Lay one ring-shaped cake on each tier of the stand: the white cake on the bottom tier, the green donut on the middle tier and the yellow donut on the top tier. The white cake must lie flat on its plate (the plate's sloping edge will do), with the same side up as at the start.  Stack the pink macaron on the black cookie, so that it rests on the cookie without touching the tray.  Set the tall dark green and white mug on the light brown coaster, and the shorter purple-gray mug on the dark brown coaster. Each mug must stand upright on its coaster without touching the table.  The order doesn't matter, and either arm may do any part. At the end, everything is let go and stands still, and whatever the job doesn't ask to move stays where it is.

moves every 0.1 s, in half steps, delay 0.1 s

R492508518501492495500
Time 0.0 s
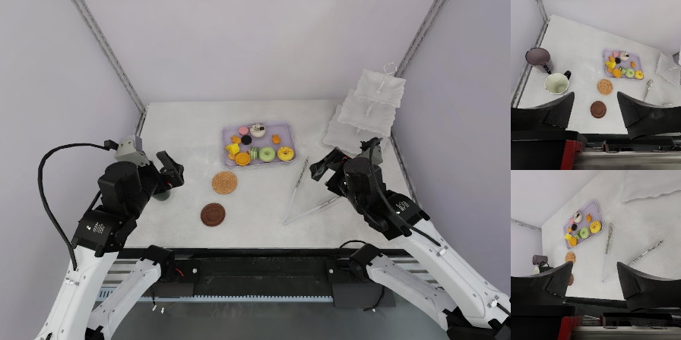C559 R546659344488549586583553481086 L433647341502540592596473509087

R483516538506484490500
R472530563509472483495
R461534580511464480495
R460518571515464482500
R455508574520460484500
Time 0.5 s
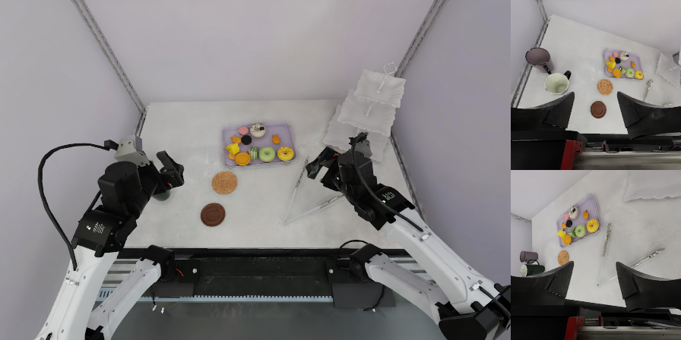C559 R544668352484554583589544488082 L433647341502540592596473509087

R452504576522456483500
R460496571524462486500
R459504577523460484494
R457502581523458484494
R461494576524462486500
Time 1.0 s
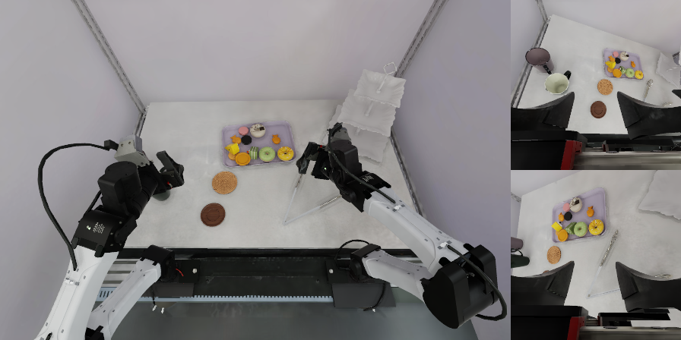C559 R538675363474553580594534508077 L433647341502540592596473509087

R456496583523462484500
R453480590529460486500
R452466593531462489500
R453468599532462488500
R453474599531460486500
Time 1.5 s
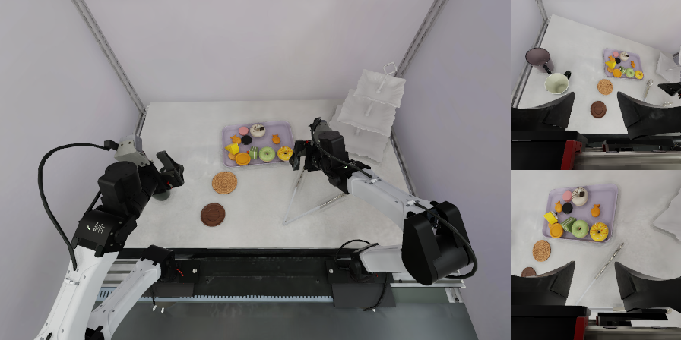C559 R533685374464556575593523527076 L433647341502540592596473509087

R456472592530462487500
R455480593529460486500
R457482590528460484500
R460480583527462487500
R466486573525464488500
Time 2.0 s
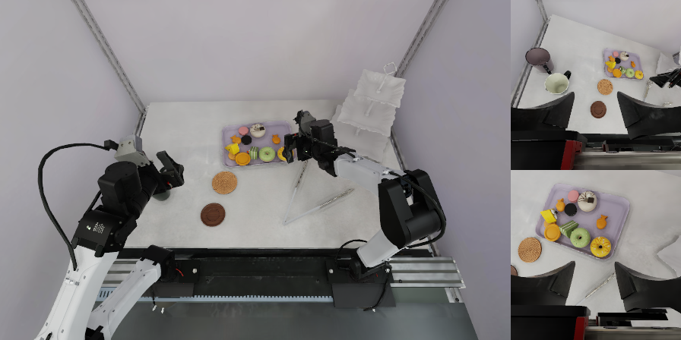C559 R527690388455556570588511547076 L433647341502540592596473509087

R471486561524466489500
R474482554523468491500
R474480552523472491500
R478476543520478495500
R481476539519480496500
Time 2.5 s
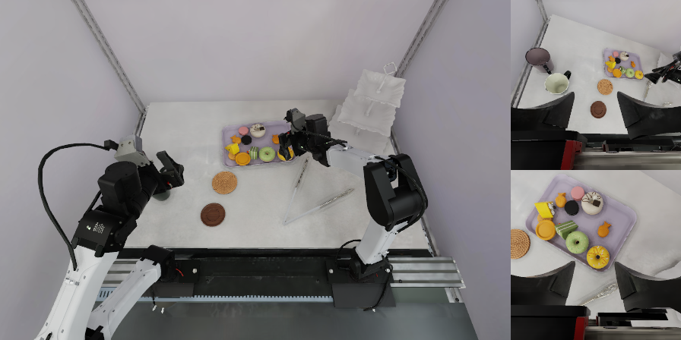C559 R525694393450557565580503560076 L433647341502540592596473509087

R482478536519482496500
R483480535517482497500
R485482534517482497500
R485482534517482497500
R486476531516484500500
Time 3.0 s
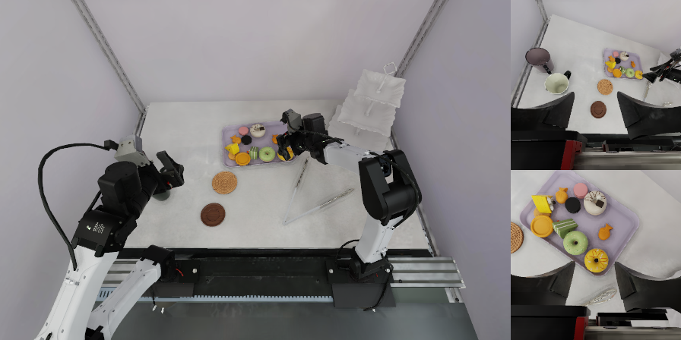C559 R524697395447558562575498566076 L433647341502540592596473509087

R485472530514488501500
R486468527514490504500
R487466526514492504500
R488468523512494505500
R488470523512494505500
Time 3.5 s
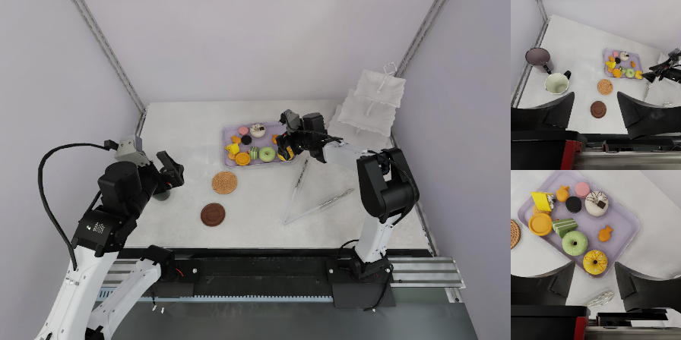C559 R523697396446558561573496568076 L433647341502540592596473509087

R490472522511496503500
R493480516508498502500
R498490508
hold
hold
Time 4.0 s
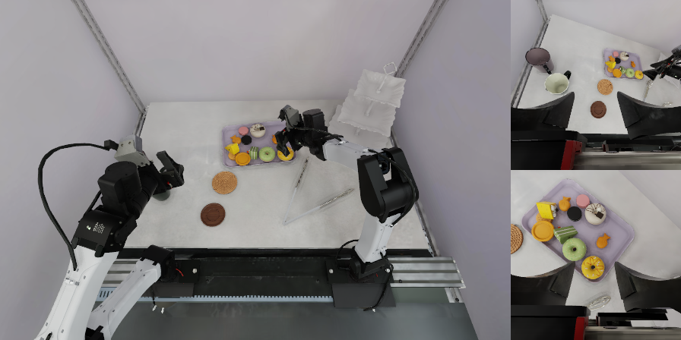C559 R522693399444554563572494569076 L433647341502540592596473509087

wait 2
R502518499496500500500
R503532498493500500500
R505552497489500497500
R506564494486500496500
R505566493485500495500
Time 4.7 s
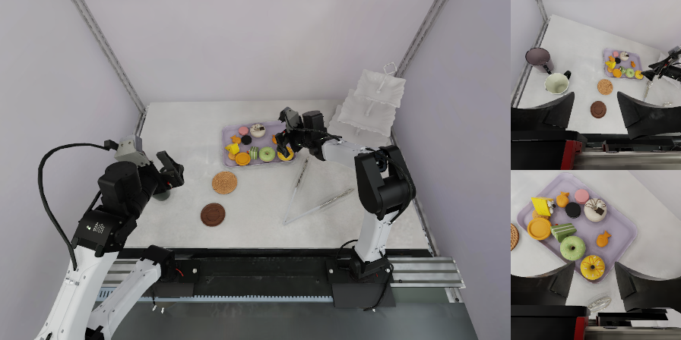C559 R523699399445557561572496569076 L433647341502540592596473509087

R504562491485500495500
R504554491488500495500
R502544492489500497500
R502532492492500498500
R501524495495500499500
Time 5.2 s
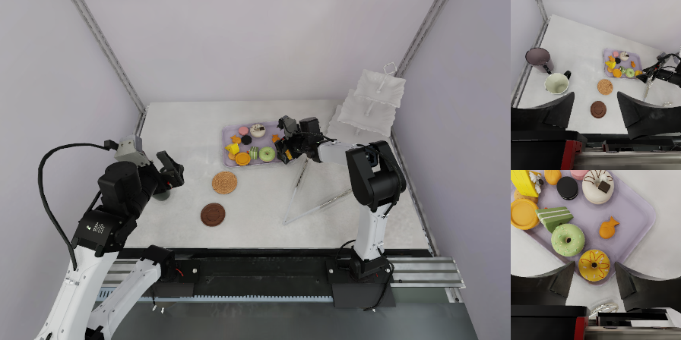C559 R523710397446563556572500570076 L433647341502540592596473509087

R501514495
R501506497
R501504497
R500504496
R501504495
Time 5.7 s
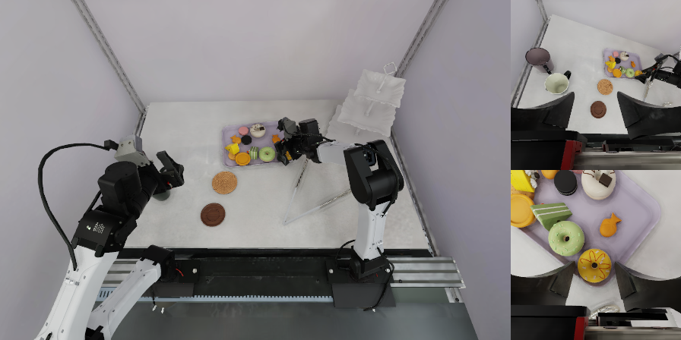C559 R523711398446564556572500570076 L433647341502540592596473509087

R501504495
R501504495
R501504495
R501504495497500499469
R501504495497500499469
R501504495497500499477
R501504495497500499489
R501504495497500499489
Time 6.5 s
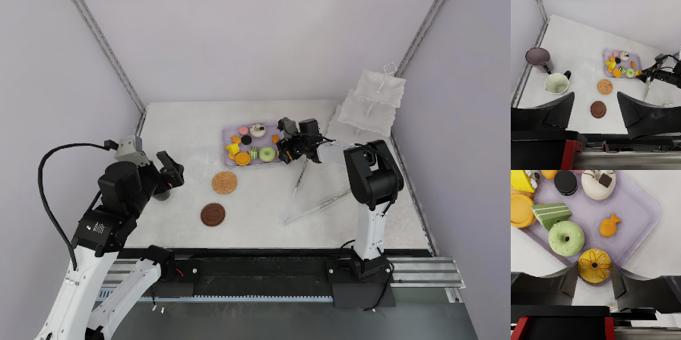C559 R523711398446564555572500570057 L433647341502540592596473509087

R501504495497500499489
R499488498502500499490
R498470501505500501490
R499440505512500505490
R496410509517500506490
R497392511523500508490
R495382512526500508490
R496408509520500507490
R498442504512500505490
R510456501506510503490
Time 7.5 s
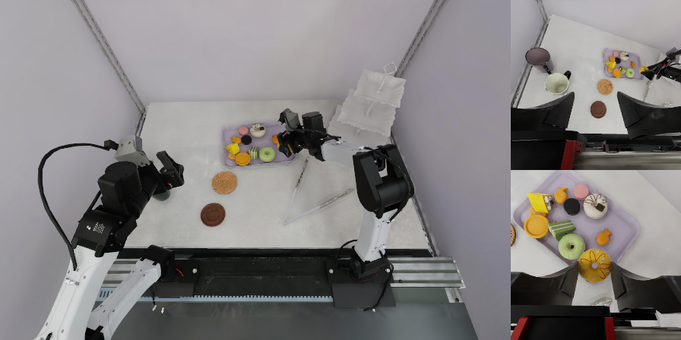C559 R523698399444556561572496569057 L433647341502540592596473509087

R520450498505522504490
R543426494505536504490
R564404491505550504490
R588386488503558505490
R606380487502562503490
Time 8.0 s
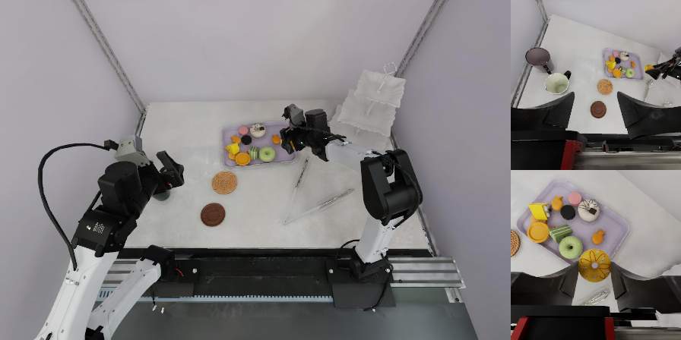C559 R528687399453554570581496558057 L433647341502540592596473509087

R622386483498564504490
R628390481495562503490
R630386485495560503490
R628376490499558503490
R627370491501556502490
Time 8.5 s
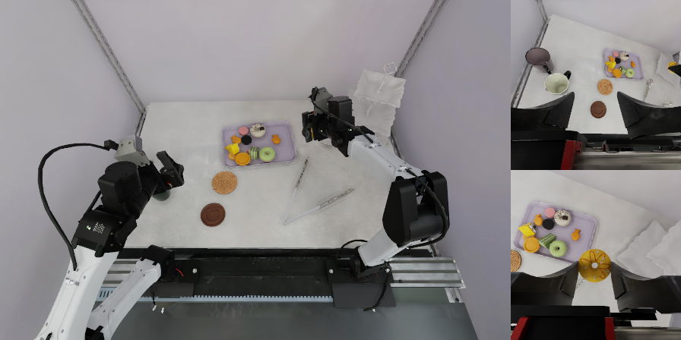C559 R549669397476555580596499529057 L433647341502540592596473509087

R627374489501554502490
R628378490498554501490
R631384491497554502490
R631390496497558502490
R628406502494558501490
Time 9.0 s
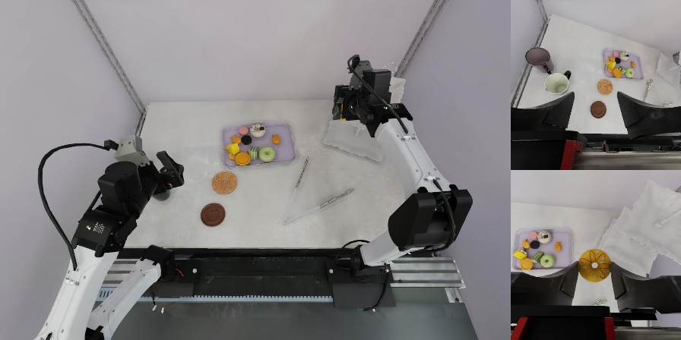C559 R572644399500552585600500500057 L433647341502540592596473509087

R606446503489554502490
R583478503487546501490
R560494495487540501490
R548490495491534501490
R545480497497530499490
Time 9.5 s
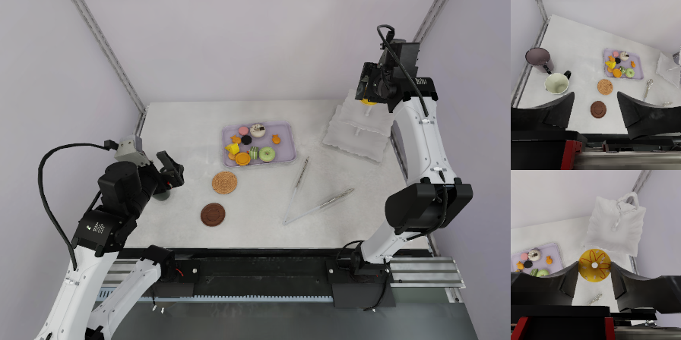C559 R586637402518557580597501477057 L433647341502540592596473509087

R536478495499524498490
R533480497501524497490
R530484499501522497490
R530484504501524497490
R533484504501524497490
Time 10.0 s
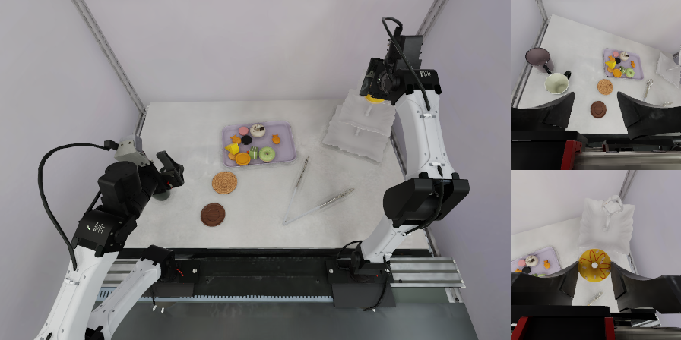C559 R590636402525558577595501469057 L433647341502540592596473509087

R534482506502526499490
R531484501502522499490
R524486498503518498490
R519488493502514496490
R516488495502512496490
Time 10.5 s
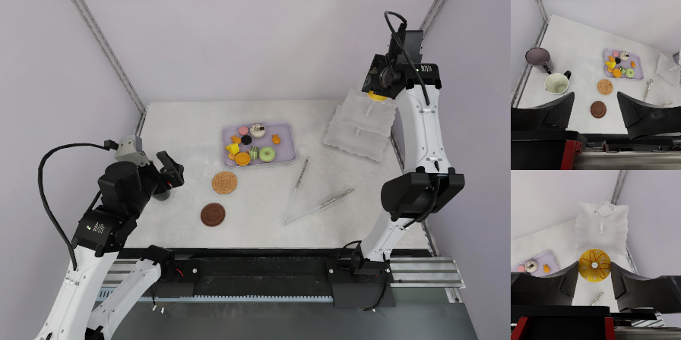C559 R592635403529559575593501463057 L433647341502540592596473509087

R516486495502512496490
R516486495502512496490
R512486497503510498490
R508490498503506498490
R504498500
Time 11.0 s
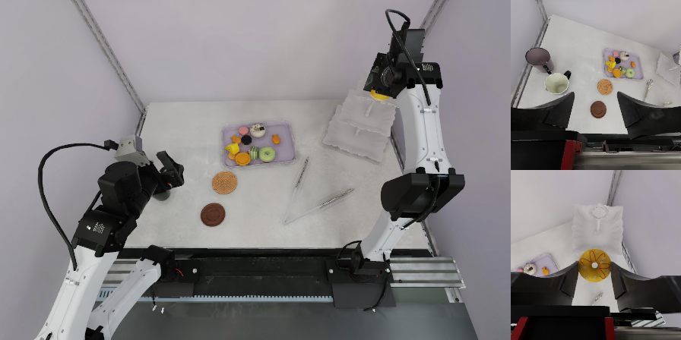C559 R594634403533558575591500459057 L433647341502540592596473509087

hold
hold
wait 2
R504510511
R509518523
R516530539
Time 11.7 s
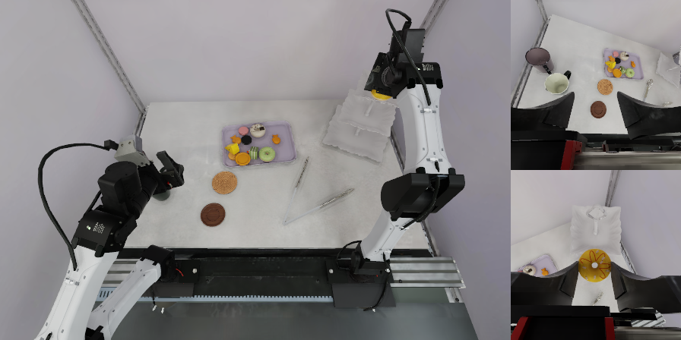C559 R595633403534557575591500458057 L433647341502540592596473509087

R521544552
R515542547
R512538544
R507528540504494500490
R504522539504494500490
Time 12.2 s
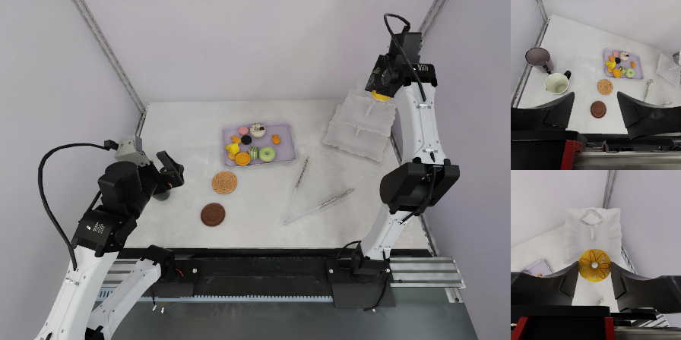C559 R599640409536558573590500456057 L433647341502540592596473509087

R505528536502494499490
R502534531500492500490
R502530527500492500490
R501524522500492500490
R499518519500492500490
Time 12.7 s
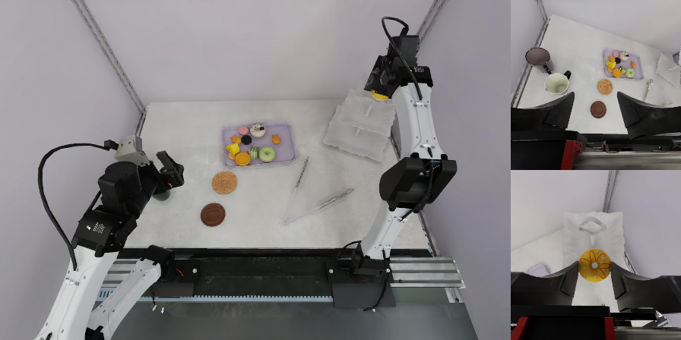C559 R601643413536557574589501455057 L433647341502540592596473509087

R498524520500492500490
R497528518499492498490
R496528516499492498490
R496524514497492499490
R495516512500492500490
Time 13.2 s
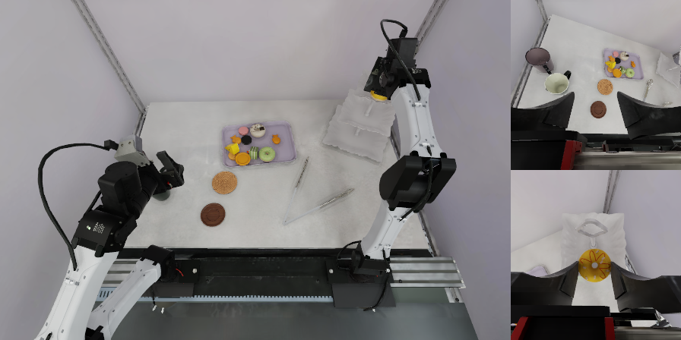C559 R601645414536557574590501455057 L433647341502540592596473509087

R495512512500492500490
R494514510498492501490
R495514507497494499490
R495514507497494499490
R497512506
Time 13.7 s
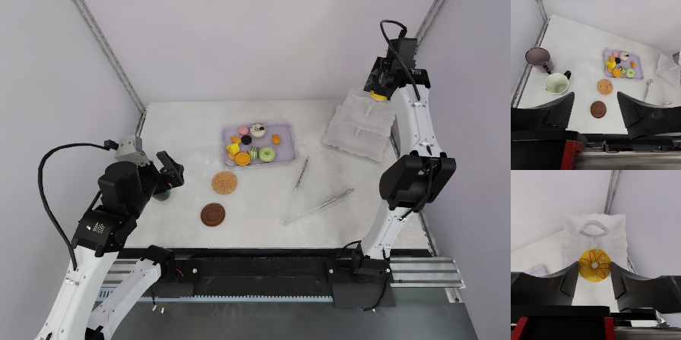C559 R601646415535556575590501457057 L433647341502540592596473509087

R498508504
R498504501
hold
hold
hold
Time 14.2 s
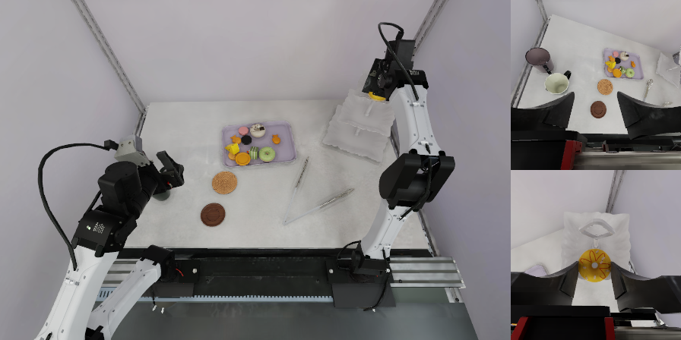C559 R600647416534557575591500459057 L433647341502540592596473509087

R501496497
hold
R501498497500500500530
R501498497500500500530
R501496497500500500525
hold
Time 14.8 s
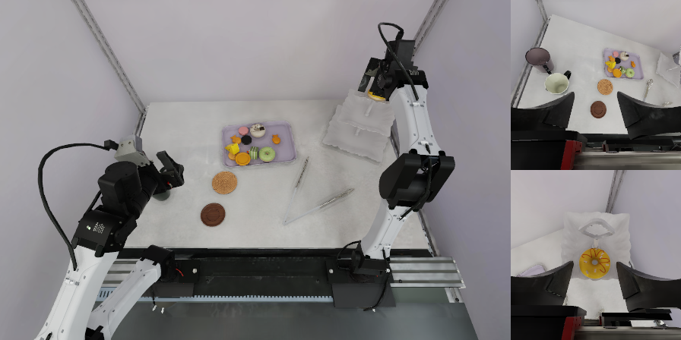C559 R600647416534557575591500459085 L433647341502540592596473509087

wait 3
R495484487
R488470475
R475442450
R464414426
R452398412504494500500
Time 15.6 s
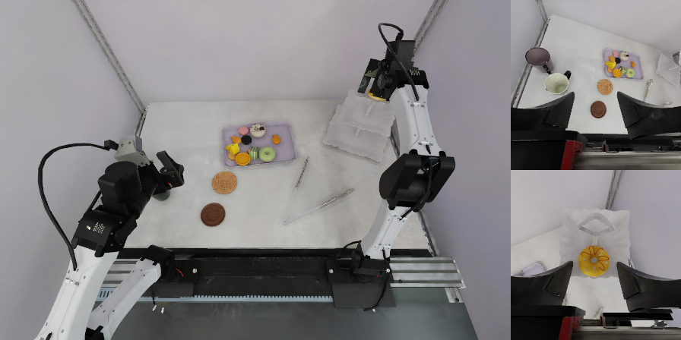C559 R600647412534560573591499459085 L433647341502540592596473509087

R438392413509488499500
R446412430509488499500
R437460447504482500500
R425508462498472501500
R422536473493470500500
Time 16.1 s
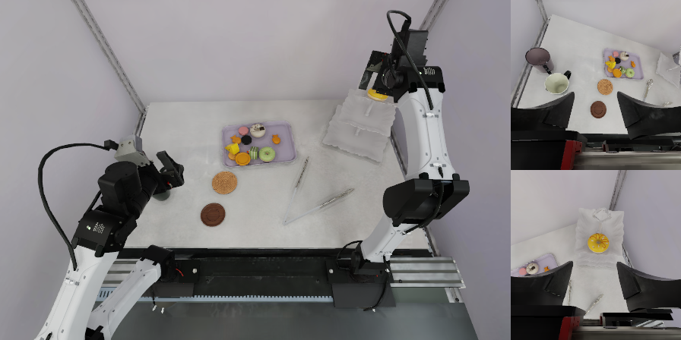C559 R590633400528556578594500466085 L433647341502540592596473509087

R415538489500468500500
R415526501507470500500
R410524504512470500500
R432502507514476501500
R433504511514478501500
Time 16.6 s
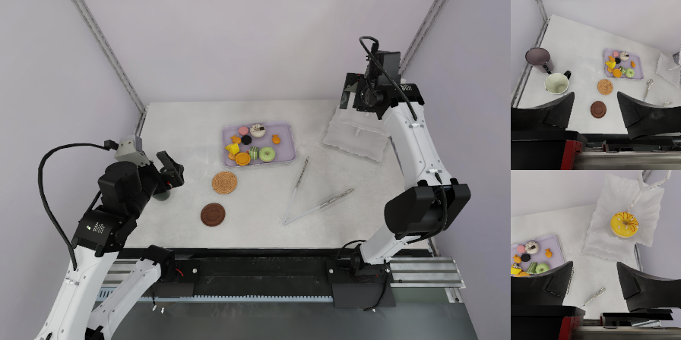C559 R575646397514561578599499484085 L433647341502540592596473509087

R431508512514480501500
R418522510513478502500
R431516508512480500500
R433514511513482502496
R434512513514482501500
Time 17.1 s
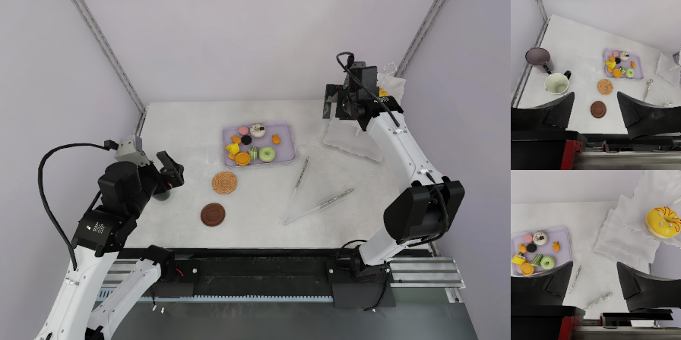C559 R564654398504560580600500495085 L433647341502540592596473509087

R421520511513480502500
R431512508513482502500
R432514510513482502500
R431518512511482503500
R419530512510480501500
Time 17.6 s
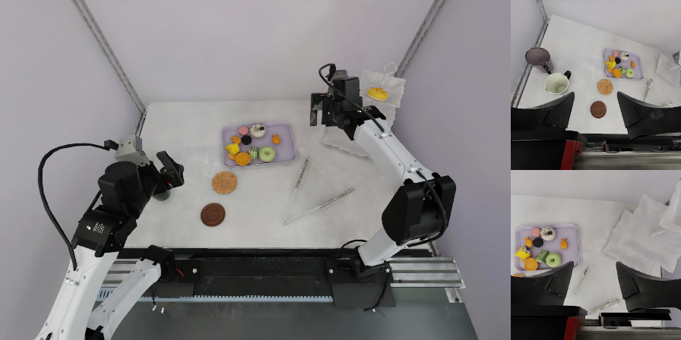C559 R553660399496558581600500505082 L433647341502540592596473509087

R431524512508484502500
R429534513507482500500
R427546514504482500500
R416558514503478501500
R428548512503482501500
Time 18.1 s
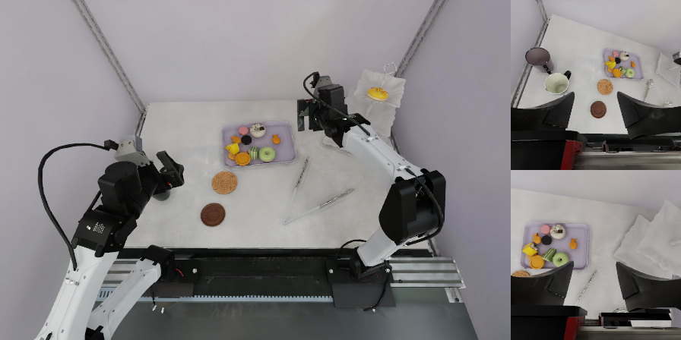C559 R541666399487556582599500515082 L433647341502540592596473509087

R427546510503482501500
R425542511505482501500
R414548511505478501500
R426544508503480501500
R427550505503478501500
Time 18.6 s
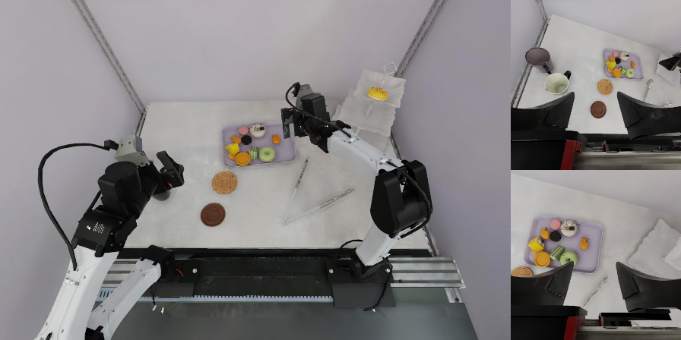C559 R528675400478556580596500526082 L433647341502540592596473509087

R426548504504478502500
R414552503505474501500
R425546502503478501500
R428548500503474501500
R436544500504474502500
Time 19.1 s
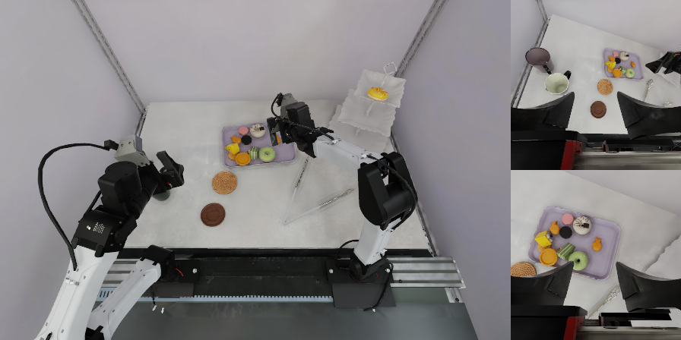C559 R517683400469556577593499537082 L433647341502540592596473509087

R438542501505474501500
R439544498504474502500
R446538494503478501500
R453532495503480501500
R460526495503482501500
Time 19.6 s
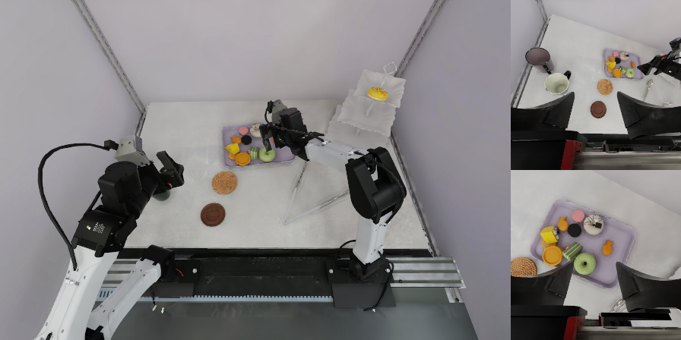C559 R510690401460555574588499548082 L433647341502540592596473509087

R465526495503484501500
R467528496501484502500
R469528495501486502500
R468528493501484502500
R470528492500486500500
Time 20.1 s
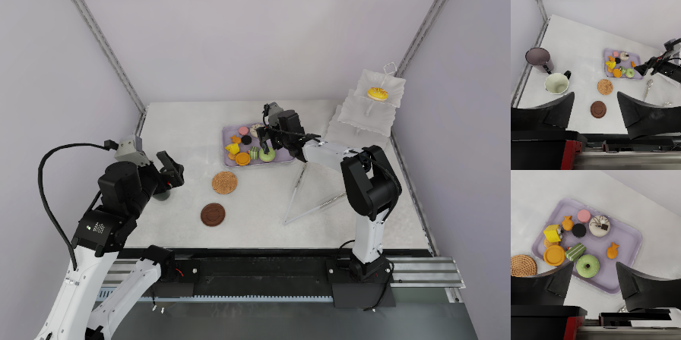C559 R507692401456554572585499553082 L433647341502540592596473509087

R473522493500488500500
R477518492500490500500
R480514493501492502500
R480512493501494502500
R482512492501494502500
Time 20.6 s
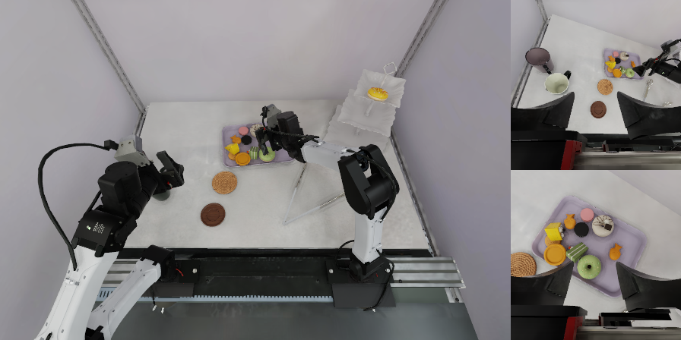C559 R506694401454553571583499556082 L433647341502540592596473509087

R483512494
R484512493
R491510496
R496506498
hold
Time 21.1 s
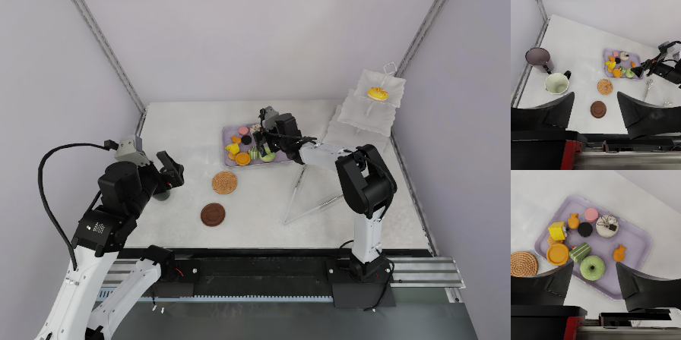C559 R504696400451553569582499558082 L433647341502540592596473509087

hold
hold
R501516497496496498500
R502536496493494495500
R503558494489492493500
R505574493485492490500
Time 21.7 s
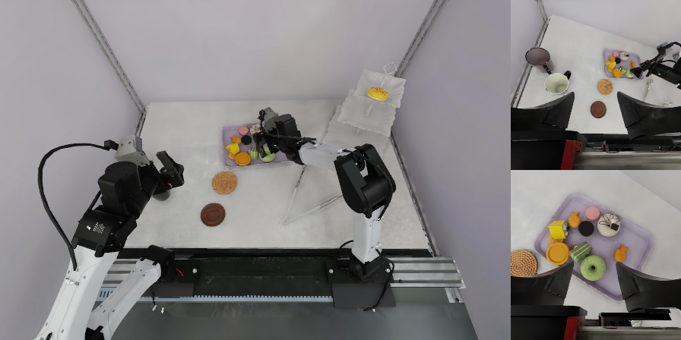C559 R503699399450555567580499560082 L433647341502540592596473509087

R507572492485494490500
R508562493488496491500
R509544495490498494500
R508530498493500495500
R507514500
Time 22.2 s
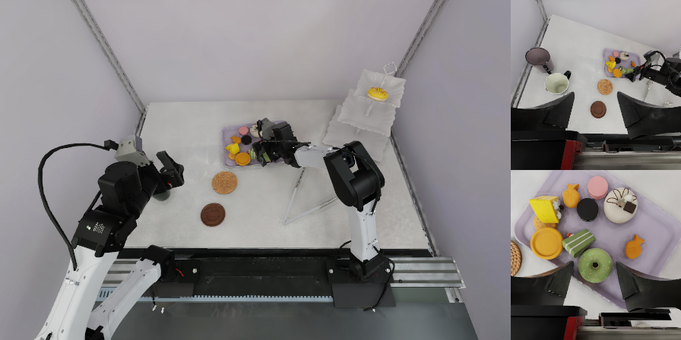C559 R504712397451563561578500563082 L433647341502540592596473509087

R505506501
R506500503
R506500503
R506500503
R506500503
R506500503
R504500502
R504498502500502500463
R502498503500502500463
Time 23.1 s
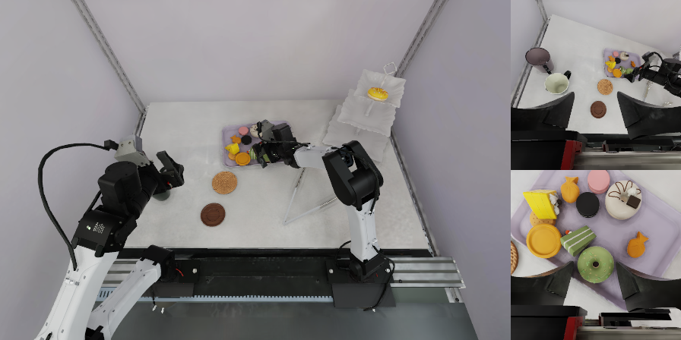C559 R504713396452564560578500563073 L433647341502540592596473509087

R502496503500502500473
R502496503500502500487
R500496504500500500487
R501496506501500502487
R498478508504500502490
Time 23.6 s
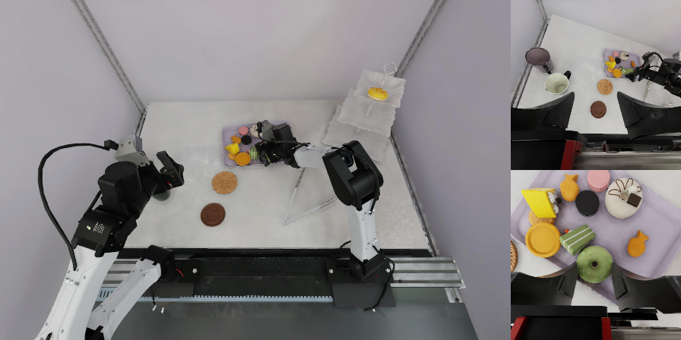C559 R504713396452564560578500563059 L433647341502540592596473509087

R496462509507500505490
R492432509514500508490
R489402513520500511490
R487384514523500512490
R487368514525500515490
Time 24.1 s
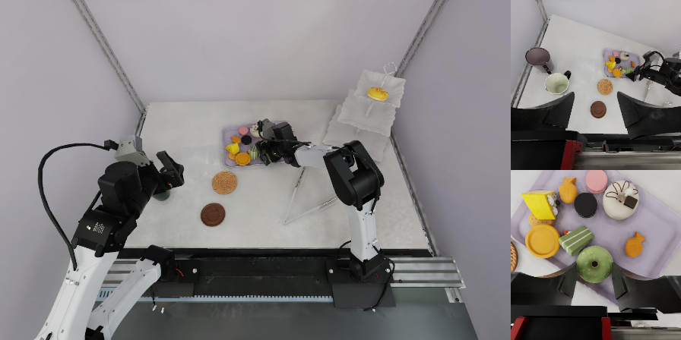C559 R505709397451562561578500562059 L433647341502540592596473509087

R491390512521500513490
R492422507515500510490
R506442503516508507490
R519448501517518506490
R547438498523532508490
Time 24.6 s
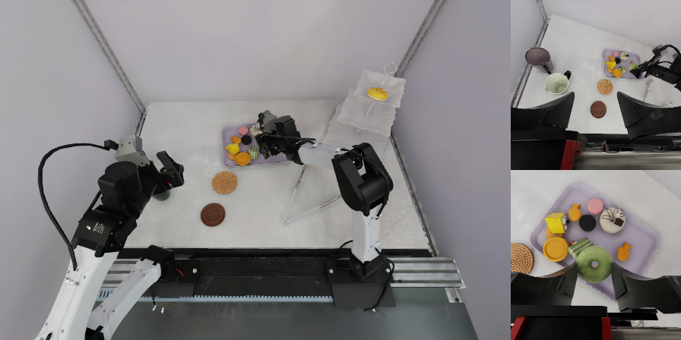C559 R504700399450557565579498562059 L433647341502540592596473509087

R571430496528542509490
R558432501527536510490
R566428506527536510490
R574430508527536510490
R587440498524538509490
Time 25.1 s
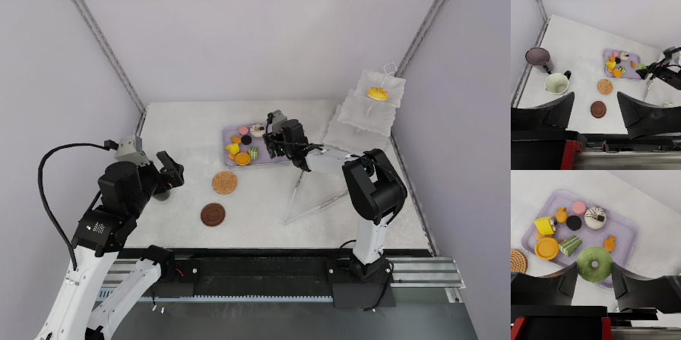C559 R515695397462550578588494547059 L433647341502540592596473509087

R595438493526538508490
R596434495527538510490
R597434492527536510490
R571444496524528509490
R572446493524528509490
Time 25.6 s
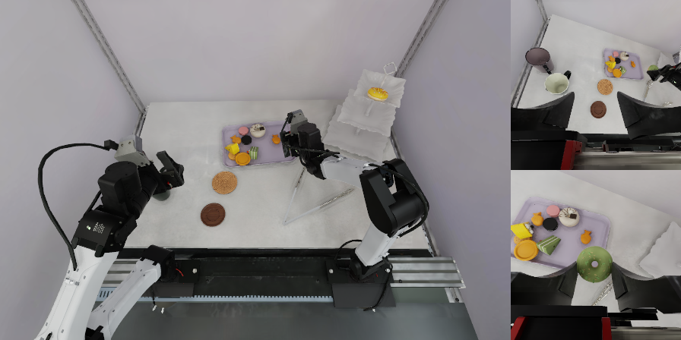C559 R532689396478543587596491528059 L433647341502540592596473509087

R575448489523528508490
R589450483523530508490
R575452489520526507490
R575448489523526508490
R575450486521526509490
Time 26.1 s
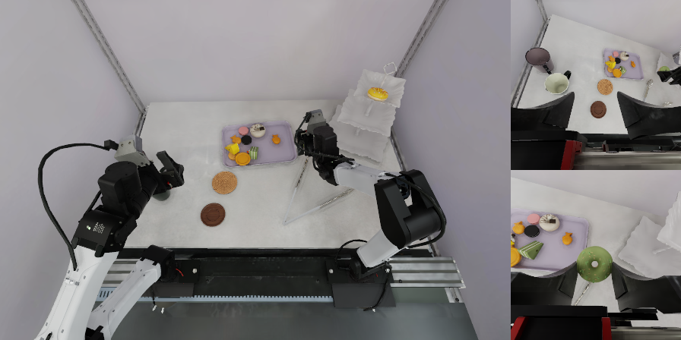C559 R545684395489536593598491515059 L433647341502540592596473509087

R590454480520528507490
R574458485518526508490
R573454486522526506490
R572458481522526506490
R588460477522530506490
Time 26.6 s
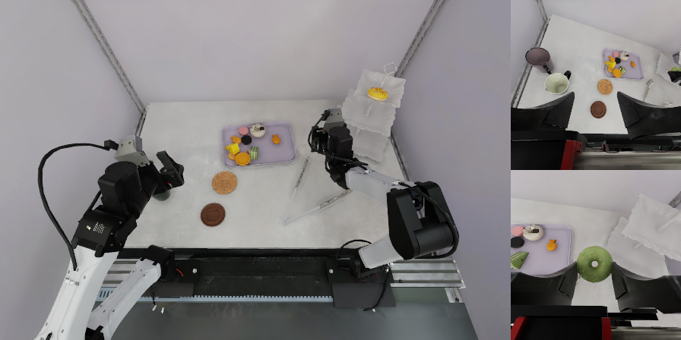C559 R558680393501531595600491502059 L433647341502540592596473509087

R574460480519526505490
R574454485522528506490
R573458486522528506490
R581462481522532506490
R566468483519526505490
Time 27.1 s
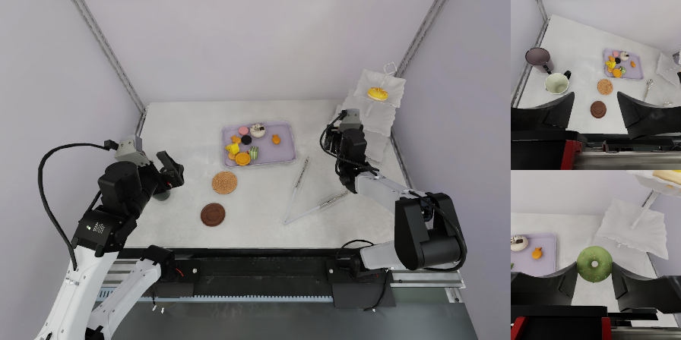C559 R573675392515524596599492486059 L433647341502540592596473509087

R556468486522526506490
R548470491522524506490
R550472490522526506490
R550474490519526505490
R542480489516524504490
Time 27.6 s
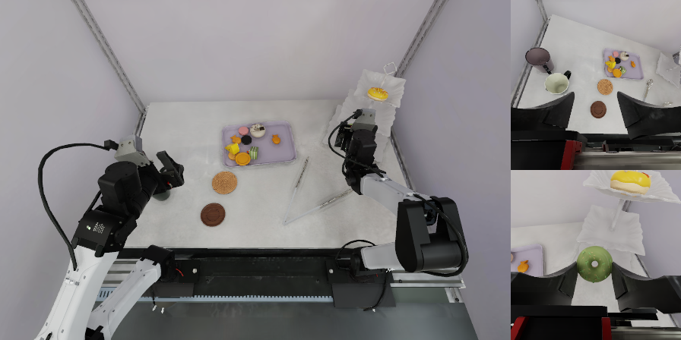C559 R582671392527518595596495473059 L433647341502540592596473509087

R534486492515520505490
R531488494515520505490
R528492496515518505490
R526494497514518504490
R526494497512518505490
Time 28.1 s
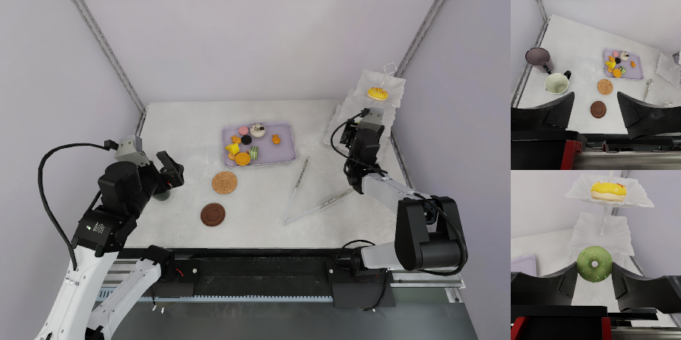C559 R587669392535514593594497465059 L433647341502540592596473509087

R523494496512516505490
R518492494512512505490
R511490496511510503490
R509490495509508504490
R508492493509506504490
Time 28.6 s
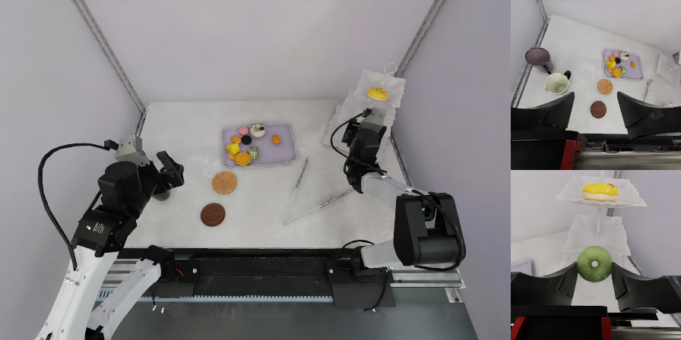C559 R589669392539512591592498461059 L433647341502540592596473509087

R506494494508506502490
R503494494506504503490
R503500494
R500506493
R500504496
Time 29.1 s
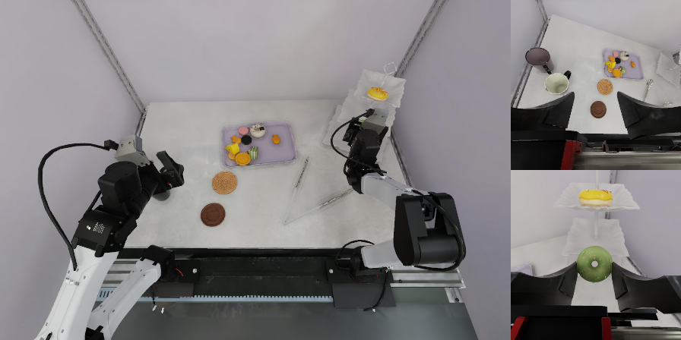C559 R590668392541510591591500459059 L433647341502540592596473509087

hold
hold
hold
hold
hold
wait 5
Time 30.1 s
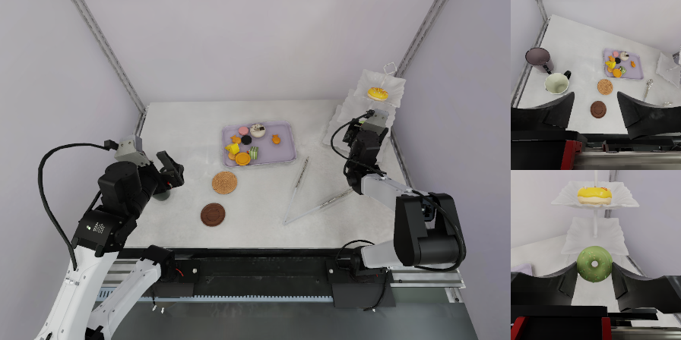C559 R590668392541510591591501458059 L433647341502540592596473509087

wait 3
R506504515
R513506530
R523508551496500500490
R528508572
R529504585497498502490
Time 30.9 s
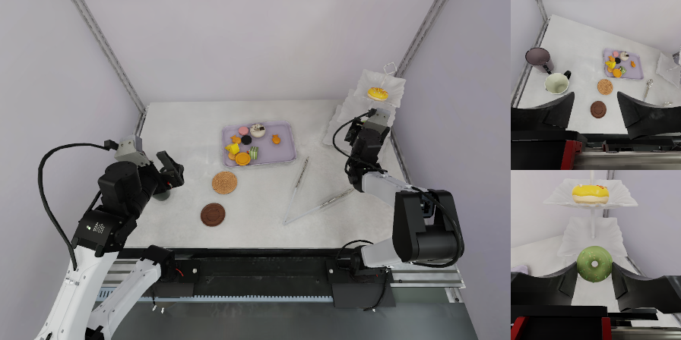C559 R593670396543511590590500457059 L433647341502540592596473509087

R525506583495498503490
R514506561495496503490
R510512554495496503490
R509516548497496502490
R510518550
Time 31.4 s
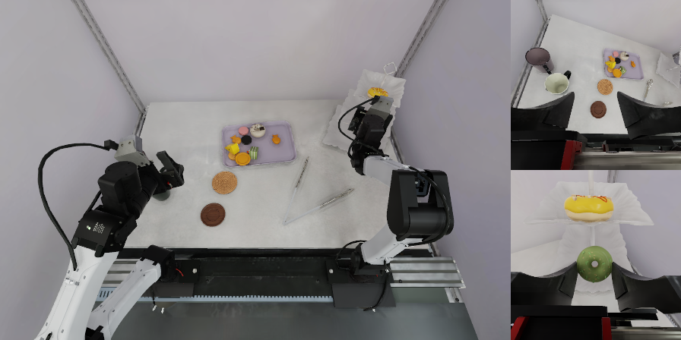C559 R598670406543513589590500457059 L433647341502540592596473509087

R510522545
R507520535
R505512532
R505506532
R504498530
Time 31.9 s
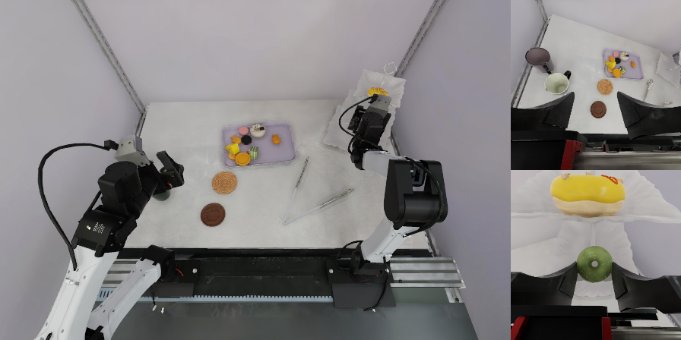C559 R599676410543517589590499457059 L433647341502540592596473509087

R504500528
R504504528
R503504526
R502502524
R500498521
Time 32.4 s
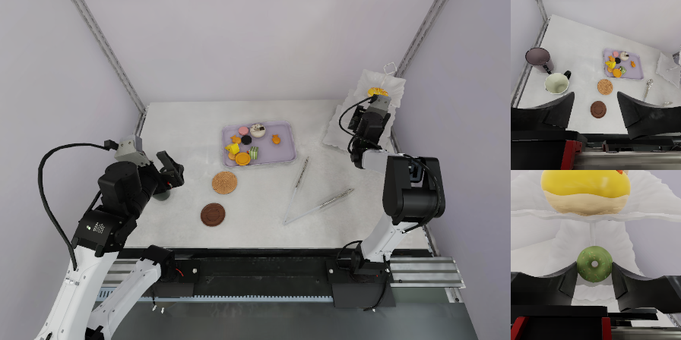C559 R600677412543516589590500457059 L433647341502540592596473509087

R499496519
R499496519
R500496516
R499496510
R500494504
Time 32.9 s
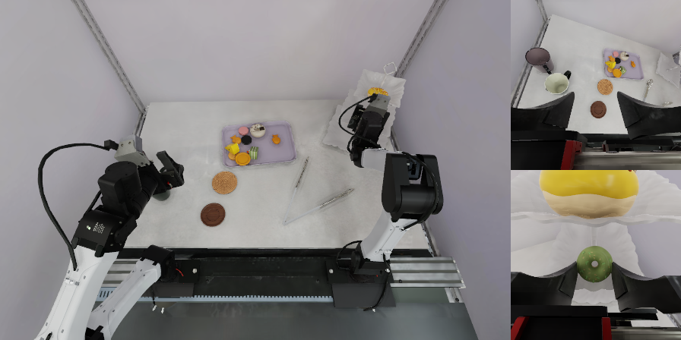C559 R600677414542515590591500458059 L433647341502540592596473509087

R499494503
R501494502
hold
hold
hold
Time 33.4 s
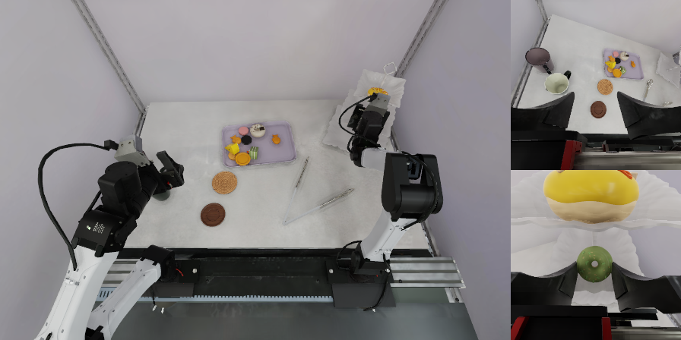C559 R600677414542514590591500458059 L433647341502540592596473509087

hold
R500500500497500499528
R500500500498500501528
R500500500497500499524
R501506497
R500508496
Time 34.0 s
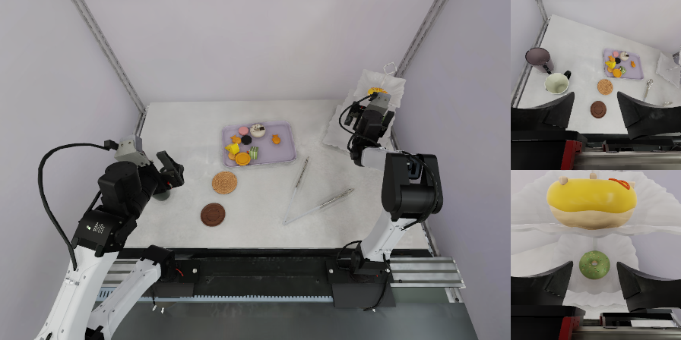C559 R600676415542513590591501458085 L433647341502540592596473509087

R500508496
R500508496
R495496487
R490484478
R480468454
R470452432
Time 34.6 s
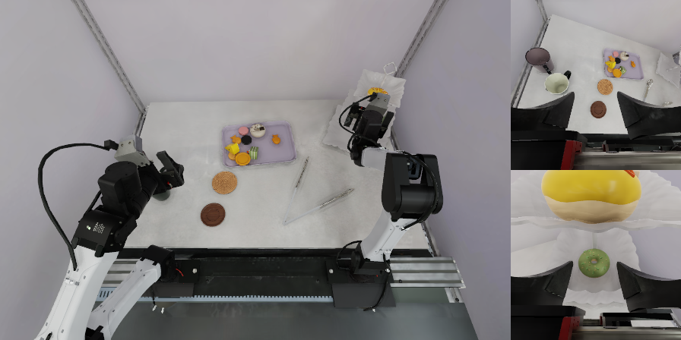C559 R600676413542516589591500458085 L433647341502540592596473509087

R471456434
R462470427
R460490424496500500500
R457510409489500502500
R440510419487494501500
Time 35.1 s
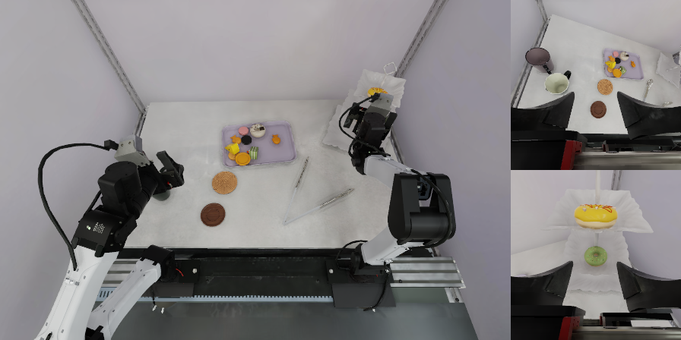C559 R593667402539514591592500461085 L433647341502540592596473509087

R426506436487490501500
R431516452485490502500
R428540472479488500500
R428552488477488500500
R419554500477486500500
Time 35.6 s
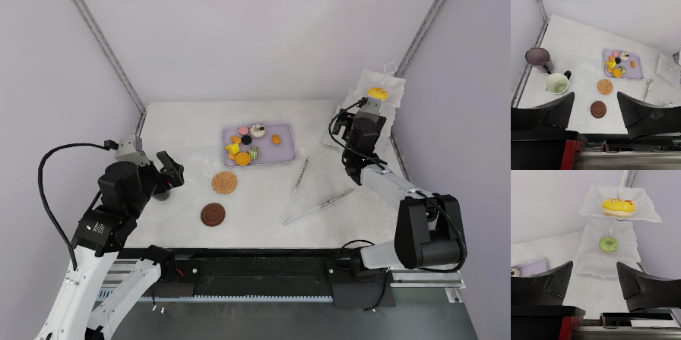C559 R579665395530518594595499470085 L433647341502540592596473509087

R440542505482490501500
R440532516487492501500
R441524525489492502500
R423524535489490502500
R436524525491492501500
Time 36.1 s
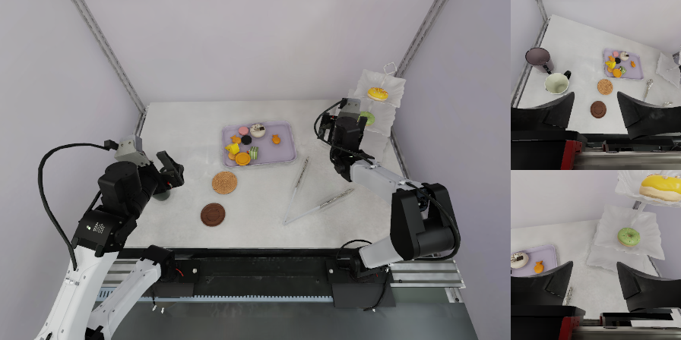C559 R565671399521527594598497480085 L433647341502540592596473509087

R438526524491492501496
R439524526491494501500
R425522539492492502500
R438520529492494502500
R439524526491494501500
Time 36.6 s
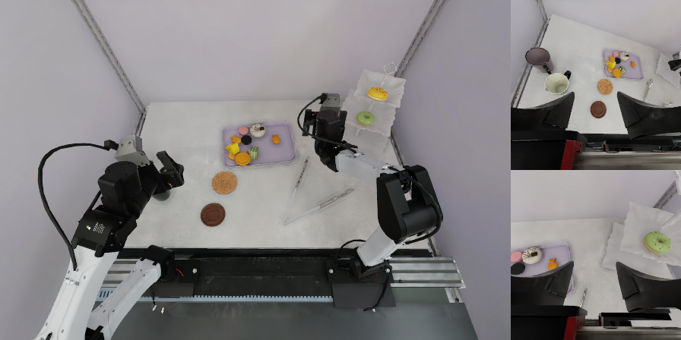C559 R552675406513531594599496488082 L433647341502540592596473509087

R437526527491494501500
R422524536491490501500
R434524526491492501500
R435528524489492502500
R433526525489492502500
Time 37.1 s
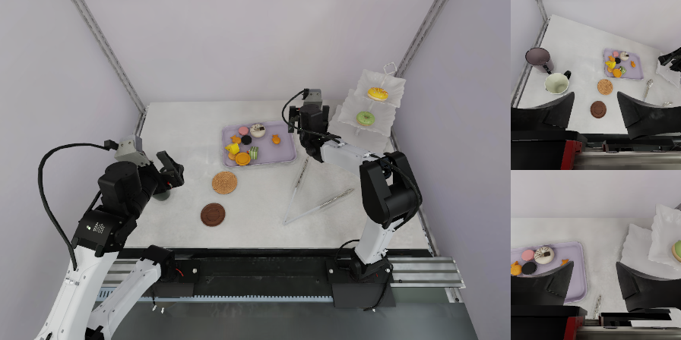C559 R541678412508536593600496493082 L433647341502540592596473509087

R418526534489488502500
R430526522491488501500
R428532519488488500500
R427532521487488501500
R415528533488486503500
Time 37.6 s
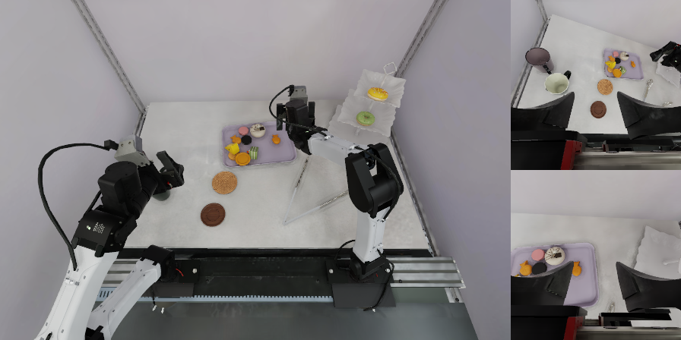C559 R529681419502539592600496499082 L433647341502540592596473509087

R429526520489488502500
R427534514487486501500
R425536514487484501500
R411534526487482501500
R426534515487484501500
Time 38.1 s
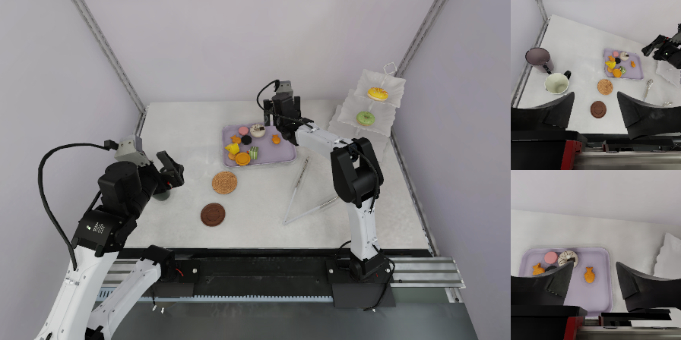C559 R516683426494543590600498508082 L433647341502540592596473509087

R427542510484482500500
R433544504482482501500
R434538510485482502500
R437540507485484502500
R448538498486486499500
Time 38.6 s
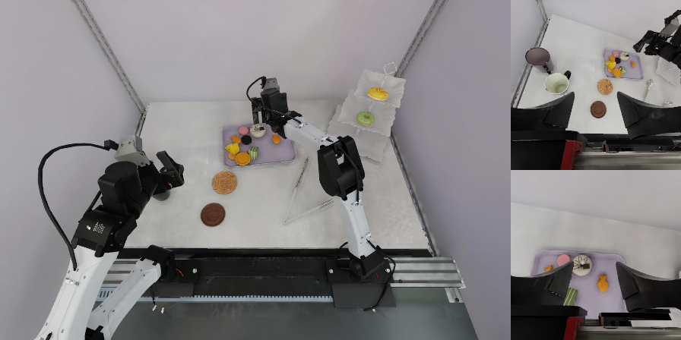C559 R504687431484548586598500518082 L433647341502540592596473509087

R455536494487486498500
R463534492488488500500
R465530492490488499500
R468530493490490499500
R469528495490490499500
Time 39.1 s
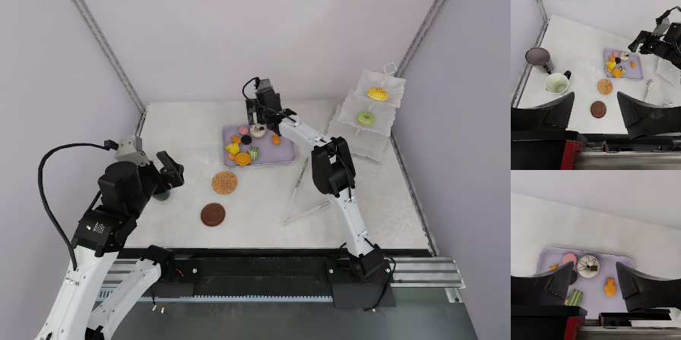C559 R499691432479552583597502523082 L433647341502540592596473509087

R470528492490490499500
R470528492493490500500
R473526490493490500500
R478522490495492499500
R481516490496494498500
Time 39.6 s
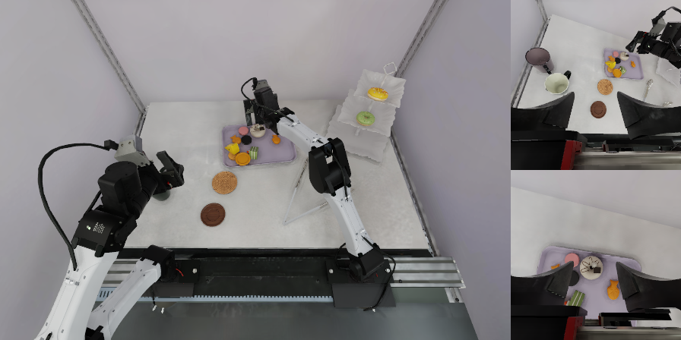C559 R497694433476554580596503526082 L433647341502540592596473509087

R483512491
R486510492
R484512493
R486512492
R492510493
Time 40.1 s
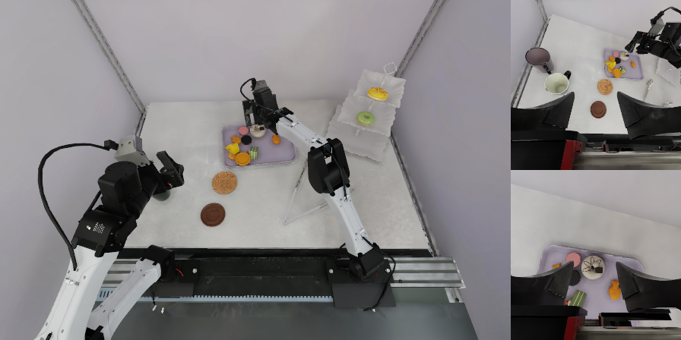C559 R495694432476555580596503527082 L433647341502540592596473509087

R498506497
hold
R505498501
R505498501
R504498502
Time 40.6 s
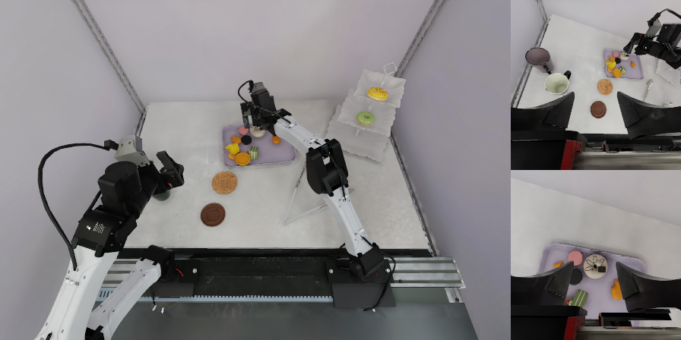C559 R494695431475556579596502528082 L433647341502540592596473509087

R504498502
R504498502
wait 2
R502516499497500499500
R502534499495500499500
R502552496491500496500
R501568495490500494500
R503570494490500494500
R501550495493500495500
R502538496494500497500
R502534496
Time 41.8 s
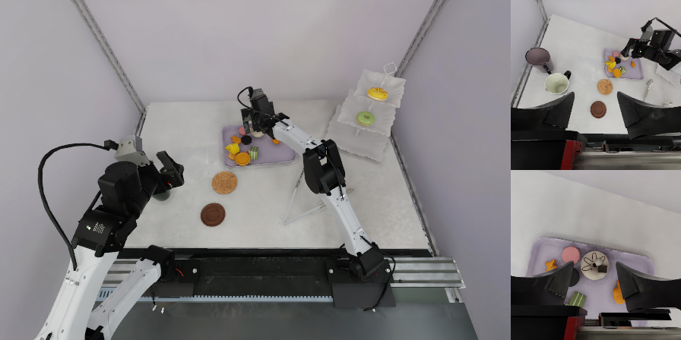C559 R495704431477560577596501528082 L433647341502540592596473509087

R502536496494500497500
R502538496494500497500
R502536496494500497500
R502532496
R501526497
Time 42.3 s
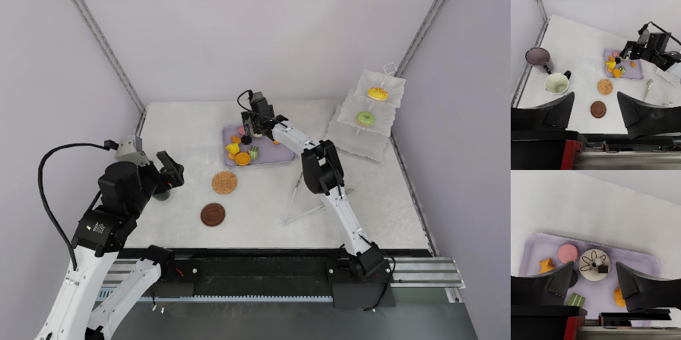C559 R495709430477562575596500528082 L433647341502540592596473509087

R501524497
R501522497
R501522497
R501522497
R501522497
R501522497
R502522496
R501518497
R502512499
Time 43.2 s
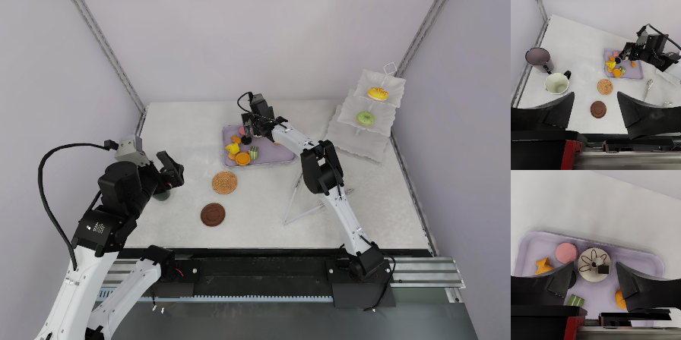C559 R495712429478563574596500528082 L433647341502540592596473509087

hold
R499494503
R498492501
R498492501
R500494500
R500494500
R500494500
R500494500
R500494500
R500494500
R500494500499500498463
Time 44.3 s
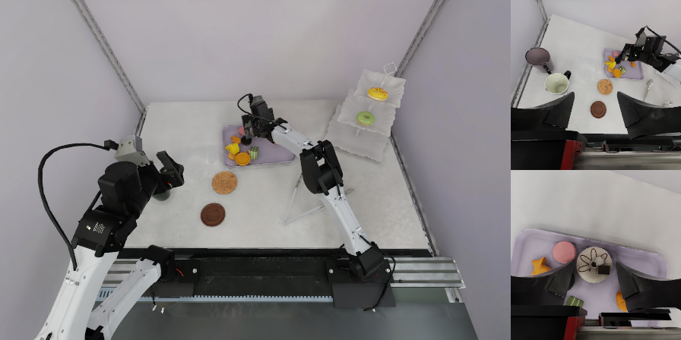C559 R495713430478563574596500529082 L433647341502540592596473509087

R500494500500500500463
R500494500500500500473
R500494500500500500488
R500494500500500500488
R500496500500500500488
R499478503
R498462504504500502490
R495430507508500507490
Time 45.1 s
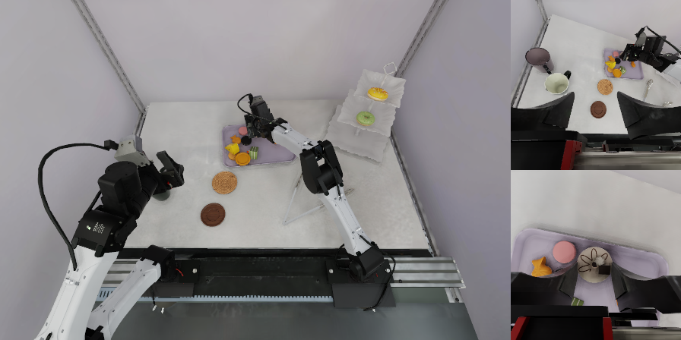C559 R495712429478564574596500529059 L433647341502540592596473509087

R493404511514500508490
R493384511518500511490
R492366514520500511490
R492378514519500512490
R494404510515500510490
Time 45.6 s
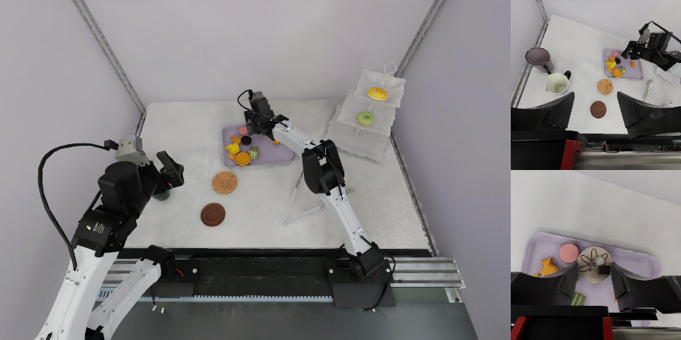C559 R495703430476560576596502529059 L433647341502540592596473509087

R519428501515510505490
R541440490516518504490
R568438482518526503490
R584424486525530507490
R590412496530532508490
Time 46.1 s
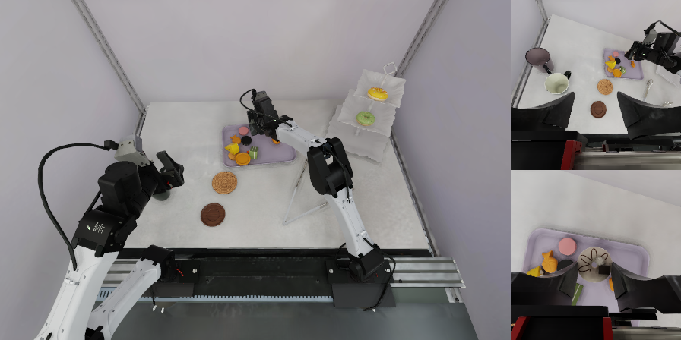C559 R501702424481561577597499524059 L433647341502540592596473509087

R597418499533532509490
R599428496530532508490
R598440490529530506490
R571446496525524507490
R570448494525522507490
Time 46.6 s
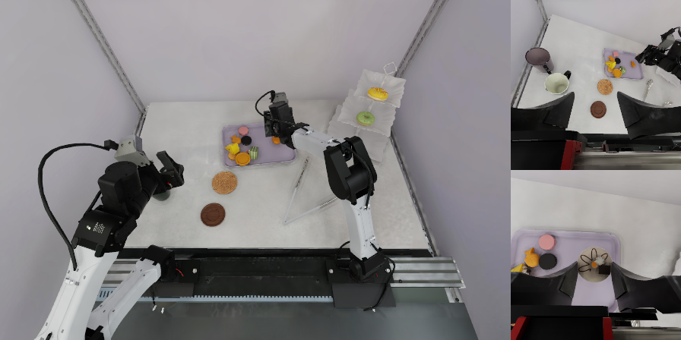C559 R519697419492554584599498510059 L433647341502540592596473509087

R573450490525522507490
R587458475523522503490
R573456486521520504490
R574452487524520505490
R574454485524520505490
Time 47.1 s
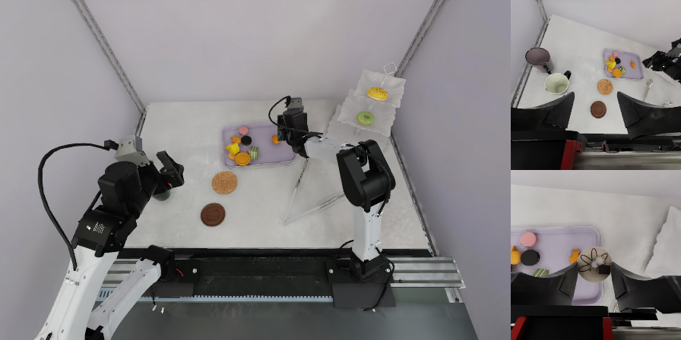C559 R531695415499549587600498502059 L433647341502540592596473509087

R586468469520520502490
R571466480519518501490
R572464481522518501490
R572468477522518501490
R585478463521520500490
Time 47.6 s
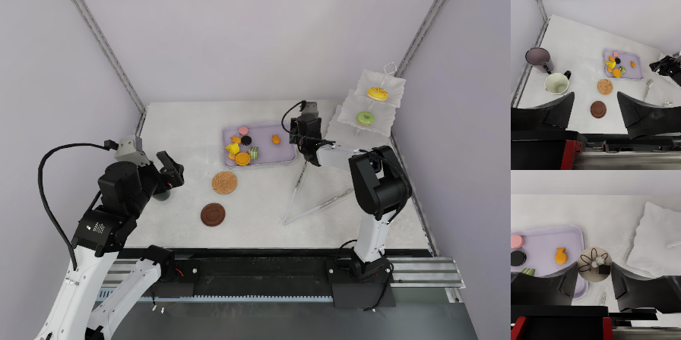C559 R543694408505545589600499494059 L433647341502540592596473509087

R573474474518518499490
R572470477521518500490
R573472474522518499490
R585482460521518497490
R573482470519516496490
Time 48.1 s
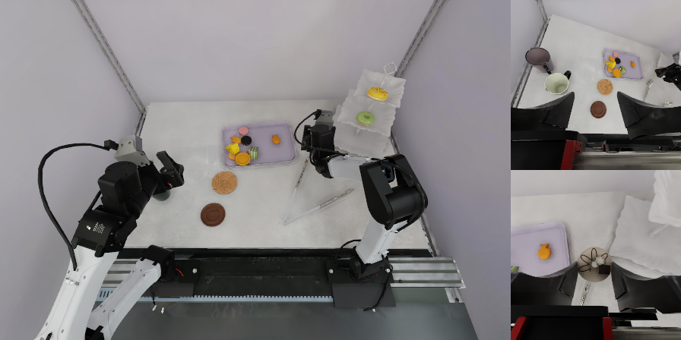C559 R556696400513541590599499486059 L433647341502540592596473509087

R570478473520518498490
R570478473521518497490
R583486459521520497490
R572486468519518496490
R570486473520520495490
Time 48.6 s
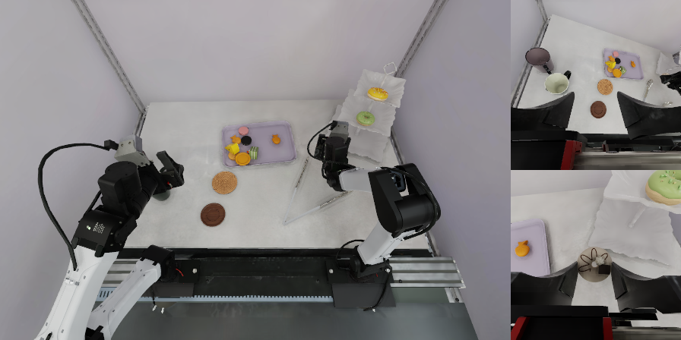C559 R569698392522537590597499477059 L433647341502540592596473509087

R561482481523520496490
R565488476522520494490
R565488476520520495490
R553484483520518495490
R542486489518516494490
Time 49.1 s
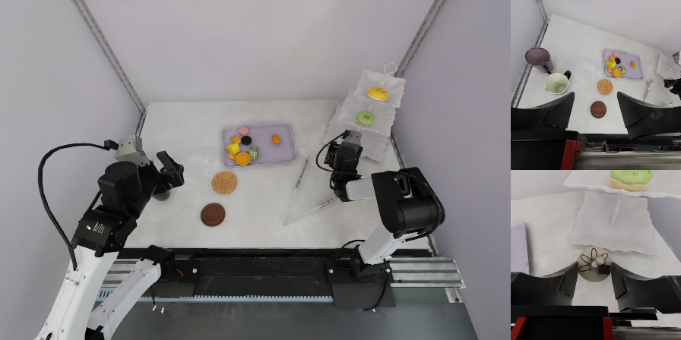C559 R578699388530530591595500469059 L433647341502540592596473509087

R537490492516516495490
R535496493513516495490
R536506491509516495490
R534510487506514494490
R534508487506514494490
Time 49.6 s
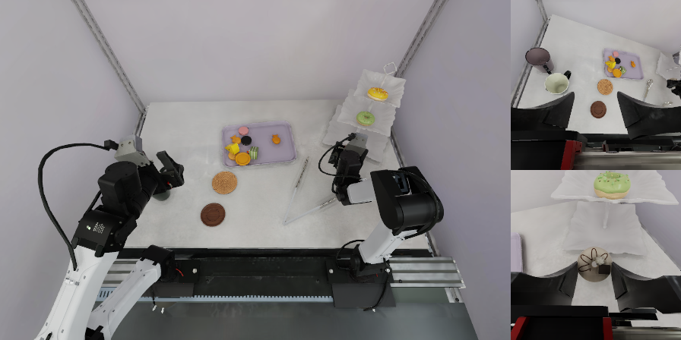C559 R582698388535523591593502464059 L433647341502540592596473509087

R534508487507514496490
R528506488505512497490
R522506490502510496490
R517504490502508496490
R516504491502506496490
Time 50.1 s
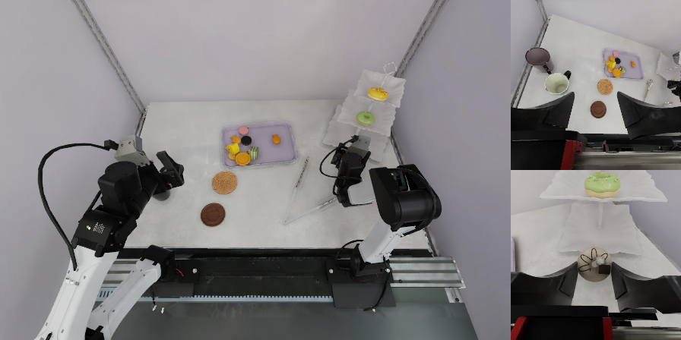C559 R585698387538521590592502461059 L433647341502540592596473509087

R513506490501506497490
R513508490500506496490
R511508491498506497490
R509504495
R505500497
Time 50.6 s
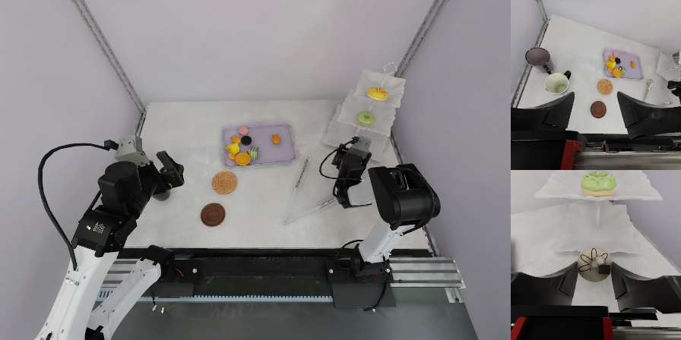C559 R586699386540521589591501459059 L433647341502540592596473509087

hold
hold
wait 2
R507502517
R515504533
R524504558
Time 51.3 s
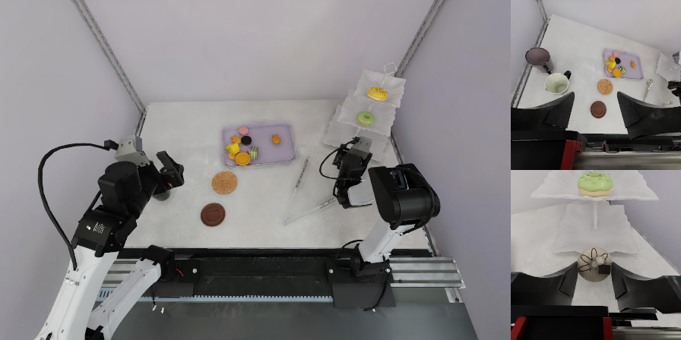C559 R588700386543521588590500456059 L433647341502540592596473509087

R526496584
R523488600505492501490
R520492599503490501490
R509500571500490500490
R504508562498490501490
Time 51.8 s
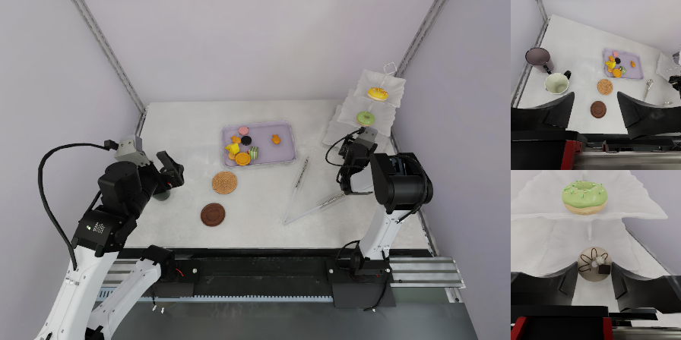C559 R597700400545519587589500454059 L433647341502540592596473509087

R502512555497490502490
R503510556498490501490
R503512549498492501490
R498514540498492501490
R495514535498492501490
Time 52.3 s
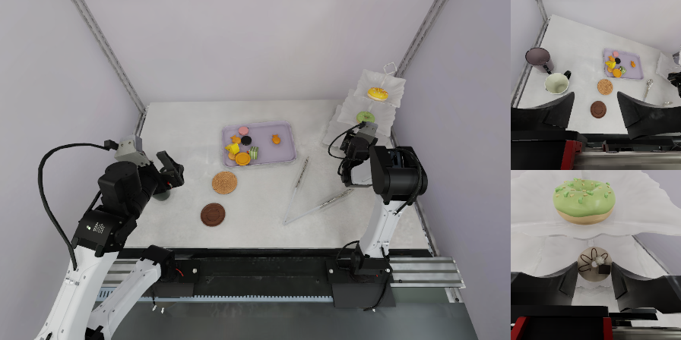C559 R599704406545520587589500455059 L433647341502540592596473509087

R494510534501492502490
R495502531503492501490
R494500529504494502490
R495498531505494501490
R495500531505494501490
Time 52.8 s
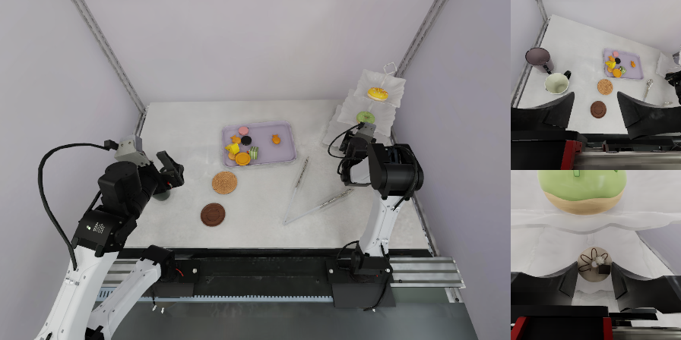C559 R599708408544522587589499455059 L433647341502540592596473509087

R493498527505494501490
R492496523504494502490
R491494521503492501490
R490494519503492501490
R490494519503492501490
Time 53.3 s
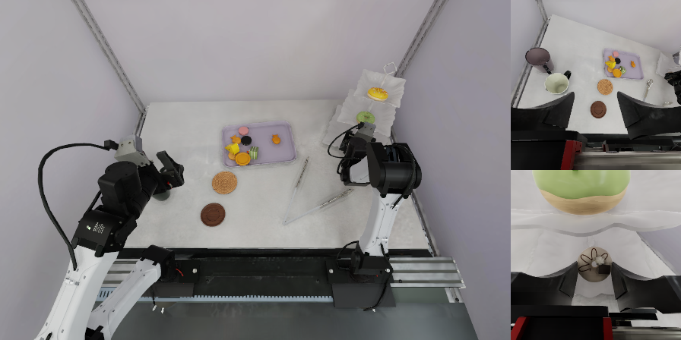C559 R600708409544521587589499455059 L433647341502540592596473509087

R490494519503494501490
R491494517501494502490
R494494513
R495496507
hold
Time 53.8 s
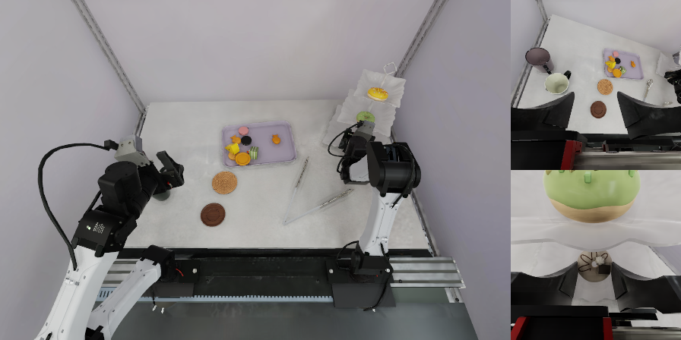C559 R599707411541520589591500458059 L433647341502540592596473509087

hold
hold
hold
R502496499
R502496499
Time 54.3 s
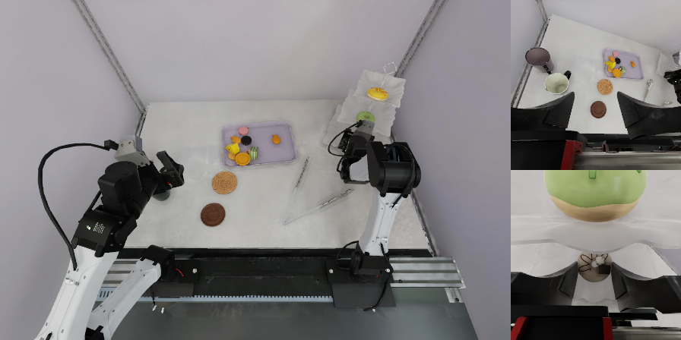C559 R598708411541521589591500458059 L433647341502540592596473509087

R502494499
R502494499
R502494499
R500494500
R500496500503500501528
R500496500503500501528
R500496500503500501524
R500496500
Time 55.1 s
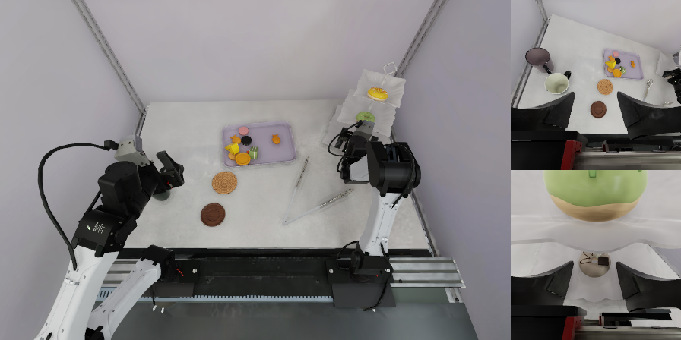C559 R598708411541521589591500458085 L433647341502540592596473509087

R500496500
R500496500
R500496500
R498486492
R494476485
R483464463 L482510517493498500491
R473456442 L463522535485496502491
R465464423 L445532553476494502479
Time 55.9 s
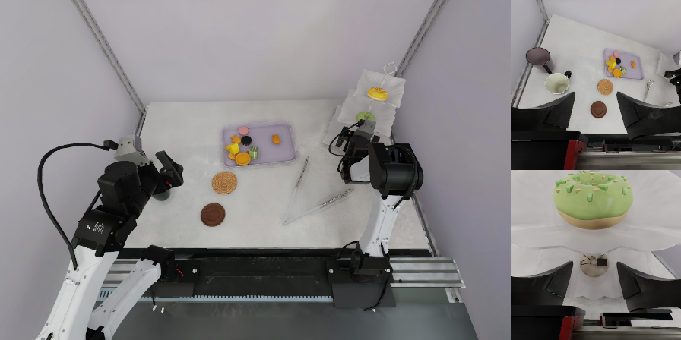C559 R598703408541519589591501458085 L430648342499543590595473514079

R458474416 L446532562474498503486
R460490419494502501500 L461518557480506502490
R466492418491504501500 L464510558485508502485
R472488419491506501500 L461508560485506502486
R474488416491506501500 L455506563485504502489
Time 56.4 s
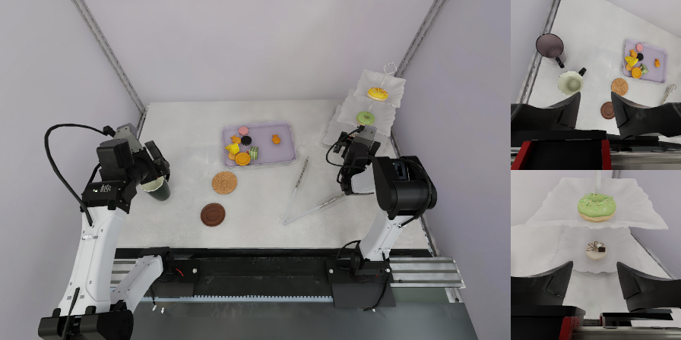C559 R591694395539517590592502460085 L418658353493562578594479526051

R480482417491506501500 L449512567483502503488
R486482420488506500500 L448516565481502504488
R493482423486506499500 L447516563481502504491
R495488431484504500500 L445516564481500504500
R497500435481504499500 L443520561479500503500
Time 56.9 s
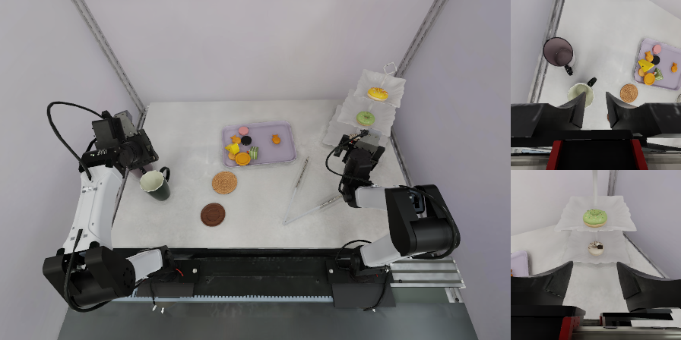C559 R587680384540511591591505459085 L407664366490573568594484532040

R498516441476504498500 L444524555476498502500
R496538454473504497500 L441528550471496503500
R499550466475504496500 L441532546469496502500
R500558477476504498500 L441534541469494502500
R501558481478502499500 L445538532467494503500
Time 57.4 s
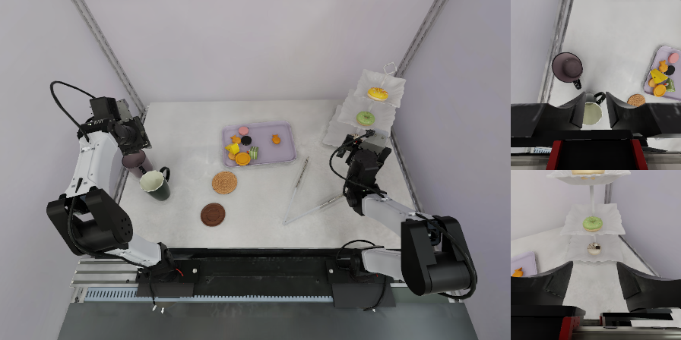C559 R587675378541513590591504459085 L396670380488582556593489536040

R499552482481502499500 L454538520467494503500
R500548484483502498500 L462534510470494504500
R501542486485502497500 L468528505471496503500
R499530491490502499500 L475520496476496502500
R500516496495502499500 L477518492479496503500
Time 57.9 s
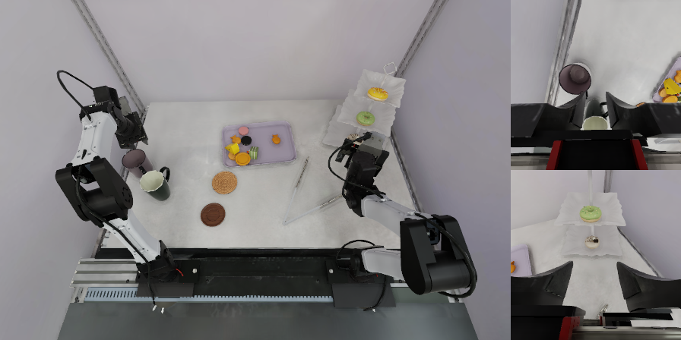C559 R587681376541520589591501458085 L389676387485589544591496540040

R500504500 L483518487480496502500
L485516486482496501500
R501496502 L484516488482496501500
R501496502 L485516490482496501500
R501496502 L485516490482496501500
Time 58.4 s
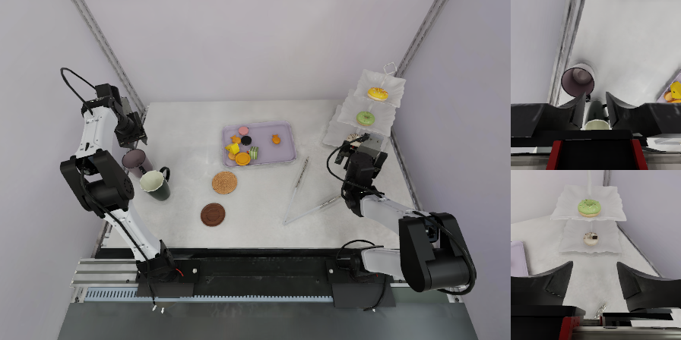C559 R587683376542521588590500457085 L386679389484591537591499542040

R501496502 L488514486484496500500
R501496502 L491510484487496501500
R501496502 L493504481490498499500
R499496503 L494500482493498500500
R499496503 L495500484493498500500
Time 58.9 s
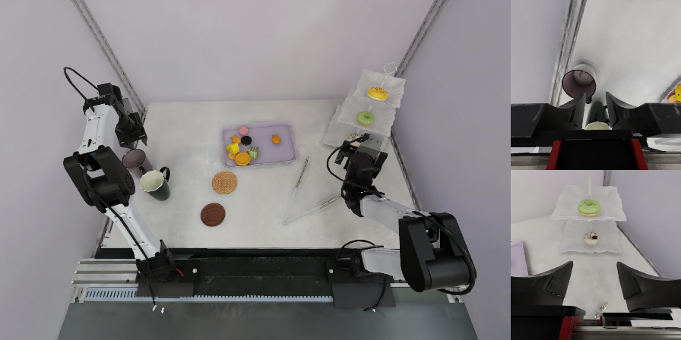C559 R587683376542521588590500457085 L386681389483593534591501542040

R501496502 L495500484493498500500
R501496502 L495500487493498500500
R500496500 L497500490
L497502495
L500504496
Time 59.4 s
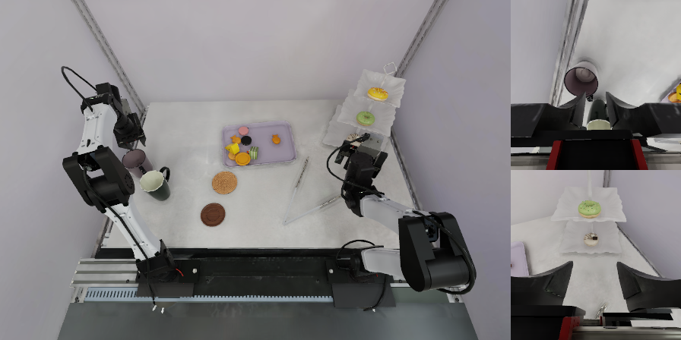C559 R587682376542520589590500457085 L385681387483594531590502543040

hold
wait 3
L500518504
L501536506
L501562506
L501582506
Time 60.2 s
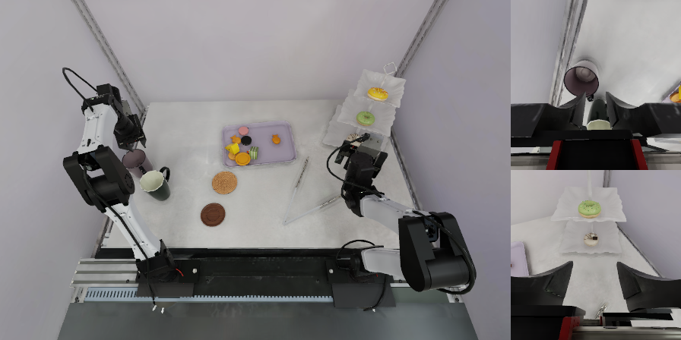C559 R587682376542520589590500457085 L385684387483594529590502543040

L500582512
L498572517505500501500
L496554521508500502500
L497544518508500502500
L499528514508500502500
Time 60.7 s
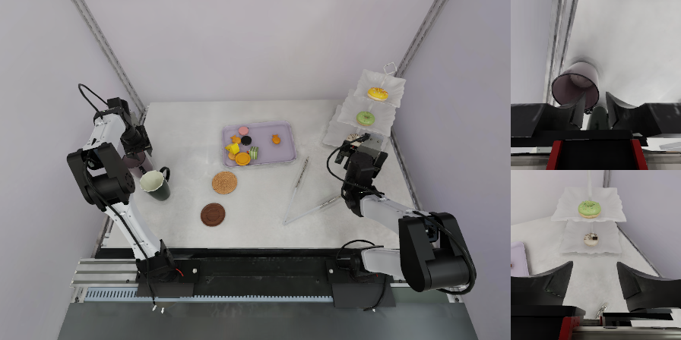C559 R587682376542520589590500457085 L385696386484595528590503543040

L500518512505500501500
L500512507
L501510506
L500510504
L500510504
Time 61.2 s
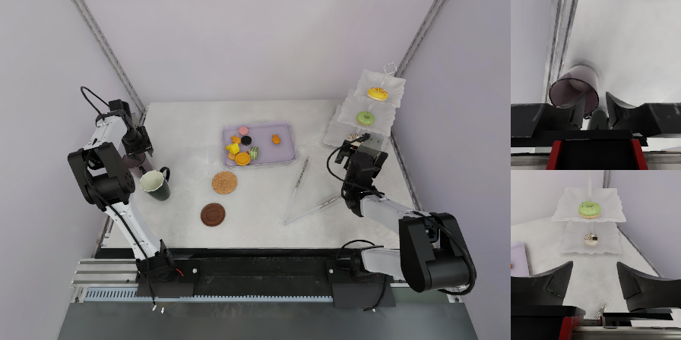C559 R587682376542520589590500457085 L385697387483594529590502543040

L502510503
L503508501
L502506499500500500461
L502502499500500500461
L502500499500500500474
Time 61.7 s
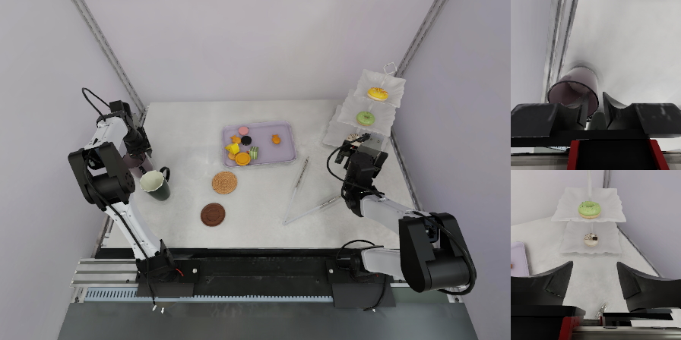C559 R587682376542520589590500457085 L385699388483594531590502543006

L501500495498502501495
L501498495498500501495
L501498495498500501495
L501482495
L501466495
L500436493
L502406492
L498386501
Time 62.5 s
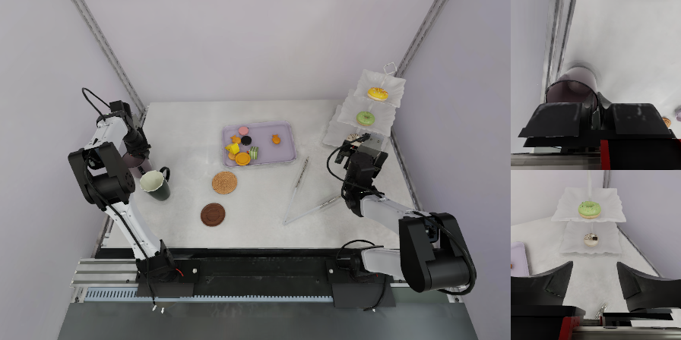C559 R587682376542520589590500457085 L386697386485595527590502543006

L496382509506500503495
L498412504506500503495
L501442497
L515442505
L524422518504502502495
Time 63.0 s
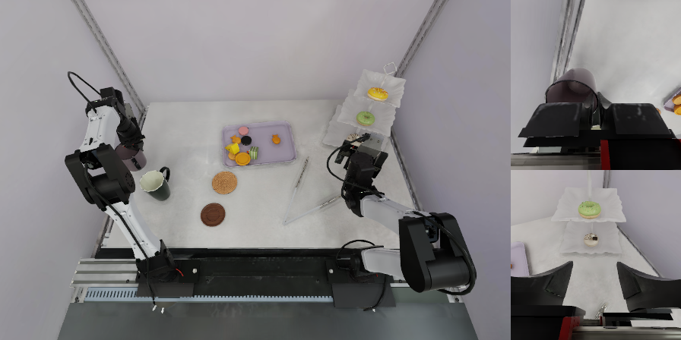C559 R587682376542520589590500457085 L385686387485595527590502543006

L553394527508502507495
L582380529509504508495
L598396506507502508495
L599414487503500505495
L585436471501496506495
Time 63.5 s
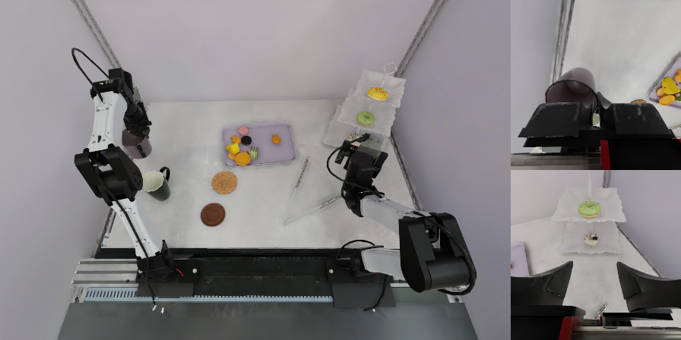C559 R587682376542520589590500457085 L400671393483593532593504537006

L552442470501492506495
L546434468508492507495
L551426464514492508495
L565418460517494509495
L555420463517496509495
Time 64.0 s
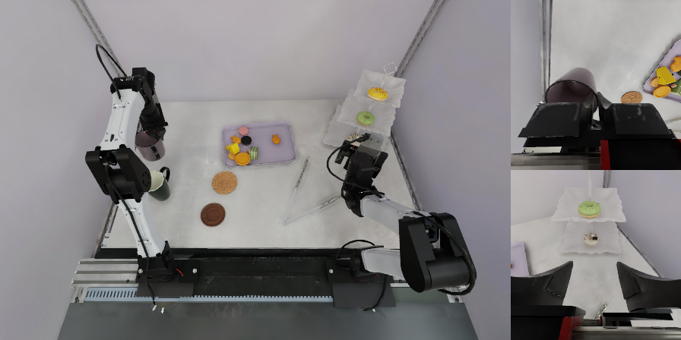C559 R587682376542520589590500457085 L412671388481595526592508538006

L562430459516498507495
L555444452515494505495
L558456441511494507495
L541452455515492505495
L545454458517494506495
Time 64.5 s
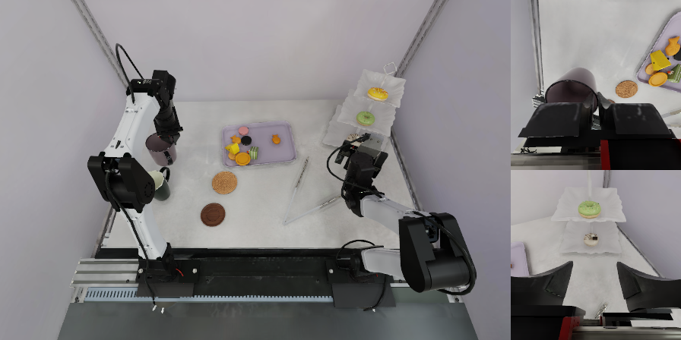C559 R587682376542520589590500457085 L426668380480594526593511535006

L545462453519494505495
L550474443517492506495
L536468458518492503495
L541472463520494502495
L536480463522492501495
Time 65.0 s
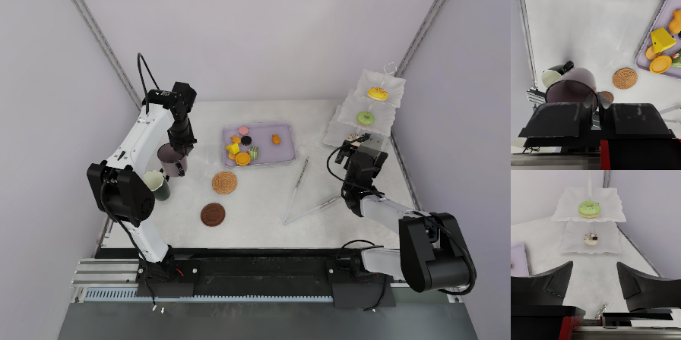C559 R587682376542520589590500457085 L437669370479594526594512533006

L540494449520492502495
L528484461517492502495
L535488464520492498495
L531494466521490497495
L531510450517490497495
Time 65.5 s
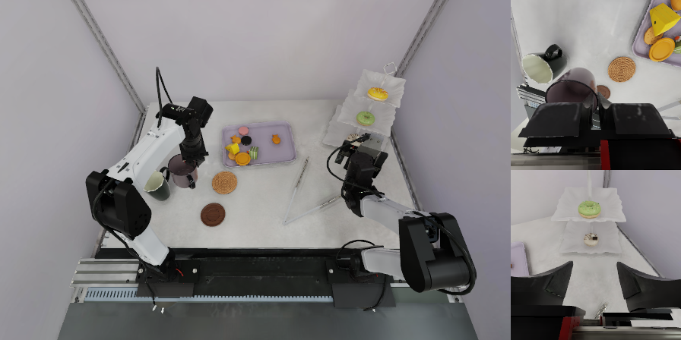C559 R587682376542520589590500457085 L445675360478594527593512534006

L523498459515490498495
L528500465517490493495
L525504472518488492495
L522512466516488491495
L520510467514488492495
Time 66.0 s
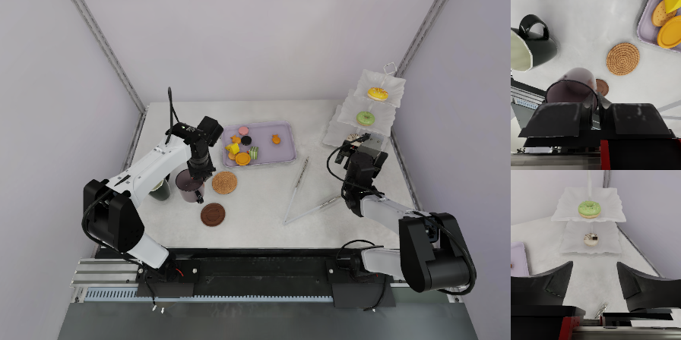C559 R587682376542520589590500457085 L450683349478594526592511537006

L519496485516492491495
L517492493515490489495
L513490495513490490495
L514490492513492490495
L513492490510494490495
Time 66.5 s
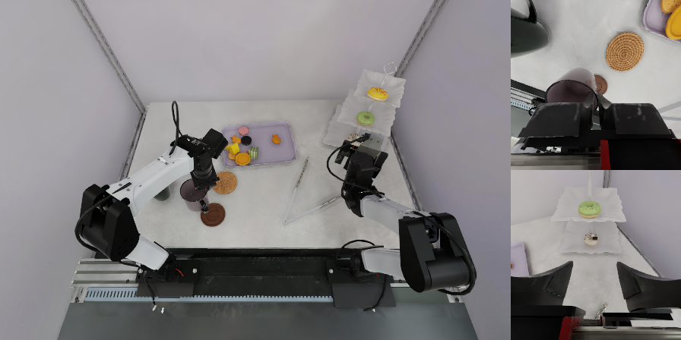C559 R587682376542520589590500457085 L452687345479594527591509540006

L513490490510494490495
L514486492510494490495
L517488493507494489495
L516488491507496489495
L515486494507496489495
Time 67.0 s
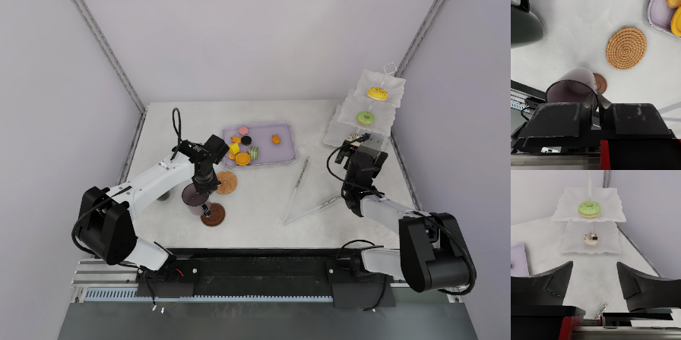C559 R587682376542520589590500457085 L454689343480594527590506542006

L511482496507498492495
L509476499507498492495
L510476501508498493495
L508476502508498493495
L508476502508498493495
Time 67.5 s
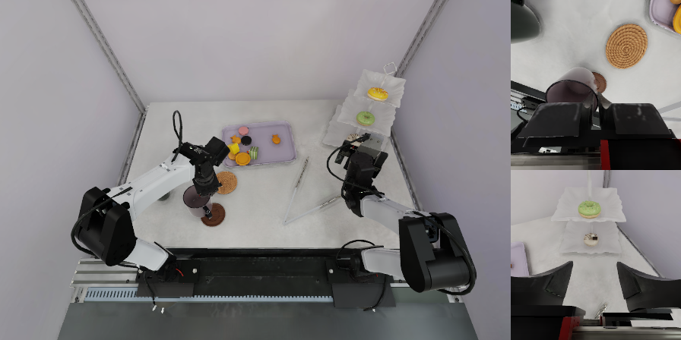C559 R587682376542520589590500457085 L454690342481594527590505543006

L505476501508500493495
L504482502504500495495
L504490502
L503496501
hold
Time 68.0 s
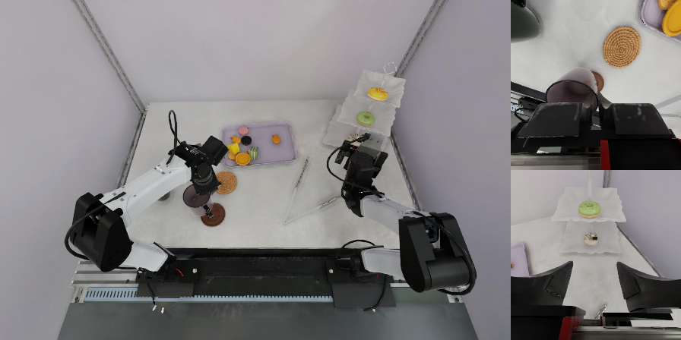C559 R587682376542520589590500457085 L455687343484594531590501543006

hold
hold
hold
L499504498
L499504498
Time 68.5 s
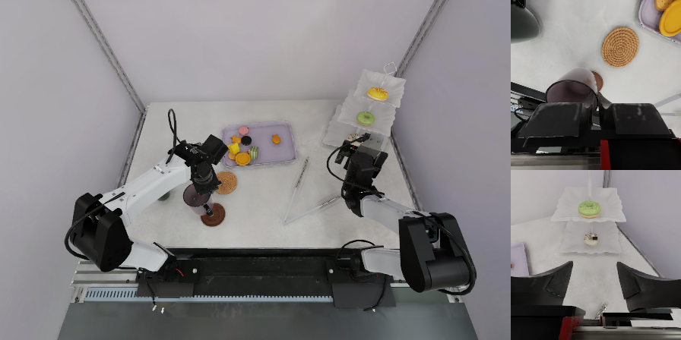C559 R587682376542520589590500457085 L455687343484594531590501543006

L500504500
L500504500
L500504500
hold
hold
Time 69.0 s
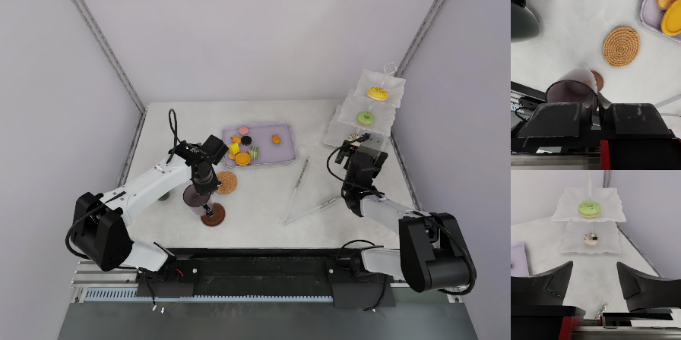C559 R587682376542520589590500457085 L455687343484594530590502543006

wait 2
L510508494
L521516488
L533526481
L533532481
L527534482
L513528490
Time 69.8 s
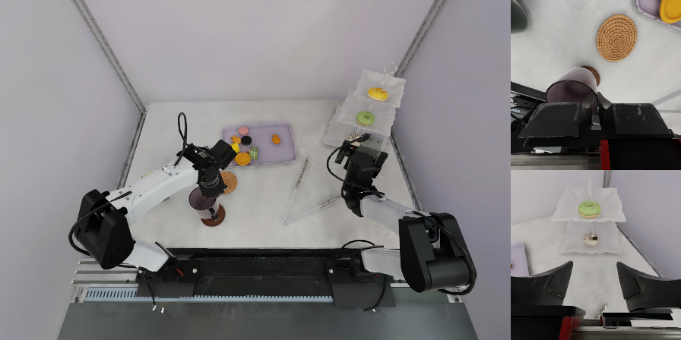C559 R587682376542520589590500457085 L461689340485594530591501541006

L503528494503494501495
L501528497503494501495
L500532496
L501530497
L501526497
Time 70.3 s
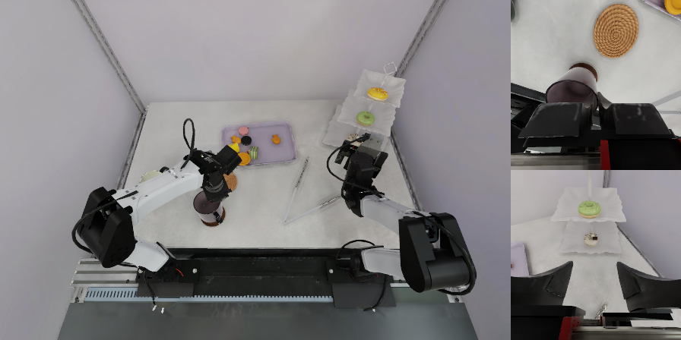C559 R587682376542520589590500457085 L463693338485594530591501542006

L497528499
L494530501
L491528501
L491524501
L491516501
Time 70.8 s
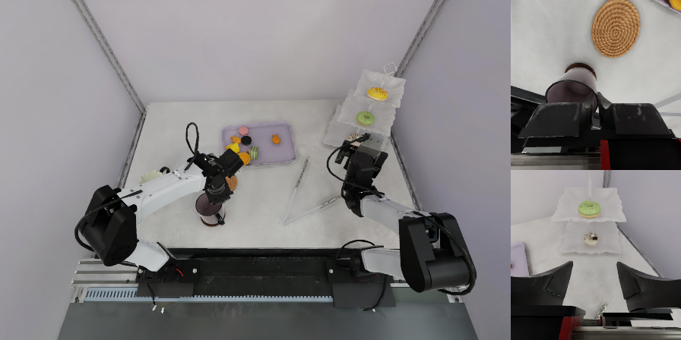C559 R587682376542520589590500457085 L464695338486594530590501543006

L491514501
L491512501
L490512499
L490510499
L491506501
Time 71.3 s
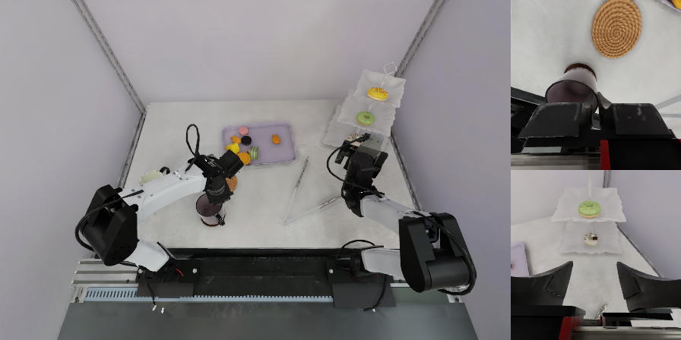C559 R587682376542520589590500457085 L464697338485594529590501543006

L495502503
L498500504
hold
hold
hold
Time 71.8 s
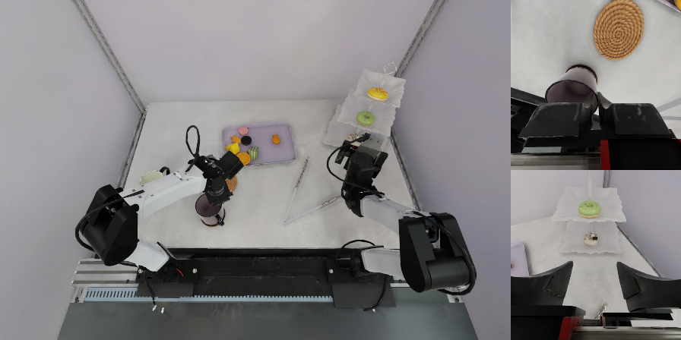C559 R587682376542520589590500457085 L463697338484594530590501543006

hold
L499500498500500500531
L499500498500500500531
L499500498500500500527
hold
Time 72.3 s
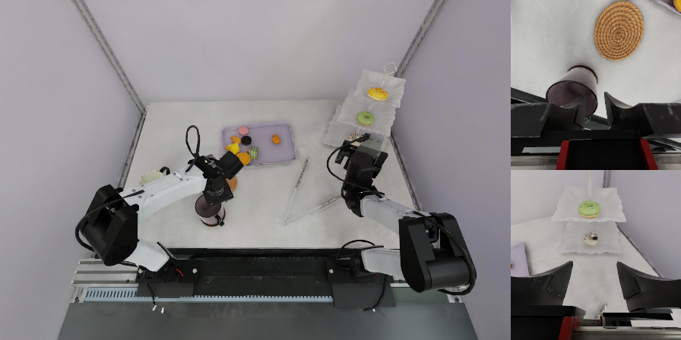C559 R587682376542520589590500457085 L463697338483594531590501544036

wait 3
L501482497
L501464497
L501434497
L503406501
L503396501
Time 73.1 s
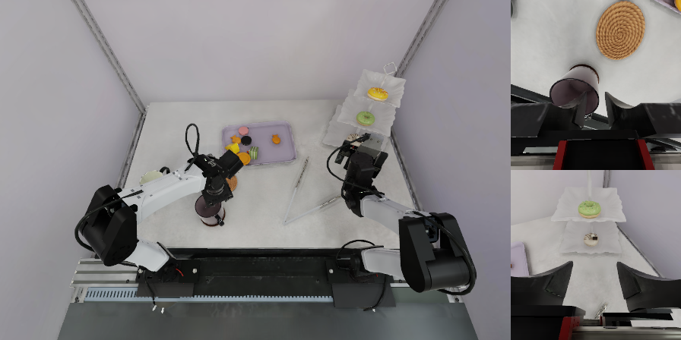C559 R587682376542520589590500457085 L463692339483594531590502544036

L499404494
L492440486
L489466485494502501500
L463476492
L442472504
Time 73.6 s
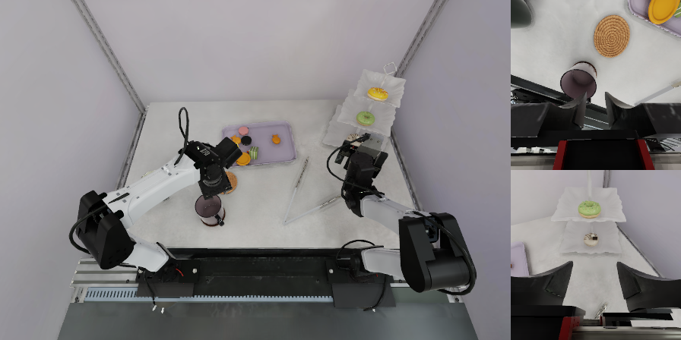C559 R587682376542520589590500457085 L463682339484594531590501543036

L420468509500502496500
L407472510
L405482504496506498500
L440490500495510499500
L444494503495512499500
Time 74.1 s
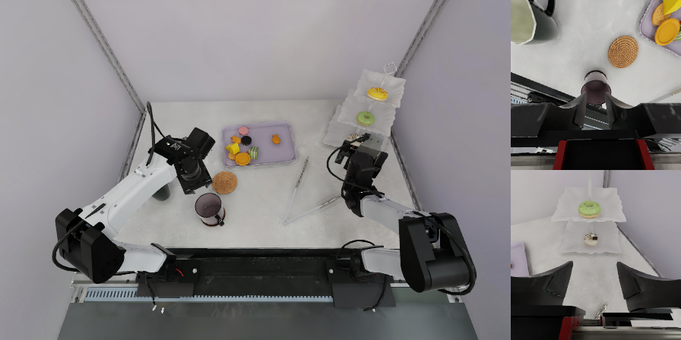C559 R587682376542520589590500457085 L445677342483593533587499549036

L441494506495514496500
L425492511497512495500
L438490513500510496500
L445486516501514495500
L446488518503516494500
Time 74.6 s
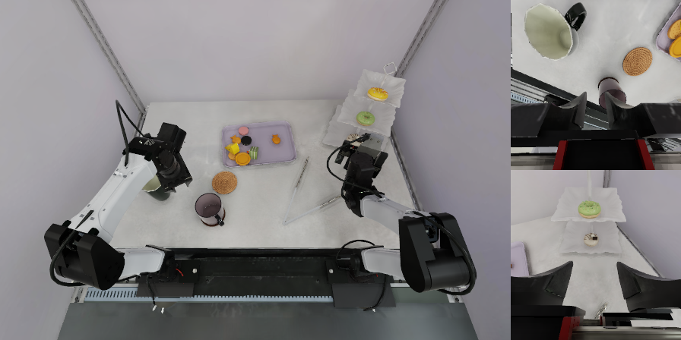C559 R587682376542520589590500457085 L432676343482594530587501549036

L431486524503514494500
L444484523506510494500
L447482524506514494500
L445478529508516493500
L429474537510514494500
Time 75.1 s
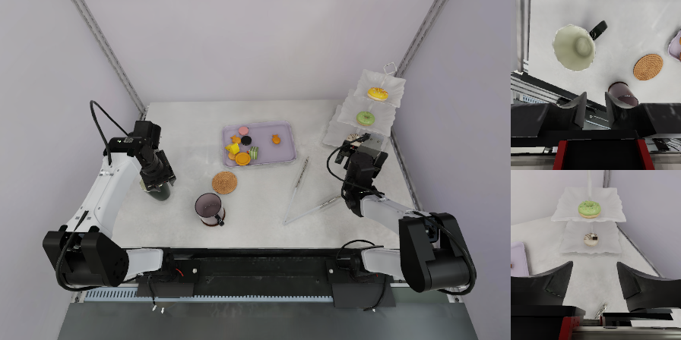C559 R587682376542520589590500457085 L419676343484595527588501548036

L440474537511512496500
L445482541511514496500
L450488541509516495500
L443490542509514492500
L441488541510510494500
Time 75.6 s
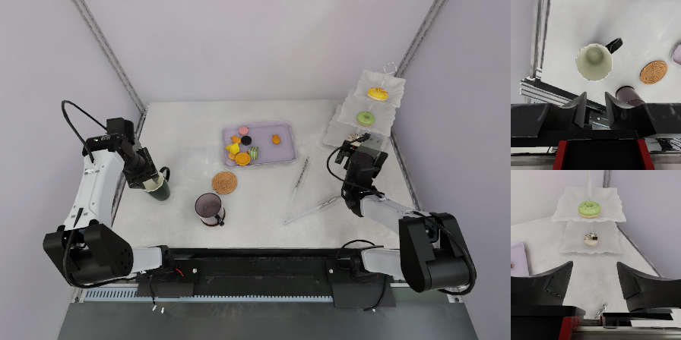C559 R587682376542520589590500457085 L406674345485595528587500548036

L462488538511512496500
L473490537511512496500
L477492536511512496500
L474494536511510496500
L474494536512508497500
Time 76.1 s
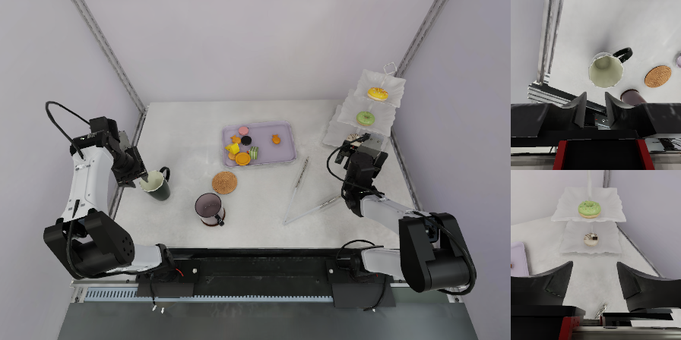C559 R587682376542520589590500457085 L399675346487595528588499547036

L476494535512508497500
L479492535512508497500
L478494534512506497500
L479494535511506496500
L484490532512506497500
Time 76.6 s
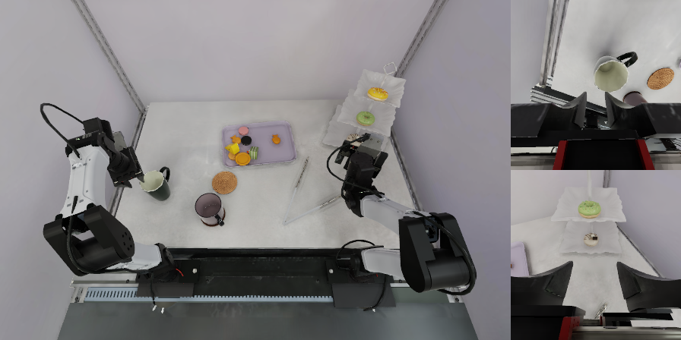C559 R587682376542520589590500457085 L396676347487595528588498547036

L489490532512506497500
L493488532512506497500
L495488531512506497500
L495488528511506498500
L495488528511506498500
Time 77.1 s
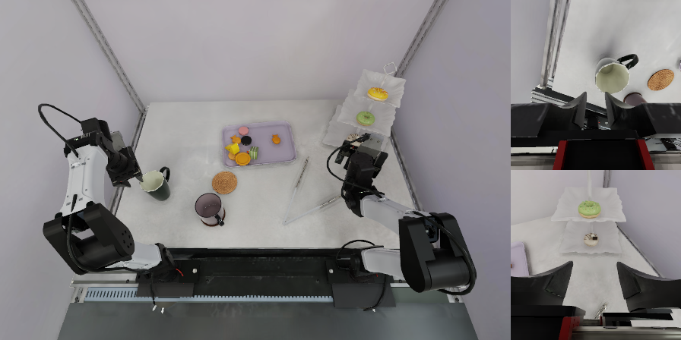C559 R587682376542520589590500457085 L395676348488595529589497546036

L496490525510506497500
L497492518506504499500
L499496510
hold
hold
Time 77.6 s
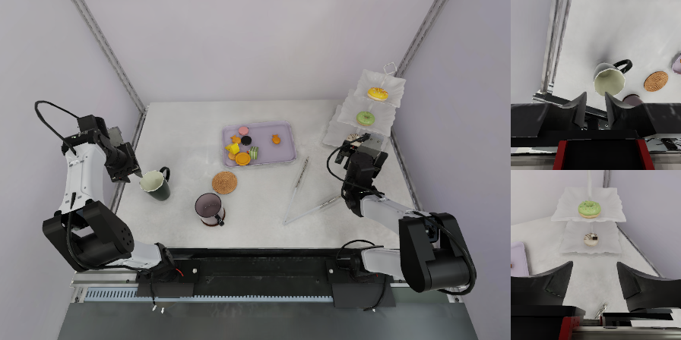C559 R587682376542520589590500457085 L394675351489594534590495544036

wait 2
L501518497
L502536499
L502562499
L503582494
L502582496
L500572500
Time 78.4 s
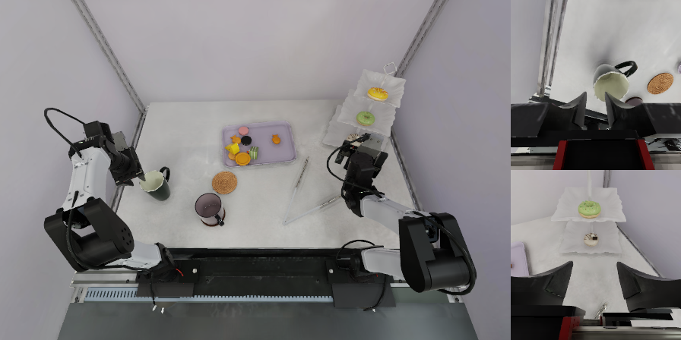C559 R587682376542520589590500457085 L395684351490594532590495544036

L499556505
L498548504
L498532501
L501524497
L503518494
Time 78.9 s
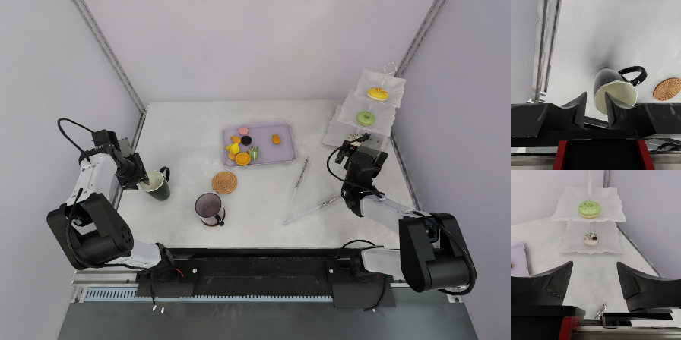C559 R587682376542520589590500457085 L394690352489593535590495544036

L504516491
L505518488
L505518485
L506516487
L504508491
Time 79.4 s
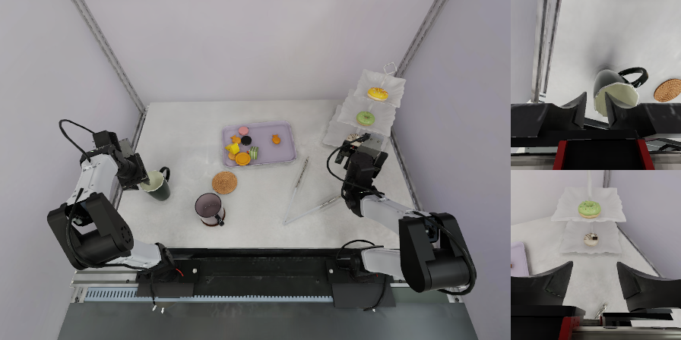C559 R587682376542520589590500457085 L394692351489594534590495544036

L501500497499500498464
L500498500500498500464
L500498500500500500476
L499498498499498498495
L499498498500498500495
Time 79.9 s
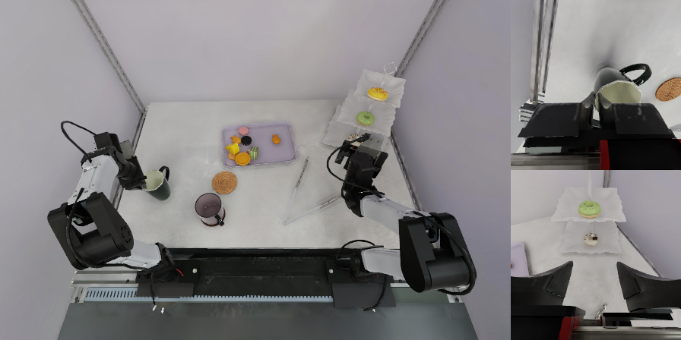C559 R587682376542520589590500457085 L394692351489594533590495543006

L499498498500498500495
L499482498
L501464497
L501434497
L500406500
L497392506
L499396505507500500495
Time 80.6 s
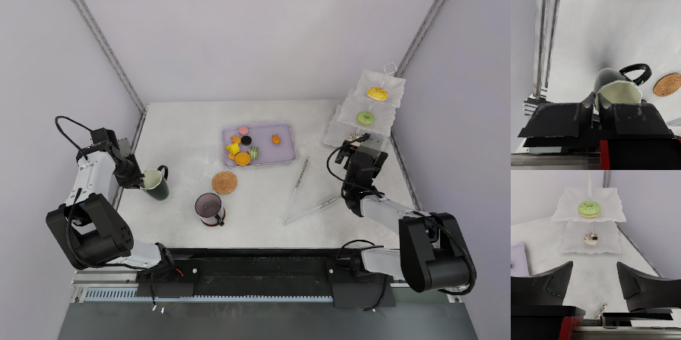C559 R587682376542520589590500457085 L394684351490594532590495544006

L503430498
L505456493
L525472499502508499495
L543474510504518500495
L568474525507526500495
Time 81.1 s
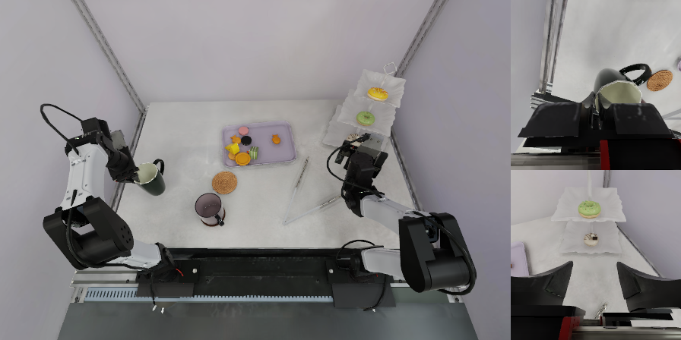C559 R587682376542520589590500457085 L395678350491595530590495543006

L586474533509530499495
L585474532509528499495
L584476530509524499495
L584478530509520499495
L585480532509518499495
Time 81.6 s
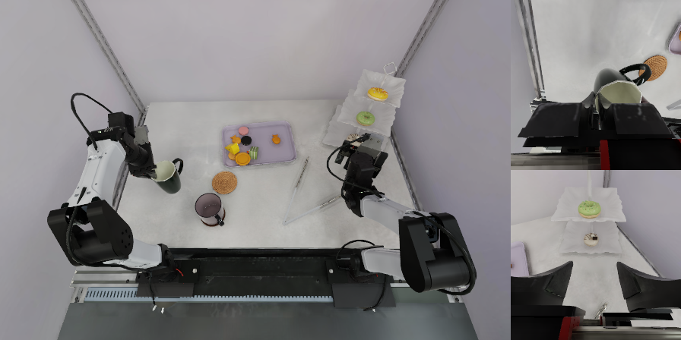C559 R587682376542520589590500457085 L412678354497595531597496523006

L589482534509516499495
L588482539509516499495
L585482543511514498495
L583480547512516497495
L577480545512514497495
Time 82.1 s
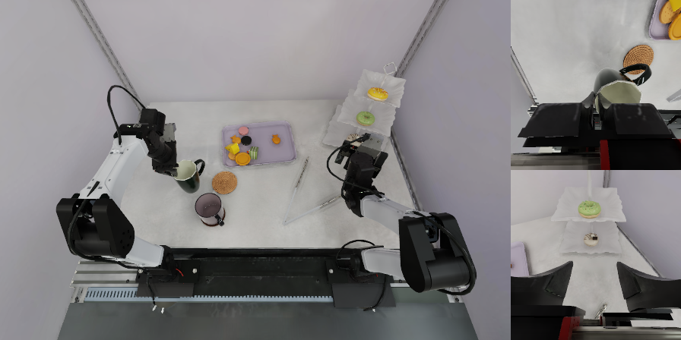C559 R587682376542520589590500457085 L429679357502596529600496507006

L568480546514512496495
L558480545514510496495
L542478540514506496495
L535478537514506496495
L533478537514506496495
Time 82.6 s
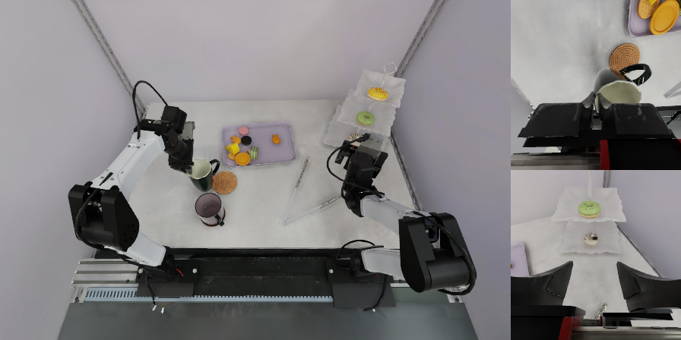C559 R587682376542520589590500457085 L439681360505596528600496498006

L532478535514506496495
L531478533514506496495
L531478533514506496495
L528478532516506495495
L529478534516506495495
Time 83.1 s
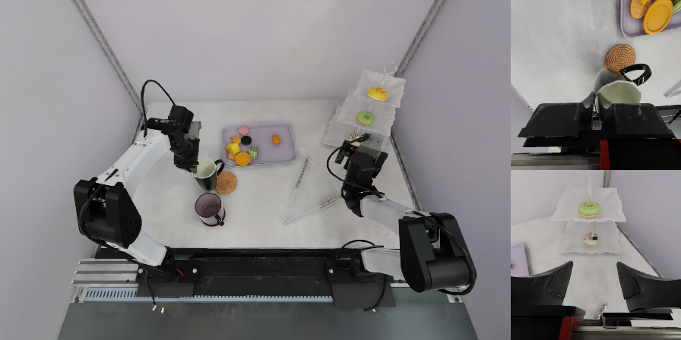C559 R587682376542520589590500457085 L443682361506596528600496494006

L525476532516506495495
L520476530513504495495
L517476529513502495495
L514474529513502495495
L513474527513502495495
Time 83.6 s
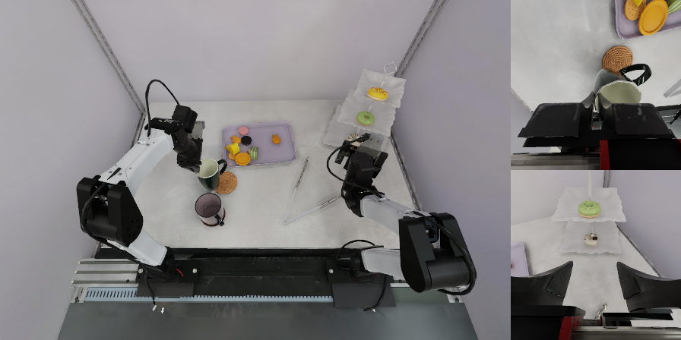C559 R587682376542520589590500457085 L444682362506596528600496492006

L513472527513502495495
L514476524511502496495
L512484516510502497495
L508494507
hold
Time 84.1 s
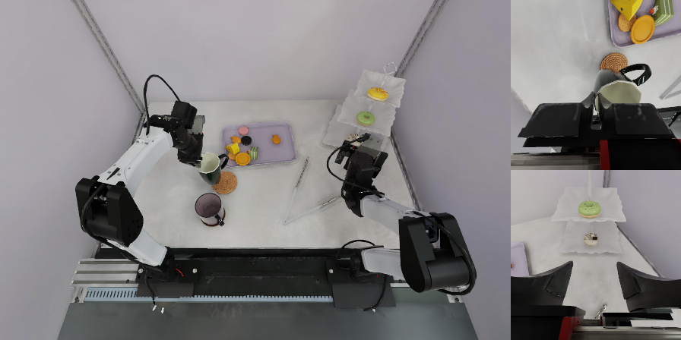C559 R587682376542520589590500457085 L446679366508594534599495491006

hold
L498502497
L498500497
L498502497
L500502496
L500502496
L500502496
L498502497
L497502495
L498500497
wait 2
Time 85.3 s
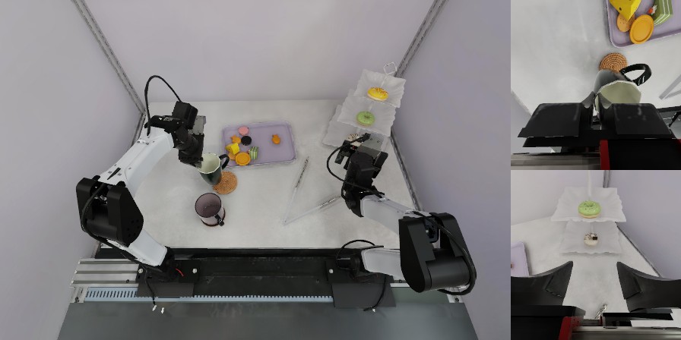C559 R587682376542520589590500457085 L446680366508594534599495491006

L500496500
L513504502
L524512505
L534524510
L539532512
L534538515
L523542516497492502495
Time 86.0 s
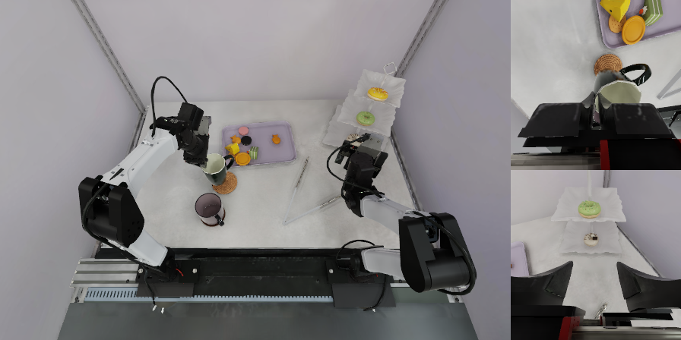C559 R587682376542520589590500457085 L452680366511593535599493487006

L513544515495492503495
L507542512496492505495
L504540511498494504495
L503536510498494504495
L502536508498494504495
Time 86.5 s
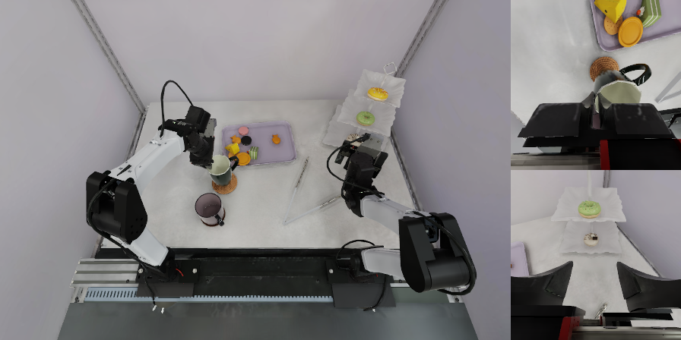C559 R587682376542520589590500457085 L454685367511593535599493488006

L501536509498494504495
L500534507498494504495
L498530508496494505495
L498526508496496505495
L498522508496496505495
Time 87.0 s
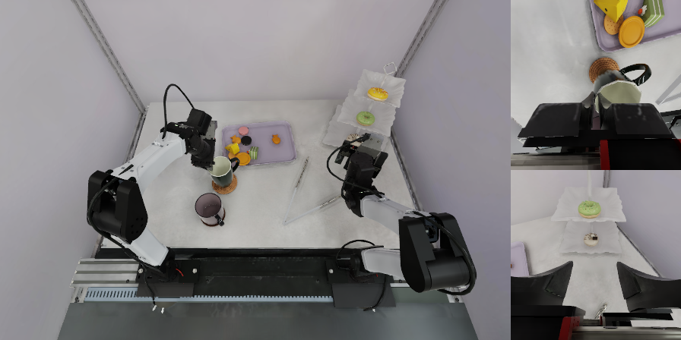C559 R587682376542520589590500457085 L455687367511593535599492489006

L498520508499496505495
L498518508499496505495
L497518506499496505495
L496518505498496504495
L497512502
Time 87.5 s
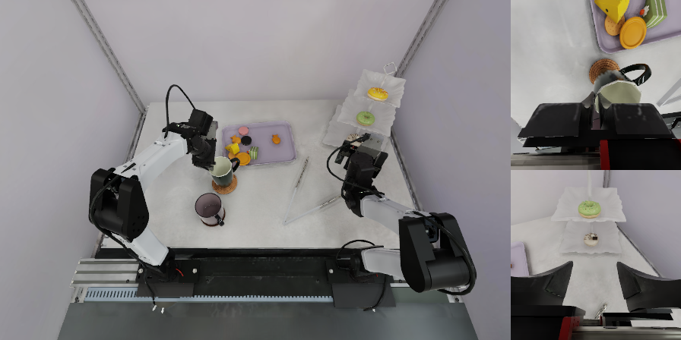C559 R587682376542520589590500457085 L455689368510593534599494490006

L498506501
hold
hold
hold
hold
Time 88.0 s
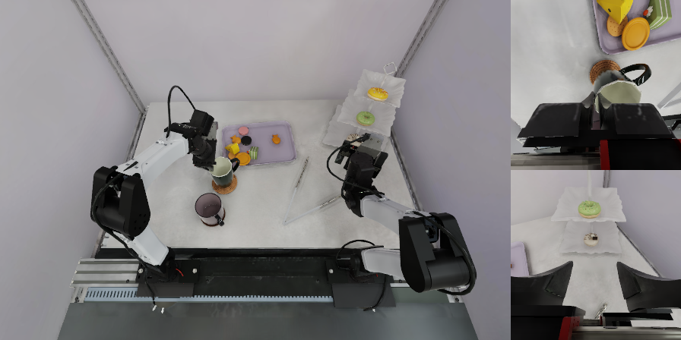C559 R587682376542520589590500457085 L454690368509594534599494491006

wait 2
L499500498498500501531
L499500498500500500531
L499500498498500501527
hold
L497500495
L497500495
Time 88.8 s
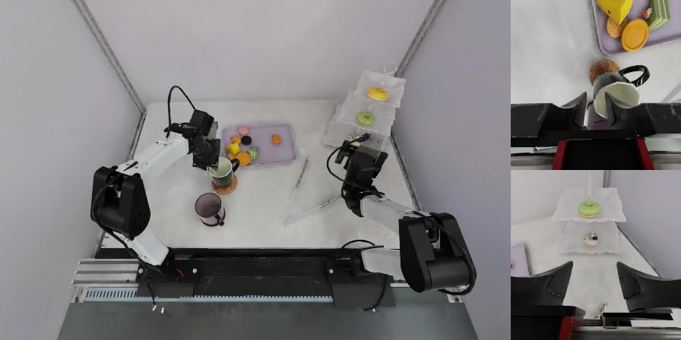C559 R587682376542520589590500457085 L455689368509593535599494491036

L497500495
L497482495
L497464495
L498436497
L497416495
L497416490
L494426482
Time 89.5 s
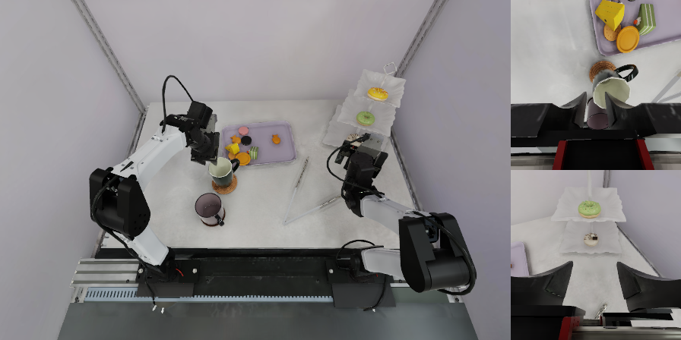C559 R587682376542520589590500457085 L455678370510592537599493491036

L492458479492500502500
L491484477490500503500
L502494503501500502507
L513490530512500500507
L527488563521500500513
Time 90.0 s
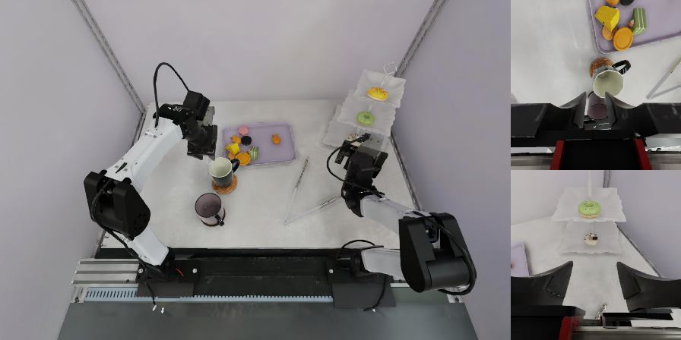C559 R587682376542520589590500457085 L455672369509593536599493491042

L536490590527500498509
L537494599530500499506
L534502603527500498507
L532502604527500498506
L534500607529500497505
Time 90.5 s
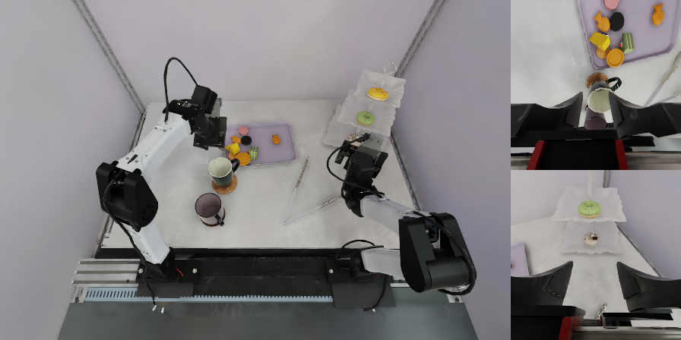C559 R587682376542520589590500457085 L461673382511589545599493489056

L538504610529500497505
L539506607527502498500
L539506607527502498500
L537508608528502500500
L536510606526504501500
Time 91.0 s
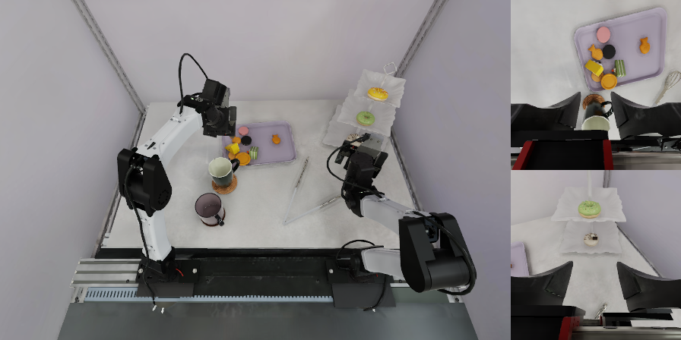C559 R587682376542520589590500457085 L468677399513583554599492488060

L535510604526504501500
L535512604526506501500
L533516601529506502500
L532516599529506502500
L533520597529506502500
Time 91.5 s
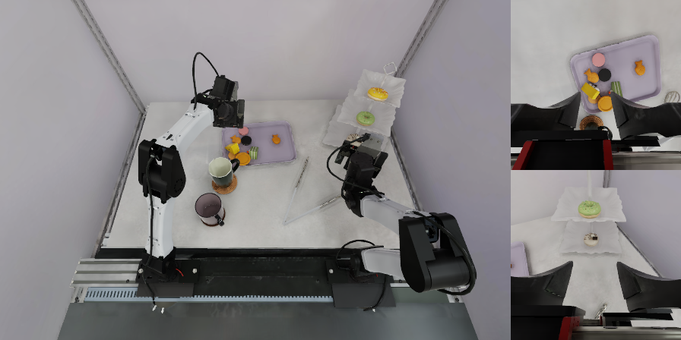C559 R587682376542520589590500457085 L474683415515578561599493486060

L533518592529506502500
L528516583529506502500
L522510570526506501500
L516498555523504500500
L513494550523504500500
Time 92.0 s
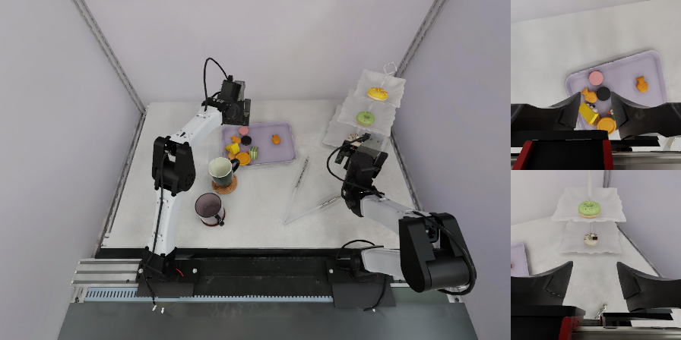C559 R587682376542520589590500457085 L478690425516572567598494482060

L513492546523504500500
L512496544522504501500
L510506538520504502500
L508512534515504503500
L506512531515504503500
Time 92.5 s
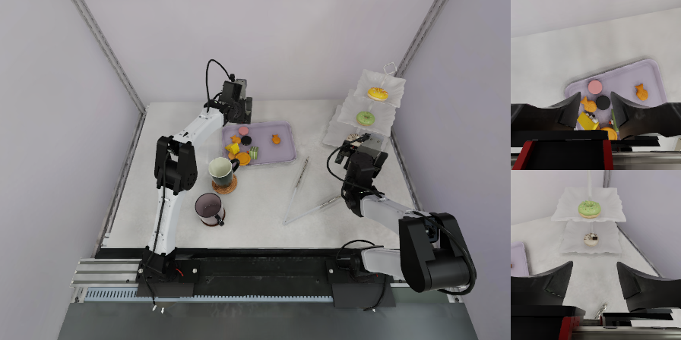C559 R587682376542520589590500457085 L480690430518567572598495480060

L507516528514504504500
L506516527513502502500
L505516520511502503500
L502514515506502503500
L500514512506502503500
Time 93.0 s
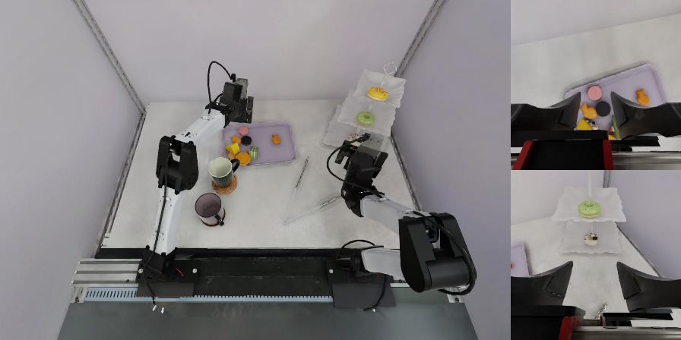C559 R587682376542520589590500457085 L481691433519564574598495479060

L500512512506502503500
L502510511506502503500
L500510507
L499508505
L499504503
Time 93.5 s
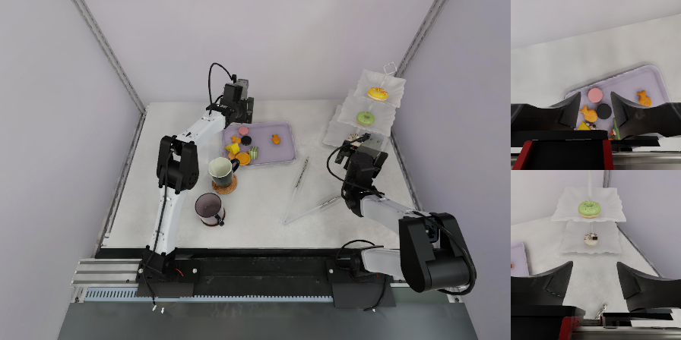C559 R587682376542520589590500457085 L481692434520563576597496478060

hold
hold
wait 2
L501516497497500502500
L500534496492500502500
L501552495490500503500
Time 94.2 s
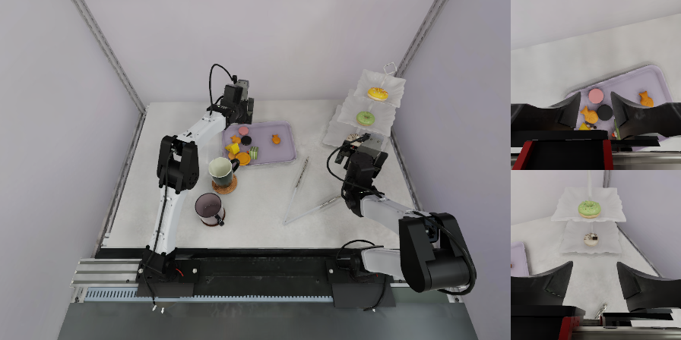C559 R587682376542520589590500457085 L481694434519563576597497478060

L500560493489500504500
L500554493489500504500
L500530496494500501500
L498522497494500501500
L498516497
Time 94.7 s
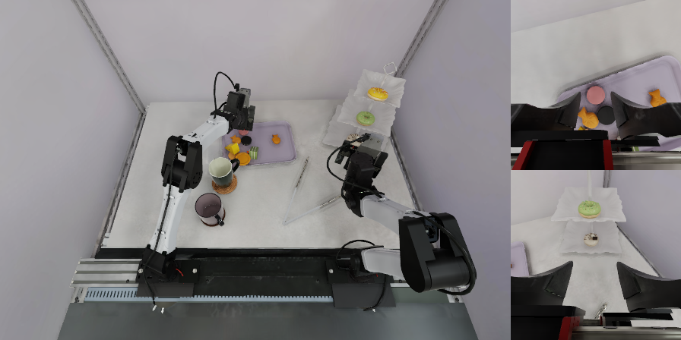C559 R587682376542520589590500457085 L481704433517567572597498478060

L498518497497498502500
L498522497494498501500
L498522497
L498522497
L498516497496500500500
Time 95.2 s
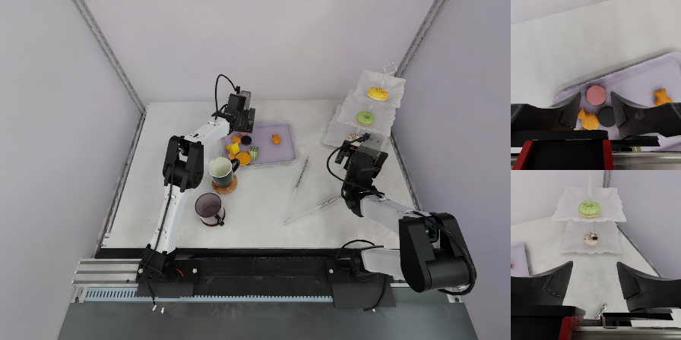C559 R587682376542520589590500457085 L481708432516569570598499478060

L499510498
L499508498
L499506498
L499504498
hold
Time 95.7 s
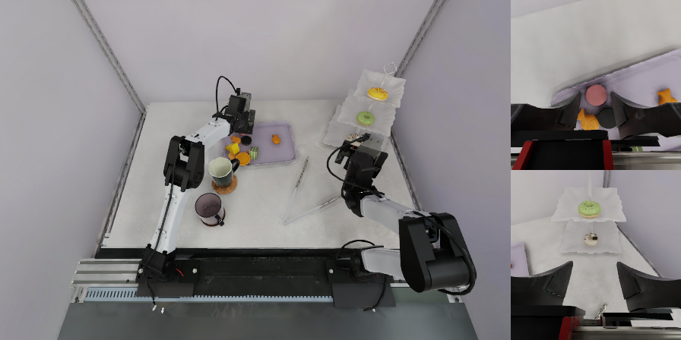C559 R587682376542520589590500457085 L481709432516570570598499478060

hold
L499500498497500499465
L499500498497500499465
L499502498497500499474
L502500499497500499483
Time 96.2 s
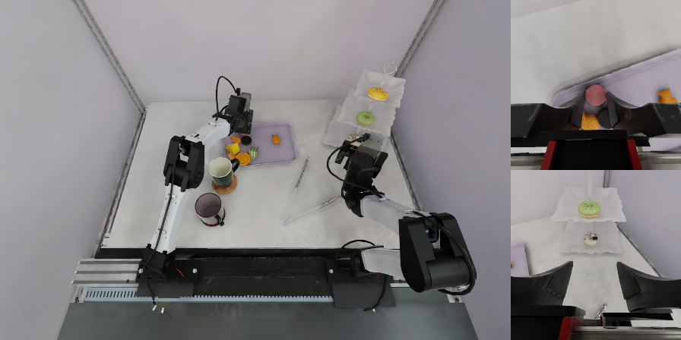C559 R587682376542520589590500457085 L481709432516570570598499478043

L502500499498500501483
L502500499498500501483
L500484500502500499490
L500470500503500498490
L502442503509500495490
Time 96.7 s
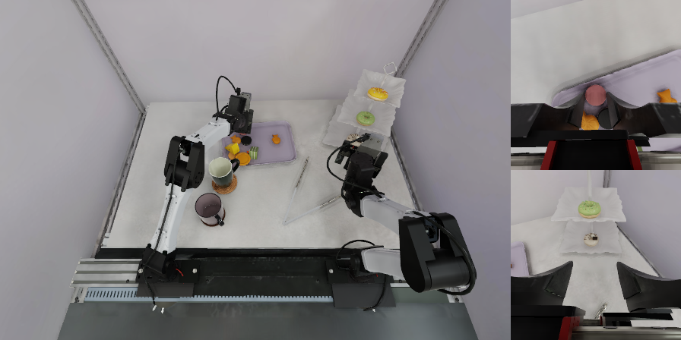C559 R587682376542520589590500457085 L481709432516570570598499478043

L503416505513500495490
L504398507517500493490
L502380508518500492490
L502380508518500492490
L503386510518500492490
L505400509518500492490
L504414507515500494490
L505420497513508495490
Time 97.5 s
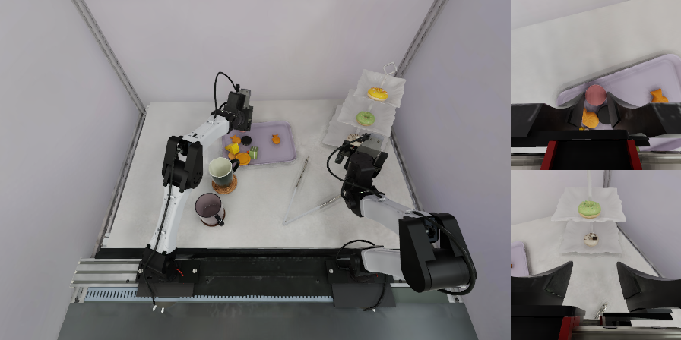C559 R587682376542520589590500457085 L481704433517568571598499478043

L505422485511518496490
L505430469510532497490
L507446457507544500490
L508458454505550501490
L506464462505548501490
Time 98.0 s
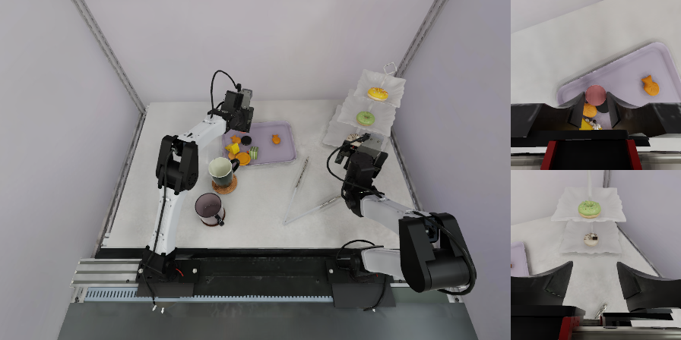C559 R587682376542520589590500457085 L482700425528570566593498463043

L501462474507540500490
L500462477509536499490
L499462478507534500490
L500464479507530500490
L499464482506528499490
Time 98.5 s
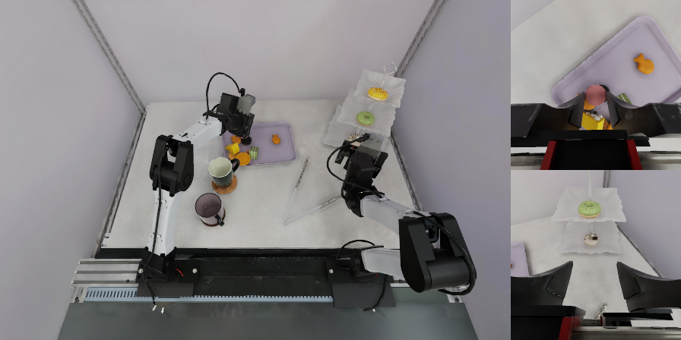C559 R587682376542520589590500457085 L483701421540571558583499445043

L496466481506522499490
L494470478503524501490
L496474477503526501490
L496472481503524501490
L496470486503518498490
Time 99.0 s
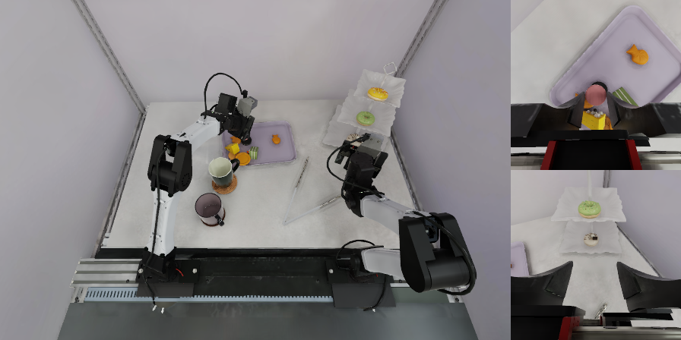C559 R587682376542520589590500457085 L484701418546572552576500435043

L495468491503512498490
L494466494505508497490
L494464497505506497490
L495464499507504496490
L495466499505502497490
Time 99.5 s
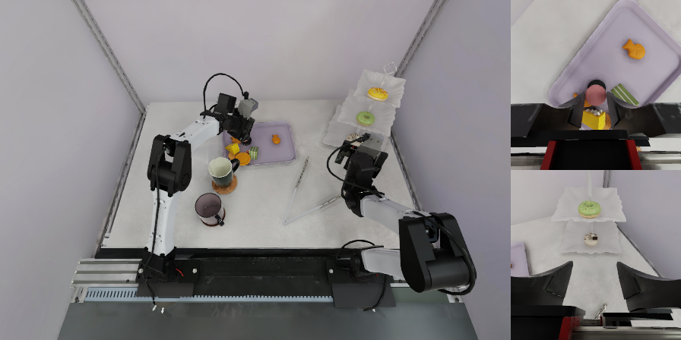C559 R587682376542520589590500457085 L483700417548572550573500431043

L497476499
L499490498
L501508497
L501516497
L501514497
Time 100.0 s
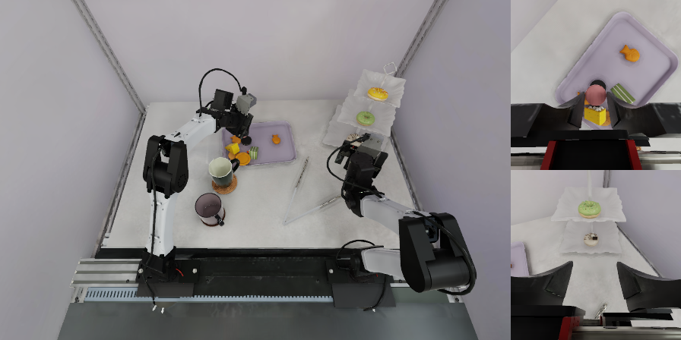C559 R587682376542520589590500457085 L483695417549570552572500431043

L499514498
L501514497
L499512498
L500510500
L501508502
L501508502
L506522503
L513534506
L513534506
L514544508
L513544511
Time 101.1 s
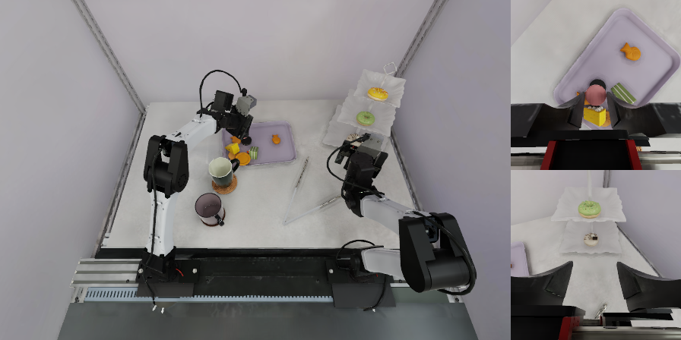C559 R587682376542520589590500457085 L483698417549571551572500431043

L513542511
L513540511
L514538508
L514538508
L514538508
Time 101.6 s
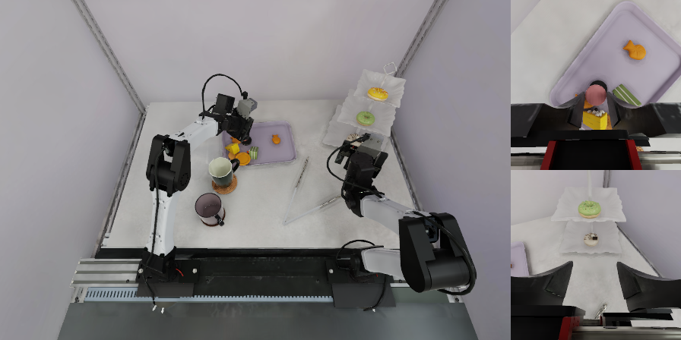C559 R587682376542520589590500457085 L484702417549571551572500431043

L511536507
L510532506
L507526505
L507522505
L508520507
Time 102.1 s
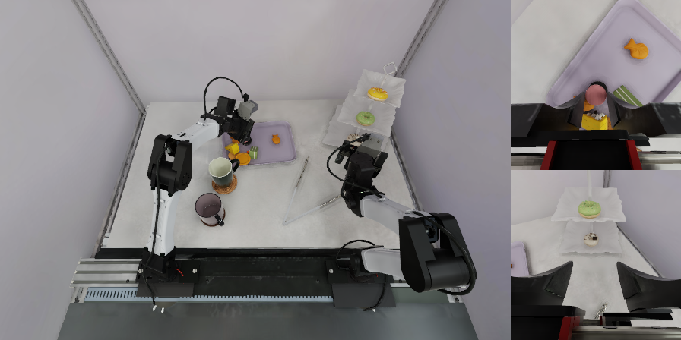C559 R587682376542520589590500457085 L484704418549571551572500430043

L507520505
L506520503
L505514501
L503506501
L500502500
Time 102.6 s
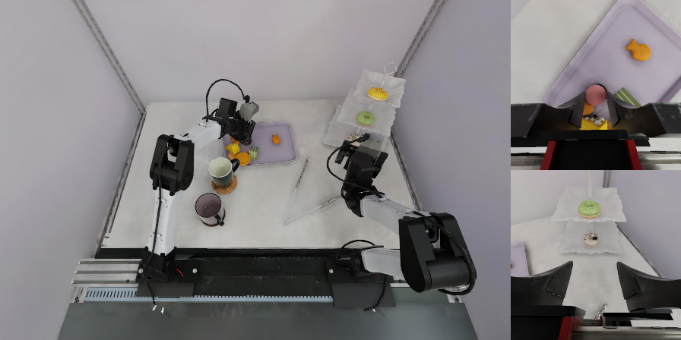C559 R587682376542520589590500457085 L485706418549570552572500431043

hold
hold
hold
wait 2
L499502498500500500514
L497502499500500500514
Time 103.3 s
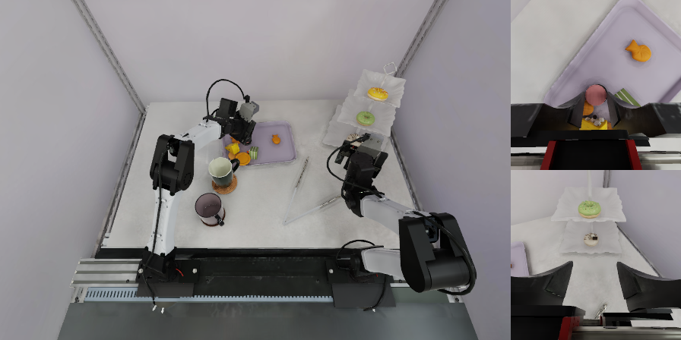C559 R587682376542520589590500457085 L485706418549570552573500431043

L497502499500500500513
hold
L501496502
L501496502
L501496502
L500478504503500498500
L501462506507502496500
L504432507511502496500
L505402509517502493500
L508382509521502492500
L506364510525502490500
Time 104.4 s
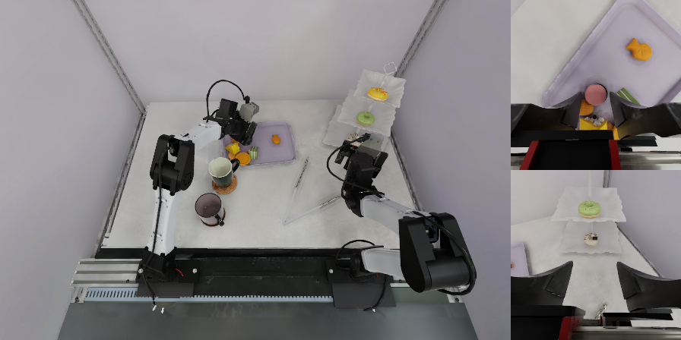C559 R587682376542520589590500457085 L485706418549570552573501431056

L508372509523502491500
L504394507518502492500
L498406492513502495500
L492408479511502496500
L486388460510502497500
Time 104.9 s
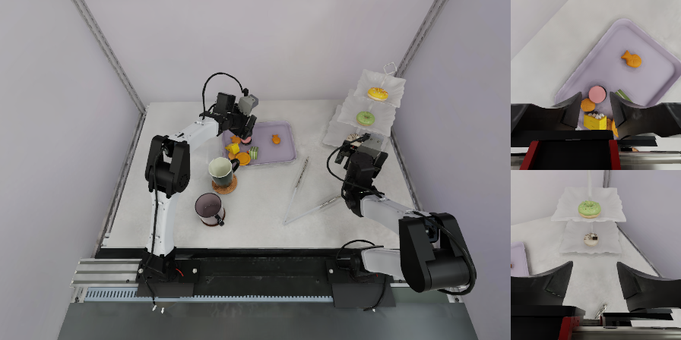C559 R587682376542520589590500457085 L485697419550566556573503431056

L481368447511502496500
L479366448511502496500
L479378448510502497500
L485416462
L490450471
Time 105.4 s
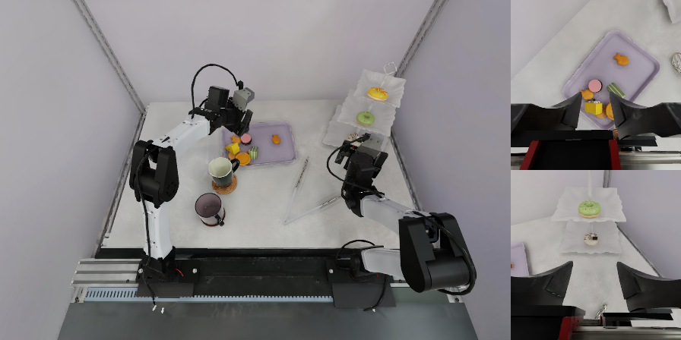C559 R587682376542520589590500457085 L483679412551562559573505432056

L492472479
L493478481
L495474484
L497472488
L498468492
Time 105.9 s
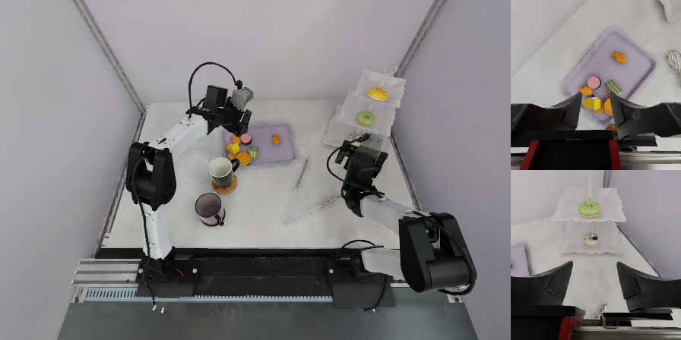C559 R587682376542520589590500457085 L482679410551564558573504432056

L500474496
L502488499
hold
L501510502
L501510502
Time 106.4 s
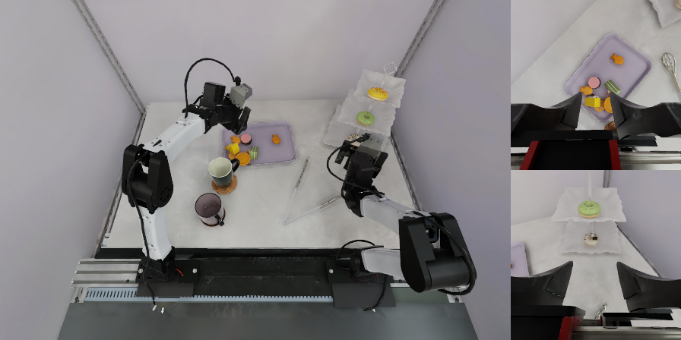C559 R587682376542520589590500457085 L482675409552562559572505431056

L501510502
L499510503
L499510503
L499510503
L499510503
L499510503
L499508503
L499508503
L499508503
L499508503
L499508503
L501508502
L501504502
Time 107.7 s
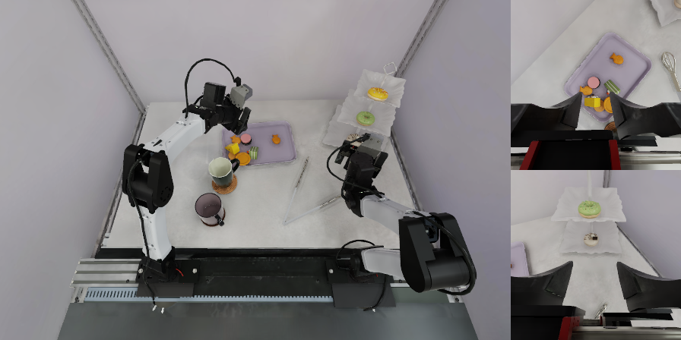C559 R587682376542520589590500457086 L482676409552562558572505431056

hold
hold
hold
hold
hold
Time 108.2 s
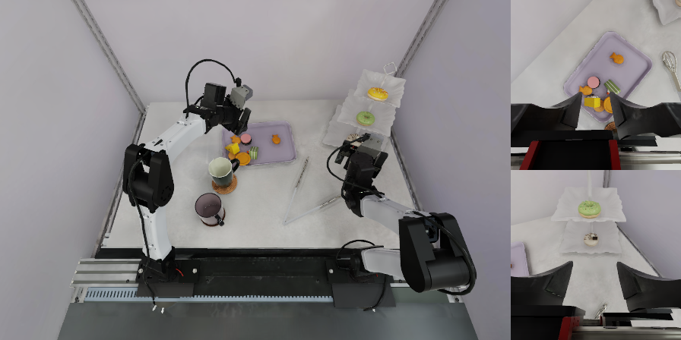C559 R587682376542520589590500457086 L482676409552563558572505431056

done
